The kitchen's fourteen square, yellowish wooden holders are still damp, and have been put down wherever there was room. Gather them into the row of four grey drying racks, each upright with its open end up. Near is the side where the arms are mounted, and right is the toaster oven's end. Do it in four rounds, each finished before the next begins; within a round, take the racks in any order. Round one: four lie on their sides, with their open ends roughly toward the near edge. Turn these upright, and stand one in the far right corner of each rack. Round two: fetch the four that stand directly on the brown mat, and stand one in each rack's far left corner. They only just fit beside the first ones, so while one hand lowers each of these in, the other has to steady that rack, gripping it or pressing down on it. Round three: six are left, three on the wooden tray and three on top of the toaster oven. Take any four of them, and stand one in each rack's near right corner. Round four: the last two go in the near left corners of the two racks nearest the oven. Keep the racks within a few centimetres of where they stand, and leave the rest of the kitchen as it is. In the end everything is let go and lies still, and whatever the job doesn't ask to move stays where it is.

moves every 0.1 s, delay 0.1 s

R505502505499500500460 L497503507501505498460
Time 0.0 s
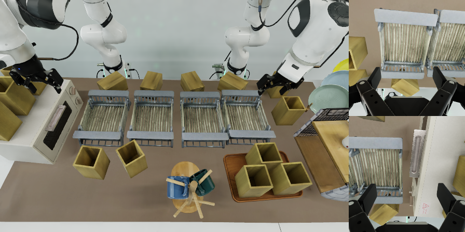C554 R386639376499600502400499500088e402582494 L597644383494599514400495492088e609584492

R511503510499501501460 L493507515501511497460
R520506519497502501460 L488512526502518495460
R527507527496502501465 L486515535503523492465
R533508535494503502482 L486515539502525491480
R534508541493503503489 L488513540502525491489
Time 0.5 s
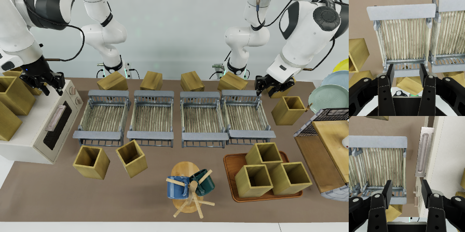C554 R393641379500600501400500501036e402581499 L593648389501598518401499511037e608583495

R528507539494503503500 L493510534501520493500
R527509540494503503500 L495510531500519493500
R527510540493503504500 L496510529500519493500
R527511539493504504500 L495511528500519493500
R529512540493504504500 L494512528500519493500
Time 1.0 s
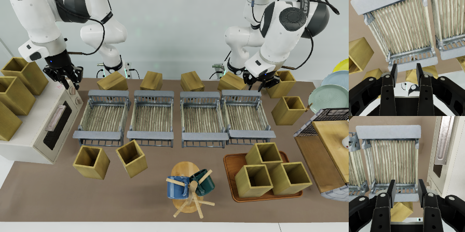C554 R405644391498600495400498504036e402580514 L588652400512597521406504534036e606582502

R529512541492504504500 L493512528499520493500
R527511539492503504500 L494511527499520494500
R526511540492503504500 L494511527499520494500
R526511540492503503500 L495511528499520493500
R525511539491504503500 L495510526499520493500
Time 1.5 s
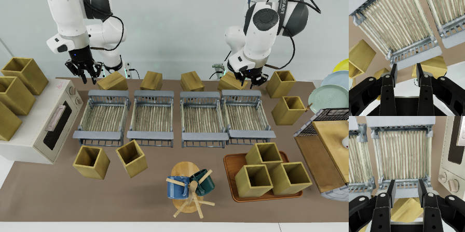C554 R418649403496599490400496507036e401581529 L584656409522596520417508555036e606581509

R525512539491504503500 L495511527499520493500
R526512540491504503500 L495511527499520494500
R524512538491503503500 L496511525499520494500
R525512538490503502500 L496511525499520494500
R526512539490504502500 L496510526499521493500
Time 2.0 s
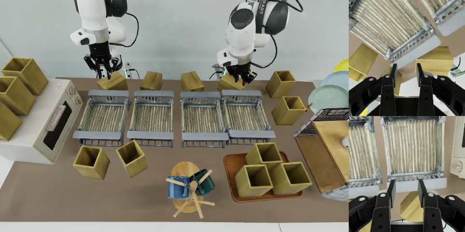C554 R429654415493598483401494510036e400585542 L580661418532593516431511572036e606581516

R525512538491504501500 L495510525499520494500
R526512539491504501500 L495510525499521494500
R527512539490503500500 L495510525499521494500
R527512538491503499500 L497510524498520494500
R528513539491503498500 L496510524498520494500
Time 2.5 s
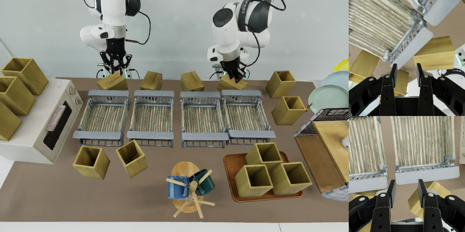C554 R440658428488596475401491512036e398591554 L576665427540591510450512586036e607581522

R527513540491503498500 L496510524498521494500
R526513538490503498500 L497510523499521494500
R526513539490504498500 L497510524499521494500
R526514539490504498500 L497510524499521494500
R524513537490503497500 L497510522498520494500
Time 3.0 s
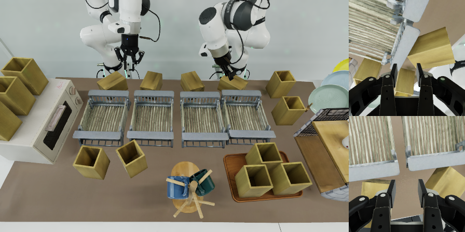C554 R452663441487593467402492515036e394598563 L573669436547588503472512595036e609582529

R524514537490503497500 L497510522498521494500
R524514537490503497500 L496510522498521494500
R523514536490503497500 L497510521499521495500
R523514536490503497500 L497510521499521495500
R523515536490503497500 L497510521499521495500
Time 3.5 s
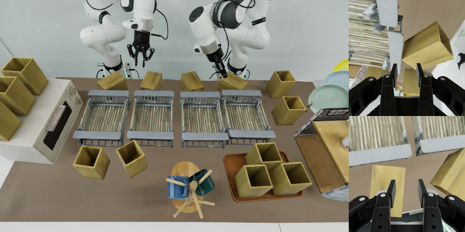C554 R462669454486590459402493518036e390604569 L569674445552585494495511599036e612583534

R522514534490503497500 L497509520498521495500
R522515533490502497500 L497510520498521495500
R523516533489502497500 L497510520498522495500
R522516531490502497500 L498510519498521495500
R522517531490503496500 L498511519498521495500
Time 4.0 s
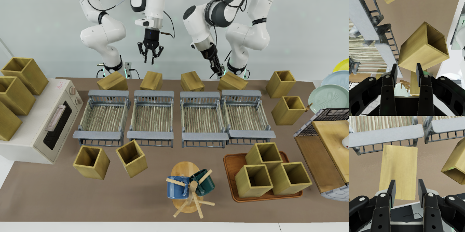C554 R472676467486586450402495519036e387609573 L566678454554583484518508598036e616585539

R523518530490503496500 L498511519498522495500
R523516528490503496500 L498511518498521495500
R526519526491503497500 L498513519498523495500
R527520523492503497500 L498514519499523495500
R524518517493503498500 L499512515498521496500
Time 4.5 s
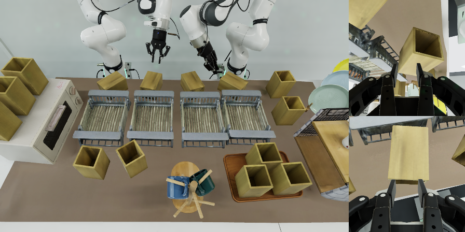C554 R480683478486580442402498521036e387612575 L563684462554580473541503591036e620586542

R522518508496503498500 L501514512498520496500
R520518502498503499500 L503514509498518497500
R518518499500504499500 L504514507498517497500
R517517500500504499500 L504513506498515498500
R514515500501503498500 L505510502498512498500
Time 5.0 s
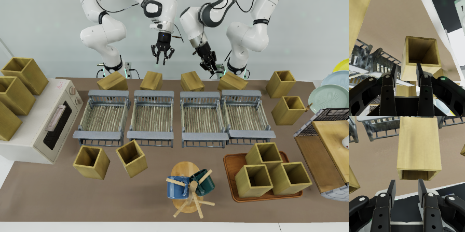C554 R485689479484576437403498523036e393613577 L562690468551578464557499582036e624587543

R512513500501503498500 L506508499497510499500
R509511499501502498500 L506507496497508499500
R508511498501502498500 L506506495497508500500
R508511498501502498500 L506506495497507500500
R507510498501502498500 L505505496497507500500
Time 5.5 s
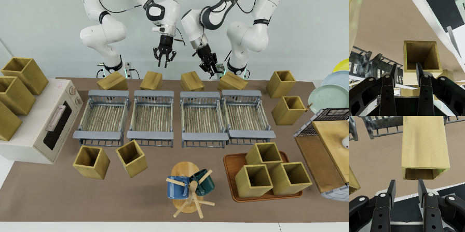C554 R487692478483576437403498523036e397611577 L564694468550577462562498578036e625587543

R506508499501502498500e511502503 L504502496497506500500
R506506500501502498500e508503503 L503500496497505500500
R506504501500502498500 L502498496497505500500
R506503501 L502497496497505501500
R506502501 L502497496497505501500
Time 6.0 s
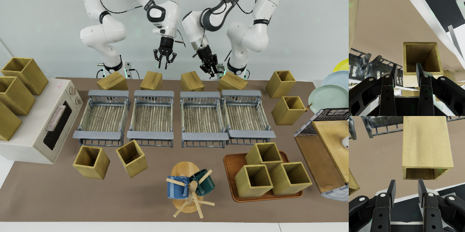C554 R488694478483576438403498524036e399611577 L564695468550577461563497577036e626588543

R505502501 L502497496497504501500
R504501500 L503498497497503501500
R503500499 L502498498498502500500
hold
hold
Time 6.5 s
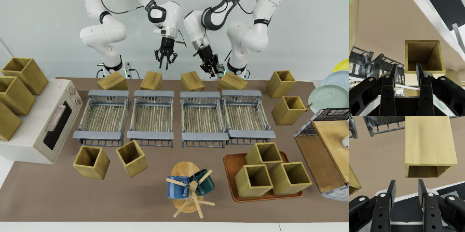C554 R489695478483577438403499525036e401612577 L565695467548577457566500575036e628589545

hold
R499498500
R499498500
R499498500
R499498500
R499498500
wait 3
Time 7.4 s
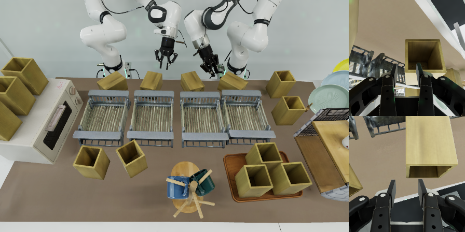C554 R489694478483577438403500526036e401612577 L565694467548576457567500575036e629589545

hold
R498501501
R498501501
R498501501
R498501500
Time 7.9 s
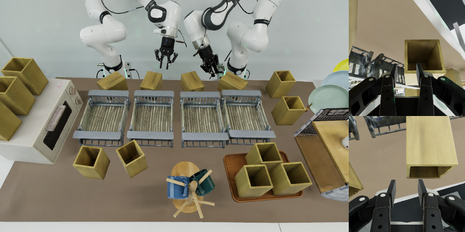C554 R489694478484576438403500525036e401612578 L565695468548576457567499575036e628589545

R498501500 L498499499
R498501500 L499499499
R498501500
hold
hold
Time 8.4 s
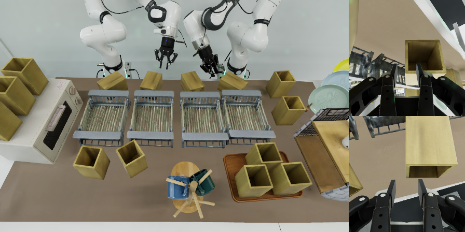C554 R489694478483576438403500525036e401612578 L565695467548576458566499575036e628588544

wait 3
R499504497 L502503498
R499507494 L505507496
R498511490 L508511494
R499514488 L510515493
R501516486 L512518493
R502517485 L513519493
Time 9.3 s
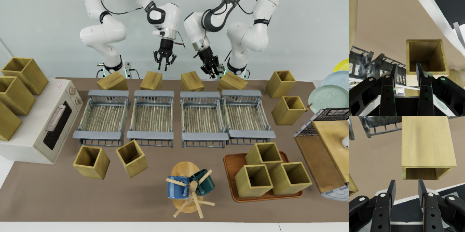C554 R487697476483576437403499526036e401613578 L566697465549576457566500575036e626588544

R503517485 L514518493
R503518485 L514518493
R503517486 L514516492
R503517486503499500500 L515515491
R504515491504498500500 L512511493
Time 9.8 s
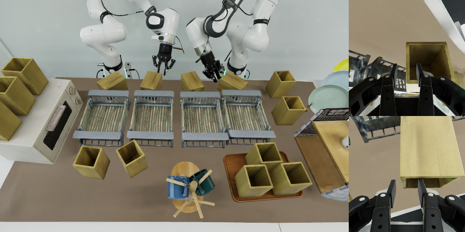C554 R485701470482574436404500527036e405613578 L570702462549575457566500575036e624587544

R504514492504498500500 L512510494
R505513493504498500500 L511509495
R505513492504498500500 L511509495e507500496
R505512493504498500500 L510508496e508500496
R505512493504498500500 L509508496
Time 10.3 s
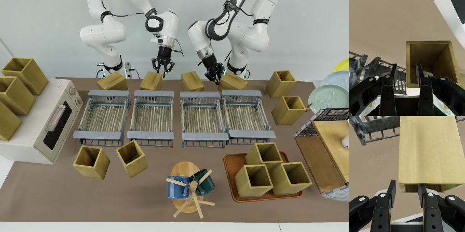C554 R484703467482575436404500527036e408612578 L573704459550575457566500575036e623587543

R504512493504498500500 L509509497
R504512493504498500500 L509509497
R505511495504498500500 L508508499
R506510497504498500500 L507506500
R506509499503498500500e511493493 L506505500
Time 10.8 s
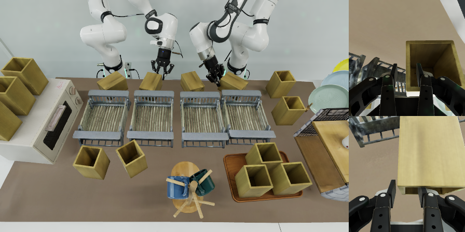C554 R484704465482575436404500527036e410612577 L574705458549576457566499575036e623587542

R507508499503498500500e510493494 L505504500
R507508500503498500500 L505504500
R507507499503498500500 L505504500
R505506500503499500464 L504504500500500502464
R504505501503499500464 L503502500500500501464
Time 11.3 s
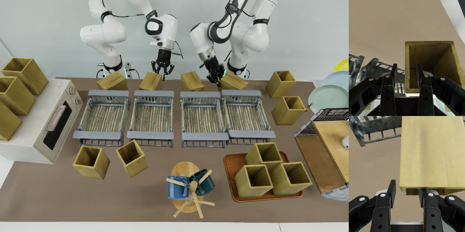C554 R484705464483575437403500526036e411611577 L575706458549576458566499575035e623587542

R504504502502500500465 L502500501500501501465
R504502503501500500481 L501498501499501501481
R502501502501500500492 L500498501499501501492
R501501503500500500492 L500498501499501501491e507501501
R500501502500500500492 L500498501499501501491
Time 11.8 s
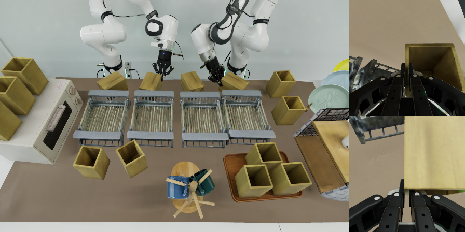C554 R485706464484577438403500525009e412610575 L575707458549577458566499575009e624587542

R500501502 L500498500
R500501502
R500501502
R500501502
R500501502
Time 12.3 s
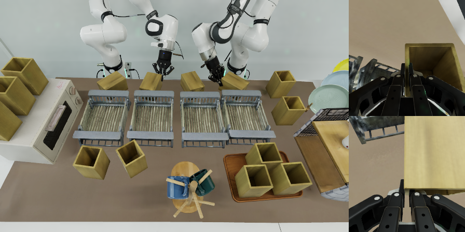C554 R485706464484577438403500525009e412610575 L576707458547577457567501575009e627587543

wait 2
R499492502 L499493500
R499483502 L499486500
R497469510501497504492 L500475502500498501491
R496456515502495508492 L501466504499495501491
R493444519501490513492 L502457506499491505491
R491437519499486517492 L501453510499487508491
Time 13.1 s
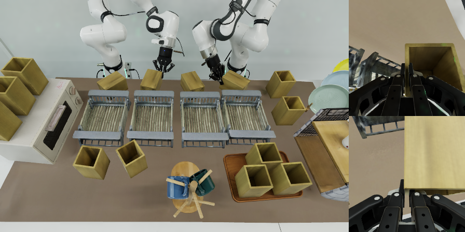C554 R486700470482580442403493521009e407608574 L576700458548576456563505577009e631590545

R488438511498483519492 L502453510498485511491
R486440503497482520492 L503455509498484512491
R485445492496481520492 L504459507497483513491e524521521
R484449485496481520492 L504462506497482513491e518519518
R484454479496481520492 L503465503497482513491
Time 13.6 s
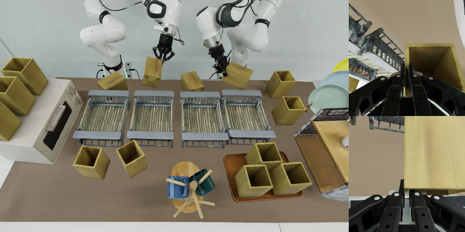C554 R484686475477578442405469496009e399606572 L578684458544580459546519587009e641597553

R483457477496481520492 L502467501498482514491
R483459475497481520492 L503468497497482514491
R484462474498481520492 L504469494497482514491
R485464473499481520492 L505470491497482514491
R485466472499481520492 L505471490497482514491
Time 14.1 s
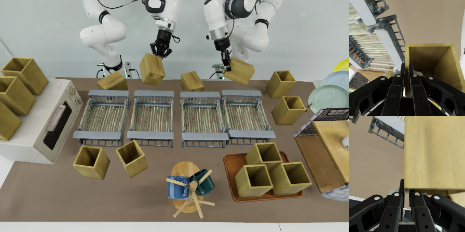C554 R481676468475573437419448473009e397604570 L579674455537584461523532592009e645603558

R486469471500481520492 L505472488497482514491
R486471470500480520492 L504473487496483515491
R487473469500480520492 L502474485496483515491
R488474468500479519492 L501475483495484516491
R488475467500479519492 L501475481495484516491
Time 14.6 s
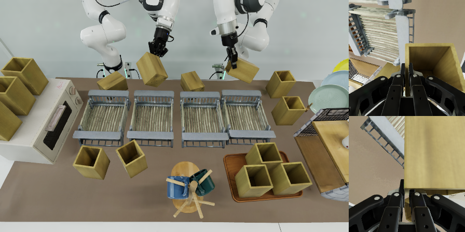C554 R477669459473570434443433452009e396601566 L582665448530587461498541591009e643605563

R488476466500479519492 L501476480495484516491
R487477466500479519492 L501477479495484517491e486499507
R488478466500479519492 L501477478494484517491e486498505
R488478465500479519492 L501478477494485517491
R488478466500479519492 L502478477494485516491
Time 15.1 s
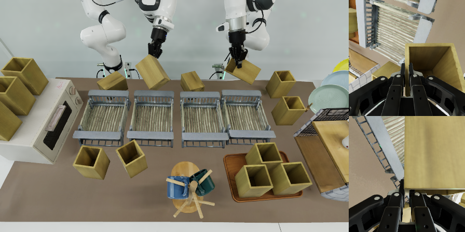C554 R475663448474567430475426438009e395597562 L584658440521588458472547584009e640606566

R488479466500479519492 L503479476494485516491
R488479466500479519492 L504479475494485516491
R488479466500479519492 L504481474494485516491
R488479466500479519492 L504482474494484516491
R488480466500479519492 L503484473494484516491
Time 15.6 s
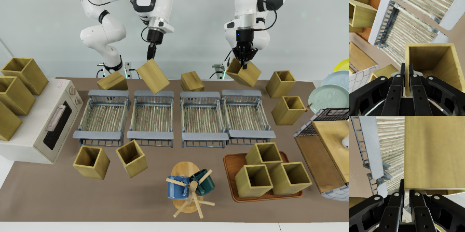C554 R472658436477565427510427432009e394594557 L587652431512587452449547572009e637606567

R488480467500479519492 L503485472494484516491
R488481467500479519492 L503487470494485516491
R489481468500479519492 L503489469494485516491
R489481468500479519492e486493483 L503492468494485516491
R489481468500479519492e486493483 L503494467494485517491
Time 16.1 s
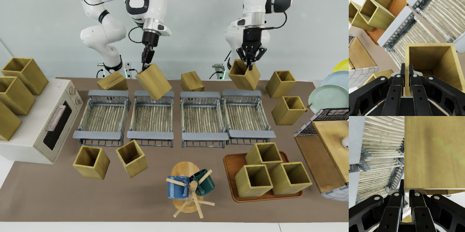C554 R468654425481563425544437436009e393591552 L589646422506583444428542555009e632605568

R490481467500479518492 L504496467494485517491
R491481467500479518492 L505497467494485517491
R491481466500479519492 L506498467494485516491
R491480466500479519492 L507498466494484516491
R491481466500479519492 L508499466494484516491
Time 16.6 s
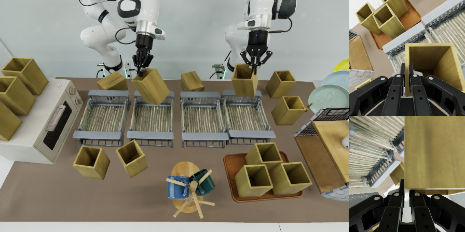C554 R465651414487563424572453449009e391588546 L591645412500577436413531537009e627602567

R492481465500479519492 L508499465494484516491
R492482465500478519492 L509501465494485516491
R492483465499478519492 L509502464494485516491
R492485465499478519492 L509504464493485517491
R491487465499479519492 L510506464493484517491
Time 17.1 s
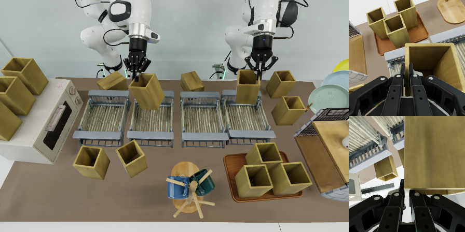C554 R461649403493564423592474470009e391585539 L594644402498570429403516519009e620597562

R491490465500479519492 L510512466494485515491
R492493464500479519492 L509517468495486514491
R493501469499481516492 L507525475496489510491
R494509473499484514492 L505532480498492506491
R496516481498490509492 L504532484499495504491
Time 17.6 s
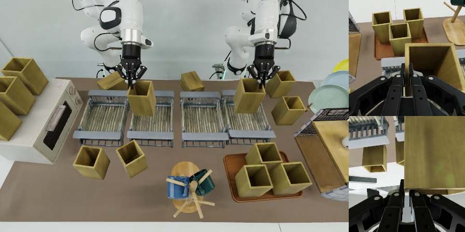C554 R458651392497566424600495493009e391583532 L595650394497564423400502505009e614592555

R498517487498494506492 L504527486500496502491
R499514491497496503492 L505520487500497502491
R497510493497498501492 L505515487500497502491
R495504494496500500492 L505509488500497502491
R494501494496500500492 L504508488500497501491
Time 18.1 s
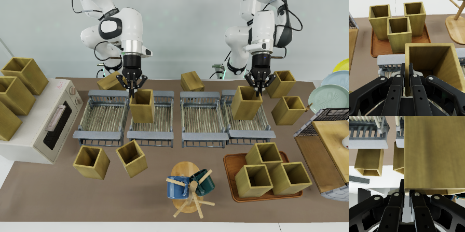C554 R459659389498567425600501498009e394581526 L595658393497564424400501504009e610588549

R494499494496500500492 L504507488500497501491
R494499494496500499492 L504507487500497501491
R494500493496500499492 L505508487500497501491
R495500493496500499492 L505509486500497501491
R495500493497500500492 L505508487500497501491
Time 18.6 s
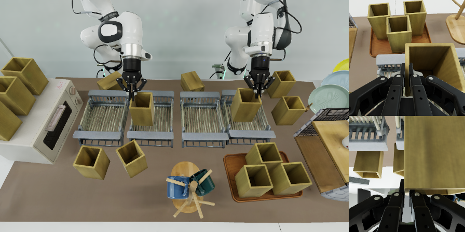C554 R458662388498566425600500498009e396581524 L595660392498564423400501504009e609587547

R496497494497500500492 L505507488500497502491
R496494495496500500492 L505504489500497502491
R497491495496500500492 L505503489500497502491
R496490495496500500492 L505501490500497501491
R496489495496500500492 L505501490
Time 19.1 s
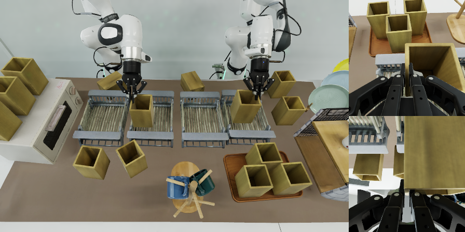C554 R458664388498567426600501498009e397580522 L595662391498564424400501504009e608586544

R496489495496500500492 L504501490
R497490496496500499492 L502500491
R498493498 L500499493
R498495500 L500498496
R499497502 L500498498
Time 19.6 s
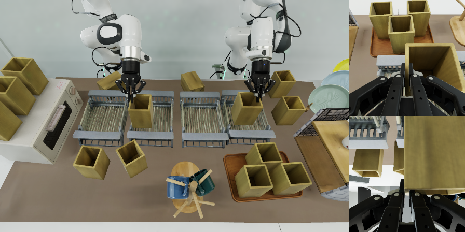C554 R458662386499564423600500498009e397581522 L596662389499565424400500501009e606586542

R499498502
R499498502 L500499502
R499498502 L500500502
R499499502 L500500502
R499500502 L500500502
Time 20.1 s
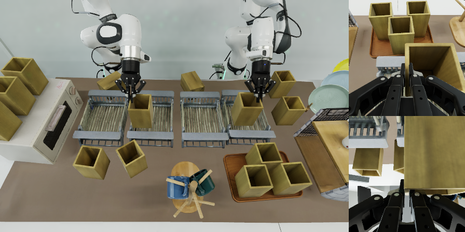C554 R458662386499564423600500498009e397581523 L596662388499564424400500501009e606585541

R499501502 L500500502
R499502502 L500500502
R499502502 L500500502
R499502502 L500500502
R499501502 L500500502
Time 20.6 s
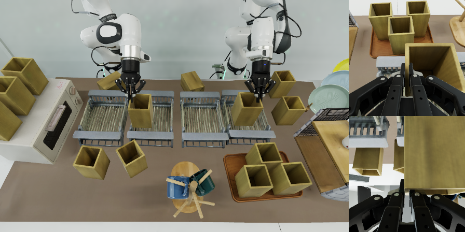C554 R457662386499564423600500498009e397581523 L596662388499564424400500501009e606585541

L500500502
L500500502
L500500502
L500500502
L500500502
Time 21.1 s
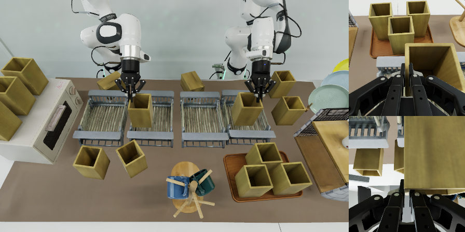C554 R457662387499564423600500498009e397581523 L596662388499565424400500501009e606585541

L500500502
L500502500
L500504498
R500503498 L500505497500501501491
R500505497 L500507496
R500511496 L500512495
R501517495 L500517493
R502522494 L500523492
R504526494 L501526491
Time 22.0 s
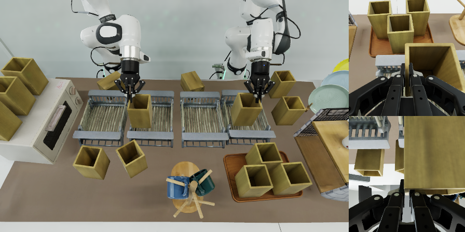C554 R456664387498563422600500498009e397581523 L596665389498564424400500502009e606585539

R505528493 L501528491
R506529493 L501528491
R506528493 L500526491
R506526493 L500524492
R503522493 L497522493
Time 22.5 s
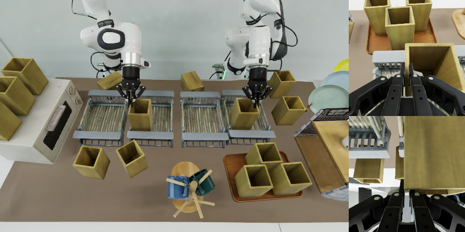C554 R456672387498563422600500498009e400580519 L596673388499565424400501502009e602583533

R500519492 L494520493
R498516492 L492517494
R496513493 L490514494
R496511493 L492511495
R495510493 L493508495
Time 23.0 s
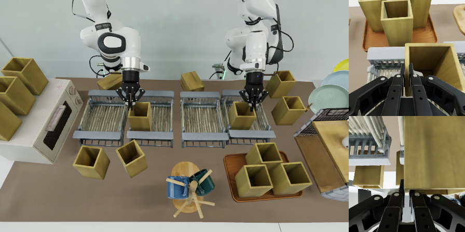C554 R455676387499563422600499498009e401580517 L594678388499565424400501502009e599583528

R496510494 L495507495
R497511494 L496507495
R498512494 L496509495
R499513494 L496510495
R499514494 L496512495
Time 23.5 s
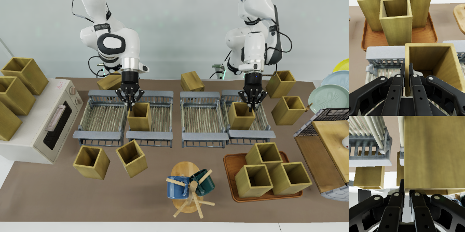C554 R454678387499563422600499498009e402580516 L594679388500565424400502502009e597583527

R499514494 L496512495
R499514494 L496512495
R499513494 L496511495
R500511494 L496509495
R500509494 L496507495
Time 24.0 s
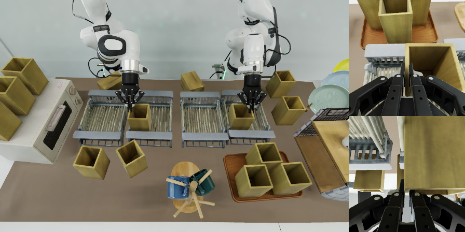C554 R454680387499563422600499498009e402580515 L593681388500565424400501502009e596583524

R500507494501500501514 L497505495500501502514
R500506493501500501513 L497504495500501502513
R500506493501500501513 L497504495500501502513
R500506494 L498504496500500502505
R502500495 L499496497
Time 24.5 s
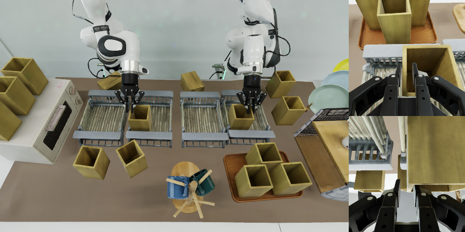C554 R453680386499563422600500498022e402580514 L593682388498564423400500502022e597582523

R502493497 L500486497
R502484498 L500475498
R501477500 L499469501
R500473503 L494463508
R499470507 L491459515502499498500
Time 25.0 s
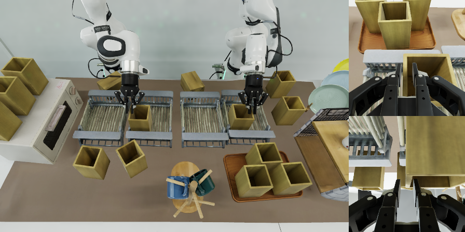C554 R454677383498563423600500498022e402580514 L593676385497564423400497502022e599583526

R498472514500501500500 L482462528503497498500
R497475521500503500500 L476466538503496498500
R497483523500503500500 L480474537503495498500
R496490531501505501500 L479482541503494499500
R496495537502507501500 L479491545503493499500e502527562
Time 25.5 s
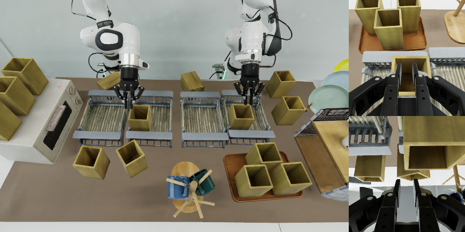C554 R455669385497562422600499495022e400580520 L584666391500567426400500500022e600587542

R495498541502508501500 L476496549503493500500e506529561
R495498536502506501500 L483498542502494499500
R493501540502506500500 L485498543502494498500
R491503544503508500500 L486500544502493498500
R491506550503510500500 L483502548502492498500
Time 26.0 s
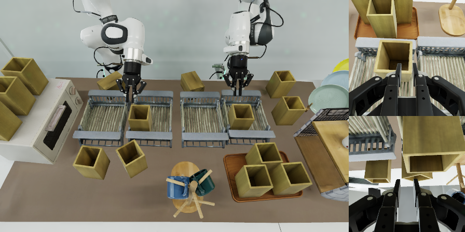C554 R454669394491563423599499487022e397581527 L574666403503571429400499495022e601593556

R493504544502508500500 L488500541501494499500
R493505545502508499514 L489501542500493499514
R491508546502509498514 L490502544501493500514
R490510549503511498514 L487505548501492500513
R491509542502509499500 L492503540500493500500
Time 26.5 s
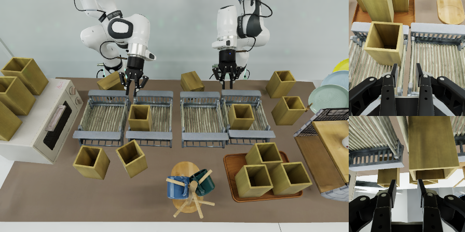C554 R454671406483565426597499477036e394583534 L564668416507573432400501490036e604599565

R490509543502509499500 L493503541499493499500
R489510545503509498500 L493504542499493500500
R489512549503510498500 L490506547500492500500
R490509542502508498500 L495504539499493500500
R489509543502508499500e473513518 L496503539499493500500
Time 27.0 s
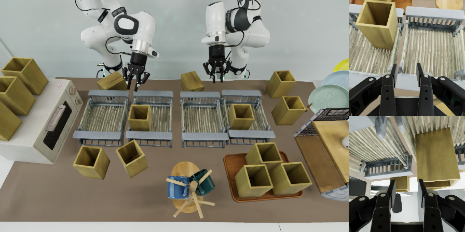C554 R454674417476565428594499467036e390585539 L556671429510575434401501486036e608604572

R488511545503509498500e472513516 L495503540499493500500
R488513549503510498500 L492504544499492500500
R490511542503507498500 L496501536498493500500
R488511542503507499500 L495500537498493500500
R486513544503508498500 L495501538498493501500
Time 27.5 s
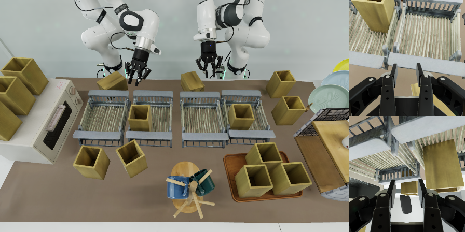C554 R453677428470566431591498459036e385587541 L550674441513576436402502483036e614609576

R485514548503509498500 L492503543498492501500
R487512541503507499500 L496500535498493500500
R486512541503507499500e475512508 L496500535497493500500
R485513543503508498500 L495501536498492501500
R485515547504509498500 L493504541498492501500
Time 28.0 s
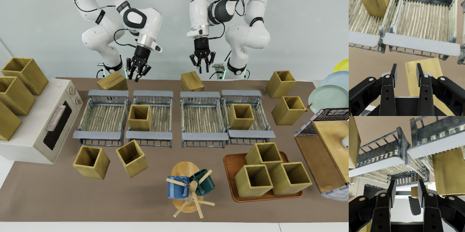C554 R451680439464567435587498450036e382589543 L543678454515577438402502479036e618612578

R487513540504507499500 L497501533497493500500
R486513539503507499500 L497502534497493500500
R485515540504508499500 L497503536497492501500
R484516544504509499500 L494505540498492501500
R485514537503506499500 L498503532497493501500
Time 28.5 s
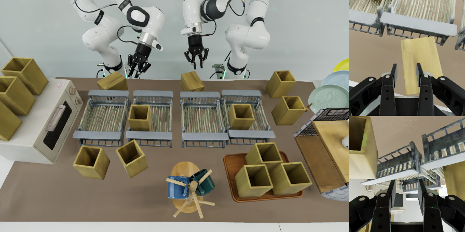C554 R449683450459568440581498442036e379590542 L537682468517577439403501475036e620614579

R485514536503506499500e480508500 L497505532497493501500
R483516536504507499500e481507498 L498508532498492501500
R483517537504507499500 L497509533498492500500
R486515530504505499500 L501505524498493500500
R486516527504505500500 L502507520498494500500
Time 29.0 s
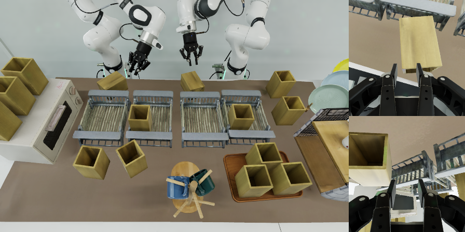C554 R447686459455569443577497436036e377590541 L532686479519577439404501471036e621615580

R485516524504505500500 L503509516499494500500
R485517524504505501500 L504511515499493500500
R486517523504505501500 L505511514499493500500
R488515521505504501500 L506507510499493500500
R489516518505503501500 L508505505499494500500
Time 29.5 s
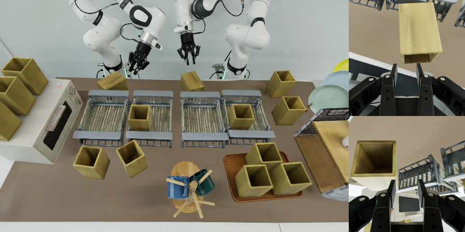C554 R446689462454569444574496433036e377590541 L529691485519577439405500470036e621616581

R489516516505503501500 L509505501499494500500
R489517515505503501500e499497491 L509506499499494500500
R489518515505503502500e501496490 L509507498499494500500
R490519515505503502500 L509508497499494500500
R490517514505503502500 L508506496498495500500
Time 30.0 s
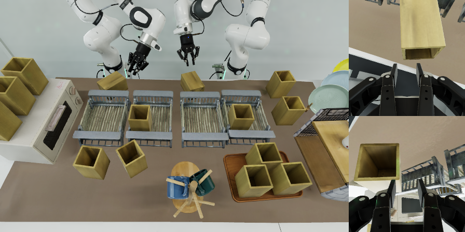C554 R444691463452569445573496432036e377589540 L530694486521578440405501469036e620615581

R491515512505502501500 L508503495498495501500
R492512512505502501500 L508501495498495501500
R493510511504501501500 L508499496498496501500
R493510511504501500500 L508499496498496501500
R493510511504501500500 L508499496498496501500
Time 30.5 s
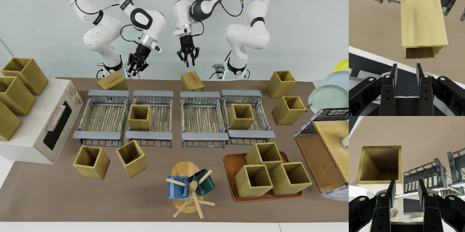C554 R444692464451569446572497431036e378589539 L530695486521578441405501468036e619615580

R494509511504501500500 L508499496498496501500
R495506508503501500500 L507499496498497500500
R497503505 L506498497
R498500502 L504497497
L503497498
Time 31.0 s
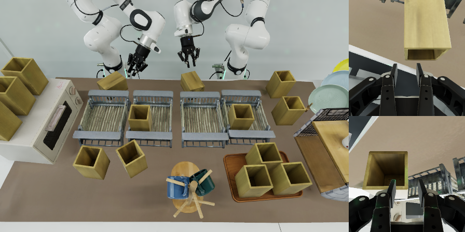C554 R442695467451570449572500430036e378589538 L531696485522578441406500465036e619615580

L502496498
R500498499 L502496498
R500498499 L501496498
L501496498
L500497499
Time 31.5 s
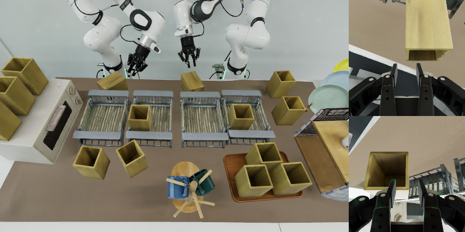C554 R442695467450570449572500430036e378589538 L532695485523577441407500464036e619615581

L500497499
hold
hold
hold
hold
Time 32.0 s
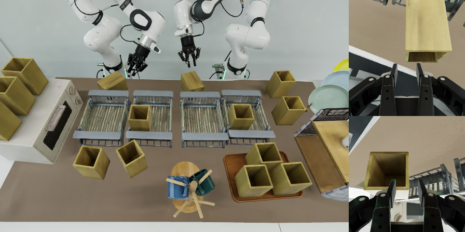C554 R442695467450570449571500430036e377589538 L532695485523577440407499464036e619616581

hold
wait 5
R497504497 L501505498
R495507495 L502508495
R492511492 L503512492
R490515489 L504516488
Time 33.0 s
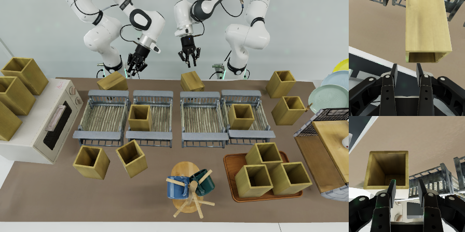C554 R441695466450570449571500429036e377589539 L532695484523576440407500464036e619616581

R490518487 L503519486
R490519485 L502520485
R490518484 L502522487
R490518483499497501500 L501523488
R490517483499497501500e507495491 L502522489503500502500
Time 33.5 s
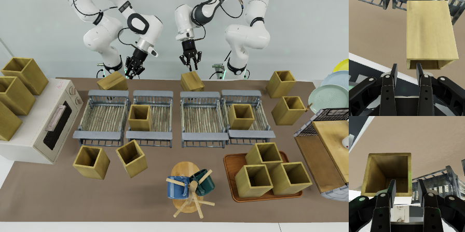C554 R438700463449571451570500428036e378589539 L534699479524574438407500464036e616616582

R490516483499497501500e506494490 L502521488504500502500
R493513487 L500518492504500502500
R495513489 L500517493504500502500
R496512489 L500516493504500502500
R496512489e494489452 L500516493503500503500
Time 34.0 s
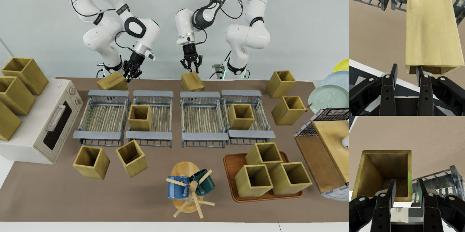C554 R434702459449571450570501429036e377588536 L536702475525574438407501464036e614615581

R497513493e493490450 L500514494503500503500e492496497
R497513496 L500514494503500503500
R496512496 L500514494503500503500
R495511493498499501500e495496451 L500515494503500503500
R496510493e497496458 L499514496504500503500
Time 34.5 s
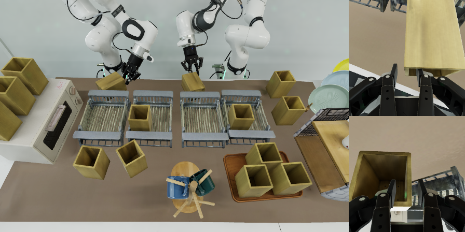C554 R432703457451572451571501429036e373587525 L537703473525574437407501465036e612615581

R498509496 L498513498504500503500
R500506497497498501500 L497512500504500503500
R501503495496498502500 L497512501504500503500
R501503495495498501500e509496495 L497512501504500503500
R501502495495499501500e510495498 L497512502504500504500
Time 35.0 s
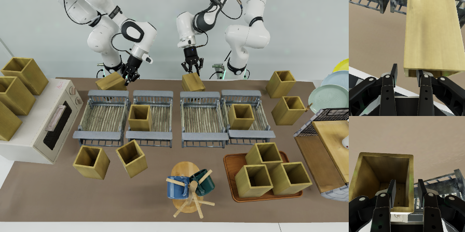C554 R432705457451572452571502430036e370587516 L537704472524574437406501465036e611615581

R501503496496499501500e511495501 L498510501504500503500
R499504497498499501464 L499507501503500502464
R500504498499499501464 L499504501502500501464
R500503501500500501465e506497501 L499501501501500500465
R500502502500500500481e504498504 L499500501500500500481
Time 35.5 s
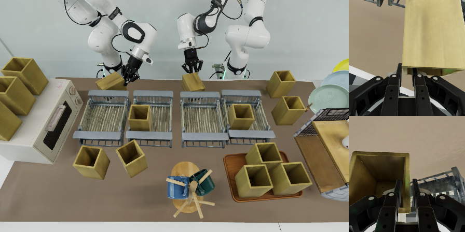C554 R432706456450570449572500430009e372586515 L537707472523577440406500465008e610614580

R500500501500500500492 L499499500499500500492
R500500501501501499492e501500506 L499499500499500500492
R500500501501501499492e501500506 L499499500499500500492
hold
hold
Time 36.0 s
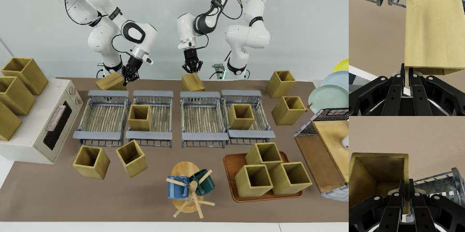C554 R432706455451570448572500430009e372586515 L537707472523577440406500465008e610613580

hold
R500501502
R500501502
R500501502
R500501502
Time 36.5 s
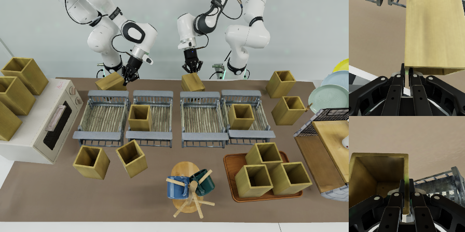C554 R432706455451570449571499430009e372586516 L537707472523577440406500465008e610613580

R500501502
hold
R500493501 L500490500
R500486501 L500481501
R499474502501501501492 L498467505501504496492
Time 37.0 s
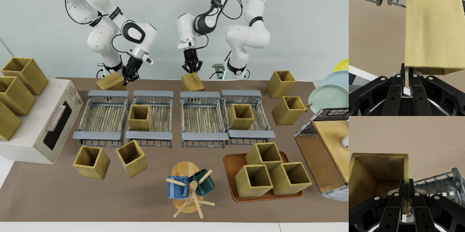C554 R432706456450571450571500430009e372587516 L536706472522577440406500465008e611613580

R499462502501502501492 L498454509502508493492
R500447500502504501492 L497445508501514488492
R502437499503506501492 L497441506500518486492
R505429495505508502492 L498444502500520484492
R508425491506509503492 L499447498500520483492
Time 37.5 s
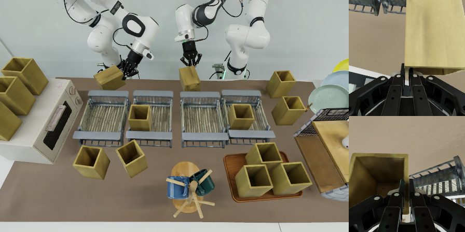C554 R432692457446573458566506425009e368588518 L533693476521577440403513482008e615612579

R512431486506509504492 L501454493500518483492
R513438481506509505492 L502459491500517484492
R512451480506509506492 L503465490500514486492
R514457476507510508492 L503467489500514486492
R516460472507511510492 L502467488500514486492
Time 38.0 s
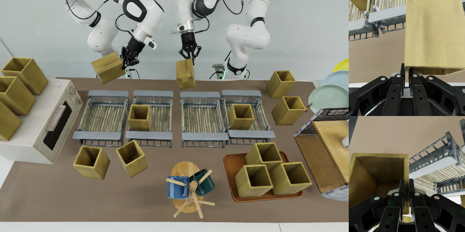C554 R437671453442576469559513421009e371587517 L531682474521574436405530504008e618611577

R515464473506510510492 L502471490501513487492
R518465470507510510492 L501472488501513486492
R520465468508510509492 L501472486502514485492
R516469472507509508492 L501476487502512487492
R517469468507509508492 L500475485503513486492
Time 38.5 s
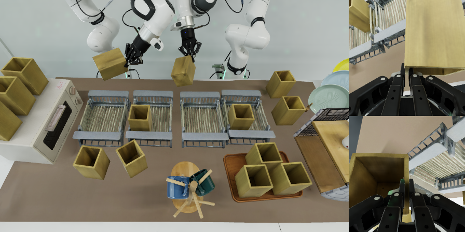C554 R444661444435574482551525418009e387582512 L529674470521571433413545521008e618609576

R519469466508509508492 L500474482503514485492
R515473471506507508492 L500477484502512487492
R517473468507508508492 L499477482502513486492
R518474466509508507492 L499476479502515485492
R514478471507507506492 L499479481502512488492
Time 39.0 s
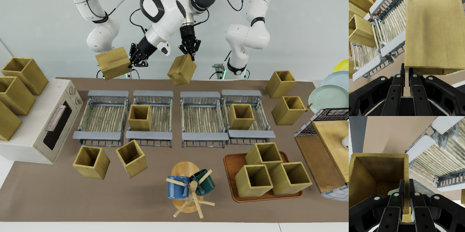C554 R452655435432573494545535418009e404580505 L528668465521569431427558536008e617605572

R515477467508507506492 L498478478502513487492
R516477464509507506492 L497477475502515485492
R517476460511507505492 L496475470502518483492
R518477456512507504492 L496475468503519482492
R517479455513506503492 L496476466503519482492
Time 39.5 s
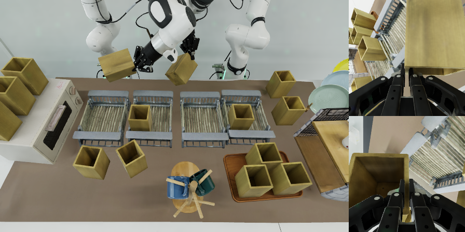C554 R458650423432573507542547422009e420583497 L527661458519567428448569550008e616600567

R515481456513506502492 L496477465503519481492
R513482457514505501492 L496478464503519481492
R510482458514504500492 L496479464502519481492
R506484460514503498492 L496481463502519481492
R503485461514502496492 L497482462502519481492
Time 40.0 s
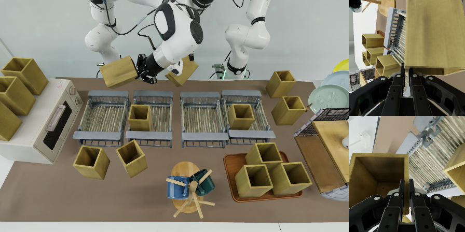C554 R463648408436573523543560432009e436592484 L525655448517565426479576562008e615595561

R498486463514501494492 L498483462502519480492
R495487465515500492492 L498483461502519480492
R490488469514499490492 L498484460502519480492
R486490472514499489492 L498485460502518481492
R483491478513498488492 L498486459502518481492
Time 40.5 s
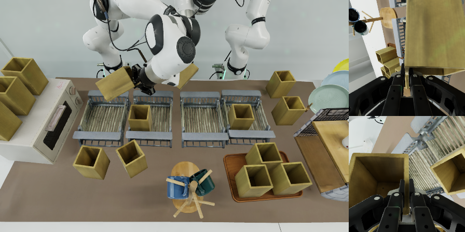C554 R461648395448577538556564448009e441603469 L524651437513563424514575565008e613591553

R480491482513498488492 L499486459502518480492
R478491487512497487492 L499487459502518480492
R476492490512497487492 L499487458502518480492
R474492493511497486492 L499488457501518480492
R473492495511496486492 L499489457501519480492
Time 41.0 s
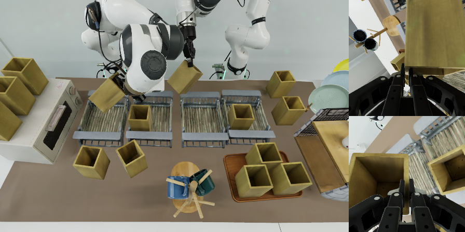C554 R453649388464579549573557462009e436609459 L522648427510563423547565560008e612587546

R472491497511496486492 L500490457501519480492
R471491499511496486492 L500491457501518480492
R470491500510496485492 L501491456501518480492
R468492501510496485492 L500492456501518480492
R467491503510495485492 L501493455501518479492
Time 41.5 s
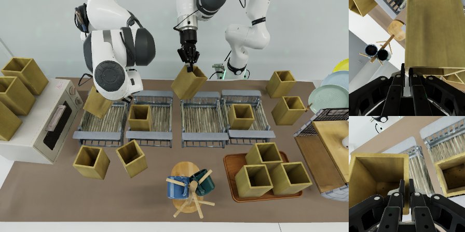C554 R443649386480580557588540475009e427609454 L521646415506563422574549546008e610584538

R466491505510495485492 L501494455501518479492
R466490506510495485492 L501495455501518479492
R466491506510494484492 L501496454501519480492
R464492507509494484492 L501498454500519480492
R463494506509493484492e467505489 L502499454500519480492
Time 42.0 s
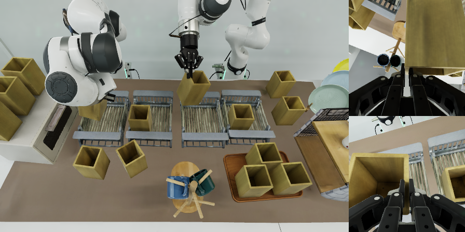C554 R429649386495576564598517488009e417610451 L520645404502564423593527526008e608582529

R464498505508493486492e459507489 L503503454500518479492
R465502505508493487492 L503507454500518479492
R467510503506494492492e458506492 L503515458500515482492
R472518503504495496492e466504496 L503523463500513485492
R480523502503497501492 L504528470500508490492
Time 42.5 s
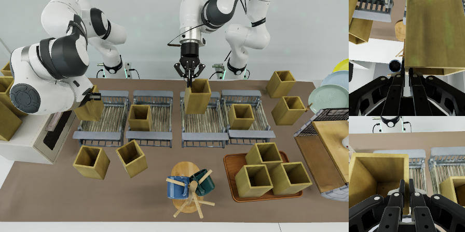C554 R420651386507572569600495495009e405611448 L519649393499565424600506504008e605581520

R488525502503498505492 L505527477499504493492
R493522503502498508492 L506523481499502496492
R495517503501497509492 L506518484498500497492
R493511503501498509492e494501499 L507511486
R491507502501498509492e492504498 L508509485
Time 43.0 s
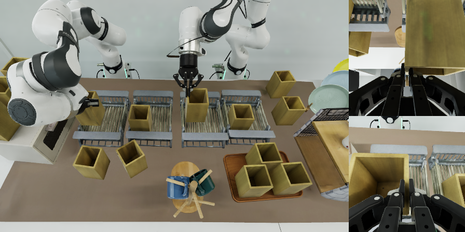C554 R419659385507571570600493497009e399612447 L518658390499566425600501500008e602581514

R490506501501499508492 L508508485
R489507499501502508492 L508508484
R489509498501502509492 L507509484
R490510498501502510492 L507510483
R492509498501502510492e494510494 L506509484
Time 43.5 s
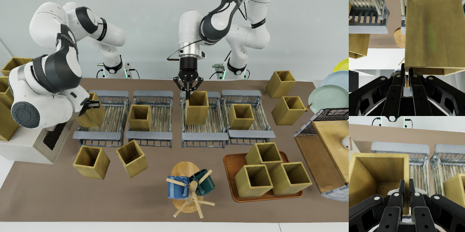C554 R419661384507571570600491499009e396613447 L519660389499566425600501500008e602581512

R492506499500501510492e494509495 L506506485
R493503499500502509492 L506503486
R491502500501503508492 L506501487
R490502500501503509492 L506499487
R491502500501502509492 L505500488
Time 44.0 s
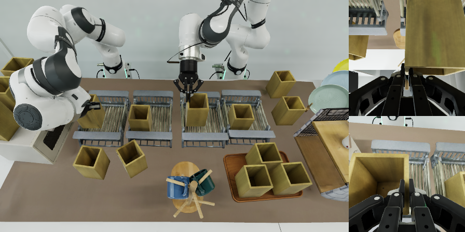C554 R419662384507571570600492499009e394615446 L519662387500565424600500500008e601582510

R492502501501502509492 L503500492
R494501501501501508492 L501501495
R496499502501501505492
R497499501501500503492
hold
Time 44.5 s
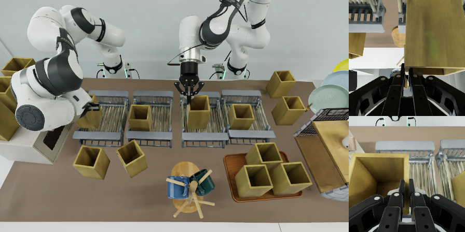C554 R417663384503571570600499497009e394615445 L520662385501564423600500501008e600582509

L501499501
L501499501
L501499501
hold
hold
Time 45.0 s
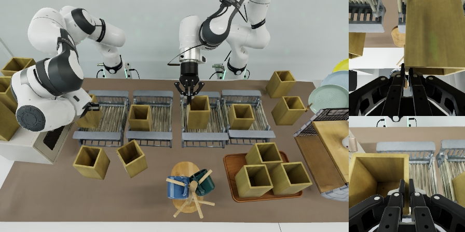C554 R417662384502571571600500497009e395616445 L520662385501564423600500501008e600582509

L500499502
L500499502
L500499502
hold
L502499501
L502499501
L502499501
L502499501
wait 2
R502500500
R503500499500499498492
R504500498 L501500498500500501492
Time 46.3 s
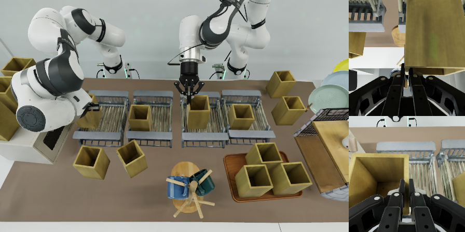C554 R417663384502571571600500497009e395616445 L520662385500564423600500501008e601582509

R504500498499498497492 L501499495500500502492
R503506497499498497492e491507496 L500506494
R502512497500499497492e487509496 L498512494
R502518496500500497492 L496518495
R502523497501501497492 L494525496
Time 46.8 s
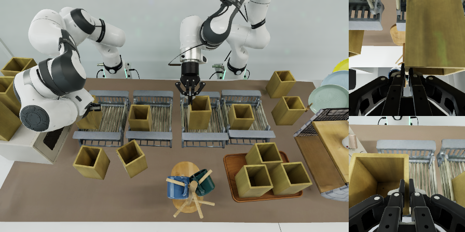C554 R418664383501571570600499500009e394617444 L521662384501563422600500502008e600582508

R501526497 L494530496502501502492
R502526499 L493532496502502502492
R503524500e480504501 L493531497502502503492
R502521501e478504502 L494529497502502503492
R500518501 L493526497502501502492
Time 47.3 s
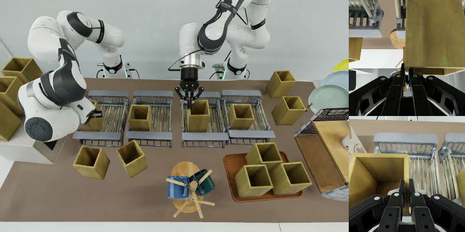C554 R417672382501570571600498501009e391620443 L520670383501563422600501501008e599582505

R496517500 L491523497502501502492
R493515499 L489520497
R493512499 L487517497
R494509499e482506501 L486514497
R494507500e481507501 L486511496
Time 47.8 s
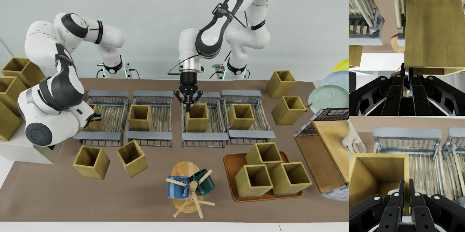C554 R415677381502570571600498499009e387623442 L520675384501563423600501501008e598583502

R496507501 L488510495
R498506503 L490509495
R499506503 L491510495
R500506503 L491511495
R500507503e485505501 L491512495
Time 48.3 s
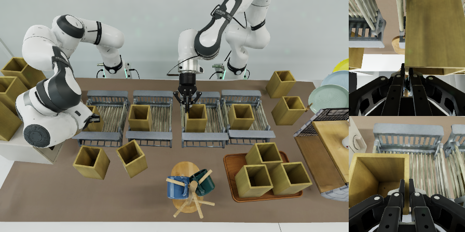C554 R414679381503570571600496499009e385625442 L519676384500563423600501501008e597583501

R501507503e484506501 L491513495
R501508503 L491513495
R500507504 L491513495
R500505504 L491510495
R501503504 L492508495
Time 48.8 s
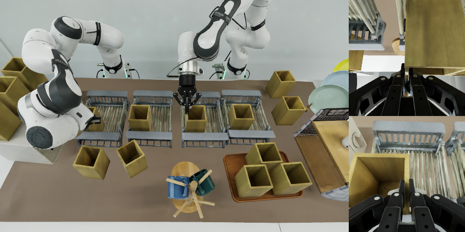C554 R414681381503570571600497499009e383627441 L519679384500563423600501501008e597583500

R501502504499501500514 L492507495501500502514
R501502504499501500513e486506502 L492506495501500502514
R501502503499501500513e486507501 L492506495501500502514
R502502503 L493506496501500501505
R502503503 L496508497
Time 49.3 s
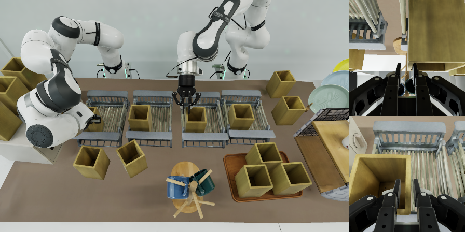C554 R414680381502571570600498499022e381628442 L517678383499563422600502501022e597584499

R501503502 L498507498
R502502501 L499505500
R502501499
R502500498
R502500498 L501498502
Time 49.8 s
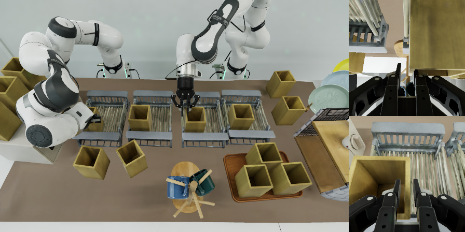C554 R414681382503570571600497499022e379629442 L516681382499564423600502501022e596584496

R501501498 L501498501
R501501498 L501498501
L501498501
L501498501
L501498501
L501498501
L501498501
L501498501
L501498501
L501498501
L502499501
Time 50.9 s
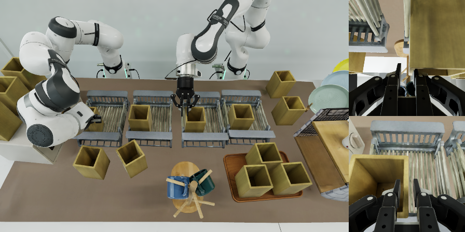C554 R414681382503571570600497499022e379629442 L516680382499564423600502501022e596584497

L502500501
L502501501
L502501502
L502501502
L502501502
L502501502
L502501501
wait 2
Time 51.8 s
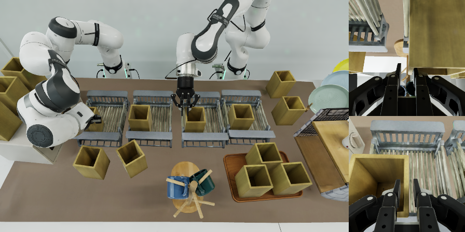C554 R414681382503571570600497498022e379629442 L516680383499564423600502501022e596584497

hold
R499497501 L500491500
R499495501 L500483500
R499492501 L500474500
R499490501 L500468500
R499487502 L497469503503494503500
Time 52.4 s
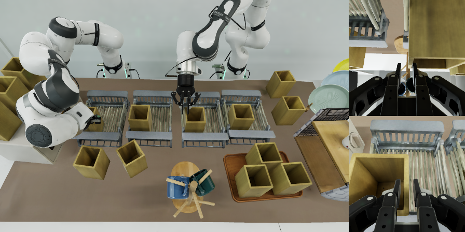C554 R414681381504571570600497498022e380629442 L517674383499563422600502501022e597583500

R499485503 L494472505504488505500
R499484504e502501499 L489481508505483508500
R499483504e501501499 L483489510506480510500
R499484504 L481497511507478512500
R500486503 L480502510508477513500
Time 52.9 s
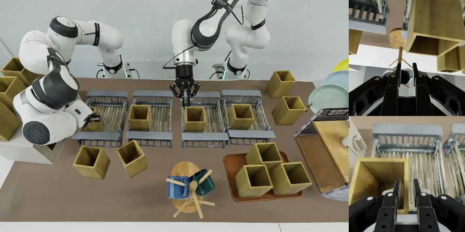C554 R414676381503572570600497499022e381628441 L517665387510565425597511522022e597583504

R500488503 L479507508509476514500
R500488502 L477511506509476514500
R500487502 L476513506509476514500
R500487502 L475515506510476515500
R501487501500500501500 L474515507510476515500
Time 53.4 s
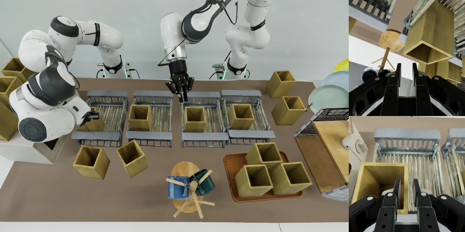C554 R414673381503571570600497498022e382628441 L514665392521571433583523551022e594584501

R501487499 L474514508510476515500
R502488498498500501500 L474514508510475514500
R503488496497500501500e503502498 L474514509510475514500
R503489494495500502500e502501499 L474515509510475514500
R505490492495501501500 L473516510510476514500
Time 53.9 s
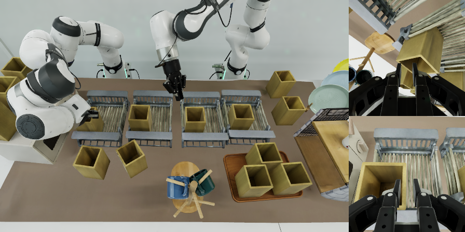C554 R415670379502574567600498499022e385628441 L510667396528579446558531575022e590586495

R506493490495502500500 L473516510510476514500
R507496488494502500500 L473515510511475514500
R508498485493502500500 L473515511511475514500
R509498485492501500500 L473514510511475514500
R508498485491501501500 L472515510510475514500
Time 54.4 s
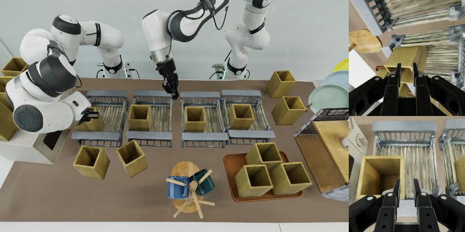C554 R417668374502580561600499497022e386627441 L505669400530587461526532591022e586589489

R508497485491501501500 L472515511510475514500
R506496485491501501500 L472514511510475513500
R505496486491501502500 L472514511511475513500
R505496486491501502514 L471513511511475513480
R505496487491500503514 L471513510511475513480
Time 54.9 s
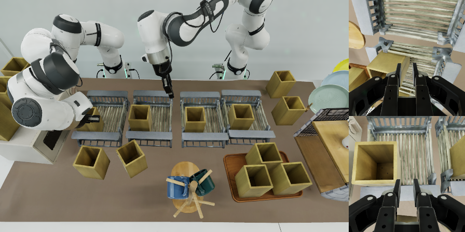C554 R419668368504585552600499495023e387626441 L500671405527593476491527596021e583592484

R506497488491500503514 L471513510511475513481
R506497488490500504500 L471512510511475513500
R506497489490500504500 L471512509511475512500
R504497489491500504500 L472511508511475512500
R503498490491501504500 L472511507511475512500
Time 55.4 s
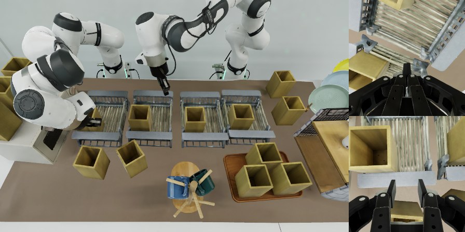C554 R422668361502591542600500494036e387624441 L494673409519598491458517589002e581594481

R502498490491501503500 L472510506511475512498
R502499491491501503500 L472510506511474512498
R501499492491500503500 L471509505511474513498
R500499492490500504500 L470509504510474513498
R501499492490500504500 L469509502510474513498
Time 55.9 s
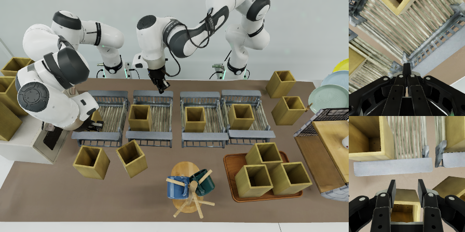C554 R424668355501595532600501492036e386623443 L488675414509600504430503571002e581596478

R501499493490501504500 L469509502510474513498
R501499494491501504500 L469509502510474513498
R500499495491500503500 L469509502511474512498
R500500495491500503500 L470509502511474512498
R500500495491500503500 L471510502511474512498e496504496
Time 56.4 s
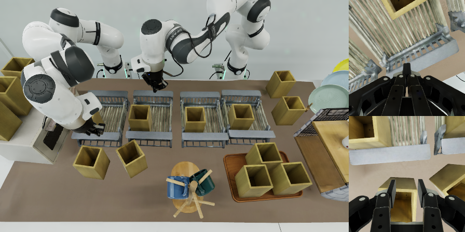C554 R426668350500598521600502491036e384621444 L480675416495599514411489544002e581596477

R499500496491501504500 L471510502510474512498e497502498
R499501496491501504500 L472509502510474511498
R499501497491500504500 L473507504509474510498
R499501498491500503500 L473505505509474510498
R499501498491500503500 L474505505509474510498
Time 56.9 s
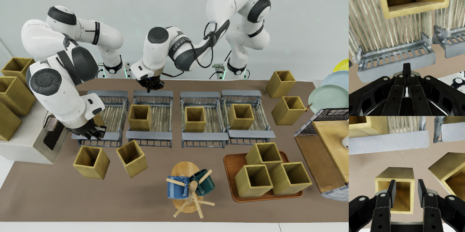C554 R427669346498599511599503489036e381620446 L471677418479596520403476511002e581597477

R499501499491501503500 L475504505509473509498
R498501500491501503500 L476504504509473509498
R498501500492500503500 L477503504509473509498
R498501501492500503500 L477503504509473509498
R498502501492500503500 L478503503509473509498
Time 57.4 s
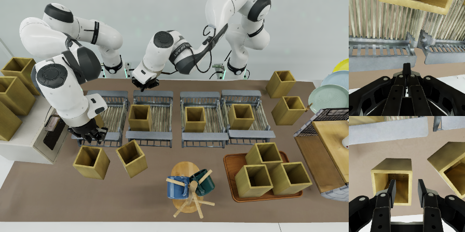C554 R428670343498600501599502488036e378618448 L462678421464591520408469476002e581596478

R498502501492501503500 L478503503509473509498
R498502502491501503500 L478503502509473509498
R498502502491501503500 L479503502509473509498
R498502503492500503500 L479503502509473509498
R497502503492500503500 L479503501509472509498
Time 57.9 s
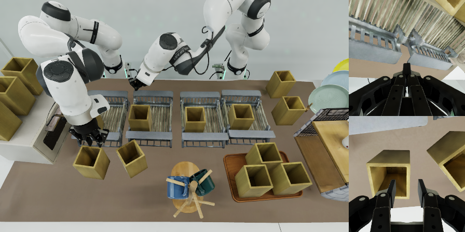C554 R429671340497600492599502487036e374618450 L454679423450585516424466445002e581595480

R497503503492500503500 L480503501509472509498
R497503503492501502500 L480504501509472509498
R497503504492501502500 L481504501510473509498
R496503505492501502500 L482505501510473509498
R496503505492500502500 L482505500510473509498
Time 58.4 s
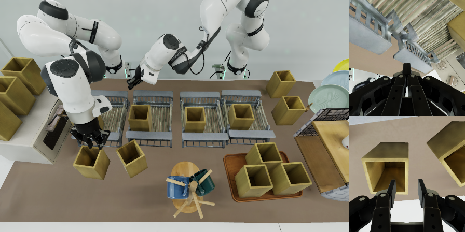C554 R429672337496598483599501486036e371617452 L446680425439579507450468420002e579594483

R496503505492500502500 L482506500509472509498
R497503506492501502500 L482508500509472509498
R497503506492501503500 L482511499510472509498
R497504506492501503500 L483515498510473508498
R497503507493500503500 L484518496509476508498
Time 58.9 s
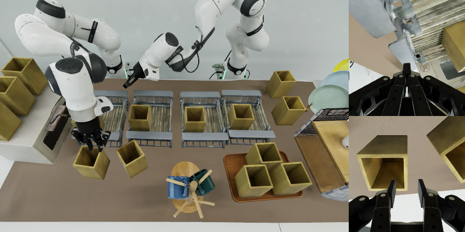C554 R429673336496597474599500486036e368617454 L440681428432573494482474405002e576594485

R496503507494500502500 L486518494507480507498
R495502508495501502500 L489519493505485505498
R495501508496501502500 L492518491504489503498
R495501508496501502500 L494517490503491502498
R496500508496501502500 L495516490502492502498
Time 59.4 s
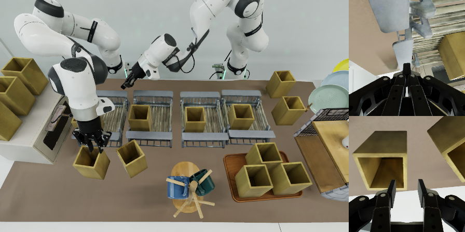C554 R429675335496595470599500486036e366616456 L437685430430570487498480402002e573596486

R496501508496501502500 L494516491501493503498
R496501508497501502500 L494517492501493503498
R496500508497500502500 L495515492501494502498
R496499508498500502500 L495513493501496502498
R496499508 L496509493501496502498
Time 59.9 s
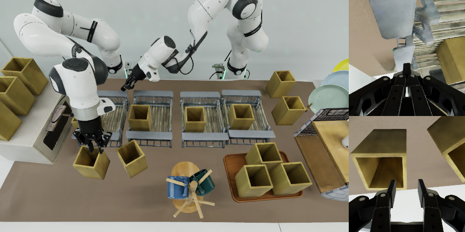C554 R430675335496594468599500486036e365616457 L437688429430570485502481402002e571597486

R495499508 L496507492501496502498
R496499508 L496507492501497502498
R496499508 L496507492501497502498
R497499506 L495506493
R498499503 L495504495
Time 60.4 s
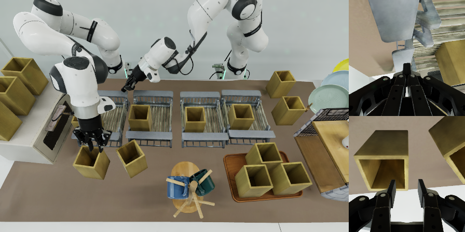C554 R429675337495594467599501486036e364615458 L437690428430569483506482402002e570598485

L494502497
L495499498
R501500498 L497498499
R501500498 L499498500
R501500498
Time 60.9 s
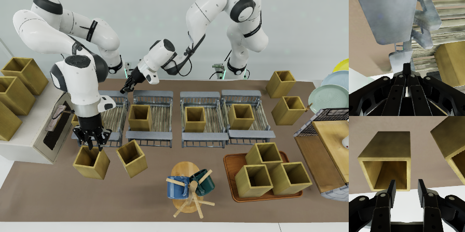C554 R428675337494594466599502486036e364614459 L435690427429569483506482402002e569599484

R501500498
R501501498
R501501498
R501501498
R501501498
R501501498
R501500498
R501501498
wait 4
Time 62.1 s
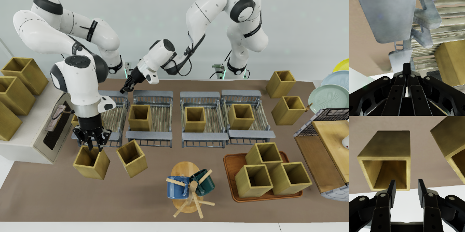C554 R428675337494594466599502486036e364614459 L435690427429568483506482402002e569599484

hold
R500502499498500500500 L502506500
R500504498496500499500 L502511500
R501505499497500499500 L502511500
R501508502497500499500 L500514499
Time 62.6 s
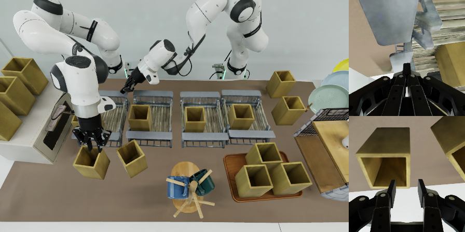C554 R428675335494593464599501485036e364615459 L436692428429569484505482402002e569600483

R500508503 L499514499
R499508503497500500500 L498514498
R499506504 L498511498
R498506505 L498510498
R498506506 L498514498
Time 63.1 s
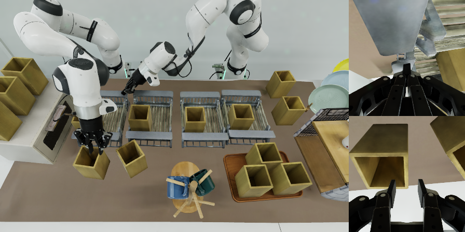C554 R429677334493592461599501485036e364615458 L436694428429569484505482402002e569601482

R497506505498500499500 L498517498
R497506505 L498519498
R497505506 L499519498
R497504506 L499519499
R497503506 L499519499
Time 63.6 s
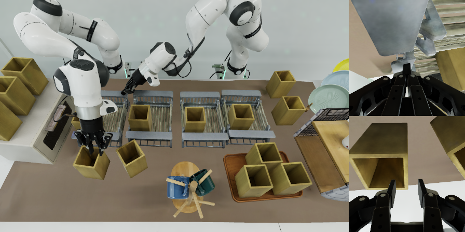C554 R429678334494591460599500485036e363615459 L436694428428568483506481402002e569601481

R498502506 L499519499
R499500505 L499519499
R500498503 L499519499
R501497501 L500519499
R501498500 L499519499
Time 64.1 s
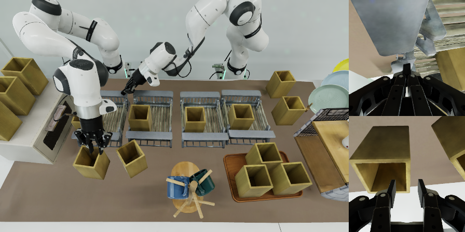C554 R428678336494591459599499485036e362615460 L436694428428568483506481402002e569601481

L500519499
L499519499
L499519499
R499505498 L499521499
R499509496 L500524499
R499514494 L500524499
R499519492 L500524499
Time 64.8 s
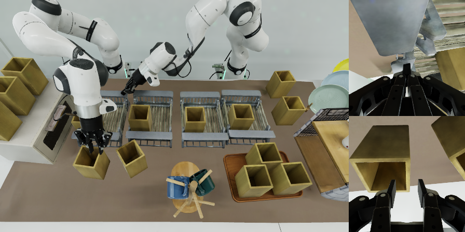C554 R428679335494591459599500485036e362616460 L436694428428567483506481402002e569601481

R501522490 L500524499
R503522488 L500524499
R504522487 L500524499
R503520487 L500524499
R503517486 L500524499
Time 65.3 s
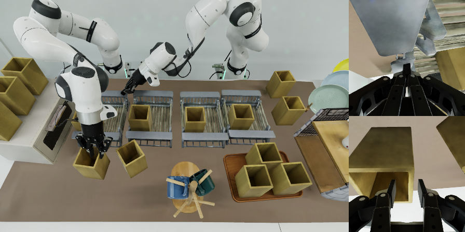C554 R427687334494591460599500485036e361618458 L436694428428567483506481402002e569601480

R502514486 L500524499
R502509488 L500524499
R502504489 L500524499
R502501491 L500524499
R501500491 L500524499
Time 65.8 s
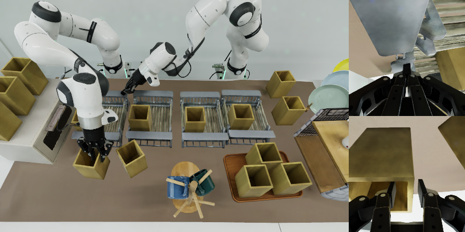C554 R427690333494591460599500485036e362620456 L436694428428567483506481402002e569601480

R501501491500500500464 L500524499
R501501492500500500464 L500524499
R502501493500500500465 L500524499
R502501495500500500481 L500524499
R500501497500499500492 L500524499
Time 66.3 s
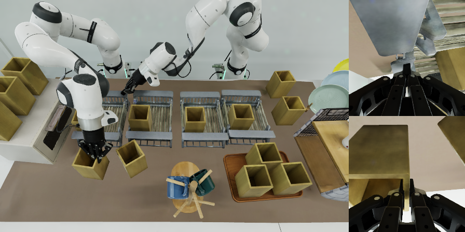C554 R428690331494591459599500485009e362621455 L436694428428567483506481402002e569601480

R500501499500499500492 L500524499
R500492500500499500492 L500524499
R500483501 L500524499
R505471498497502506492e518479504 L500524499
R511460496493505512492e531470503 L500524499
R515455499489508518492 L500524499
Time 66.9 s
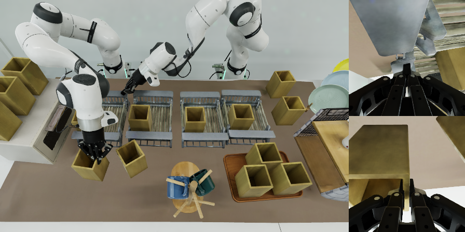C554 R429687329493590458599500485009e366619454 L436694428428567483506481402002e569601480

R515453501485511523492 L500524499
R510453508482512525492 L500524499
R504454512480512526492 L500524499
R497453523478510525492 L500524499
R493453532477508524492 L500524499
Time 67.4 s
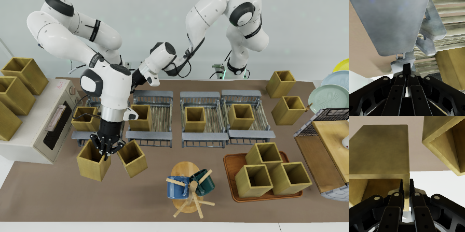C554 R439674329469577444594518473009e378609456 L436694428428567483506481402002e569601480

R488464530483506518492 L500524499
R485465535485504516492 L500524499
R483464539485502514492e520453555 L500524499
R483469535487502512492e517459552 L500524499
R485472536489501511492 L500524499
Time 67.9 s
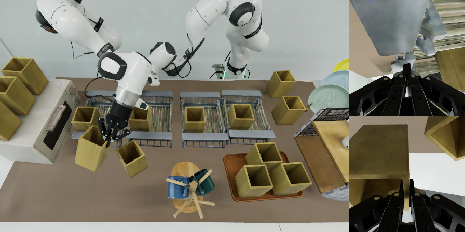C554 R440662338458561433591525466009e385597466 L436694428428567483506481402002e569601480

R488474535490500510492 L500524499
R491476534492499507492 L500524499
R492479532494499506492 L500524499
R492482533497498503492 L500524499
R493484534500498501492 L500524499
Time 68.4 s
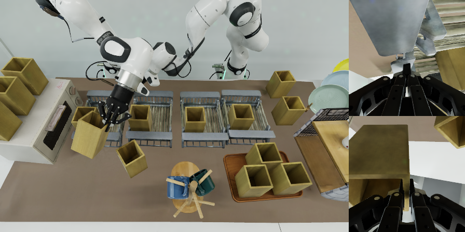C554 R440652348458553426591526467009e384590478 L436694428428567483506481402002e569601480

R494484538503496499492 L500524499
R496486541506495496492 L500524499
R496490545510493494492 L500524499
R495492547513493492492 L500524499
R495496548516492491492 L500524499
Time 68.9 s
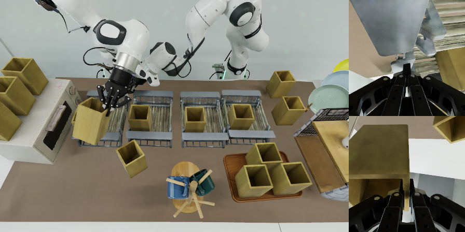C554 R442643359466557425594521473009e374591486 L436694428428567483506481402002e569601480

R496499548518491490492 L500524499
R497503547521490489492 L500524499
R499506547522490489492 L500524499
R500509544524490489492 L500524499
R502511542525490490492 L500524499
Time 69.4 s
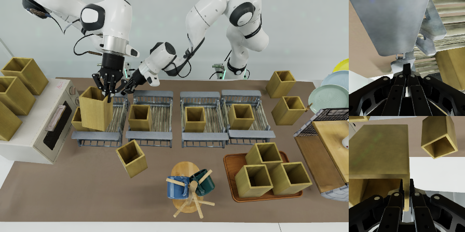C554 R442641372485576437599509487009e358599487 L436694428428567483506481402002e569601480

R502517536525491491492 L500524499
R503522530524492492492 L500524499
R505533522518494495492 L500524499
R505541516512495498492 L500524499
R506540513507496500492 L500524499
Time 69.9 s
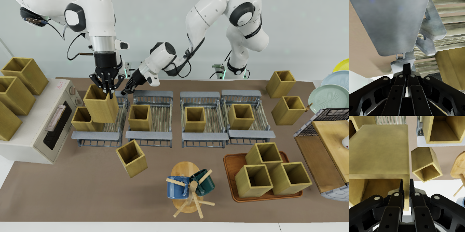C554 R441649378498589455600499495009e351605485 L436694428428567483506481402002e569601480

R503537513505497501492 L500524499
R499531511503497501492 L500524499
R495526509 L500524499
R493521508 L500524499
R491517507 L500524499
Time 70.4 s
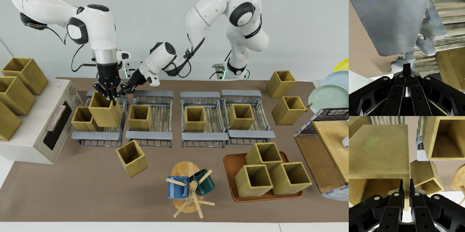C554 R441659380500592460600499497009e349608484 L436694428428567483506481402002e569601480

R490514507 L500524499
R490512507 L500524499
R490512507 L500524499
R490512507 L500524499
R491511506 L500524499
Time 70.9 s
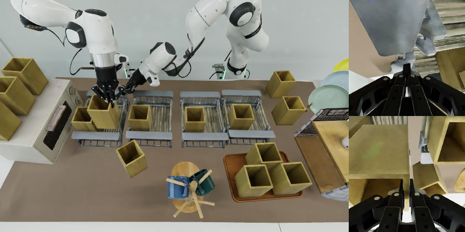C554 R438662380500592460600499496009e347610485 L436694428428567483506481402002e569601480

R493509506 L500524499
R495507507 L500524499
R497506507 L500524499
R497505507 L500524499
R497505507 L500524499
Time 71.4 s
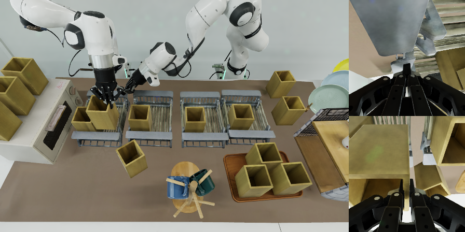C554 R437663380500592460600498496009e346610485 L436694428428567483506481402002e569601480

R497505506 L500524499
R497504506 L500524499
R498502505 L500524499
R499499503 L500524499
R500498501 L500524499
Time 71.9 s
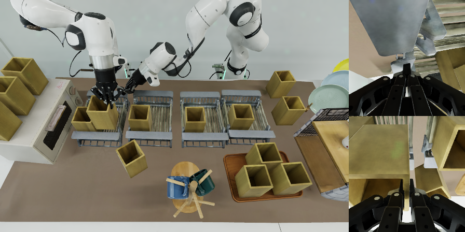C554 R437665381500591460600500498009e346610486 L436694428428567483506481402002e569601480

R499498500 L500524499
L500524499
L500524499
L500524499
R498501500 L500524499
R496503501 L500524499
R495504501 L500524499
R494506501499500501492 L500524499
R494509501 L500524499
R494511500 L500524499
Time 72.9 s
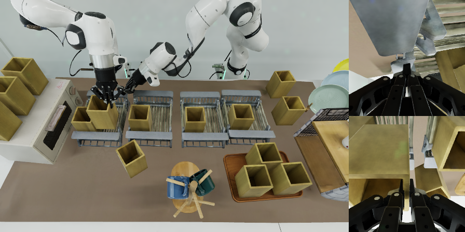C554 R436665382499591459600500499009e345610487 L436694428428567483506481402002e569601480

R494513499 L500524499
R495514499 L500524499
R495516498 L500524499
R495517498 L500524499
R496518498 L500524499
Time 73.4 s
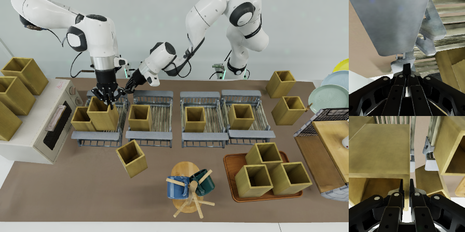C554 R436668382499591458600501500009e345611488 L436694428428567482506481402002e569601480

R496519498 L500524499
R496515499 L500524499
R497515499 L500524499
R498515499501503499492 L500524499
R498513498501503499492 L500524499
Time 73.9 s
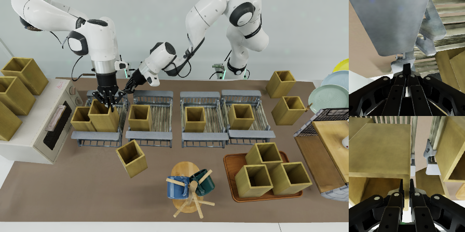C554 R436672382499591458600501501009e345611487 L436694428428567482506481402002e569601480

R499515498501503499492 L500524499
R500516498500503499492 L500524499
R500514498500503499492 L500524499
R500515499500503499492 L500524499
R500516499501503499492 L500524499
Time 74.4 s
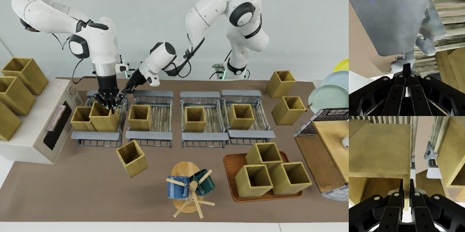C554 R436675382499591458600501501009e344612487 L436694428428567482506481402002e569601480

R500513498501503499492 L500524499
R500514498501503499492 L500524499
R501515498501503499492 L500524499
R501514498500503499492 L500524500
R502514498500503499492 L500524500
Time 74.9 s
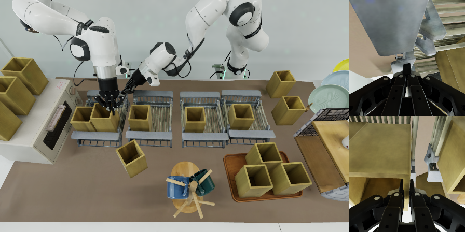C554 R436679382500591458600501501009e344612487 L436694428428567482506481402002e569601480

R503514498501503499492 L500524500
R504514498501503499492 L500524499
R503514498501503499492 L500524500
R503514499501503499492 L500524500
R502514500500503499492 L500524500
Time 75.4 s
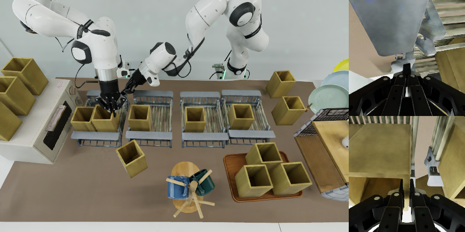C554 R436682382500591458600501501009e344613486 L436694428428567482506481402002e569601480

R502511499500503499492 L500524500
R502509499500503499492 L500524500
R502507499501503499492 L500524499
R502506498501503499492 L500524499
R502506498501503499492 L500524500
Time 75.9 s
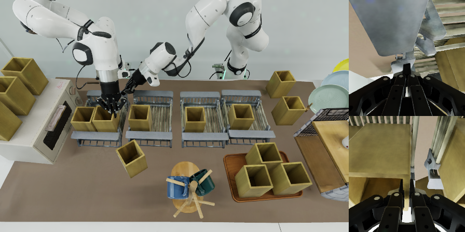C554 R436683382500591458600501501009e344613486 L436694428428567482506481402002e569601480

R502506498501503499492 L500524500
R502505498501503499492 L500524500
R502503498 L500524500
R501502498 L500524500
R501502499 L500524500
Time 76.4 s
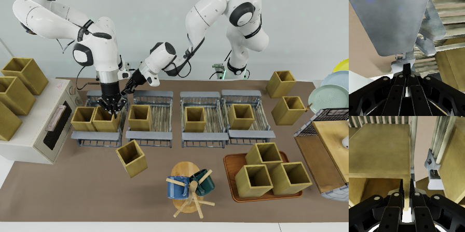C554 R437684382500591458600500499009e344613485 L436694428428567482506481402002e569601480

R501502499 L500524500
L500524499
L500524500
L500524500
L500524500
R500500501500500501514 L500524500
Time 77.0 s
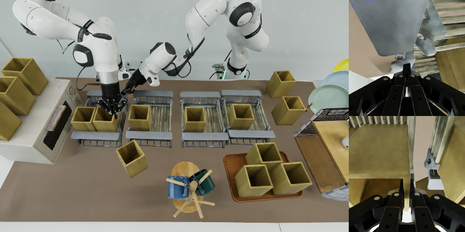C554 R437685382500591459600500498009e344613484 L436694428428567482506481402002e569601480

R500500501500500501513 L500524499
R500500501500500501513 L500524500
L500524500
R499491500 L500515500
R498485500 L500507500
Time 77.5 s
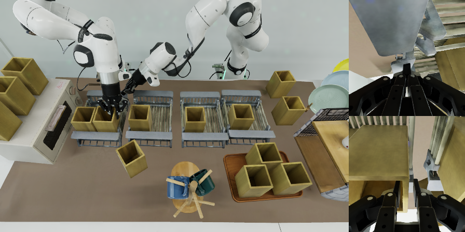C554 R437685382499591459600500498022e345613484 L436694428428567482506481402002e569601481

R498477500 L500494500
R498472502 L500481500
R497470503 L506472500
R497470504502501500500 L510465500
R498475499504503500500 L524468502
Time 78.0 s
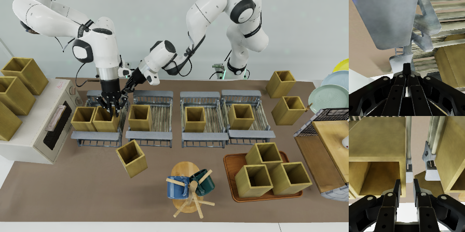C554 R438677380499590457600499497022e346612484 L436689427428568483505481402002e571598484

R500480495506506499500 L538476503501499497498
R501484492507507499500 L544485504502499496498
R505488489507509499500 L550490505502500496498
R506491488507511499500 L553492506501500497498
R507494486508513498500 L555494507501501497498
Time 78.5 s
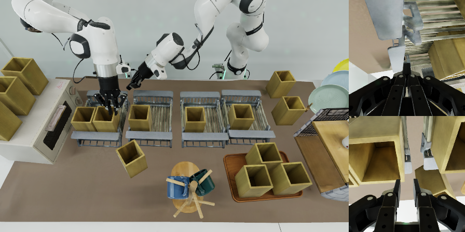C554 R439671377498592461599497488022e349609481 L449682426430569483506482402002e579591490

R504496491507510499500 L542496507
R503497490507510499514 L543496507
R502498490507511498514 L544497506
R503498489508512498514 L549498506
R501499492507509498500 L539497506
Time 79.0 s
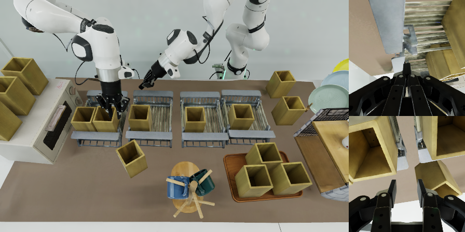C554 R442670371496594466597495474036e356606475 L464682426431570484505483402002e587586497

R503499491508510498500 L540497506
R503500491508511497500 L542497506
R503501490509512497500 L545499506
R505502488510514497500 L549501505499500501498
R506503486510516497500 L552502505
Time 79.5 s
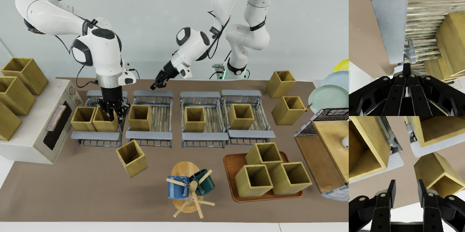C554 R444670366495596472592493461036e363605470 L479683427431570484505482402002e594583505

R505503489509513498500 L542501505
R505504488510514497500 L537504505500501502498
R506505487511516496500 L534508505
R506507484512518495500 L526514504
R508508482512519495500 L518519503
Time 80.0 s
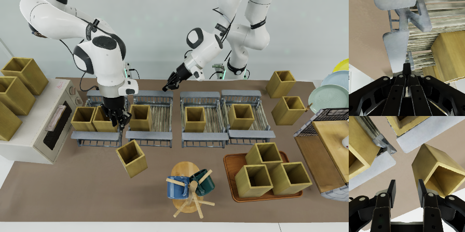C554 R448671359494598480582493443036e372606462 L493687428430569483506481402002e598582510

R509510482512519495500 L509517502
R510511484513518495500 L503516501
R507511491511513496500 L499511499
R506513494511511495500 L498511498
R506516496511510495500 L497511497
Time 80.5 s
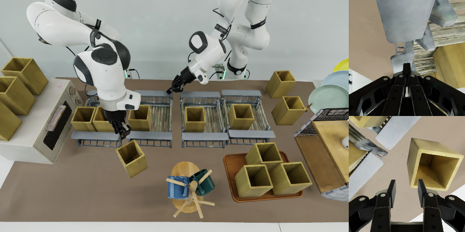C554 R451671350494599487567495426036e381608454 L496693429430569483505481402002e598582510

R505518497511509494500 L497510497
R506520498511507494500 L497509496
R507523500511505494500 L497509496
R507525502511504494500 L497512496
R507526503510504494500 L497514496
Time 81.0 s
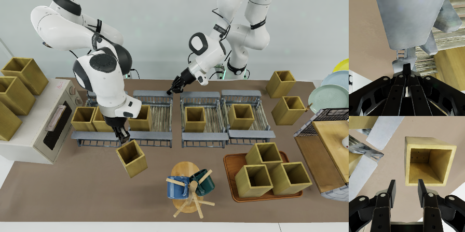C554 R452672346495599491559496420036e386611451 L496694429429568482505480402002e598582509

R506526504510503495500 L497517496
R505524505510502495500 L497517496
R504522507509501496500 L497517496
R504520508509500496500 L497517496
R503519509508500496500 L497517496
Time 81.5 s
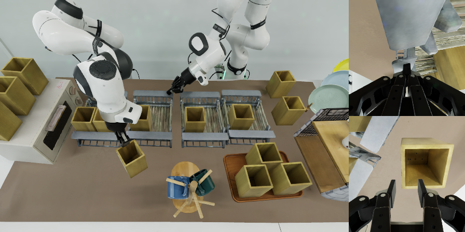C554 R453674345496600493556496417036e387613449 L496694429429568482506480402002e598582509

R503518510508499496500 L497517496
R502518510508499496500 L498517496
R502516507507499496500 L498517496
R502512504505499497500 L498517496
R502505502503499498500 L498517496
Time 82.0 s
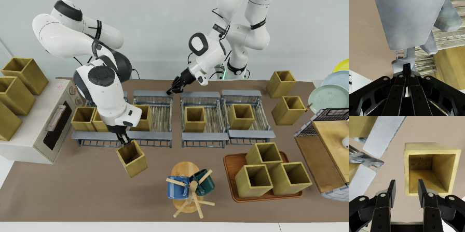C554 R453679347499600499555500417036e387615447 L496694429428568482506480402002e597582509

R502500501 L498517496
R501496501 L498517496
R500495501 L498517496
R499496501 L498517496
R498498501 L498517496
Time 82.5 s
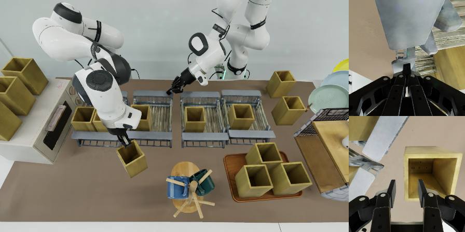C554 R454679347501600501556500417036e387617446 L496694429428567482506480402002e597582509

R497499500 L498517496
R497499500 L498517496
R497499500 L498517496
R497499500 L498517496
R497499500 L498517496
R497499500 L498517496
R498500500 L498517496
R498500500 L498517496
L498517496
R498501501 L498517496
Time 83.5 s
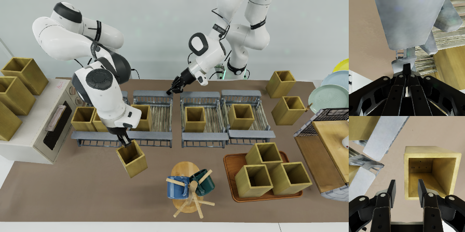C554 R454678347500600500556500417036e387616447 L496694429428567482506480402002e597582509

R499501501 L498517496
R499502501 L498517496
L498517496
L498517496
L498517496
L498517496
L498517496
L498517496
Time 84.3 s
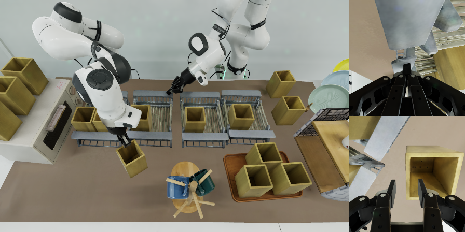C554 R453679347499600501556501417036e386616447 L496694429428567482506480402002e597582509

L498517496
L498517497
L498517497
R501506499 L498517496
R502512499 L498517496
R501519499 L498517496
R501523499 L498517497
R502526499 L498517497
R503527498 L498517496
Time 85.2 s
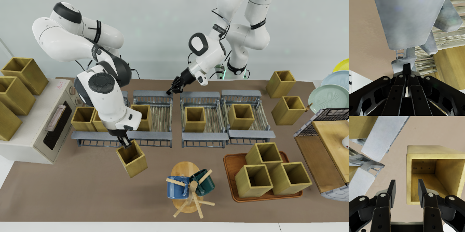C554 R453684348499600501557501418036e386616447 L496694429428567482506480402002e597582509

R504525498 L498517496
R505523497 L498517497
R505516496 L498517497
R505510495 L498517496
R504506495 L498517496
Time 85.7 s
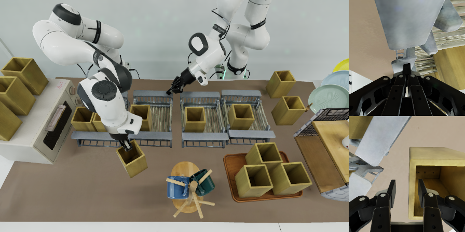C554 R453691349499600501558502418036e385617446 L496694429428567482506480402002e597582509

R504505495 L498517497
R504505495498502499464 L498517497
R505505495498502499464 L498517497
R504504495499501499465 L498517497
R504503497499501499481 L498517497
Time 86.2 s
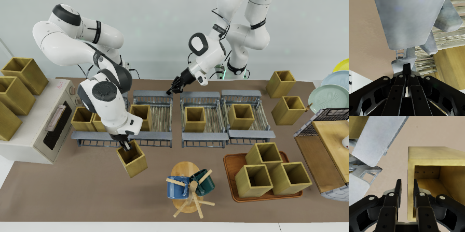C554 R453691348499600500557501418009e384618446 L496694429428567482506480402002e597582509

R503502499500500499492 L498517497
R502502499501500499492 L498517497
R501494500501500500492 L498517497
R501485500 L498517497
R504471499500502500492 L498517496
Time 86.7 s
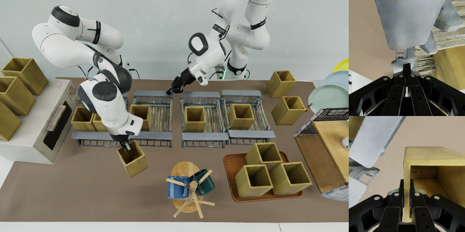C554 R454691347500600500556500417009e384619446 L496694429428567482506480402002e597582509

R508456498499504500492 L498517497
R516441500497508500492e523477510 L498517497
R523431504497511500492e529471513 L498517497
R530425515497514501492 L498517497
R533421525498515502492 L498517497
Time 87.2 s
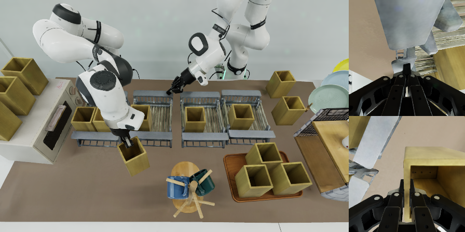C554 R459677346503600496548496412009e387616447 L496694429428567482506480402002e597582509

R524438523498511502492 L498517497
R524442530499511502492 L498517497
R526445537500513501492 L498517497
R531445547501515500492 L498517497
R535443554501516500492 L498517497
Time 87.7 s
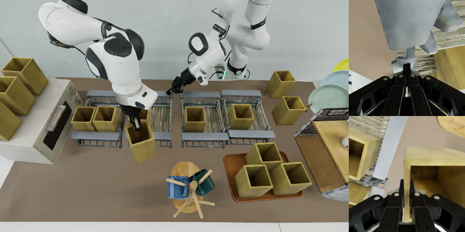C554 R471659356502600494532494405009e394607452 L496694429428567482506480402002e597582509

R532451554501514501492 L498517497
R527460552501513502492 L498517497
R523468549501512503492e518469533 L498517497
R515478537501508502492e515475528 L498517497
R514483538502508502492 L498517497
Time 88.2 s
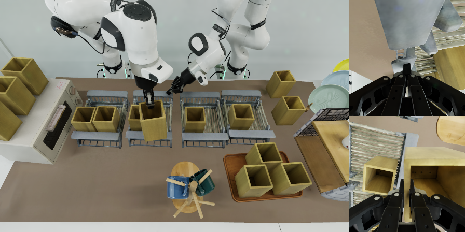C554 R483646372502600496517495401009e399600458 L496694429428567482506480402002e597582509

R515486541502509502492 L498517497
R518488546502510502492 L498517497
R513489538501508502492 L498517496
R513493539501508502492 L498517497
R513498541502509502492 L498517497
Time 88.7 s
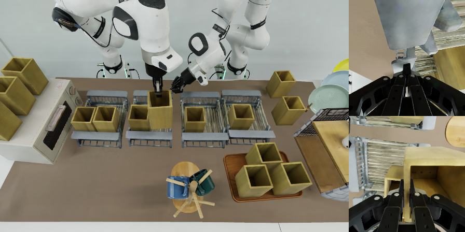C554 R490645384501600498507498400009e401596463 L496694429428567482506480402002e597582509

R512500538502509501492 L498517497
R510509532501507501492 L498517497
R507516525500506501492 L498517497
R503528517500504501492 L498517497
R501533512500503501492e503487520 L498517497
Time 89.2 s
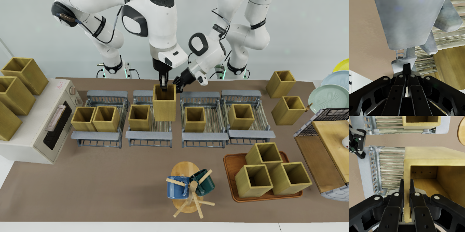C554 R494650393500600500499500400009e400594466 L496694429428567482506480402002e597582509

R499529508e504488518 L498517497
R495524505 L498517497
R491518503 L498517497
R490514502499502501492 L498517497
R491511502499502501492 L498517497
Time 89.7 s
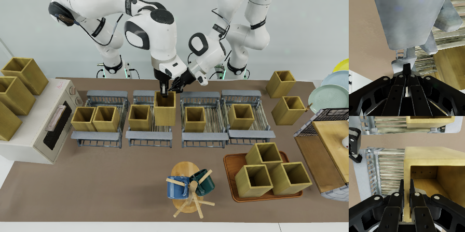C554 R493662394501600501499501400009e398594467 L496694429428567482506480402002e597582509

R491507502 L498517497
R491503503 L498517496
R491501503 L498517497
R491500502 L498517497
R491501502 L498517497
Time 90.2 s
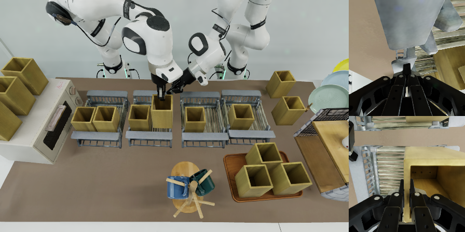C554 R491666394501600502498502400009e395594468 L496694429428567482506480402002e597582509

R491501502 L498517497
R493499502 L498517497
R495497501 L498517497
R497496501 L498517497
R498495501 L498517497
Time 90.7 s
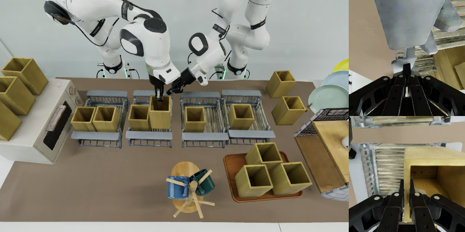C554 R489667395501600502498502400009e394593469 L496694429428567482506480402002e597582509

R498495501 L498517497
R498495501 L498517496
R498495501 L498517497
R497496500498500502492 L498517497
R498497499498500503492 L498517497
R499498499 L498517497
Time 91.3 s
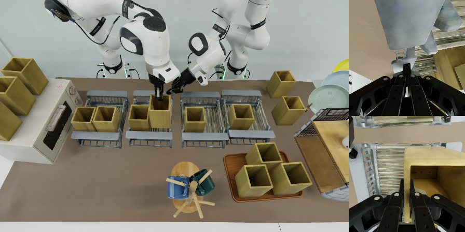C554 R489666395501600501498501400009e396591471 L496694429428567482506480402002e597582509

L498517497
L498517497
R503501500 L498517497
R503501500 L498517497
R503501500 L498517497
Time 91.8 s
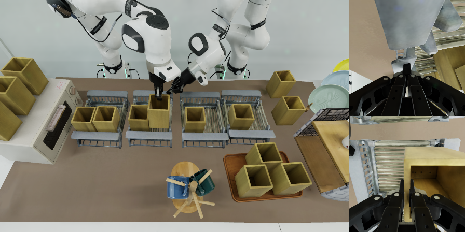C554 R488666395498600499497499400009e398590473 L496694429428567482506480402002e597582509

R502500500 L498517497
R502499500 L498517497
R502499500 L498517497
R502499500 L498517497
R502499500 L498517497
R502499501 L498517497
L498517497
L498517497
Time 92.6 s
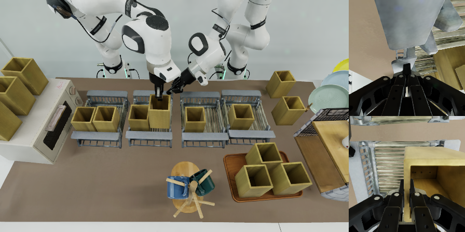C554 R489666395499600500498500400009e398590473 L496694429428567482506480402002e597582509

L498517497
L498517497
L498517497
L498517497
L498517497
L498517497
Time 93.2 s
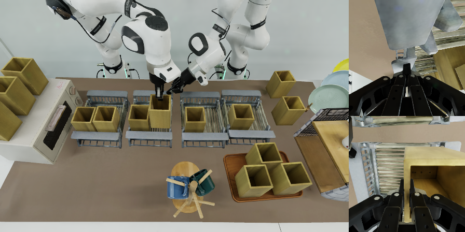C554 R489666395500600501498501400009e397591472 L496694429428567482506480402002e597582509

R498500499 L498517497
R497500499 L498517497
R498500499 L498517497
R498500499 L498517497
R498500499 L498517497
L498517497
R495502498 L498517497
R491503497498501500492 L498517497
R491504497 L498517497
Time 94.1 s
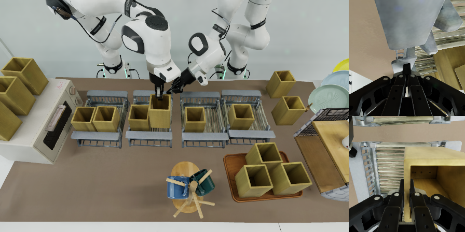C554 R488666395500600501497501400009e397590472 L496694429428567482506480402002e597582509

R491506498 L498517497
R493508499 L498517497
R495512499 L498517497
R495515498 L498517497
R496517498 L498517497
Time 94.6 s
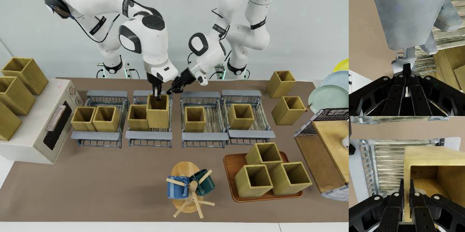C554 R487666395500600500497500400009e396590473 L496694429428567482506480402002e597582508

R496518498 L499517497
R497519497 L499517497
R497519496 L499517497
R497521496 L499517497
R497522496 L499517497
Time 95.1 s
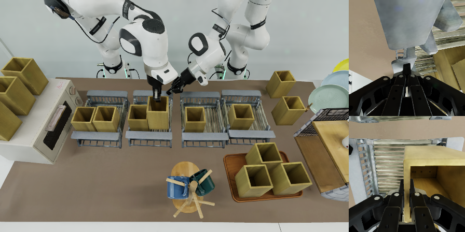C554 R486669395500600500498500400009e395590473 L496694429428567482506480402002e597582508

R498519497 L499517497
R498519497 L499517497
R499520497 L499517497
R499518497 L499517497
R500519497 L499517497
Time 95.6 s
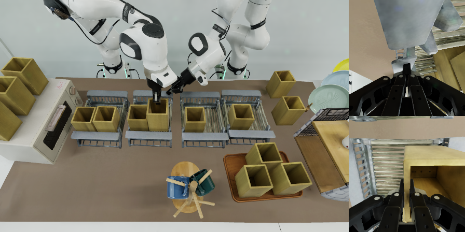C554 R486673395500600500498500400009e395591472 L495694429428567482506480402002e597582508

R500520498 L499517497
R500517498 L499517497
R500519498 L499517497
R499520497 L499517497
R499518497 L499517497
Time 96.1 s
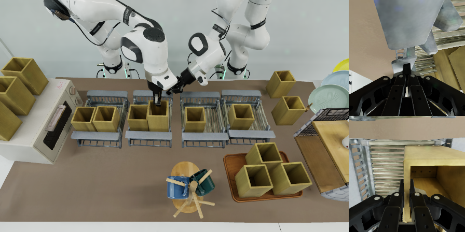C554 R486677395500600500498500400009e395591471 L495694429428567482506480402002e597582508

R500519497 L499517497
R500519498 L499517497
R500517498 L499517497
R501517498 L499517497
R501517497 L499517497
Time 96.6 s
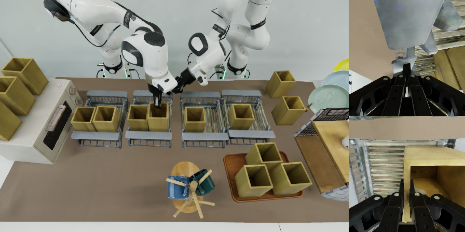C554 R486680395500600500498500400009e395592470 L495694429428567482506480402002e597582508

R501517497 L499517497
R502518498 L499517497
R502518499 L499517497
R502518500 L499517497
R502515500 L499517497
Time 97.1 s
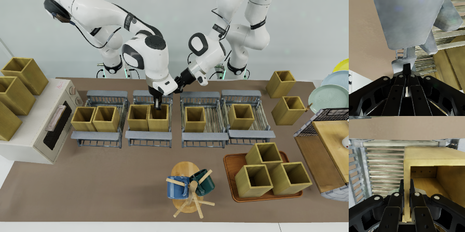C554 R486683395499600500498500400009e395593469 L495694429428567482506480402002e597582508

R501512499 L499517497
R501509498 L499517497
R501508498 L499517497
R502508498 L499517497
R502508498 L499517497
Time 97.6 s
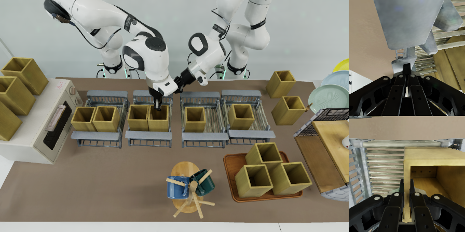C554 R486684395499600500498500400009e395593469 L495694429428567482506480402002e597582508

R501507498 L499517497
R501505499 L499517497
R501502500 L499517497
L499517497
L499517497
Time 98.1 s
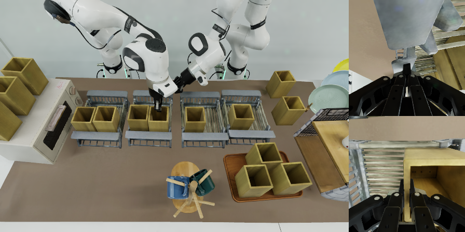C554 R487686394499600499497499400009e395593469 L495694429428567482506480402002e597582508

R501501501500499499514 L499517497
R500501500500499499513 L499517497
R500500500500499499513 L499517497
L499517497
R498492500 L499509497
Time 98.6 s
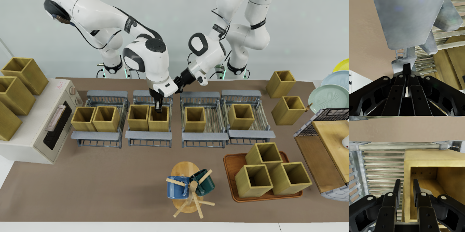C554 R487686394500600499497499400022e395593469 L495694429428567482506480402002e597582508

R498485500 L499500497
R498476500 L500486497
R498469501 L501471497
R499463502 L510459497
R501460503 L519450499502500500498
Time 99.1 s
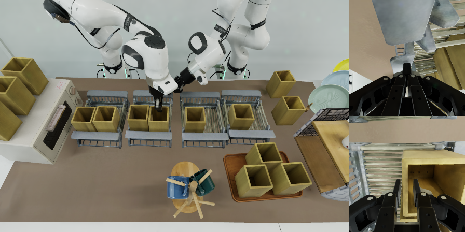C554 R488681393501600497497497400022e395592469 L495690428430569483505481402002e599582512

R506463506503499501500 L533455502502500499498
R512467508504499501500 L545463505503500497498
R515471510504499501500 L549471508503500496498
R523475513504498501500 L552478509503500495498
R529479515505499501500 L553482509503499495498
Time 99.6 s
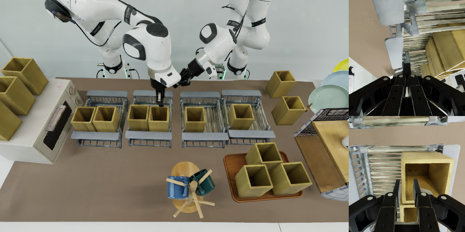C554 R492671393501600497498497400022e397592469 L507677427431571484504482402002e607582525

R533481516505499501500 L554485509504499495498
R525485514505500501500 L540489508503499496498
R528487516505501500500 L541491508503499495498
R531489517505501500500 L543492509503499495498
R537491520505501500500 L549492508504499494498
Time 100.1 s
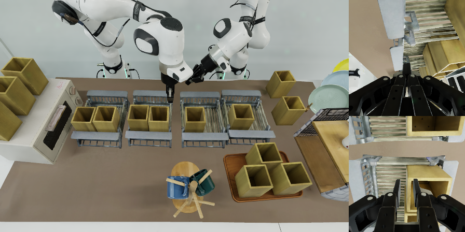C554 R502668396500600497499497400022e404594467 L522673427434574485503483401002e612584536

R530492518505501500500 L540492507504499495498
R532494519505501500500 L542492508503498495498
R532495518504501500500 L544493509503498495498
R536496519504501500500 L550494510504498494498
R528495515504501500500 L541494509503498495498
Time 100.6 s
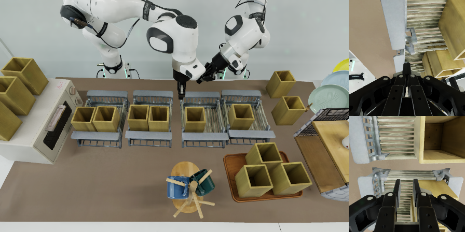C554 R515669402500600500499500400022e411596464 L537671428438577487502485401002e614586544

R529496515503500500480 L542494509503498495534
R531497514502500501480e525509495 L545495510503498494534
R535498516501501501481e529510495 L551495510504498494533
R528497513 L541495509503498495520
R529496514 L542495509503498495508
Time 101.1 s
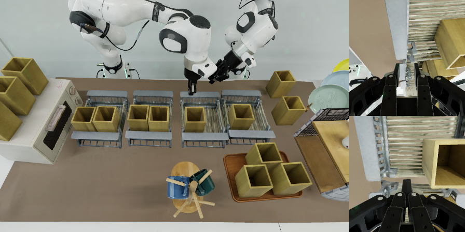C554 R527671408501600501499501400002e419599462 L551669429441580488502487401036e614589550

R530496514 L544496510503498494500
R534497515 L551497511503498493500e494511520
R527497512 L541497509503498495500e494509517
R529498513 L543497510502498494500
R531498514 L546497510502499494500
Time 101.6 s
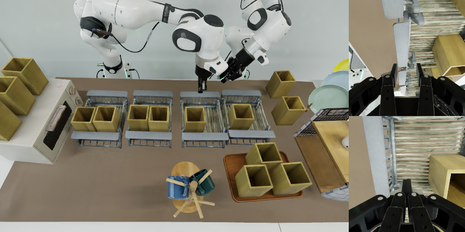C554 R537673413500600501499501400002e427603460 L564668430445583489503490401036e612591554

R535498516 L552496511502499493500
R527496513 L542496509502499495500
R529497514 L542495509502499495500
R530498514 L545495510502499494500
R534499515 L551495510503499493500
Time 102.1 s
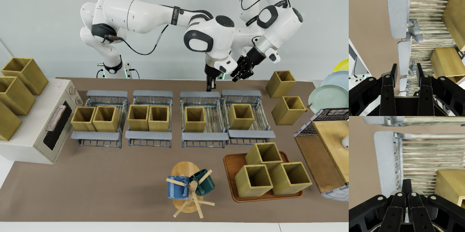C554 R548676419500600501499501400002e436608459 L579668432450586490504491400036e610593557

R527497512 L542494508502499494500
R528498513e528512508 L543494508502499494500
R529498513500501500498e529513510 L546494509503499494500
R532498515 L552494511503499493500
R525495514 L542494509503499495500
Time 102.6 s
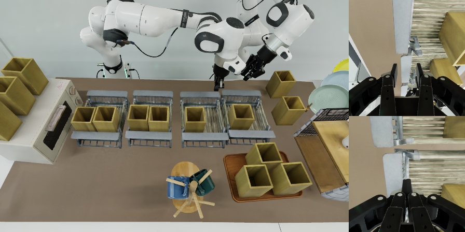C554 R559681424500600501499501400002e445613461 L593667433455589491504492400036e608593558

R525496513 L544494509503499494500
R523498511 L547495510503499494500
R526500511 L553496511503499493500
R520498509 L543496509503499494500
R519499509500501500498 L545497509504499494500e496496492
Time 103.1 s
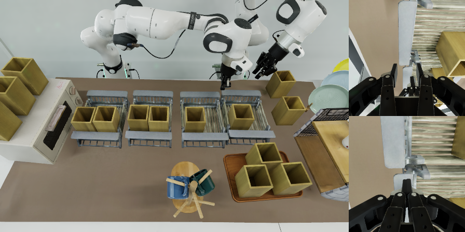C554 R569685429500600501500501400002e453619463 L608666436459591491505492400036e606593558

R518500508 L548498509504499493500
R518501508 L555498510505499493500
R514497506 L545499508505499494500
R512498504 L547500508505499495500
R510499503499502501498 L549501508506499494500
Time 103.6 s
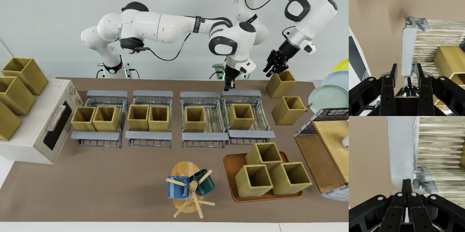C554 R574690432500600501500501400002e459624465 L620665438464593491506492400036e604593557

R509501502 L556501510506498493500
R507498502 L546501508506498495500
R505497501 L548502509506498495500
R503497500 L551504510506499494500
R502497499 L557505512506499493500
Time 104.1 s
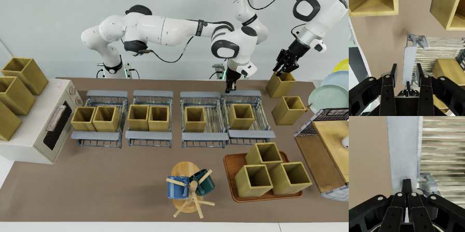C554 R576695433499600500499500400002e462627465 L634666440468595492507494400036e604591553

R502494499 L546503510506499494500
R502495499 L547506510506498494500
R503497499 L548509510506498494500
R503499499 L550511510506498494500
R503502499 L547515509505498494500
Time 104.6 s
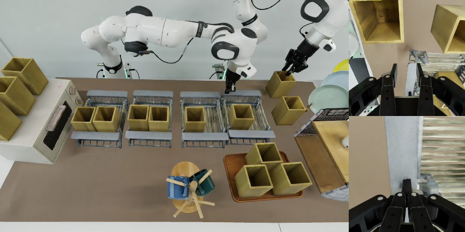C554 R576696433498600500498500400002e462628465 L648668443473596494507496400036e604589549

R502505500 L542517507505499494500
R502507500 L535517506505499494500
R501508500 L531516505504499495500
R501509500 L525512505504499495500
R501510500 L522512505504499496500
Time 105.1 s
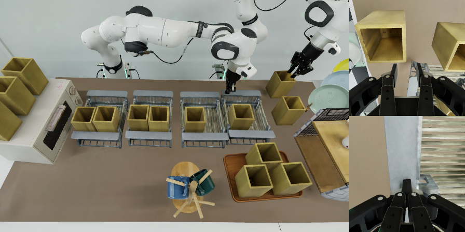C554 R577696432499600500498500400002e462628465 L656673443475597495508497400036e606587545

R500512500 L519512505504499496500
R500514500 L518513505503499496500
R500515500 L517514506503499496500
R500517501 L516516506503499496500
R499518501 L516515507503499496500
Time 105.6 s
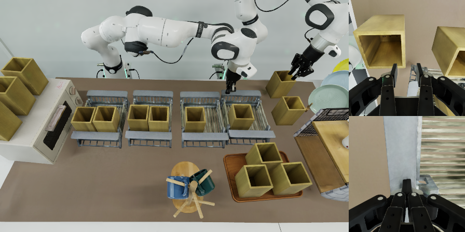C554 R577696432499600500498500400002e462628465 L657675443476597496508498400036e606586543

R499518501 L515512507503499496500
R499518501 L514509507503499497500
R499518501 L514507507503499497500
R499518501 L514506506503499497500
R499518501 L514506506503499497500
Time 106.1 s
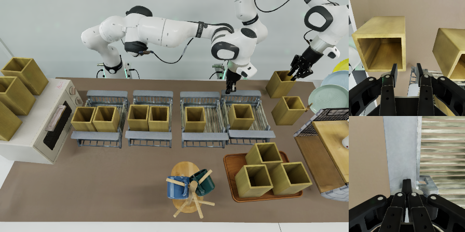C554 R577696432499600500498500400002e462628465 L658677444477597497508498400036e607586543

R499518501 L511505504502499497500
R499518501 L507504502
R499518501 L503502500
R499518501
R499518501
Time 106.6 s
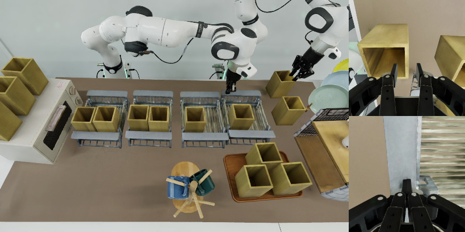C554 R577696432499600500498500400002e462628465 L661679445479598498508500400036e607586542

R499518501
R499518501
R499518501 L499499499
R499518501 L499499499
R499518501 L498499499
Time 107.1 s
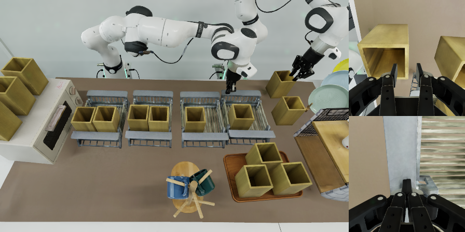C554 R577696432499600500498500400002e462628465 L661679445479598498509500400036e607586542

R499518501 L499499500
R499518501
R499518501
R499518501
R499518501 L498503500
R499518501 L497508500
R499518501 L496513500
R499518501 L495518501
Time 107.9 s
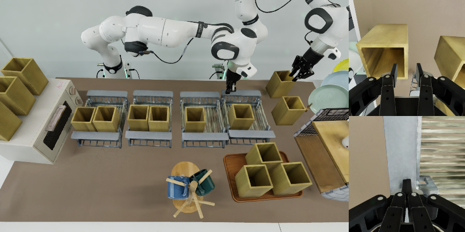C554 R577696432499600500498500400002e462628465 L661680445480598498509500400036e608586542

R499518501 L494521501
R499518501 L494522501
R499518501 L495523500
R499518501 L495522500
R499518501 L496520500
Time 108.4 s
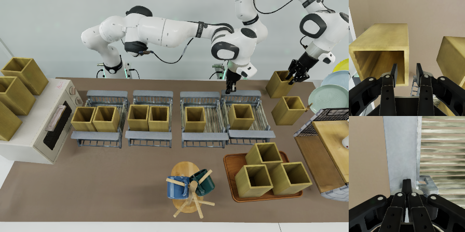C554 R577696432499600500498500400002e462628465 L659686445480598498508499400036e608586542

R499518501 L497518500
R499518501 L498513500
R499518501 L499509500
R499518501 L500506500
R499518501 L501504499
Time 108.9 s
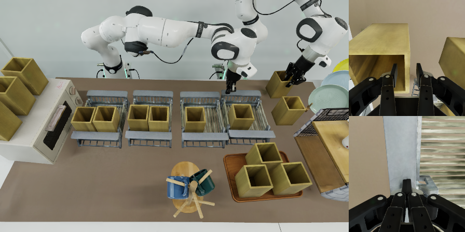C554 R577696432500600500498500400002e462628465 L658690445480598498508500400036e608585541

R499518501 L501504499501500501464
R499518501 L500504499501500501464
R499518501 L500503499500501501465
R499518501 L500501499500501501481
R499518501 L500500499500501501491
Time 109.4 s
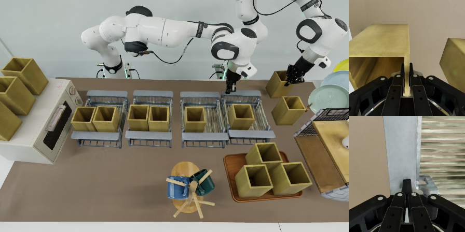C554 R577696432500600500498500400002e462628465 L658691445480598499508500400009e609585540

R499518501 L500500499500501501491
R499518501 L500491499500501501491
R499518501 L500483499
R499518501 L496468495
R499518501 L493455492
R499518501 L484441484
R499518501 L475432477501500500491
R499518501 L465427470501500500491
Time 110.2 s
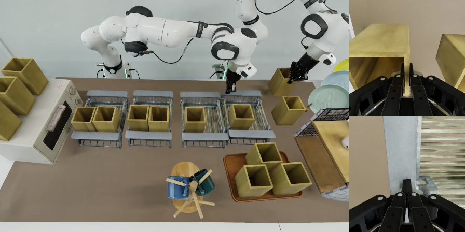C554 R577696432500600500498500400002e462628465 L657680441479598500507502400009e609585540

R499518501 L460426467501501500491
R499518501 L457430464
R499518501 L457434462501501501491
R499518501 L462446462
R499518501 L467456462
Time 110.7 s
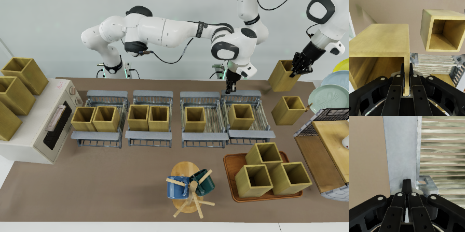C554 R577696432500600500498500400002e462628465 L642657428481598500504501400009e609584537

R499518501 L470464463502500501491
R499518501 L478474473
R499518501 L478477473
R499518501 L476477470501500502491
R499518501 L473475466
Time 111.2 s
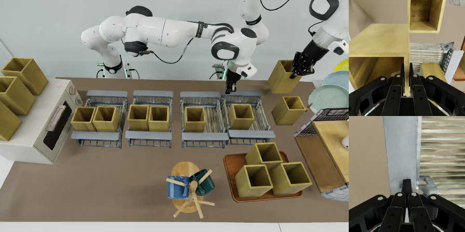C554 R577696432500600500498500400002e462628465 L635651415481598501503502400009e611582529

R499518501 L477477473
R499518501 L476479471501500502491
R499518501 L475480468
R499518501 L472480464501501502491
R499518501 L476482472
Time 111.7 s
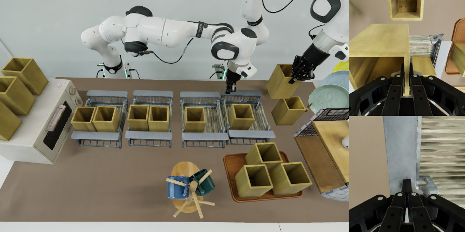C554 R577696432500600500498500400002e462628465 L627647403481598501501501400009e612581519

R499518501 L476483470
R499518501 L475484467500500502491
R499518501 L473483463
R499518501 L477484471
R499518501 L477489469500500502491
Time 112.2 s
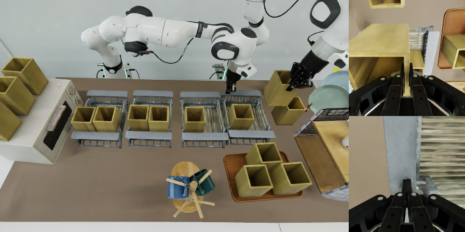C554 R577696432500600500498500400002e462628465 L620646390481598501499501400009e612581508

R499518501 L476492466499500503491
R499518501 L477493468
R499518501 L480501471
R499518501 L483509476
R499518501 L488520485
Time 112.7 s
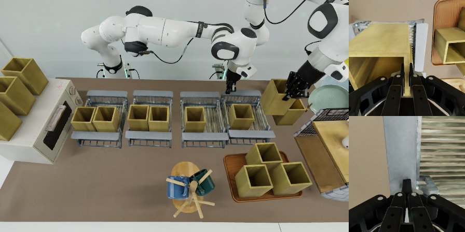C554 R577696432500600500498500400002e462628465 L614650380481598501498501400009e612582499

R499518501 L491524492
R499518501 L493520499
R499518501 L490517503
R499518501 L487512505
R499518501 L485508505
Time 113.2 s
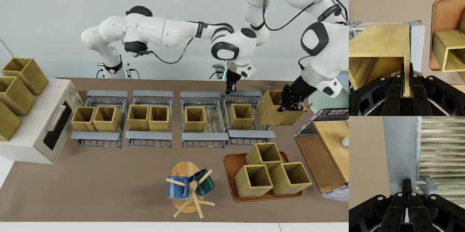C554 R577696432500600500498500400002e462628465 L613661376481598502498502400009e612583494

R499518501 L486505505
R499518501 L486502504
R499518501 L486499504
R499518501 L486497503
R499518501 L485496503
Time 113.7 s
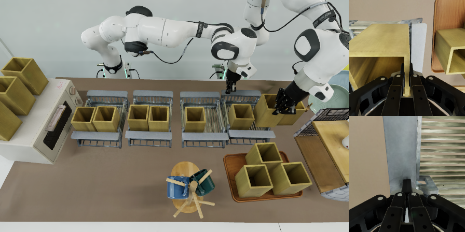C554 R577696432500600500498500400002e462628465 L610666377481598502497502400009e612583494

R499518501 L485496503
R499518501 L486496503
R499518501 L489495503
R499518501 L491493503
R499518501 L493491503
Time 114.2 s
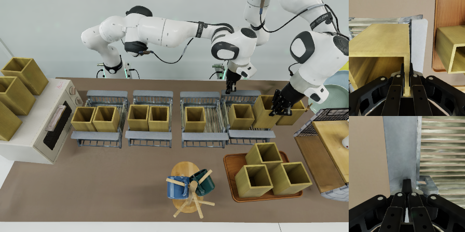C554 R577696432500600500498500400002e462628465 L607668377481598502497501400009e611583494

R499518501 L493490503
R499518501 L495491503
R499518501 L497491504
R499518501 L500493504
R499518501 L501496504
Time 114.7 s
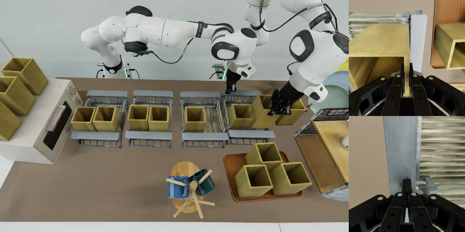C554 R577696432500600500498500400002e462628465 L605666376479598500499500400009e611583495

R499518501 L501500504
R499518501 L501502503
R499518501 L500502502
R499518501
R499518501
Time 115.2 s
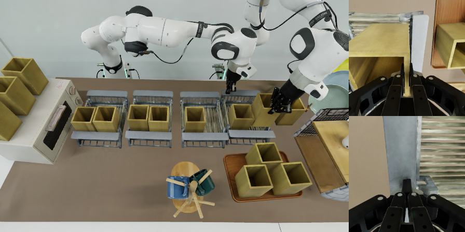C554 R577696432500600500498500400002e462628465 L606666378479598500499500400009e611583496

R499518501
R499518501
R499518501 L497501498
R499518501 L494503497
R499518501 L492504496
R499518501 L492505496
R499518501 L493508495
R499518501 L494511495
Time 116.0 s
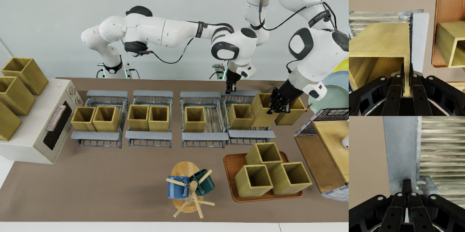C554 R577696432500600500498500400002e462628465 L605666378479598500499500400009e611583496

R499518501 L495514494
R499518501 L495515494
R499518501 L495516494
R499518501 L495516494
R498518501 L496517493
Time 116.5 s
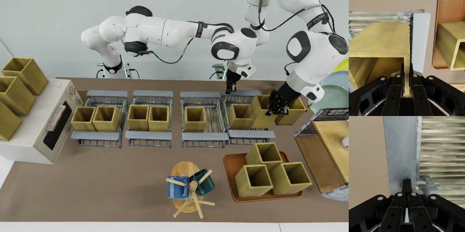C554 R577696432500600500498500400002e462628465 L604669378479598500499500400009e611583496

R498518501 L496518493
R498518501 L496515493
R498518501 L496515494
R498518501 L496515494
R498518501 L496512494
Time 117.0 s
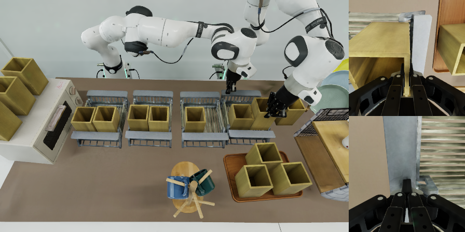C554 R577696432500600499498499400002e462628465 L605673377479598500500500400009e611583495

R498518501 L497514494
R498518501 L497515494
R498518501 L497513494
R498518501 L497515494
R498518501 L497515494
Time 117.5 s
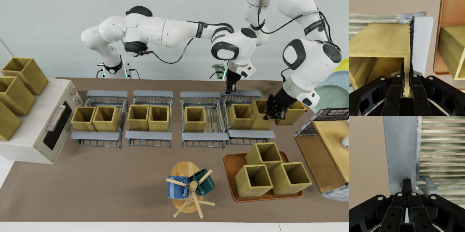C554 R577696432500600499498499400002e462628465 L605677378479598500500500400009e611583494

R498518501 L497513494
R498518501 L497514494
R498518501 L498515494
R498518501 L498514494
R498518501 L499514494
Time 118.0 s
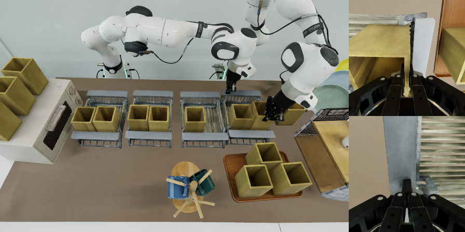C554 R577696432500600499498499400002e462628465 L605680378479598500501501400009e611584493

R498518501 L500514494
R498518501 L500513494
R498518501 L500514495
R498518501 L500514496
R498518501 L500513496
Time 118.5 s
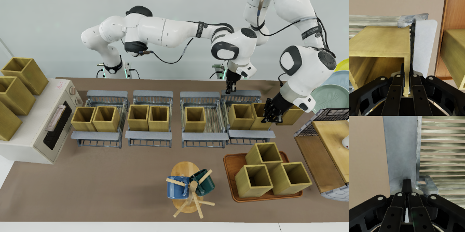C554 R577696432500600499498499400002e462628465 L605683378479598501501501400009e611584493

R498518501 L500511496
R498518501 L500508495
R498518501 L500506494
R498518501 L500505494
R498518501 L500505494
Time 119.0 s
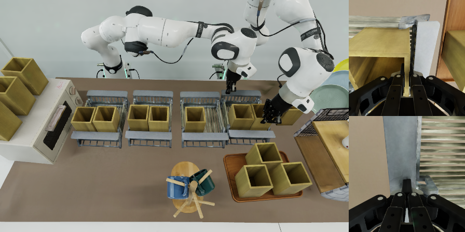C554 R577696432500600499498499400002e462628465 L605685378479598501501501400009e611584492

R498518501 L500505494
R498518501 L500504495
R498518501 L500503496
R498518501 L500502497
R498518501 L500502497
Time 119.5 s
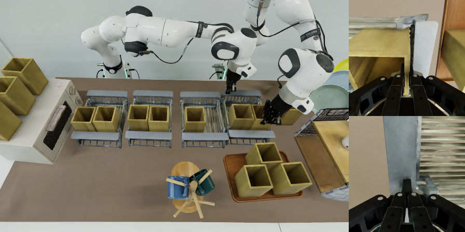C554 R577696432500600499498499400002e462628465 L605685377479598500499500400009e611584492

R498518501 L500502497
R498518501 L500502497
R498518501 L500501498
R498518501
R498518501
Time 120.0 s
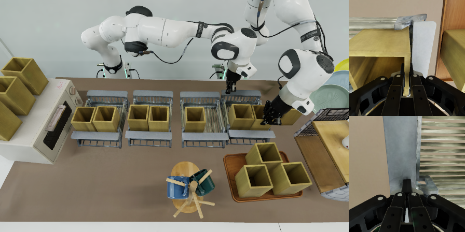C554 R577696432500600499498499400002e462628465 L605686377479598500499500400009e611584491

R498518501
R498518501
R498518501 L500501500501500499514
R498518501 L500501500501500499513
R498518501 L500500500501500499513
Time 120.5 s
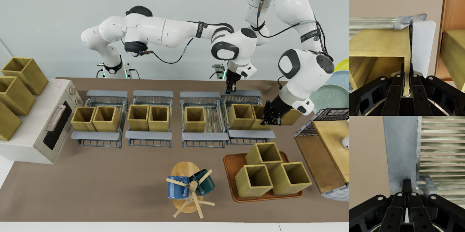C554 R577696432500600499498499400002e462628465 L605686376479598500499500400017e611584491

R498518501 L501499501501500499505
R498509501 L502491501
R498500501 L502485501
R498487501 L502479503
R497475501 L502476504
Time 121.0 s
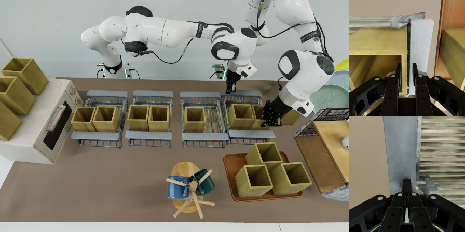C554 R577696432500600499498499400002e461627465 L604684375479598500498500400022e611585490

R488467500499500500498 L503474506
R479460500497500499498 L503472507
R466458500495499499498 L505471510
R455460500494500499498 L508471513
R445466501493500498498 L514474518500499497500
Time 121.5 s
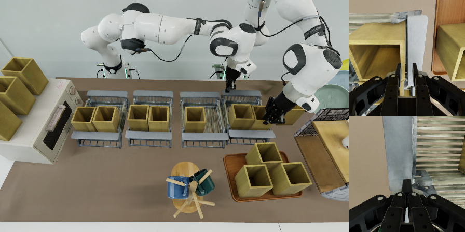C554 R573689430501600497498497400002e456621464 L604677375478597500498500400022e611584492

R439473502492500498498 L519477523500498496500
R449481506494500499498 L517483521501499496500
R447486507495501500498e450447521 L523487528501499495514
R447488508495501499498e451448529 L528491534501499494514
R454488508496501499498 L527494533501499495513
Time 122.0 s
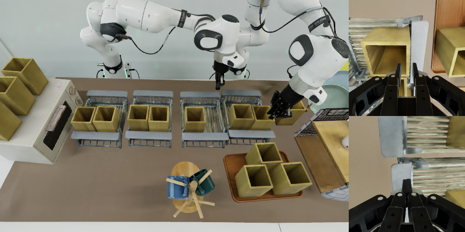C554 R558684429505599489499489401002e438605464 L610671378480598500499500400034e611583496

R449488505495501498498 L530495538501499495500
R445488504495501497498 L533496542501499494500
R450490504496501498498 L529497539500500495500
R446493501495500498498 L532498542500501495500
R445497500495499497498 L534499545500501494500
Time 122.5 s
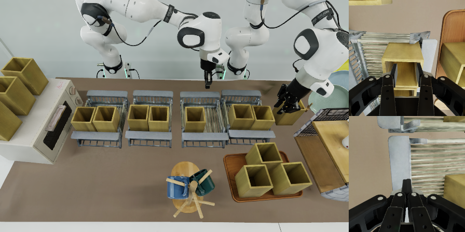C554 R544682429511598485497485401002e425593473 L620670386484599500501500400036e612582503

R454497500495499498498 L529500539500501494500
R455502496494500499498 L530501541500501494500
R459506495494500500498 L532502542500501494500
R468505497495500500498 L527502537499501495500
R467509494495500500498e526487590 L530502539499501495500
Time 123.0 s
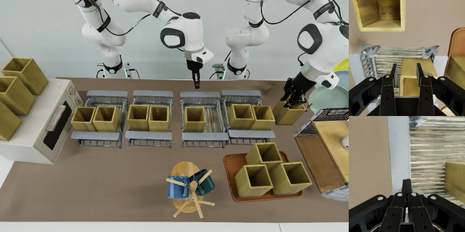C554 R533683429519597485498485401002e419585488 L631671396489599501502502400036e612581510

R466514492494500500498 L533503540499501494500
R472510490492501501498 L527503534499501494500
R477510491491501500498 L528504535498501494500
R484510495493501499498 L528505536498501494500
R489508498496501499498 L522504531498501495500
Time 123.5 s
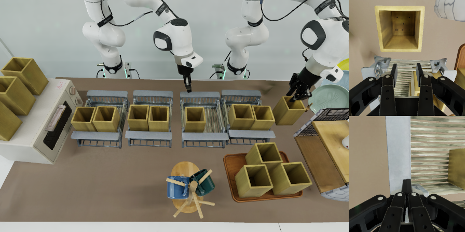C554 R524690428520596482499481402002e423582504 L641672404493600501503502400036e612581516

R492508498 L522506531499501495500
R496507497 L520506529499501495500
R498505496 L518506527499501495500
R499506496 L516507524498501495500
R500507496 L514508522498502495500
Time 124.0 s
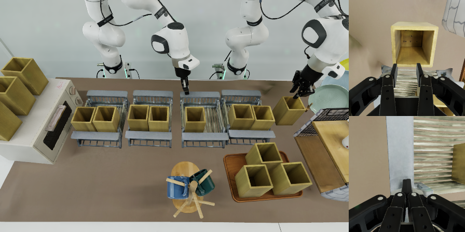C554 R522694428520596480499480402002e423582504 L648674411495600501504502400036e612581520

R502507497 L511508521498502496500
R503506498 L510507520499502496500
R502504500e492501482 L507504518499502496500
R500507501503500499498e490501479 L507504516499501496500
R498510502 L506505515499501497500
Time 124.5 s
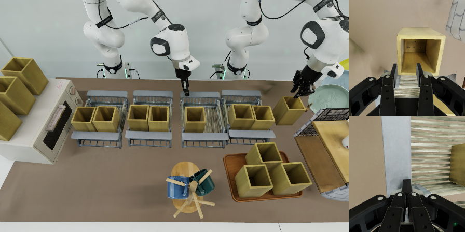C554 R523695427521595478499478403002e421583499 L651677413497600501503501400036e612581522

R497513503 L506507515499501497500
R496515504 L506508515499502497500
R495515505503501500498 L505506514499502497500
R493515506504501501498 L505503513499502497500
R500500500500500500498 L500500500500500500500
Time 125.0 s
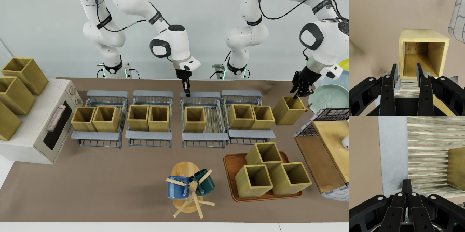C554 R524695426522595477499476403002e420583495 L651679414497600501504501400036e612581522

L500500500
hold
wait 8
R500503500 L502500506499501499500
R500505500 L504499511499502497500
R500508500 L503506512499502497500
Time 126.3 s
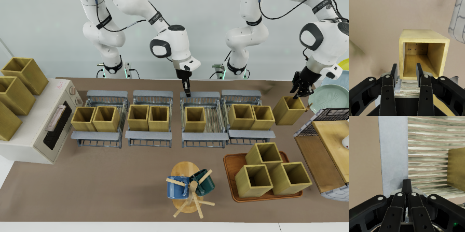C554 R524695425522595476500475403002e419583495 L652679414497600501504502400036e611581522

R500511501 L502513512499502497500
R499511501 L501519511499502497500
R498511502503500500498 L501523510499502497500
R497511503504500500498 L501524509499502497500
R496511503503500501498 L502525508499502497500
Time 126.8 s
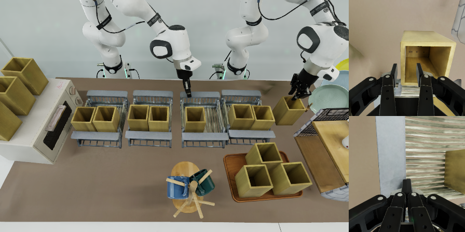C554 R525695425523594474500474404002e419583493 L652684415498600500504500400036e611581522

R496511504503500501498 L502524507
R496511504503500501498 L503522506
R496511504503501501498 L503516506
R496511504503501501498 L504510505
R496511504503501501498 L504505505
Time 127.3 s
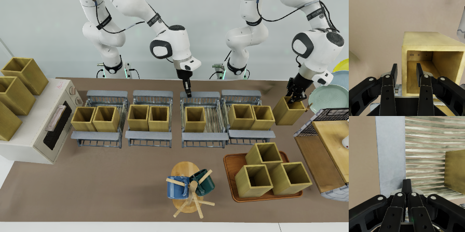C554 R525695425523594474500474404002e419583493 L651691416498600500504500400036e611581521

R495511504503500501498 L504503504
R495511504503500501498 L504503504500502498464
R495511504503500501498 L503503504500502498464
R495511504503500501498 L503503505501501498465
R495511504503500501498 L502502504501501499481
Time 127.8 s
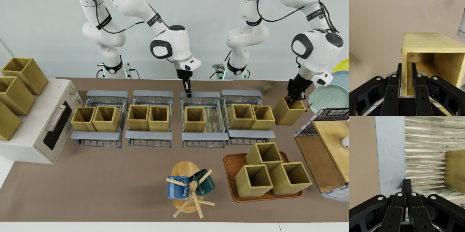C554 R525695425523594474499474404002e419583493 L652691416499600500502500400009e611581520

R495511504503500501498 L502500503500500499491
R495511504503500501498 L501500503500500499491
R495511504503500501498 L501492503500500499491
R495511504503500501498 L501483503
R495511504503500501498 L498468502
R495511504503500501498 L495454500
R495511504503500501498 L495456500
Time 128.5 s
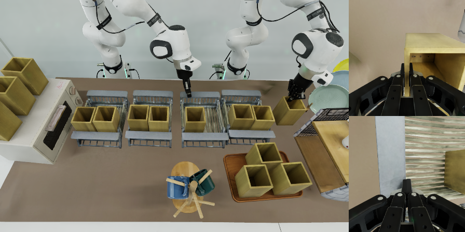C554 R525695425523594474499474404002e419583493 L652688416499600500502500400009e611581522

R495511504503500501498 L491451497
R495511504503500501498 L488450497499499499491
R495511504503500501498 L485448495
R495511504503500501498 L481445494499497498491
R495511504503500501498 L477444493498497499491
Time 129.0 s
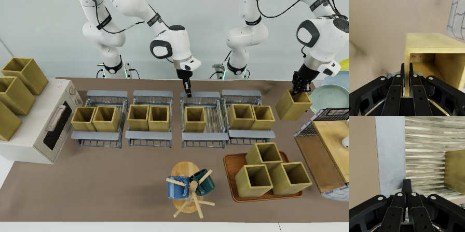C554 R525695425523594474499473404002e419583493 L649673415501600499501499400009e609582526

R495511504503500501498 L474444492498497499491
R495511504503500501498 L479456495
R495511504503500501498 L475458494
R495511504503500501498 L472458494
R495511504503500501498 L467454492499497501491
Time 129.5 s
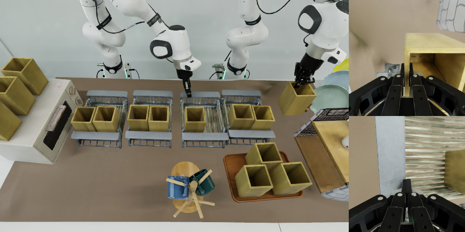C554 R525695425523594474499473404002e419583493 L643659412503600498502498400009e607582529

R495511504503500501498 L471461493499497501491
R495511504503500501498 L465463493498498502491
R495511504503500501498 L461465493499498502491
R495511504503500501498 L454463493499498503491
R495511504503500501498 L461469495499498503491
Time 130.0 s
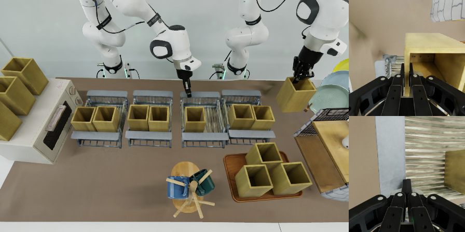C554 R525695425523594474499473404002e419583493 L634649408505600497502497400009e607582529

R495511504503500501498 L457472494499498503491
R495511504503500501498 L454476494500498504491
R495511504503500501498 L448476493500498504491
R495511504503500501498 L456480494500499504491
R495511504503500501498 L455482493501499504491
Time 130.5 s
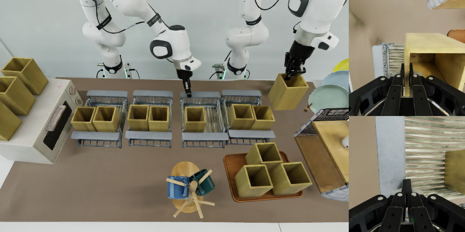C554 R525695425523594474499473404002e419583493 L620643406506600496502496400009e606582528

R495511504503500501498 L452484492501499504491
R495511504503500501498 L447485490502498504491
R495511504503500501498 L455486491502498504491
R495511504503500501498 L453487491502499504491
R495511504503500501498 L452488491502499505491
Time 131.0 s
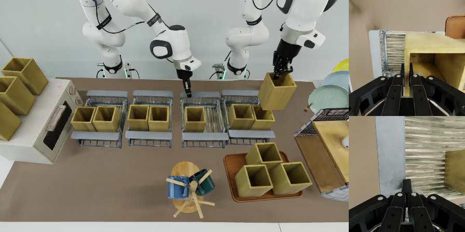C554 R525695425523594474499473404002e419583493 L607641403506600496501496400009e605582526

R495511504503500501498 L446488491502499505491
R495511504503500501498 L455489494502499504491
R495511504503500501498 L453490494502499504491
R495511504503500501498 L451490494502498504491
R495511504503500501498 L445491493502498505491
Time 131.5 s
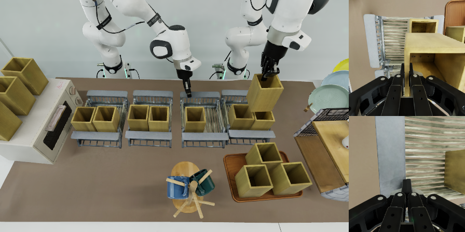C554 R525695425523594474499473404002e419583493 L593640400505600496501496400009e604581522

R495511504503500501498 L454491495502499504491
R495511504503500501498 L453492495503499504491
R495511504503500501498 L452494494503499504491
R495511504503500501498 L446495494503499505491
R495511504503500501498 L454494496503499504491
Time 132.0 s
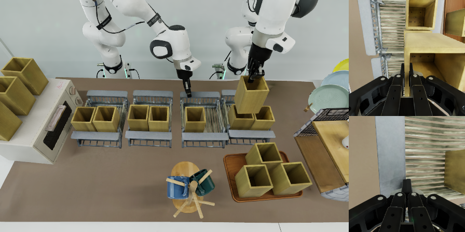C554 R525695425523594474499473404002e419583493 L578641398504600497500497400009e603581517

R495511504503500501498 L453497495503499504491
R495511504503500501498 L452500495503498504491
R495511504503500501498 L450503494502498504491
R495511504503500501498 L452511494502499504491
R495511504503500501498 L457518494502499504491
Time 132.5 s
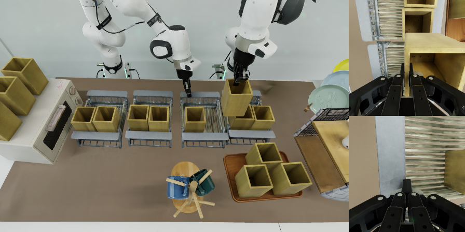C554 R525695425523594474499473404002e419583493 L563645396503600499499499400009e602581510

R495511504503500501498 L469527495502498503491
R495511504503500501498 L479532497501498503491
R495511504503500501498 L487529499500498502491
R495511504503500501498 L489526502
R495511504503500501498 L489520504
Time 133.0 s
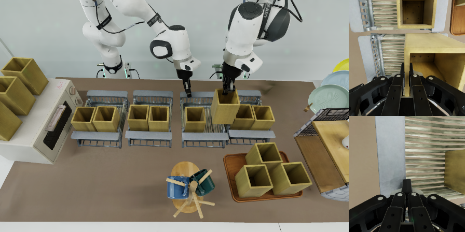C554 R525695425523594474499473404002e419583493 L557658394501600501499501400009e602582505

R495511504503500501498 L488516504
R495511504503500501498 L488513504
R495511504503500501498 L489507503
R495511504503500501498 L489504502
R495511504503500501498 L488502502
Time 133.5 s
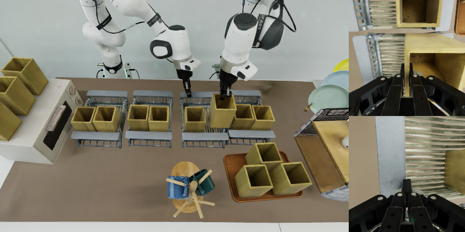C554 R525695425523594474499473404002e419583493 L556664395501600500499500400009e602582504

R495511504503500501498 L486502501
R495511504503500501498 L485503501
R495511504503500501498 L485504501
R495511504503500501498 L486503500
R495511504503500501498 L489501500
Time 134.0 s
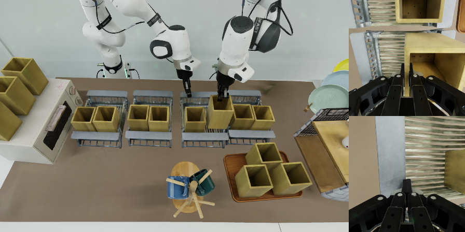C554 R525695425523594474499473404002e419583493 L553666395500600500499500400009e601582504

R495511504503500501498 L491498501
R495511504503500501498 L493497501
R495511504503500501498 L493496501
R495511504503500501498 L493495501
R495511504503500501498 L494495501
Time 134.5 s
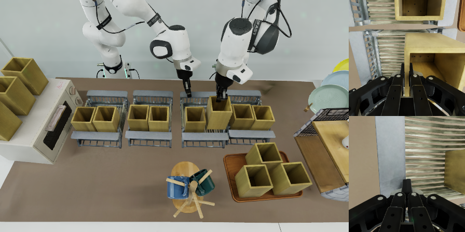C554 R525695425523594474499473404002e419583493 L553667395500600501499501400009e601582503

R495511504503500501498 L495496501
R495511504503500501498 L497496500
R495511504503500501498 L500496499
R495511504503500501498 L501496499
R495511504503500501498 L502496499
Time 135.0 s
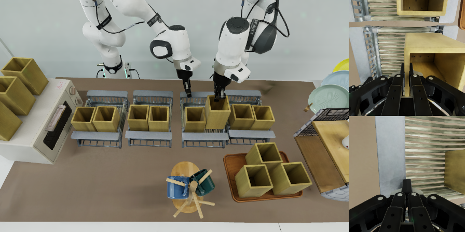C554 R525695425523594474499473404002e419583493 L551667395500600500501500400009e601582503

R495511504503500501498 L502497500
R495511504503500501498 L502498500
R495511504503500501498 L502499501
R495511504503500501498 L501500502
R495511504503500501498 L501500502
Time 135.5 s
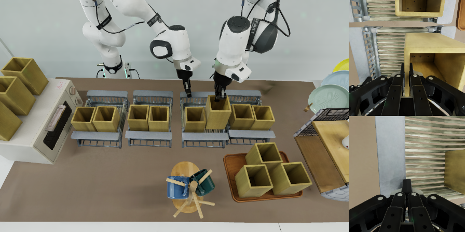C554 R525695425523594474499473404002e419583493 L551666394500600500501500400009e601582503

R495511504503500501498 L501500502
R495511504503500501498 L501500502
R495511504503500501498 L501500502
R495511504503500501498
R495511504503500501498
R495511504503500501498
R495511504503500501498
R495511504503500501498
R495511504503500501498 L497501499
R495511504503500501498 L493502498
R495511504503500501498 L490502497499500501491
R495511504503500501498 L488503496
R495511504503500501498 L489504495
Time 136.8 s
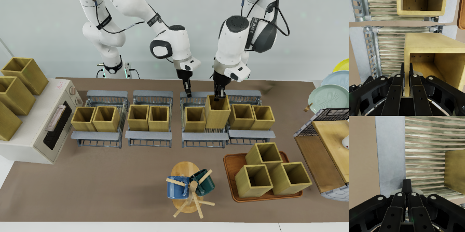C554 R525695425523594474499473404002e419583493 L550666395500600500500500400009e601582503

R495511504503500501498 L489505493
R495511504503500501498 L489508493
R495511504503500501498 L489511492
R495511504503500501498 L489514492
R495511504503500501498 L490517492
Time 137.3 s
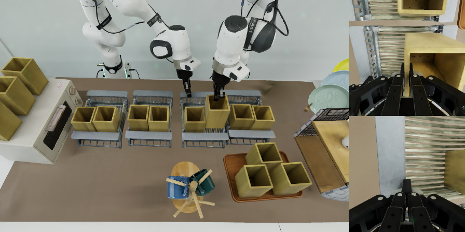C554 R525695425523594474499473404002e419583493 L550666395501600500501500400009e601582503

R495511504503500501498 L490519492
R495511504503500501498 L490520493
R495511504503500501498 L491521494
R495511504503500501498 L491521495
R495511504503500501498 L491518495
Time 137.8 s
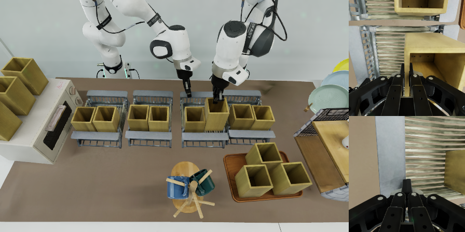C554 R525695425523594474499473404002e419583493 L550671394500600500501500400009e601582501

R495511504503500501498 L492518496
R495511504503500501498 L493518496
R495511504503500501498 L493516496
R495511504503500501498 L493517495
R495511504503500501498 L494518495
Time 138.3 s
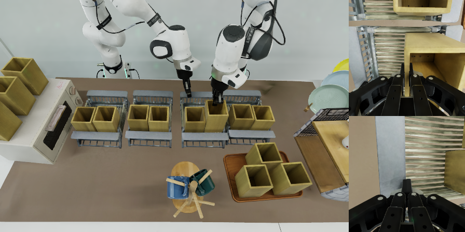C554 R525695425523594474499473404002e419583493 L550674394500600500501500400009e601583501

R495511504503500501498 L494516495
R495511504503500501498 L493518495
R495511504503500501498 L493519495
R495511504503500501498 L493516495
R495511504503500501498 L495517496
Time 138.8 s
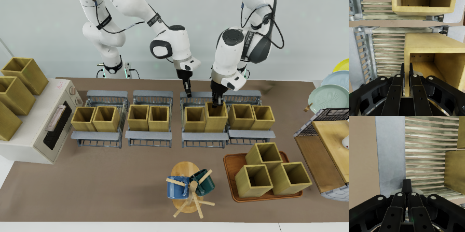C554 R525695425523594474499473404002e419583493 L550677394500600500501500400009e601583500

R495511504503500501498 L496518496
R495511504503500501498 L496516496
R495511504503500501498 L497516496
R495511504503500501498 L498516495
R495511504503500501498 L499516495
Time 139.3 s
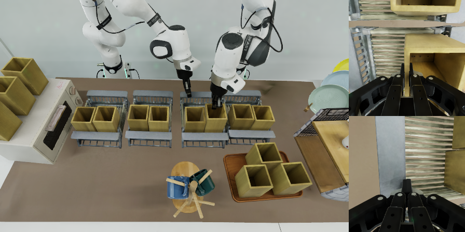C554 R525695425523594474499474404002e419583493 L550681394500600500501500400009e601583499

R495511504503500501498 L499517496
R495511504503500501498 L499517497
R495511504503500501498 L499516497
R495511504503500501498 L498513496
R495511504503500501498 L498511496
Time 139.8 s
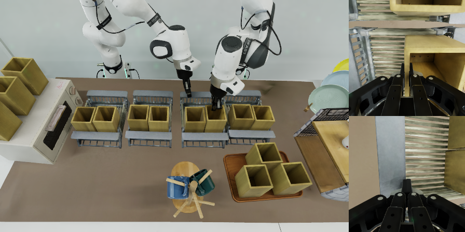C554 R525695425523594474499474404002e419583493 L551684395500600500500500400009e601583499

R495511504503500501498 L498509496
R495511504503500501498 L498509496
R495511504503500501498 L498509496
R495511504503500501498 L498508496
R495511504503500501498 L498507496
R495511504503500501498 L498505497
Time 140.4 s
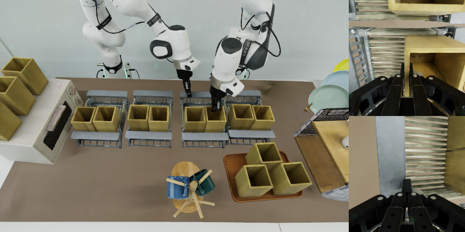C554 R525695425523594474499474404002e419583493 L550685394499600499500499400009e601583498

R495511504503500501498 L499502498
R495511504503500501498
R495511504503500501498
R495511504503500501498 L499500499500500501514
R495511504503500501498 L499500499500500501513
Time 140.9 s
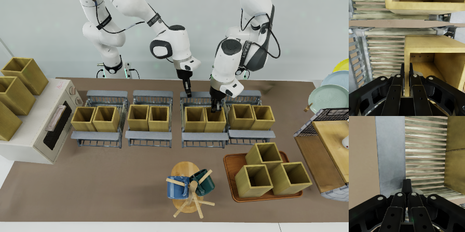C554 R525695425523594474499474404002e419583493 L550686394499600499500499400009e601583498

R495511504503500501498 L499500500500500501513
R495511504503500501498 L500500501501500501505
R495502504503500501498 L500497502
R495493504503500501498 L500493502
R494482503503500501498 L500488502
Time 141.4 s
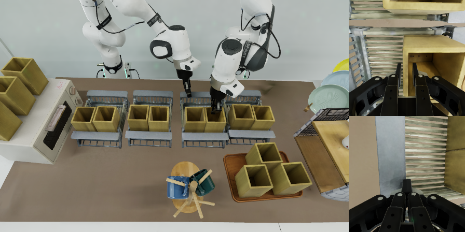C554 R526695426524594477499476403002e420583495 L550686393499600498501498400022e601583498

R493478498 L499488502
R490466493495501505498 L499485503
R492468494494502505498 L500487505
R488459494495502504498 L500485506
R483452494497501503498 L501484507
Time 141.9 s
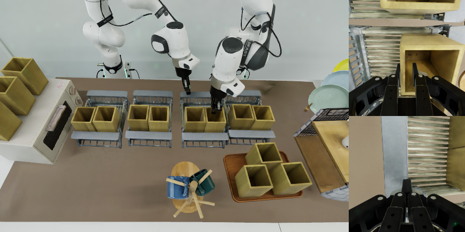C554 R523689426522595480499479402002e424582507 L550683392499600498501498400022e601583498

R479450493498501503498 L501482507
R474449494 L501481507
R470450497499500502498 L501481507
R466451499 L501482507
R475459502500500500498 L500485507
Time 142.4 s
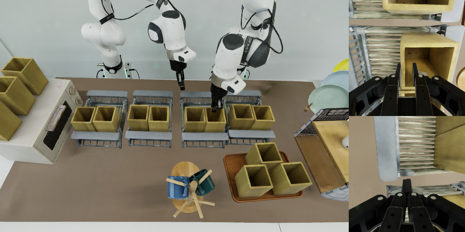C554 R512677422517596480499480402002e424582520 L550680392499600497501497400022e601583499

R473461503500500500498 L501485507
R470463505 L501484506
R465462504501499500498 L502483506
R472467505 L502484506
R470467506501499499498 L503485505
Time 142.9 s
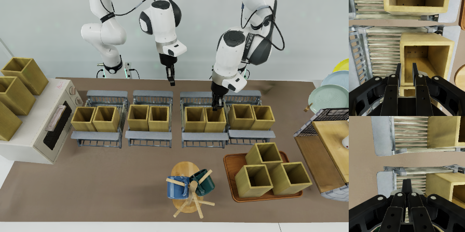C554 R500668420513597481498481402002e422583528 L550677391499600497501497400022e601583499

R468468508 L505485504
R463467508501499499498 L506485503
R471470509 L505486504
R470470510501499498498e487505527 L507487502
R469470511501498497498e486506526 L509487500
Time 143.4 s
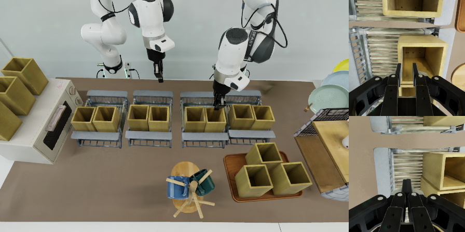C554 R487661419510598483496483402002e420584534 L552674390499600497502497400022e601583499

R463469510501498498498 L511487498
R470472509501498498498 L510488499
R469472509500498498534 L511489497503501501514
R467472509500498499534 L513490495503501501514
R461471509500498499533 L516490491503501501513
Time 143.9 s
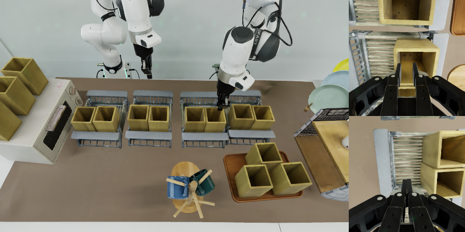C554 R474655418510598486495486401016e417585538 L556671388499600497503497400034e602583499

R468474508500498499520 L513492492503501501500
R465474508499498500507 L514494490503501501500
R462474507499498500500 L514496489503501501500
R456472507500498501500 L516496487503501500500
R463475507 L514496489503502500500
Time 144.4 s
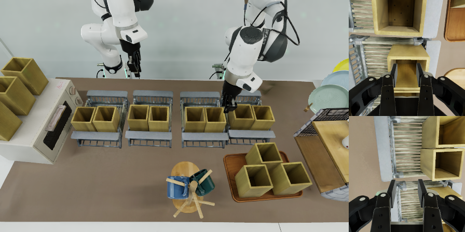C554 R461650418510599488494489401036e416585541 L561670384499600497504497400036e603583497

R462474507 L515496488503502500500
R462473507499497501500 L517496487503502499500
R457471507500497501500e490504513 L519496486503502499500
R465473507e491504511 L516497488502502499500
R465472506 L516497488
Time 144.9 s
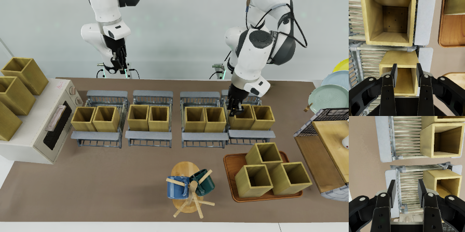C554 R445645418507599490493490401036e414586542 L566670379498600498505498400036e604584493

R464471507500497500500 L517498487502502499500
R459470507 L519497486502502499500
R468473507 L517497488503502499500
R466472507500498500500 L517497488503502499500
R463472507 L518498487503502499500
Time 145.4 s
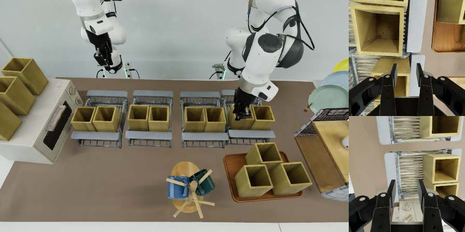C554 R432641418506599491493492401036e413586543 L571670374499600498505498400036e605585490

R458471507 L520498485
R466474507 L516498489
R465474507500497500500 L517498488
R463474508 L517498488502501499500
R458472507500497500500 L520497486
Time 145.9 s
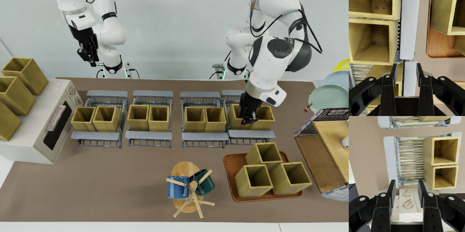C554 R418636418505600493492493401036e412586542 L577670369499600498506498400036e606586486

R467475506 L517497489
R465475506500498499500 L517498489502502499500
R463476505501498500500 L518498488502502499500
R458475505501497500500e489497493 L520499486502502499500
R467478503501497500500e489496493 L517498489503502499500
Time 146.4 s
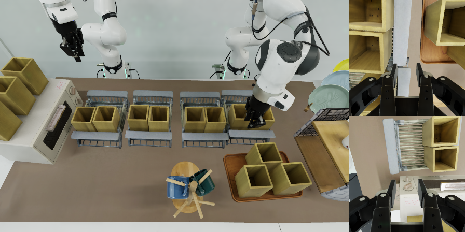C554 R403630420503600493491493401036e411585542 L583670364499600498507498400036e607587483

R466479502501497499500 L517499489503502499500
R464479501502497499500 L517499488502502499500
R459478502502497499500 L518499487
R467480501502497499500 L515499490502502499500
R465480501502497499500 L515499490502502499500
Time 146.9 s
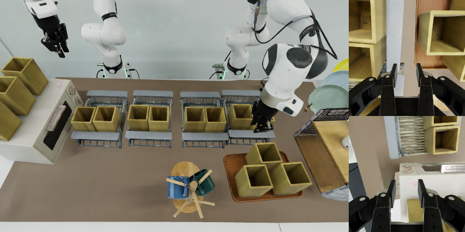C554 R389626420502600495490495401036e409584539 L588671359499600498508498400036e608589479

R462480502502497500500 L515500490502502499500
R456479503502497500500 L517500489502502499500
R464481503501497499500 L514500491503502499500
R463482503501497499500 L514500491503502499500
R461483503501497500500 L513501491502502499500
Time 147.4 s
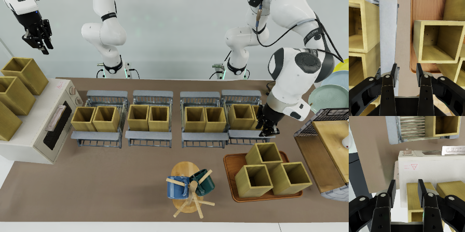C554 R375623420501600496489496401036e407583535 L593672356499600498509498400036e609591476

R455483503502497500500 L514501490502502499500
R464485503501497500500 L512500493502502499500
R462488502502498499500 L512501493502502499500
R461491502 L512502493502503499500
R459492503502497500500 L513503493502503499500
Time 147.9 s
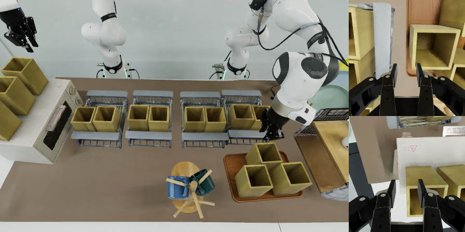C554 R360622421500600498489498401036e405582530 L596673352499600498509498400036e610593473

R469492503501497500500 L510502495502503499500
R474496503501497500500 L509502495502502499500
R479499502 L508502496502502498500
R480501502 L507502496502502498500
R481501501 L507502497502502499500
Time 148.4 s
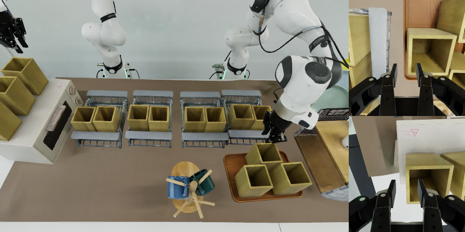C554 R350624421499600500488500401036e403581526 L598675351499600499509499400036e611594471

R484499501 L506501498
R488500501 L506501498
R491501501499497500500 L505501499501502499500
R493502501 L504501499501503499500
R494503501499497499500 L504501499501503499500
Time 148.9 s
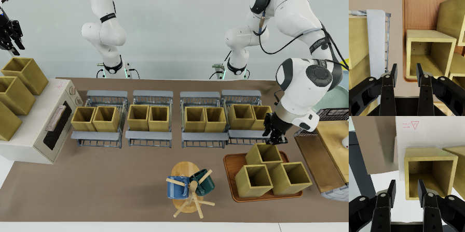C554 R347626421499600501488501401036e403580524 L599677350499600499509499400036e611594469

R494504502499497499500 L504502498501503499500
R493504502499497499500 L504502498
R494501502498497500500 L504501498
R496498502498497500500 L504500498
R497496502498497500500 L504499498
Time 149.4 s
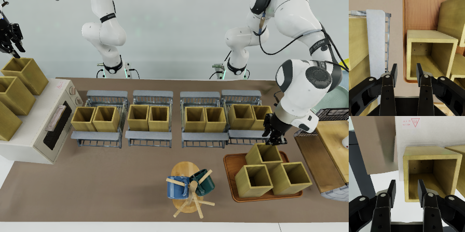C554 R345629421499600502488502401036e402580524 L599678350499600500509500400036e611595469

R498495503498497500500 L504498498
R498495503498497500500 L503499498
R498495503498497500500 L501499498
R498495503498497499500
R499495503
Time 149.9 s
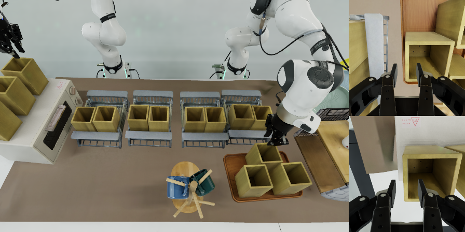C554 R345629421499600501490501401036e402580524 L601677349499600499507499400036e612595469

R501495502 L499500502
R503496501 L500500502
R504497500 L501499502
R504499499
R503501499
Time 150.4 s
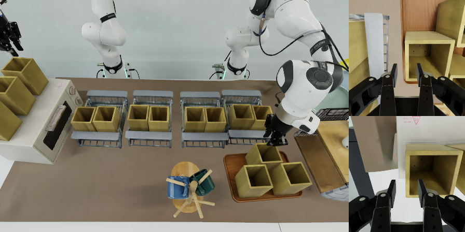C554 R344628422499600500491500400036e402581525 L600677349500600500507500400036e611595468

R503501499
R502501499
R501501500
hold
hold
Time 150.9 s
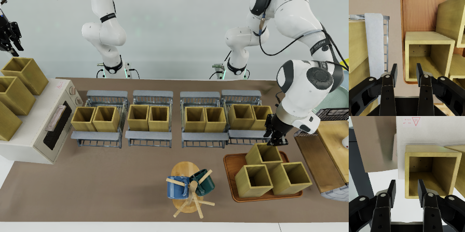C554 R345628422499600500491500400036e402581525 L600677349500600500507500400036e611595468

hold
R502501499
R502501499
R502501499
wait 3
R500505499 L500505501
R500510499 L500509501
R500515499 L500515501
R499519498 L500521501
R498520497 L500524499
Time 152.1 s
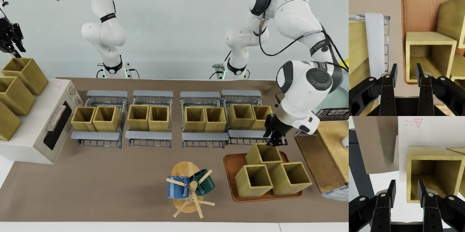C554 R346631422501600501492501400036e402581525 L600679350500600501507501400036e611596468

R498521498 L500525498
R498520498 L500525498
R498520499 L500524498
R498517500 L501522498
R498514500 L501519498
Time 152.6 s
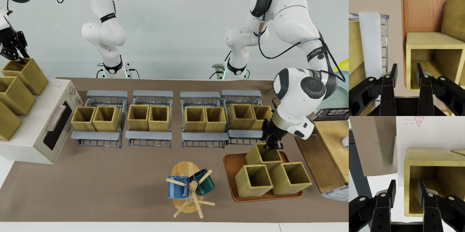C554 R345639422501600502492502400036e402581525 L600687350499600502506502400036e611597467

R498508501498501502500 L501514499
R498504501498501502500 L501509499
R498500501498501502500 L500505499
R497499501498501502500 L501504498
R497499501498501502464 L501504498498499499464
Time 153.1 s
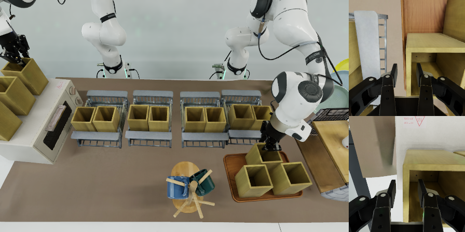C554 R346641422502600502492502400036e402581526 L600690350499600502506502400036e612597466

R497499501498501502464 L500504499499499499464
R498499502498501502466 L500503500499499499465
R498499503498501502482 L499501501499499500481
R498499503499501502492 L499500501500499500491
R498499502500500501492 L500500501500499500491
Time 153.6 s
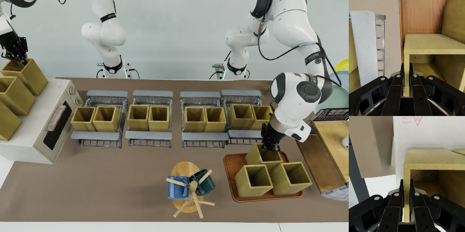C554 R345641421501600500491500400009e402581527 L600691349500600500507500400009e611597466

R498490502501500501492 L500493501500499500491
R499482501 L500485502
R506472504 L499473506
R514464508 L499462511500501499491
R527464509 L499451515500502499491
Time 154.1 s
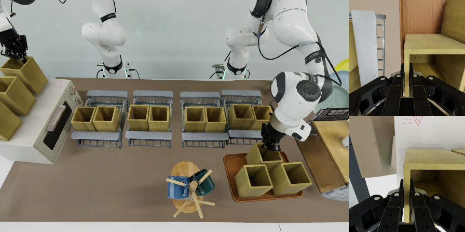C554 R347638423501600499490500400009e403581529 L600688350500600500507500400009e611596468

R537467508 L499445517500503499491
R539474506502499501492 L499449516500504499491
R543481504 L499451516500504500491
R546487502 L498453516500505500491
R550491501 L497453516500506500491
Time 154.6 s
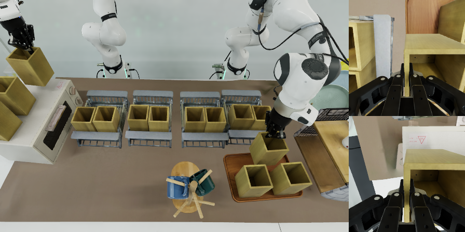C554 R360629425498600500491500400009e406582534 L600672354503600498506498400009e610591475

R540494501 L497462513500505501491
R543496501501498497492 L495462516500505501491
R546497501501498496492 L494461519500505501491
R552497501501498496492 L492459523500505502491
R544497501501499497492 L492465521500504502491
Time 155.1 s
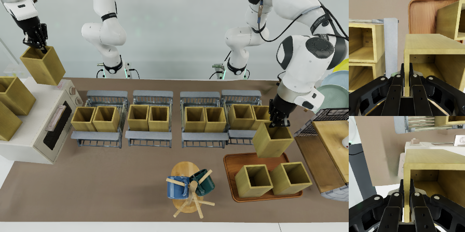C554 R374628425497600501492501400009e408583537 L600659359504600496503496400009e609588482

R545498501500499497492 L490466526500504502491
R547498502500499496492e495502508 L489468531500504503491
R553499502500498496492e495502507 L487467536501504503491
R544498502501498496492 L488473531501504504491
R545498502501498497492 L487475535501504504491
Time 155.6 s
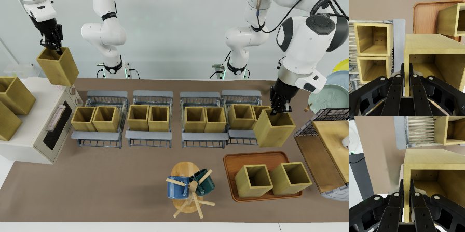C554 R389629424497600501492501400009e408584539 L599649367506600494502494400009e608585490

R547499502501499497492 L486478539501504504491
R552500502501499496492 L485479544502504504491
R543499502501499496492 L486482538502504504491
R544499503501498496492 L486484540502503504491
R546499502500498496492 L486486542502503504491
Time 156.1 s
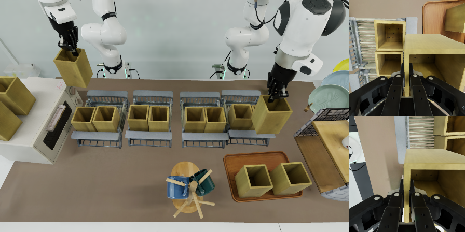C554 R403630424497600502493501400009e409585540 L596644378505600495501494400009e607582501

R552500502500498496492 L485487547502503504491
R543499502500499497492 L486489539502504504491
R545499501500499497492 L486489541502504504491
R546500500500499496492 L485490544502504504491
R552501500499498496492 L484491548502503504491
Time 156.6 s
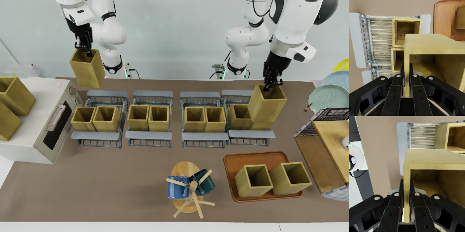C554 R418632425496600502493502400009e410585541 L594642390505600496501496400009e606581512

R543500499499498496492 L486491540501503504491
R545501499500498496492 L486492542501503504491
R547502499500498496492 L486493544502503504491
R552503499500498496492 L484494548502503504491
R544502498501498496492e495495488 L485494539502503504491
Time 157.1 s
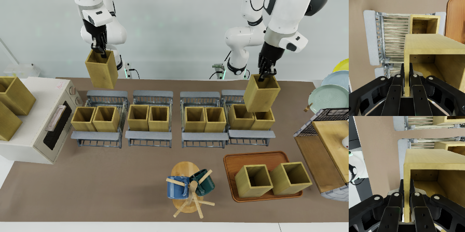C554 R433634426496600500495500400009e410585541 L592641404504600498501498400009e605582524

R546504497501498496492e495494485 L485495540501503504491
R549505496502498496492 L485497542501503504491
R554507496502498496492 L484499547502503504491
R546505496502499496492 L485498539501503504491
R547507496502498496492 L486501535501503504491
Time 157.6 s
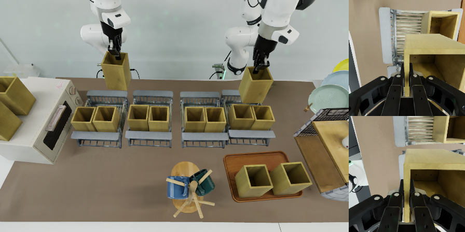C554 R447637426496600499495499400009e410584539 L590643417504600499500499400009e604584535

R548509496502498495492 L486503531501503504491
R553512497502498495492 L486507531501502504491
R543509497502498496492 L487504524501502504491
R540516498503499496492 L487510520500502504491
R538523498503499496492 L487516515500502504491
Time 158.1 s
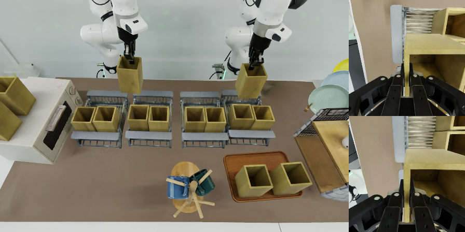C554 R459643426496600498496498400009e412584536 L589647425503600501500501400009e604586543

R531519498503499495492 L487514511500502504491
R525527498503499496492 L488520507499502504491
R518531499503499496492 L488523504499502504491
R515530499503499496492 L488522503499502504491
R514529499503499496492 L488520501499502503491
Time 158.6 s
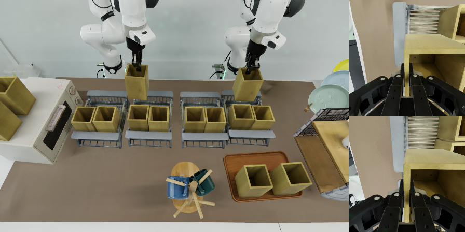C554 R464654425496600498496498400009e412583534 L589657427502600501500501400009e605587545

R514524497502499495492 L488515499499502503491
R515520497502499495492 L487511497498503503491
R515516497502499495492 L487508496499503503491
R515509498503499496492 L487503497499503503491
R515506497503498496492 L486500496500502503491
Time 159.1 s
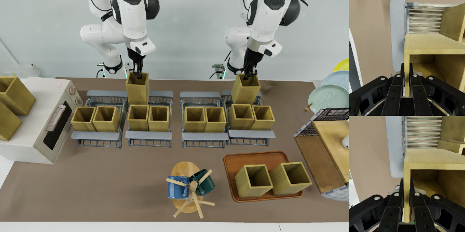C554 R463663424496600498496498400009e413583533 L590664427503600500500500400009e605587545

R515503495503498496492 L486499494500502503491
R515504493502499496492 L486499493500502503491
R514504492502499496492 L486501492500502503491
R514505492502499496492 L486502491500502503491
R513505492503499497492 L487502491500502503491
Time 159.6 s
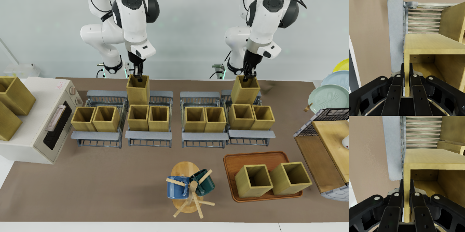C554 R464665423497600498496498400009e413582531 L589666426503600500500500400009e605587545

R512502493503499497492 L487500492501502503491
R512500494502499497492 L487497494501502503491
R512498495502499497492 L487495495501502503491
R511496496502499497492 L487494495500502503491
R511496496502499497492 L487494495500502503491
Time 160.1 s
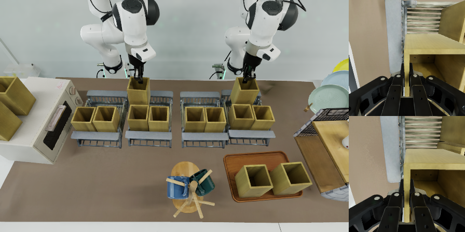C554 R464667422497600499496499400009e413582529 L589667425502600500500500400009e604586543

R511496496502499497492 L490494495500502503491
R511496496502499497492 L494494495
R510496497502499497492 L498496496
R507498498 L501498498
R504499500
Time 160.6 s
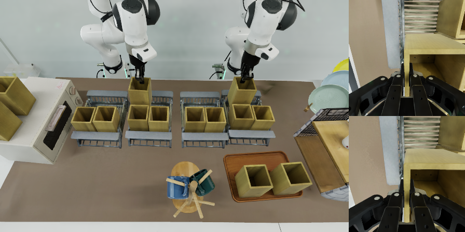C554 R467666420500600499496499400009e413582528 L586666423500600499498499400009e604586543

R501499502 L501500502
R499499503 L501500503
R498499504 L500499503
R498499503 L500499502
R498499503
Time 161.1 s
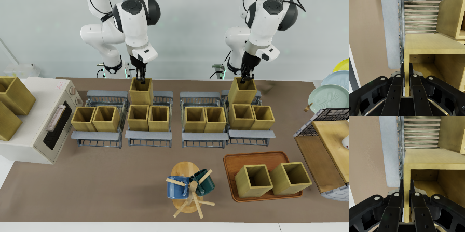C554 R468666420500600501496501400009e413581526 L586666423500600500498500400009e604586542

R498499502
R498499502
R498499501
R498499501
R498499501
R498499501
R498499501
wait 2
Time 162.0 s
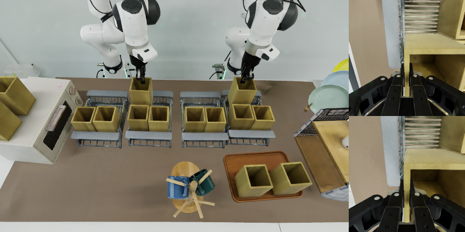C554 R467666421500600501497501400009e413581527 L586666424500600500498500400009e604586542

hold
R500502501
R500502501
hold
hold
hold
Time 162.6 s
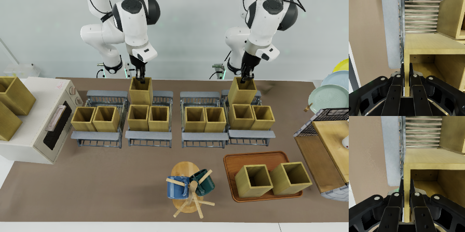C554 R467666421500600501497501400009e413581527 L586666424500600500498500400009e604586542

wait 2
R501501497 L500501499
R502503495500499499492 L501503498
R502505495 L501504497500501499491
R502507494500498499492 L501506496
R503513493 L501512496
R504517493 L501518496
R504522493 L502524495
R505525493 L502529494
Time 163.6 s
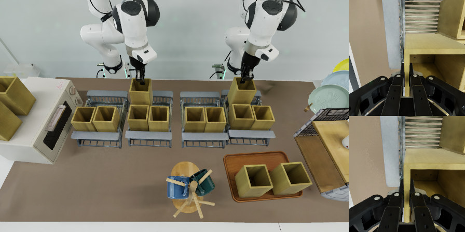C554 R466669421500600500498500400009e413581527 L586667424500600500498500400009e604586542

R506527494 L501531494
R507527494 L501531494
R507526495 L500529494
R508525495 L500528494
R507523495 L497525494
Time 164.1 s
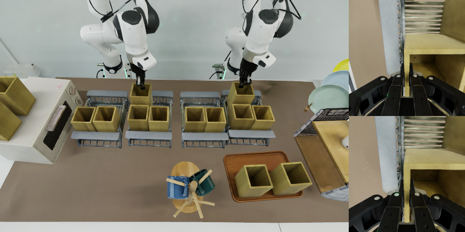C554 R466677420501600500498500400009e413581525 L586676424501600500498500400009e603585541

R506521496 L494524495
R502517496 L491520495
R499514495 L490518495
R498511495 L491515495
R498509495 L492513496
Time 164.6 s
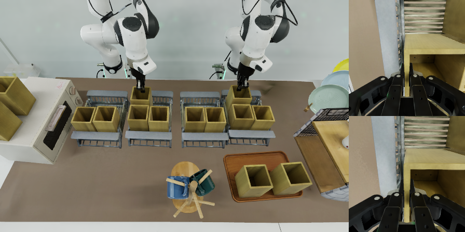C554 R465682420501600500498500400009e413581524 L585680424501600500496500400009e603585539

R498508495 L494513496
R497508495 L495512496
R497509495 L495513496
R498510495 L495514495
R498511495 L495515495
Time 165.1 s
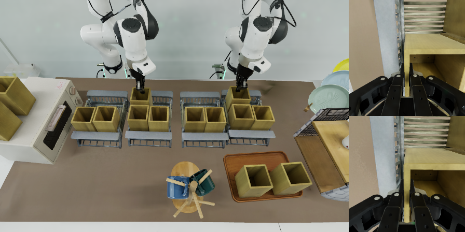C554 R465683420501600500498500400009e413581524 L584681424501600500496500400009e603585539

R499512495 L495516496
R499512495 L496516496
R500512495 L496515496
R500511495 L496513496
R500509495 L495511496
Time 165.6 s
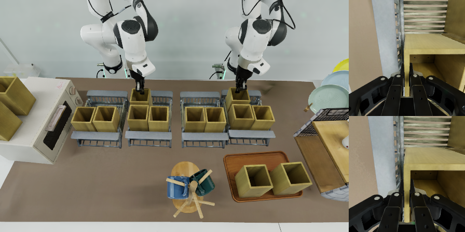C554 R464685420501600500498500400009e413581523 L584684424501600500496500400009e603584538

R501508495501499501514 L495510496500499501514
R501506495501499501513 L495509496500499501513
R501506495501499501513 L496508497500499501513
R501505495 L497506499500500500505
R501497495 L497498501
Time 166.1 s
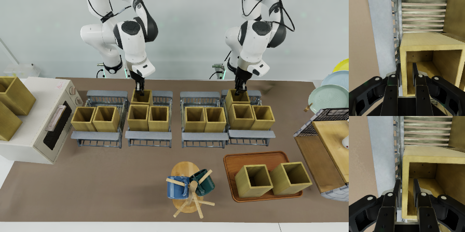C554 R464686420501600500498500400022e413581523 L584685422500600500497500400022e603584536

R501487496 L498490502
R501476496 L500480501
R500469498 L501472501
R494460498 L502465501
R487452498 L503461501
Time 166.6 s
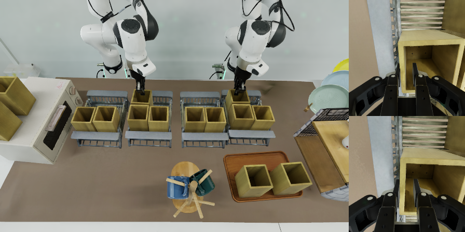C554 R466680419502600501499501400022e413581523 L582682422500600500497500400022e603584536

R476450497500500504500 L506463496501499500500
R468452496499500505500 L508466492
R464457496499500506500 L509471489
R459463495499500507500 L510476482502499500500
R456466494499500507500 L511480474
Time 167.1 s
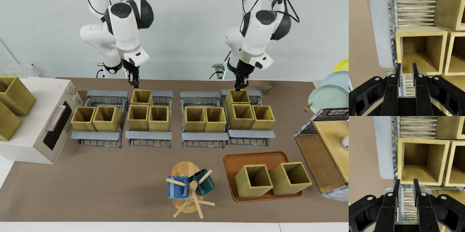C554 R458665416500600501499501400022e412581526 L581672418498600498498498400022e603584535

R454468493499500508500 L511482467503499500500
R465476496500500507500 L511487473504500500500
R464477496500500507500 L512489470504500500500
R461476496500500507500 L513490466504500500500
R455474494500500508500 L514489461503500500500
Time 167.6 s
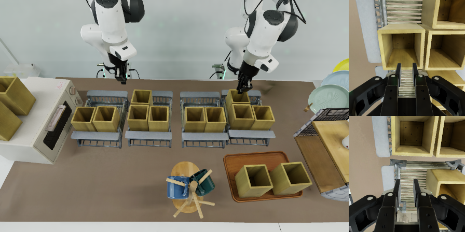C554 R445657413496600501499501400022e412581527 L580668408495600499500499400022e603582526

R463478497500500507500 L514490470503501499500
R462478497500500507514e494500503 L515491468503501498514
R460477497500500507514e494500502 L516492466503501498514
R455475496500500508514 L516491461503501498513
R466479498500499506500 L516492470503501498500
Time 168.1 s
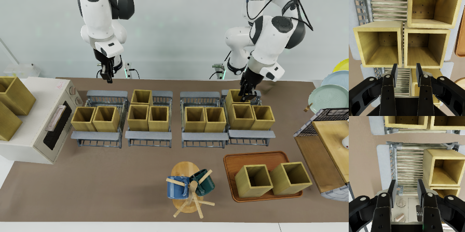C554 R431650409491600500499500400036e411581527 L580667396492600499501499400036e604581514

R465479497500499507500 L517493467503501498500
R461479496500500508500 L517493465503501498500
R454477495500500508500 L518492460502501499500
R464481497500500507500 L517492469502501498500
R462481496501500507500 L518494468502501498500
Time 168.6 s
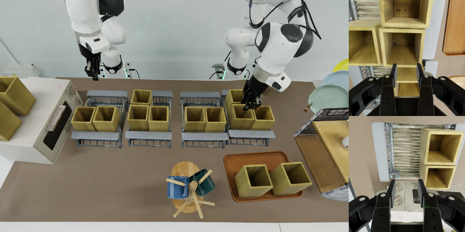C554 R419644407486599499500499400036e410581526 L580667383489599500502500400036e606582501

R460480496501500507500 L518494466502501498500
R454478494501501508500 L518493461502501498500
R464482495501501506500 L518493469502501498500
R463482494502501507500 L518494467502501498500
R460482492502500507500 L518495464502501498500
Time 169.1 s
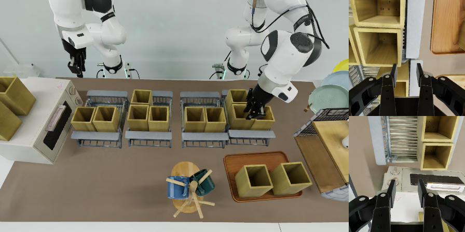C554 R406639405482598498499498400036e409581525 L581667372486599500502500400036e607585490

R454480490502500508500 L519495460502500498500
R464484492502501506500 L518495469
R463484493502501506500 L518496467502500498500
R460483492502501507500 L518496466
R454480491502501508500 L519495462501500498500
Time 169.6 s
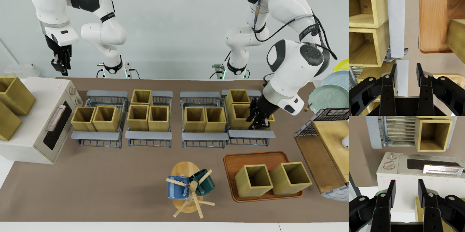C554 R394634402477597498500498400036e409580523 L581667360483599500503501400036e608589478

R464484494502501507500 L519494470
R462484493502501507500 L518496470501500498500
R460483493502501507500 L518497469
R453481492502501508500 L518496466501500498500
R463484494502501506500 L518496473
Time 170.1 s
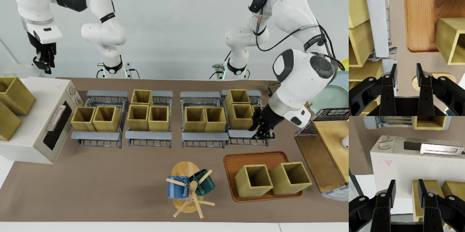C554 R380629399471596498500498400036e408580520 L582668349481598500503500400036e610595468

R462485493502501506500 L517498472
R459485492502501507500 L517499472501499497500
R453484491502501508500 L517499469
R463487493502501506500 L516497476500499497500
R461490492502501506500 L516500474500499497500
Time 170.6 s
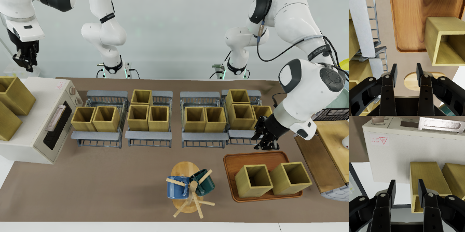C554 R366625397467594498500498400036e406580516 L582670339478598499504500400036e610603459

R459491491502500507500 L516502473500499497500
R457492490501500507500 L516502473500500497500
R459496490501501506500 L515505474500500496500
R464499492501501506500 L514506477500500496500
R470500493501501506500 L514505481501500496500
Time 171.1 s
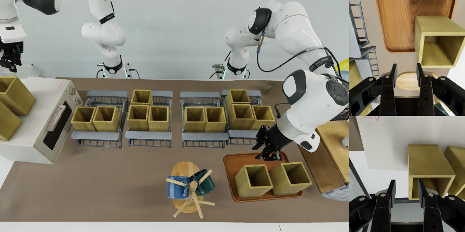C554 R354625395464593499500499400036e405580512 L582673331476597499505500400036e610611452

R475500494501500505500 L514503485501500496500
R481498495501500505500 L516500489500499495500
R484498497501500504500 L516499492500499495500
R486499497501501504500 L516499495500500494500
R486501497501501504500 L516499495500500494500
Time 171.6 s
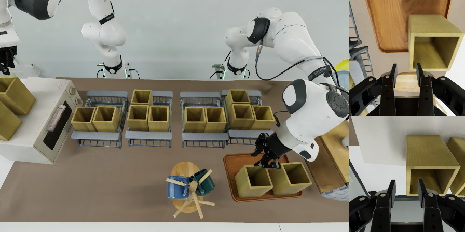C554 R349626394463593500500500400036e404580510 L581676327474597499505500400036e610617447

R485502497501501504500 L516500496501500494500
R485503498501500504500 L516501495501500495500
R486502498501500504500 L516500496501500495500
R488501499501500504500 L517498497500500495500
R490499500501500504500 L517496498500500495500
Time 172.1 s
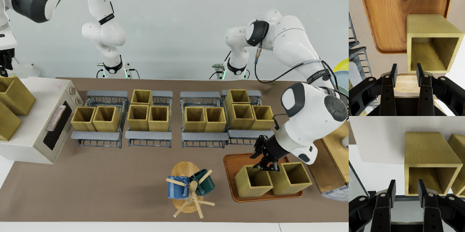C554 R346628393462593500500500400036e403580508 L580679325474597499505501400036e609619445

R492498501500500504500 L517494499500500494500
R493498501500500504500 L517493499500500494500
R493498501500500504500 L517494500500500494500
R493498502501501504500 L514495500500500496500
R495499502501501503500 L509497500
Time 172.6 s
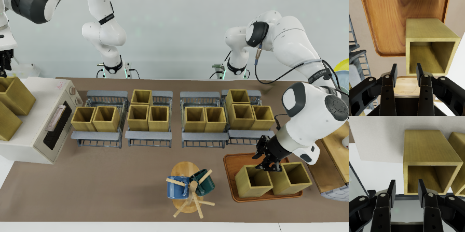C554 R345628393461592500500500400036e403580508 L584677325478598499505500400036e609620445

R497499502 L504499500
hold
hold
hold
hold
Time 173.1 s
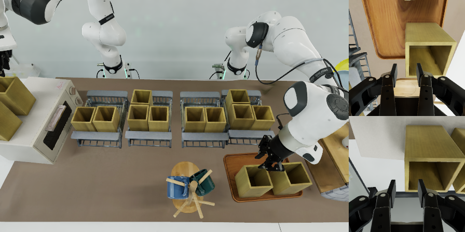C554 R344628393459591500500501400036e403580508 L585677325479598499505500400036e609621445

hold
hold
hold
R499504500 L499504501
R497509500 L498509501
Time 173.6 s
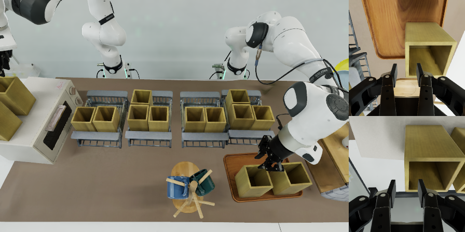C554 R344628393459591501499500400036e403580508 L585677325479598499505500400036e609621444

R495514500 L497515500
R492517499 L496520500
R490518498 L495522500
R490519497 L495523500
R490518497 L495522501
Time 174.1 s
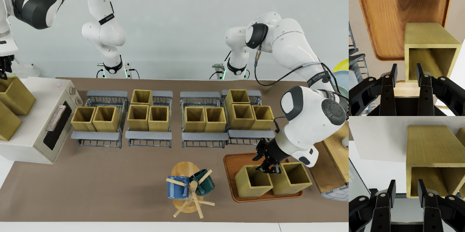C554 R342633394459591502499502400036e403580508 L583683324479598500505501400036e609621444

R490518497 L496521501
R491516497 L497519502
R491514497 L497517502
R494509497 L498512502
R495504497 L499507502
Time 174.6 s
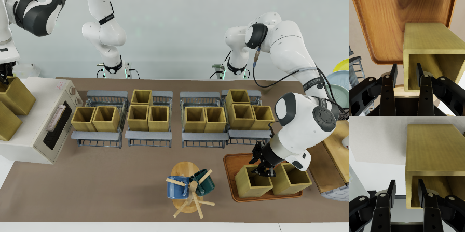C554 R340639394459591502499502400036e403580508 L582689324479598500505501400036e609622444

R497501497 L500504502
R497500497 L500502501
R497500497498499500464 L500502503500499500464
R497500497498499500464 L500500504500500500464
R498501498499499500465 L500498504500500500465
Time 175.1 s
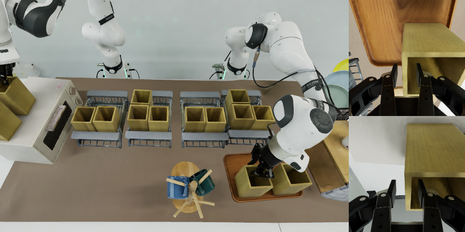C554 R339639393459591501499501400019e403580508 L582691324479598499505500400020e609621444

R499501499499499500481 L500497503500500500481
R500500500500499500492 L500497502500500500491
R500500500500499500492 L499497500500500501491
R501494500500499500492 L499489499500500501491
R501488500 L498480499
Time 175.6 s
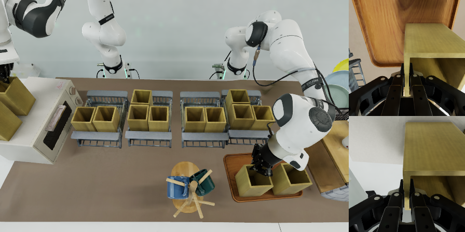C554 R339640393459591501499500400009e403580508 L582690325480598500505501400009e609619446

R504481503 L495468505
R507475505 L492457510
R508475506 L492463510
R515476509 L487464515
R521477511 L483466520
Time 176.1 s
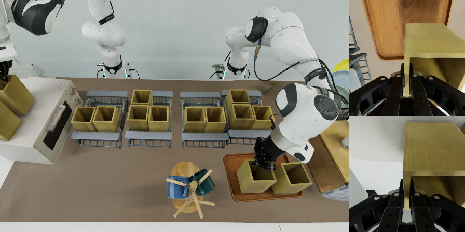C554 R339636393459591500499499400009e403580509 L581678328481598498504499400009e608614449

R526478513 L480466525
R532480515501500499492 L477465531501500502491
R536482517 L476465535
R539485518 L476466538
R533489516 L480475531
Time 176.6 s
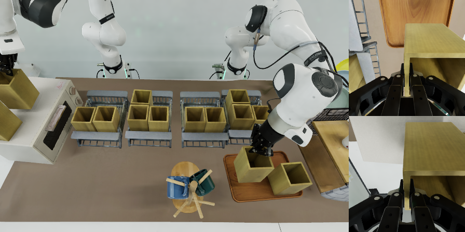C554 R348631397458591501500501400009e405580513 L575666336481598498504498400009e607606456

R534492517 L480477531
R536494518500502497492 L478477532
R541494520500502497492 L475475534
R536494517500502497492 L478479528
R539495517499501496492 L477478530
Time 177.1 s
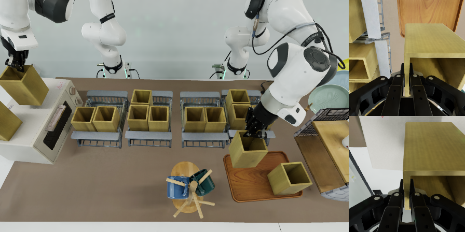C554 R357630400457590501500501400009e407580518 L569657347481598498504499400009e605597466

R541496518499501496492 L476478532501500501491
R544496520499502495492 L473476536
R538496518499502496492 L477480530
R539496519499501496492 L477480533
R540497520499501496492 L476481535
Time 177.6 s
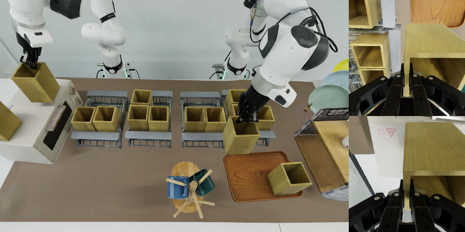C554 R368630404458591501500501400009e408580522 L562650358481598497504498400009e604591476

R544498522500502495492 L474480539502501502491
R538498519500502496492 L478483533
R539498519500501496492 L477484535
R540499520499501496492 L476485537
R544499522499501496492 L473485542
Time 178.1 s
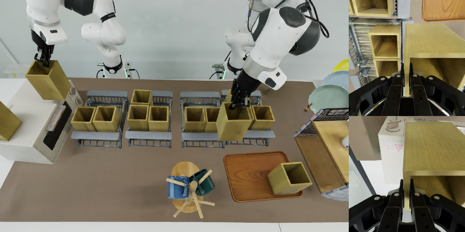C554 R379631408459591501499501400009e410581527 L556644369481598498503498400009e603587486

R537498520499502496492 L477487534
R538499521500502496492e499504518 L477488537
R538501522500502496492e499504518 L476489538
R542503523500501496492 L473489542
R536502520500501496492 L477491534
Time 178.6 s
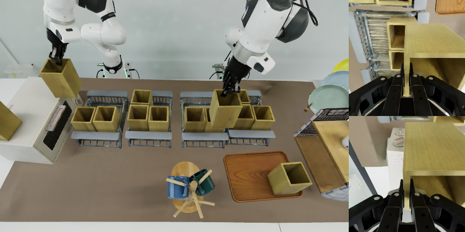C554 R390632412459591501499500400009e410582531 L549641383481598499503499400009e603583496

R534503521500501496492 L476491535500501502491
R532505522500501496492 L475492537
R533507524500502496492 L473492541
R529505521500502497492 L476493533
R525507521500501497492 L476494534
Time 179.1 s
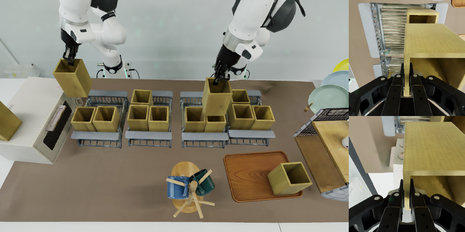C554 R398636416459591501499500400009e410583534 L543640397481598500501500400009e603582507

R522508520 L475495535
R521511521500501497492 L472496540500500502491
R519508518499502497492 L475496532
R516512516499501498492 L475499533
R513515515 L474502534
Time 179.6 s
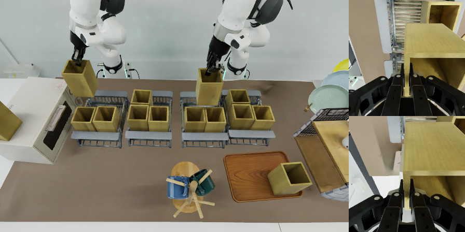C554 R402640420458591502498501400009e411584537 L537640410481598501501501400009e604581517

R511518515499501498492 L473505537499501503491
R510528514 L474513536
R509535512 L476519533
R509527510 L482514522
R509525509 L487521513
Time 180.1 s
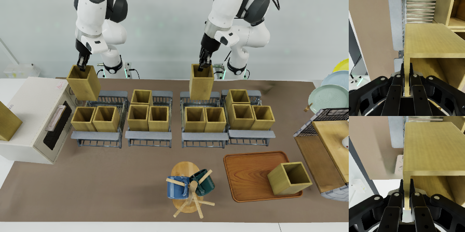C554 R402652422457590503498502400009e411584539 L531647422481598501500501400009e604582525

R510520508498501498492 L489525505
R510516507498501498492 L489524502
R510514504498501498492 L488524500
R510511501498501498492 L487519499
R509509499498501498492 L486515497
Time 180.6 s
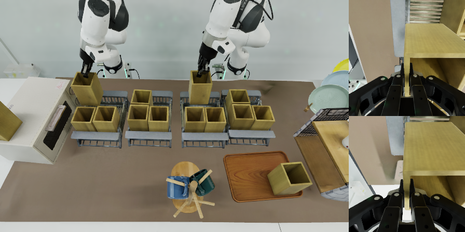C554 R402660422457590502498501400009e411584539 L532659423481598500503500400009e604582527

R509507498 L485511496500503502491
R509503498 L484505496500503502491
R508501497 L483502494500503503491
R508501496 L482501492500503503491
R508501495 L482502491500503503491
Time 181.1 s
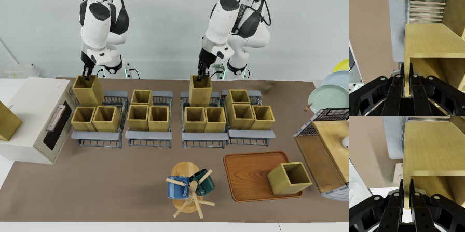C554 R402663422458591501498500400009e411584539 L533663423481598499503500400009e604582527

R507502494 L482502490501503503491
R507502494e497497490 L482503489501503502491
R507502494 L483502489501504502491
R506500495 L483500490501504502491
R505498495 L484497492500504502491
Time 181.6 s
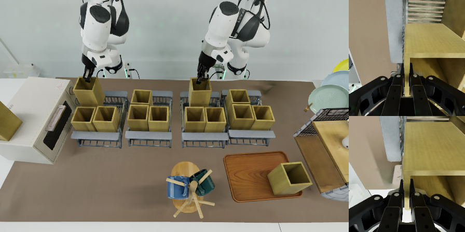C554 R403665421458591501498500400009e411584537 L532666421481598500503500400009e604582525

R505497496 L484495492500503502491
R505496496 L484493493500503502491
R505495497 L484493493500503502491
R505495497 L484493494500503502491
R504495497 L485494494500503502491
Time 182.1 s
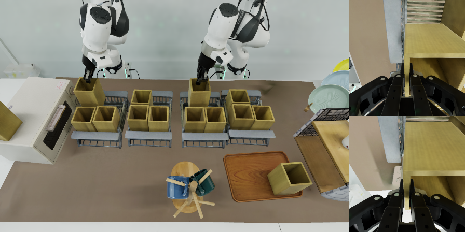C554 R403665420459591501497500400009e411584537 L531666421480598499502500400009e604582524

R503495497 L489495494
R501496498 L493497495
R500498499 L498499497
hold
R499500502 L502500502
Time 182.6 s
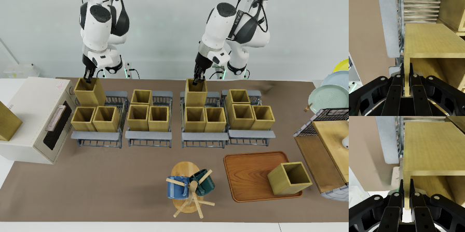C554 R404664419459591501497499400009e410583536 L528665419479598500500500400009e603581521

R499500502 L502499503
L502499504
L502499504
L502499503
L502499503
L502499503
L502498503
L502498502
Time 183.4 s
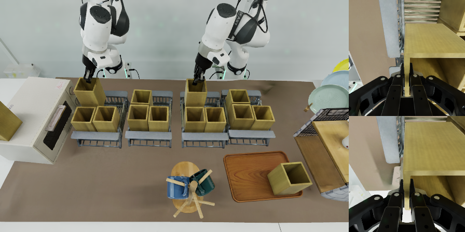C554 R404665420459591502497500400009e410583536 L528665419479598501500501400009e603581521

L502499502
hold
hold
L501502500
L501502500
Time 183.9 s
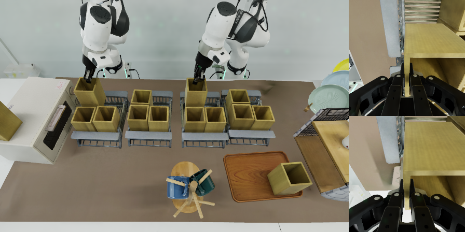C554 R404665420459591502497500400009e410583536 L528665420479598500500500400009e603581522

L501502500
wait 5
R499502499 L500502497
R499504498 L499504496
R498506497 L499507494
R498508496500499500492 L499509493499500500491
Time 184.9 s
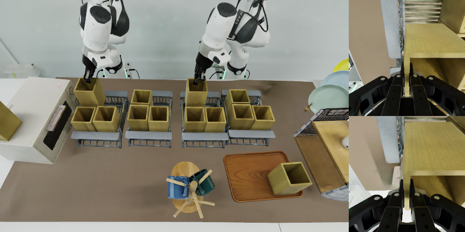C554 R404664420459591501497500400009e410583536 L528666420479598500500500400009e603581522

R499514496 L498514493
R499520496 L497518493
R500525495 L496522494
R500528495 L494525494
R500529495 L494527494
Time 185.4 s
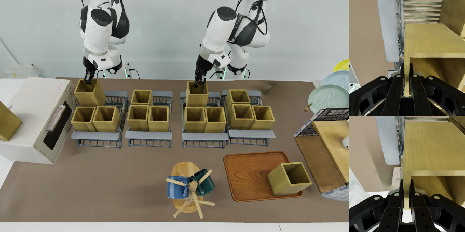C554 R403669420458591501497500400009e410583535 L529670419479598499501499400009e602581521

R500529495 L493527494
R501528495 L494526494
R501527496 L494524495
R499524496 L492522495
R496522496 L490520496
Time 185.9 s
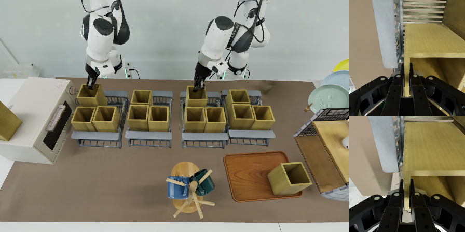C554 R403676419458591502497501400009e410582533 L529678419479598499502499400009e602581519

R494519496 L488517496
R492516497 L488514497
R491514497 L489511497
R491512496 L489509497
R492511496 L491509497
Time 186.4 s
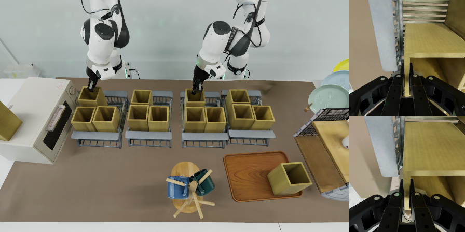C554 R402680420458591501498501400009e410582532 L527682419479598499501499400009e601581517

R493510496 L492509497
R493511496 L493510497
R494512496 L493510496
R494513496 L492511496
R494514496 L492512496
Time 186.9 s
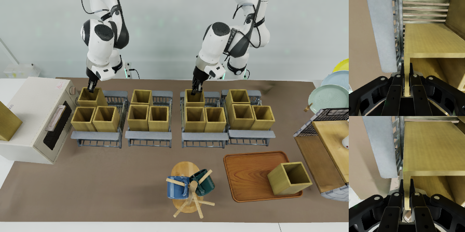C554 R402681420458591501498500400009e410582532 L527683419479598499501499400009e601581516

R494514496 L492512497
R494514496 L492512497
R494512496 L493510497
R495510496 L493508497
R495508496500501499514 L493506497500501500514
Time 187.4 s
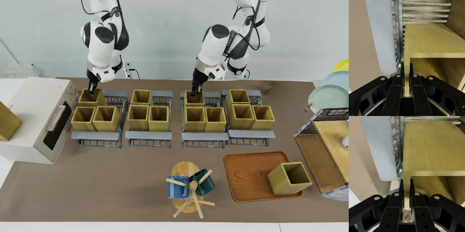C554 R402683420458591501498501400009e410582531 L527685419479598499501499400009e601581515

R495507496500501499513 L493505497500501500513
R495507496500500499513 L493505497500501500513
R495507496 L494505498500501500505
R496501497 L495497499
R498494499 L496487499
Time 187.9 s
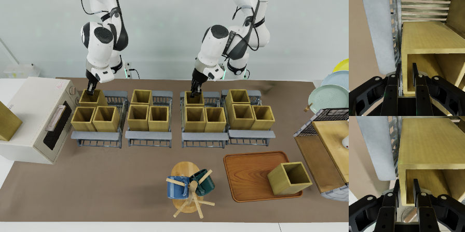C554 R400684419458591501497500400022e410582530 L526686418479598499501499400022e601581515

R499486500 L497476499
R501478500 L499469500
R500472501 L505462498
R500467502 L512456495
R497461499501499498500 L526456485501499497500
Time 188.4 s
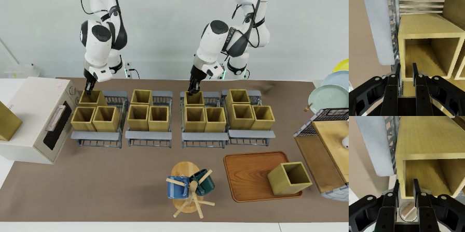C554 R400679417458591501496499400022e410582530 L524677417477597499500499400022e601581515

R494457496 L537458476501499496500
R491458492502500497500 L544467469501499495500
R488462490502500496500 L545476467502500495500
R487466488503500496500 L543483467502501495500
R492477492503499496500 L531490475502501495500
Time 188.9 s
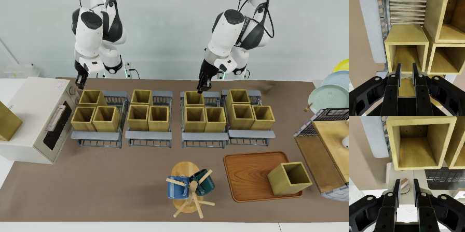C554 R395665413459591500495498400022e410582531 L536665406479598498503499400022e602581513

R492480489504500496500 L530494474502502495500
R491482486504500496500 L532495472502502495500
R488480482504500496500 L538493469503502495500
R492484486504499496500 L533494475503501496500
R490483485504499496514 L534494473502501496514
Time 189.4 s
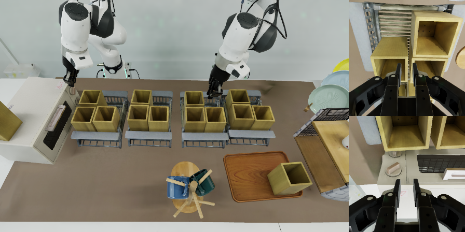C554 R389657408461592500494497400022e409581527 L545664396482598499504500400022e602582507

R489482484504500496514 L535495472502501496514
R486480481504500495514 L539494469502501495513
R490484485504499496500 L532495476502502496500
R490484483504499495500 L534495474502502496500
R490484482504499495500 L536496473502501495500
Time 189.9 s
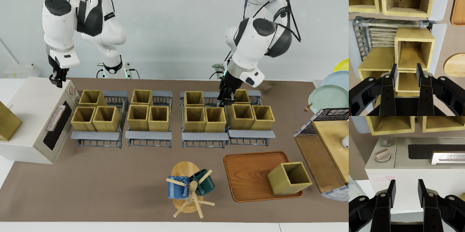C554 R382651401463593501492498400036e408580521 L555663386484599499505500400036e603583500

R487481480503500495500 L540495470502501495500
R492485485503499495500 L533495476502501495500
R491484484503499495500 L534496475502501496500
R491484483503499495500 L536497473502501495500
R488481480503499494500 L541496470502501495500
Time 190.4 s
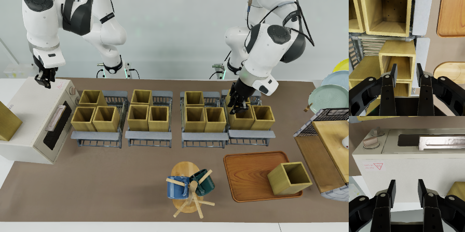C554 R375645395464593502490498400036e407580514 L565663376486599499506500400036e605584492

R492485484503499494500 L535496476502501495500
R492486483503499494500 L536497475503501496500
R492485481503499493500 L537497473502501495500
R490483479503499493500 L542497470502501495500
R495486483503499493500 L535496476502502496500
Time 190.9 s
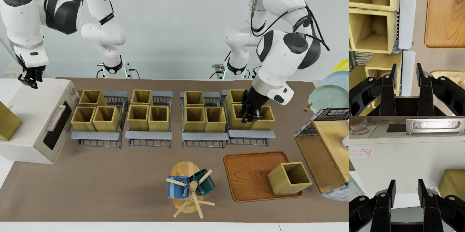C554 R367639389465594502489498401036e405580507 L576663365489599500507500400036e606587484

R495487482503499492500 L536497476502501496500
R494487481502499492500 L538497474502501495500
R492484478502499491500 L542497471502501495500
R496487483502499492500 L535497477502501495500
R495487482502498492500 L537498476502501496500
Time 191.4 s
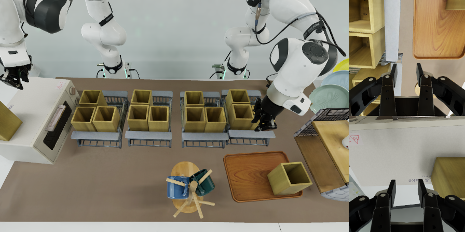C554 R360633382467594503487498401036e402581499 L587664355491600500508501400036e608591475

R495487480502498492500 L539499474502501495500
R493486479501498492500 L543499471501501495500
R497489483501498492500 L536498477501501495500
R497490482501498492500 L537500477501501496500
R496490482501498492500 L539501476502501495500
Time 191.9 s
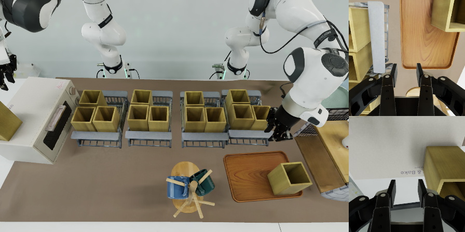C554 R353629377469595503485498401036e400583490 L597665346493600499508500400036e611597466

R494489480501498492500 L543501473502501495500
R498491483501498492500 L536500478502501495500
R497492482501498492500 L536504476501500496500
R496493480501497492500 L537506476501500495500
R495494480501497492500 L538507477501500495500
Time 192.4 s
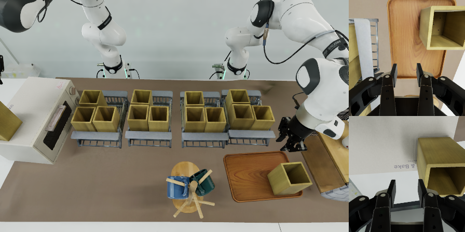C554 R347626371471596503483499401036e397586482 L608668337495600499509499400036e613604457

R495497481500497492500 L536509479501501495500
R497500483500497492500 L531510483501501496500
R500501485500497492500 L527509487502501496500
R503501488501497493500 L523506491502501496500
R507500491501496493500 L519501494502501496500
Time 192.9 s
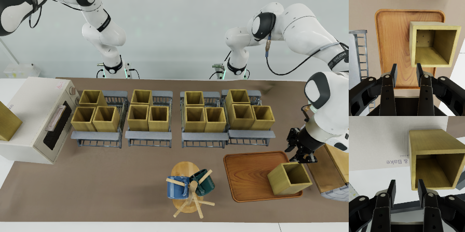C554 R340626367473596503482499402036e394589475 L616674330496600499510499400036e615612451

R509501493501496493500 L517500496501501496500
R510502494500496493500 L515500499501501496500
R510503495500496494500 L515501500502501496500
R510504495500496494500 L515502500502502496500
R510504495500496494500 L515503499501502496500
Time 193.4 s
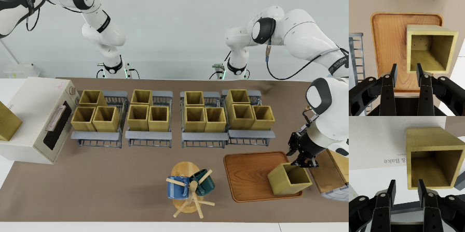C554 R339627365474596504482499402036e393591473 L617677328496600499510500401036e615615448

R509504494500496494500 L515503500501501496500
R510503494500496494500 L514500500501501496500
R511502494500496494500 L513497500501501496500
R512500495499496494500 L513495500500501496500
R512500495499496494500 L512494501500501496500
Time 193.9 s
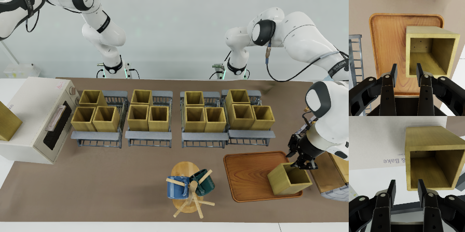C554 R338628365474596505482500402036e392591472 L618679327497600500510500400036e616617447

R512499496499496494500 L512494501501501496500
R512499496499496494500 L512494501501501496500
R510499497500497495500 L510495501501501497500
R507499499500498497500 L506497502
R504500500 L503499502
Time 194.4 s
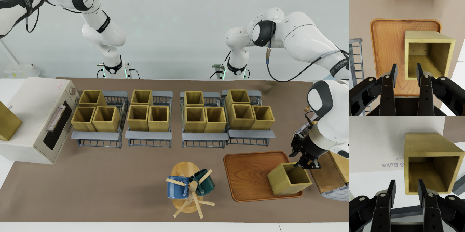C554 R341628364479598503485500401036e392591472 L621677327500600500509500400036e616617447

hold
hold
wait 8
R499504500 L500504500
R498509500 L499509500
R497515500 L499515500
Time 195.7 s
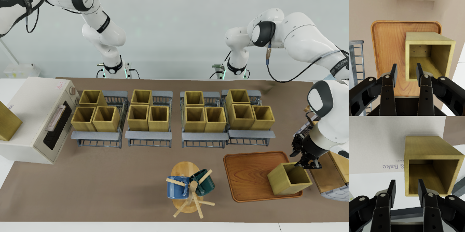C554 R341628364479598503485500401036e392592472 L621678328500600501509501400036e616618447

R496520501 L499520500
R495523500 L500523500
R495523501 L500524500
R495522502 L500523501
R496521503 L500522501
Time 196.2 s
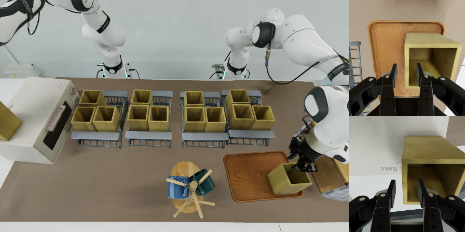C554 R340635363479598504486502401036e392592472 L621685327500600502509502400036e616618446

R497518504 L499519501
R498516505 L499517501
R500510506 L499512501
R501505506 L500508501
R502501506 L500505501
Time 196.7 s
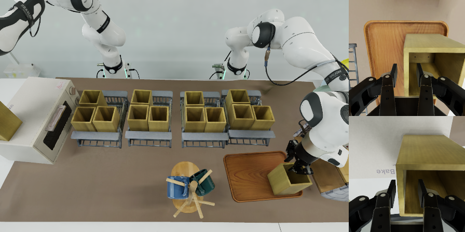C554 R338641363480598505486502401036e392591472 L621690327500600502509502400036e616618446

R502500506 L500503501
R502500505498501500464 L499502502499500500464
R502501505498501500464 L499500503499500500464
R502502506499501500465 L499498504500500500465
R502504505500501500481 L500497504500500501481
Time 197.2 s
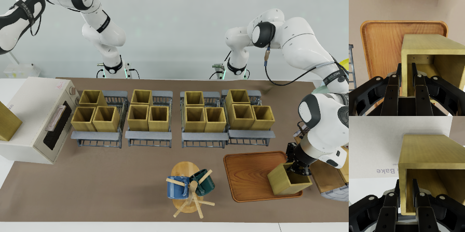C554 R338640364479598503486500401009e392591473 L621691327500600501508501400009e616618447

R502504503500501500492 L500497503500500501491
R502504501500501500492 L500497501500499501491
R501498500501501500492 L500488499499499501491
R501492500 L500480499
R504484502 L494467503
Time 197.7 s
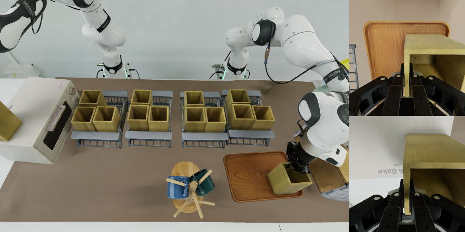C554 R339640364479598503485499401009e393589475 L621690328501600500509500400009e615615448

R507476504 L488458507
R512472505 L479455512
R516470506500499500492 L470456515501500501491
R519472507 L464460517
R523476510 L461467519
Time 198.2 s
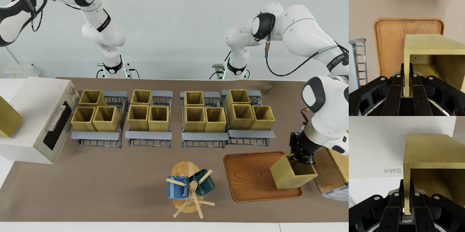C554 R342634367480598504485501401009e394588477 L616674331501600499508499400009e614610452

R527480513 L460472522502500501491
R530483516500499501492 L460474524503500501491
R524487514 L468481520503499501491
R525488517 L468482521
R525490518501499501492 L467482522
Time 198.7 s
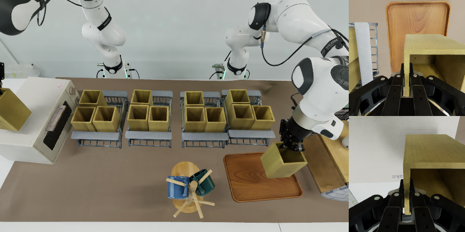C554 R352630371480598503486500401009e397585483 L603664338502600500507500400009e609604458

R528490520 L463481524502500501491
R523491516 L468484521
R524491517 L466483523
R525491518500499502492 L465483524
R528492520 L461482526
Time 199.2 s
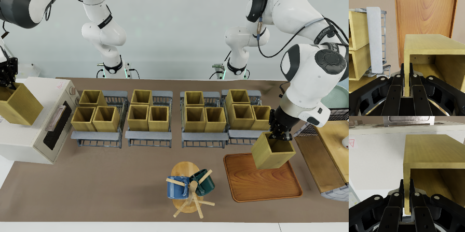C554 R361630377481598504487501401009e400583490 L592658345502600500506500400009e607599464

R522492516500498502492 L468485522
R523492517 L467484523
R523492517 L466485524502500501491
R526493518 L461484527
R521492513 L467486522
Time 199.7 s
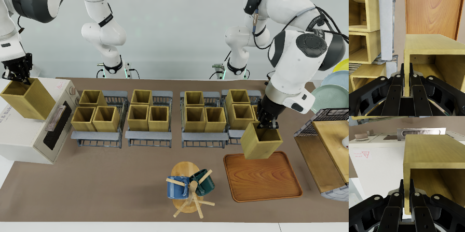C554 R371631384481598504488502401009e403581498 L581653353502600500505500400009e604595470

R522492514499498502492 L466486523
R523492515 L465486525
R527493516 L461485527
R522492513 L467487523502500501491
R523493513 L466487525
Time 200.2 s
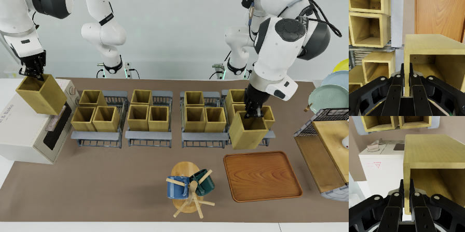C554 R381631390480598505490503401009e405580505 L569648361502600501504501400009e602592475

R524493514499499501492 L465487526
R528493516 L461487528
R523492513 L467488523
R524492514498498500492 L466488525501500502491
R525493516 L465489527
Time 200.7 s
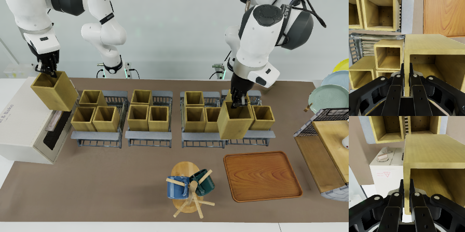C554 R390633395479598505491503400009e407580511 L558644370502600501503501400009e600589480

R529493517 L461488530
R524492513 L467490525
R525492513498498501492 L465490527502500502491
R525493514 L464490528502500502491
R528494516 L460490531502500502491
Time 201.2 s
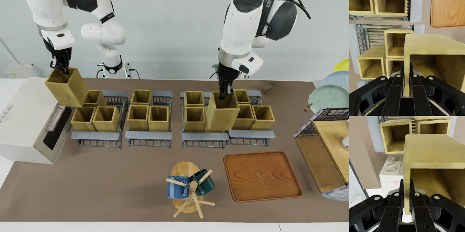C554 R399634401479598504492503400009e408580518 L547642379503600500502500400009e598588485

R523493513 L466491526502500502491
R524493514498498500492 L465491528502500502491
R525493515 L465491529502499503491
R529494516 L461491532502499503491
R524492513 L467492527502499502491
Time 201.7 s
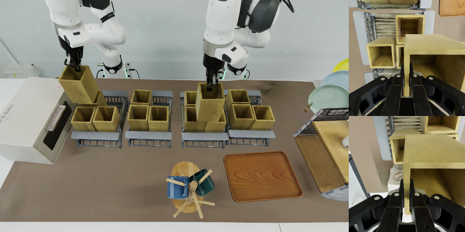C554 R408636408479598504493503400009e409581523 L535640388502600500501500400009e597586488

R524493513 L466492528
R525494514498498500492 L465492529502500502491
R528495516498498500492 L462492532502500502491
R523494513498498500492 L468493527502500502491
R524495514497498500492e495503514 L467493529502500502491
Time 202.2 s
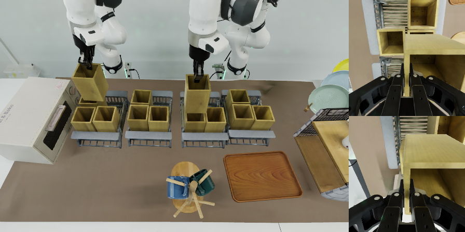C554 R417639414479598504494503400009e410581528 L523638398502600499499499400009e595586491

R525497514497498500492e495503514 L466494530502500502491
R529499515497498499492 L462495533502500502491
R523497511497498499492 L469495528502499502491
R520498509497498499492 L468497528502499502491
R518500507497498499492 L467498529502499503491
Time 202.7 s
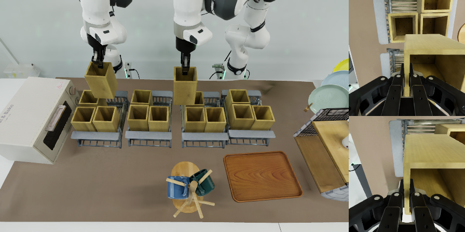C554 R426642420478598504496503400009e409582533 L513638408502600499498499400009e593585494

R520503507497498499492 L463500532502500503491
R517500505497499500492 L468499526501500503491
R515503504497499500492 L466504526501500503491
R513506502497499499492 L466509525501499503491
R511507501497498499492 L467511524
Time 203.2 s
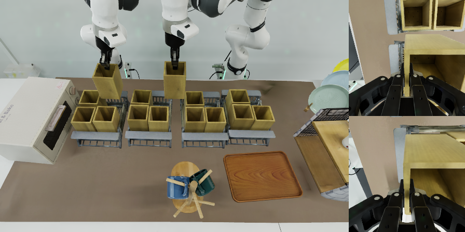C554 R430648423478598504496503400009e409583535 L502641418502600499497499400009e592585495

R509515499497498499492 L470520521
R507521498497498499492 L473529517
R506514498497499499492 L480523510
R505512497 L486528506
R505508496497499499492 L490530502
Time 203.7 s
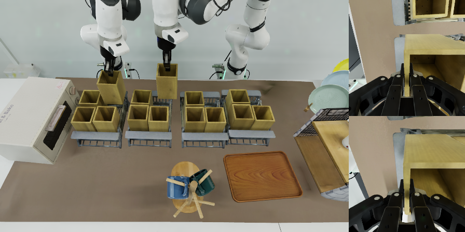C554 R430660424478598504496503400009e409583536 L496651424502600500497500400009e591585496

R506504495497498499492 L491528501
R502502492497498499492 L488525498
R500498489497498499492 L486519495
R498496487497498499492 L483514493
R496493486 L482511491
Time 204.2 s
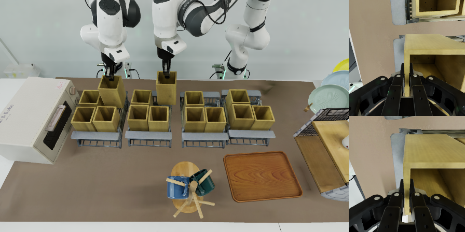C554 R429666424479598503496502400009e409583536 L495662425501600500497500400009e591586496

R495492485 L481509490
R495490485 L481506490
R496490485 L481504490
R496490485499497501492 L480502489
R496490485499497501492 L480501489
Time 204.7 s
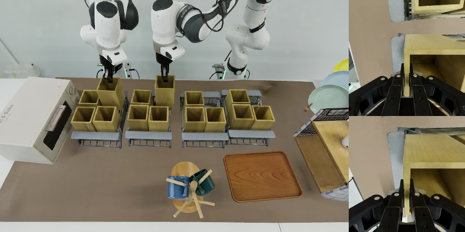C554 R428668423480598503494501400009e409583536 L493666423501600501498501400009e589586493

R496490484499497501492 L479500488
R497489484499496501492 L480498489
R498489484499496501492 L482497490
R499488484499496501492 L483496491
R499488484499496501492 L484495492
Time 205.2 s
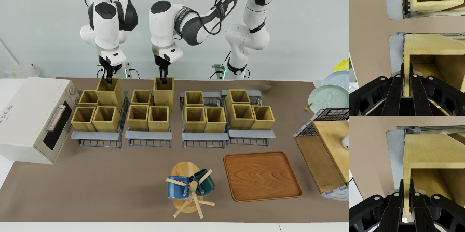C554 R427668423480598503493501400009e409583536 L492667422501600501497501400009e588587492

R499487485499496501492 L484494492
R499487485499496501492 L484494492
R499488486499496501492 L486494492
R499490488499497501492 L489494494
R499494492 L493493495
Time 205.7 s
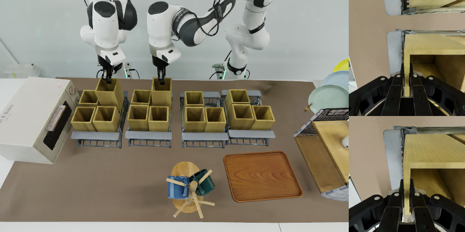C554 R427666420480598501497500400009e409583535 L489668421500600501498501400009e587588490

R499497497 L498493498
L501493500
R499500503 L501495501
R499500504 L502498502
R499499504 L502500502
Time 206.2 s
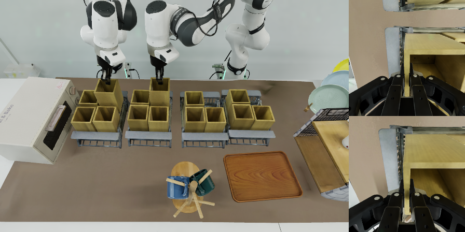C554 R427665418480598501497500400009e409582533 L487666420500600501498501400009e586589488

R500499503 L503500502
R500499503 L503501501
R500499502 L503501501
R500499502 L503501501
R500499502 L503501501
R500499502 L503501501
L503500501
L503500501
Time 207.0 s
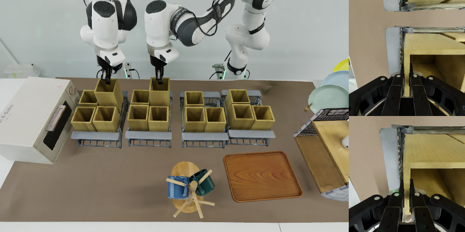C554 R427665419479598501497501400009e409582533 L488666420500600501498501400009e586589488

L502499500
hold
hold
hold
R501502501
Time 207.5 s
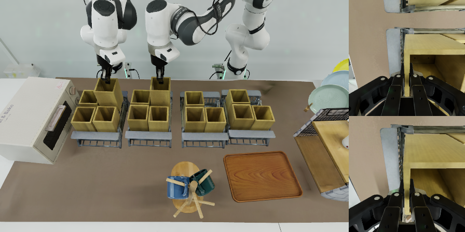C554 R426665419479598501497500400009e409583534 L488666421500600500498500400009e586589489

R501502501
L498501500
L498501500
hold
hold
hold
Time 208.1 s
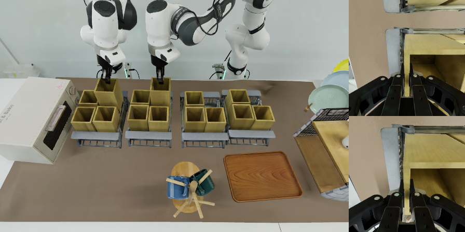C554 R427665419479598501497500400009e409583534 L488666420500600500498500400009e586589489

hold
R497501498 L495501500
R494501498 L491502500
R493501497 L491503500
R491502496 L489504500
R488502495499499500492 L487506498500500499491
R488503495 L486508497
R488503495 L486508496
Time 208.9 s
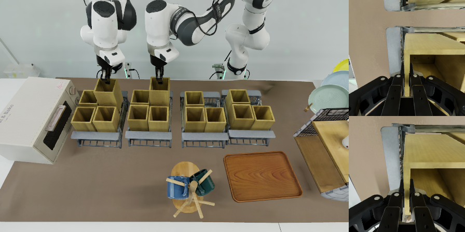C554 R425666419479598501497501400009e409583534 L487667421500600500498500400009e586589489

R490505495 L486509495
R491507495 L488509495
R491509496 L488510495
R491510496 L488510495
R492511496 L489512496
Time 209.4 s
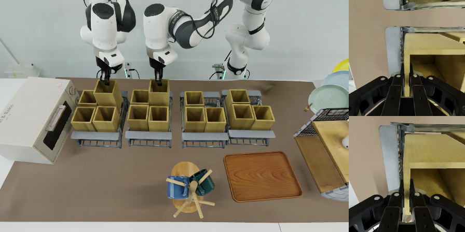C554 R425668419479598500498500400009e409583534 L487670421501600500498500400009e585590487

R492512496 L489513496
R492513496 L490515497
R493515495 L490516497
R493511495 L491513498
R494512495 L492513498
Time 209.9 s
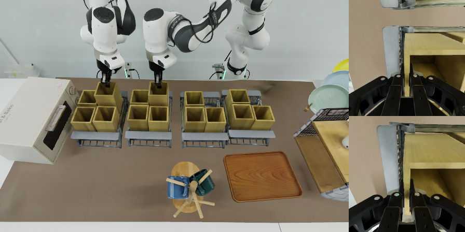C554 R424672419480598500498500400009e409583534 L486674420501600501498501400009e585590486

R495512495 L494514498
R496511495 L494511497
R497512495 L495513497
R498514494 L496514497
R498512494 L496512496
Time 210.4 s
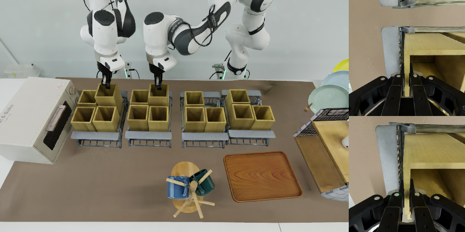C554 R424675419480598499499499400009e409583534 L486677421501600501498501400009e584591486

R498514494 L496513496
R498515493 L496514496
R498513493 L496512496
R499514493 L497513496
R500515493 L498514496
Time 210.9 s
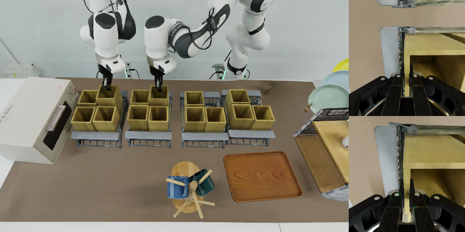C554 R424678420480598499500499400009e409583534 L486680421500600501498501400009e584591486

R500513493 L498512495
R500514493 L499512495
R501514492 L500512495e494502500
R502514492 L500512495e494502500
R501514493 L500513498
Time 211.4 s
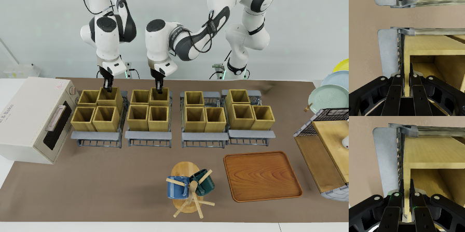C554 R425681420480598499500499400009e409582532 L487683420500600500498500400009e584591486

R501515493 L500512501
R500514493 L499511502
R500512493 L499509501
R500509493 L499507501
R500507493 L499505501
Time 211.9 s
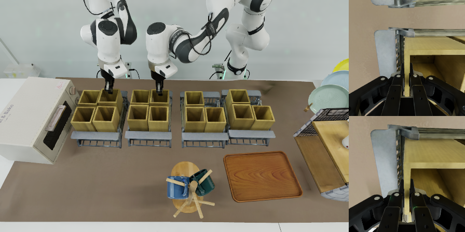C554 R425684420480598500500500400009e409582531 L487686420500600499498499400009e584591486

R500506493 L499504500
R500505493 L499504500
R500505494 L499504500
R500503495 L499504500
R500500496 L499503500
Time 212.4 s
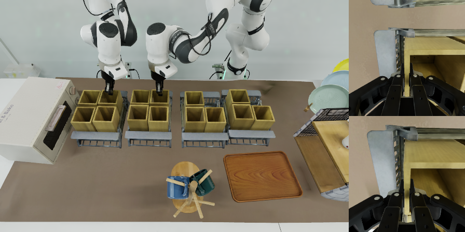C554 R425685419479598500499499400009e409582530 L487687420501600499498499400009e583591486

R500500497 L499502500
hold
hold
hold
hold
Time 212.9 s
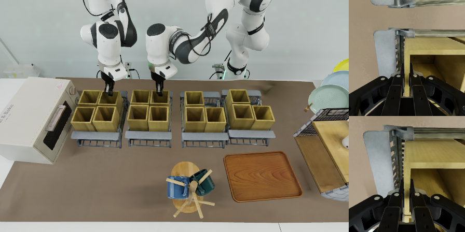C554 R425685418479598500498499400009e410581528 L487687420500600499499499400009e583591486

hold
hold
hold
hold
hold
L499501501
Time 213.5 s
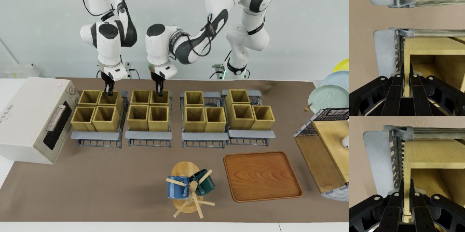C554 R425685418479598500498499400009e410581528 L487687420501600500498500400009e583591486

hold
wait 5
R500500502500500500514 L499500501500501500514
R500500502500500500513 L499500501500501500513
R500500502500500500513 L500499501500501500513
R500499501 L500498501500500500505
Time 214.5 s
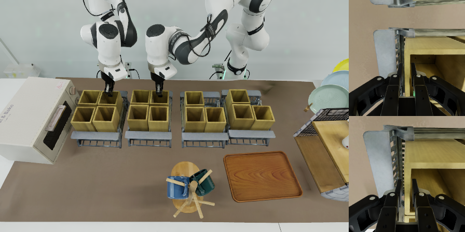C554 R425685418479598500498500400022e410581528 L487688420501600501497501400022e583591486

R499491501 L500489499
R499484501 L501480499
R499470500 L501468499
R499459500 L503460500
R497449500 L506450501
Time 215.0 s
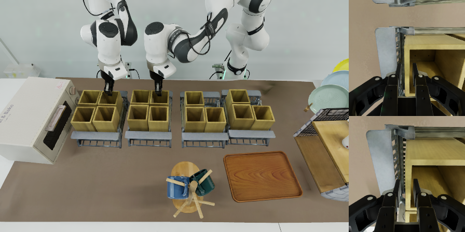C554 R425681418478598501497501400022e410582529 L486682420501600501497501400022e583591486

R494443500 L510444502
R489445500 L515446502
R485450499499498498500 L519450503
R482461499499498498500 L521461502
R481469498 L523469501
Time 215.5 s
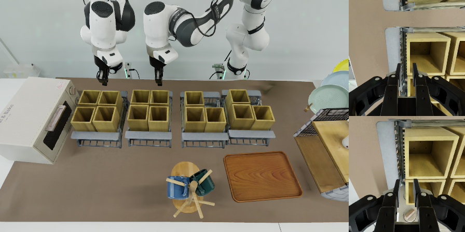C554 R422662418478598500496499400022e409583534 L488664421501600501497501400022e585589489

R485480499 L519481500
R490488500 L515489499
R494493501 L511495499
R495495501 L510497500
R495495501 L509498500
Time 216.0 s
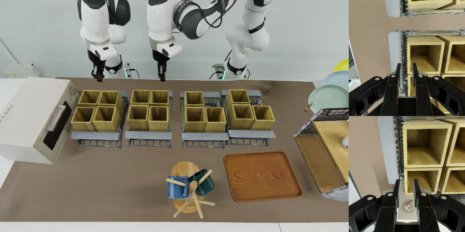C554 R420659417479598500496499400022e409583535 L491660420500600501497501400022e587588491

R496496501 L507498501
R497496501 L506499502
R499498501 L504500502
L502501501
hold
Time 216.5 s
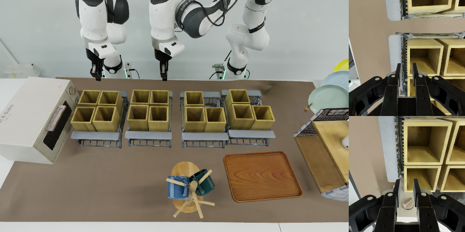C554 R418657417479598499498499400022e408583536 L493659421501600500498500400022e588587493

L498501499
L497501498
L497500498
L497500498
L497500498
L498500498
L498501499
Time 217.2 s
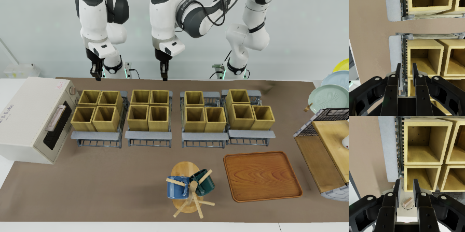C554 R418657418479598499498499400022e408583536 L493659421501600500498500400022e588587493

hold
hold
hold
hold
hold
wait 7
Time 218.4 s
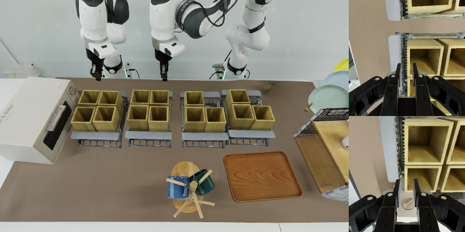C554 R418657418479598500498499400022e408583536 L493660421501600500498500400022e588587493

hold
hold
hold
hold
hold
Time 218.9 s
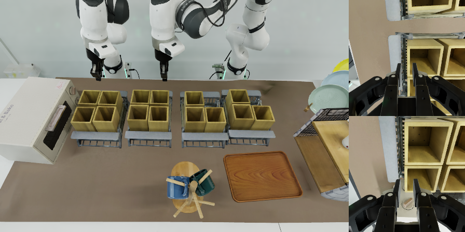C554 R418657418479598500498499400022e408583536 L493660421501600500498500400022e588587493

done
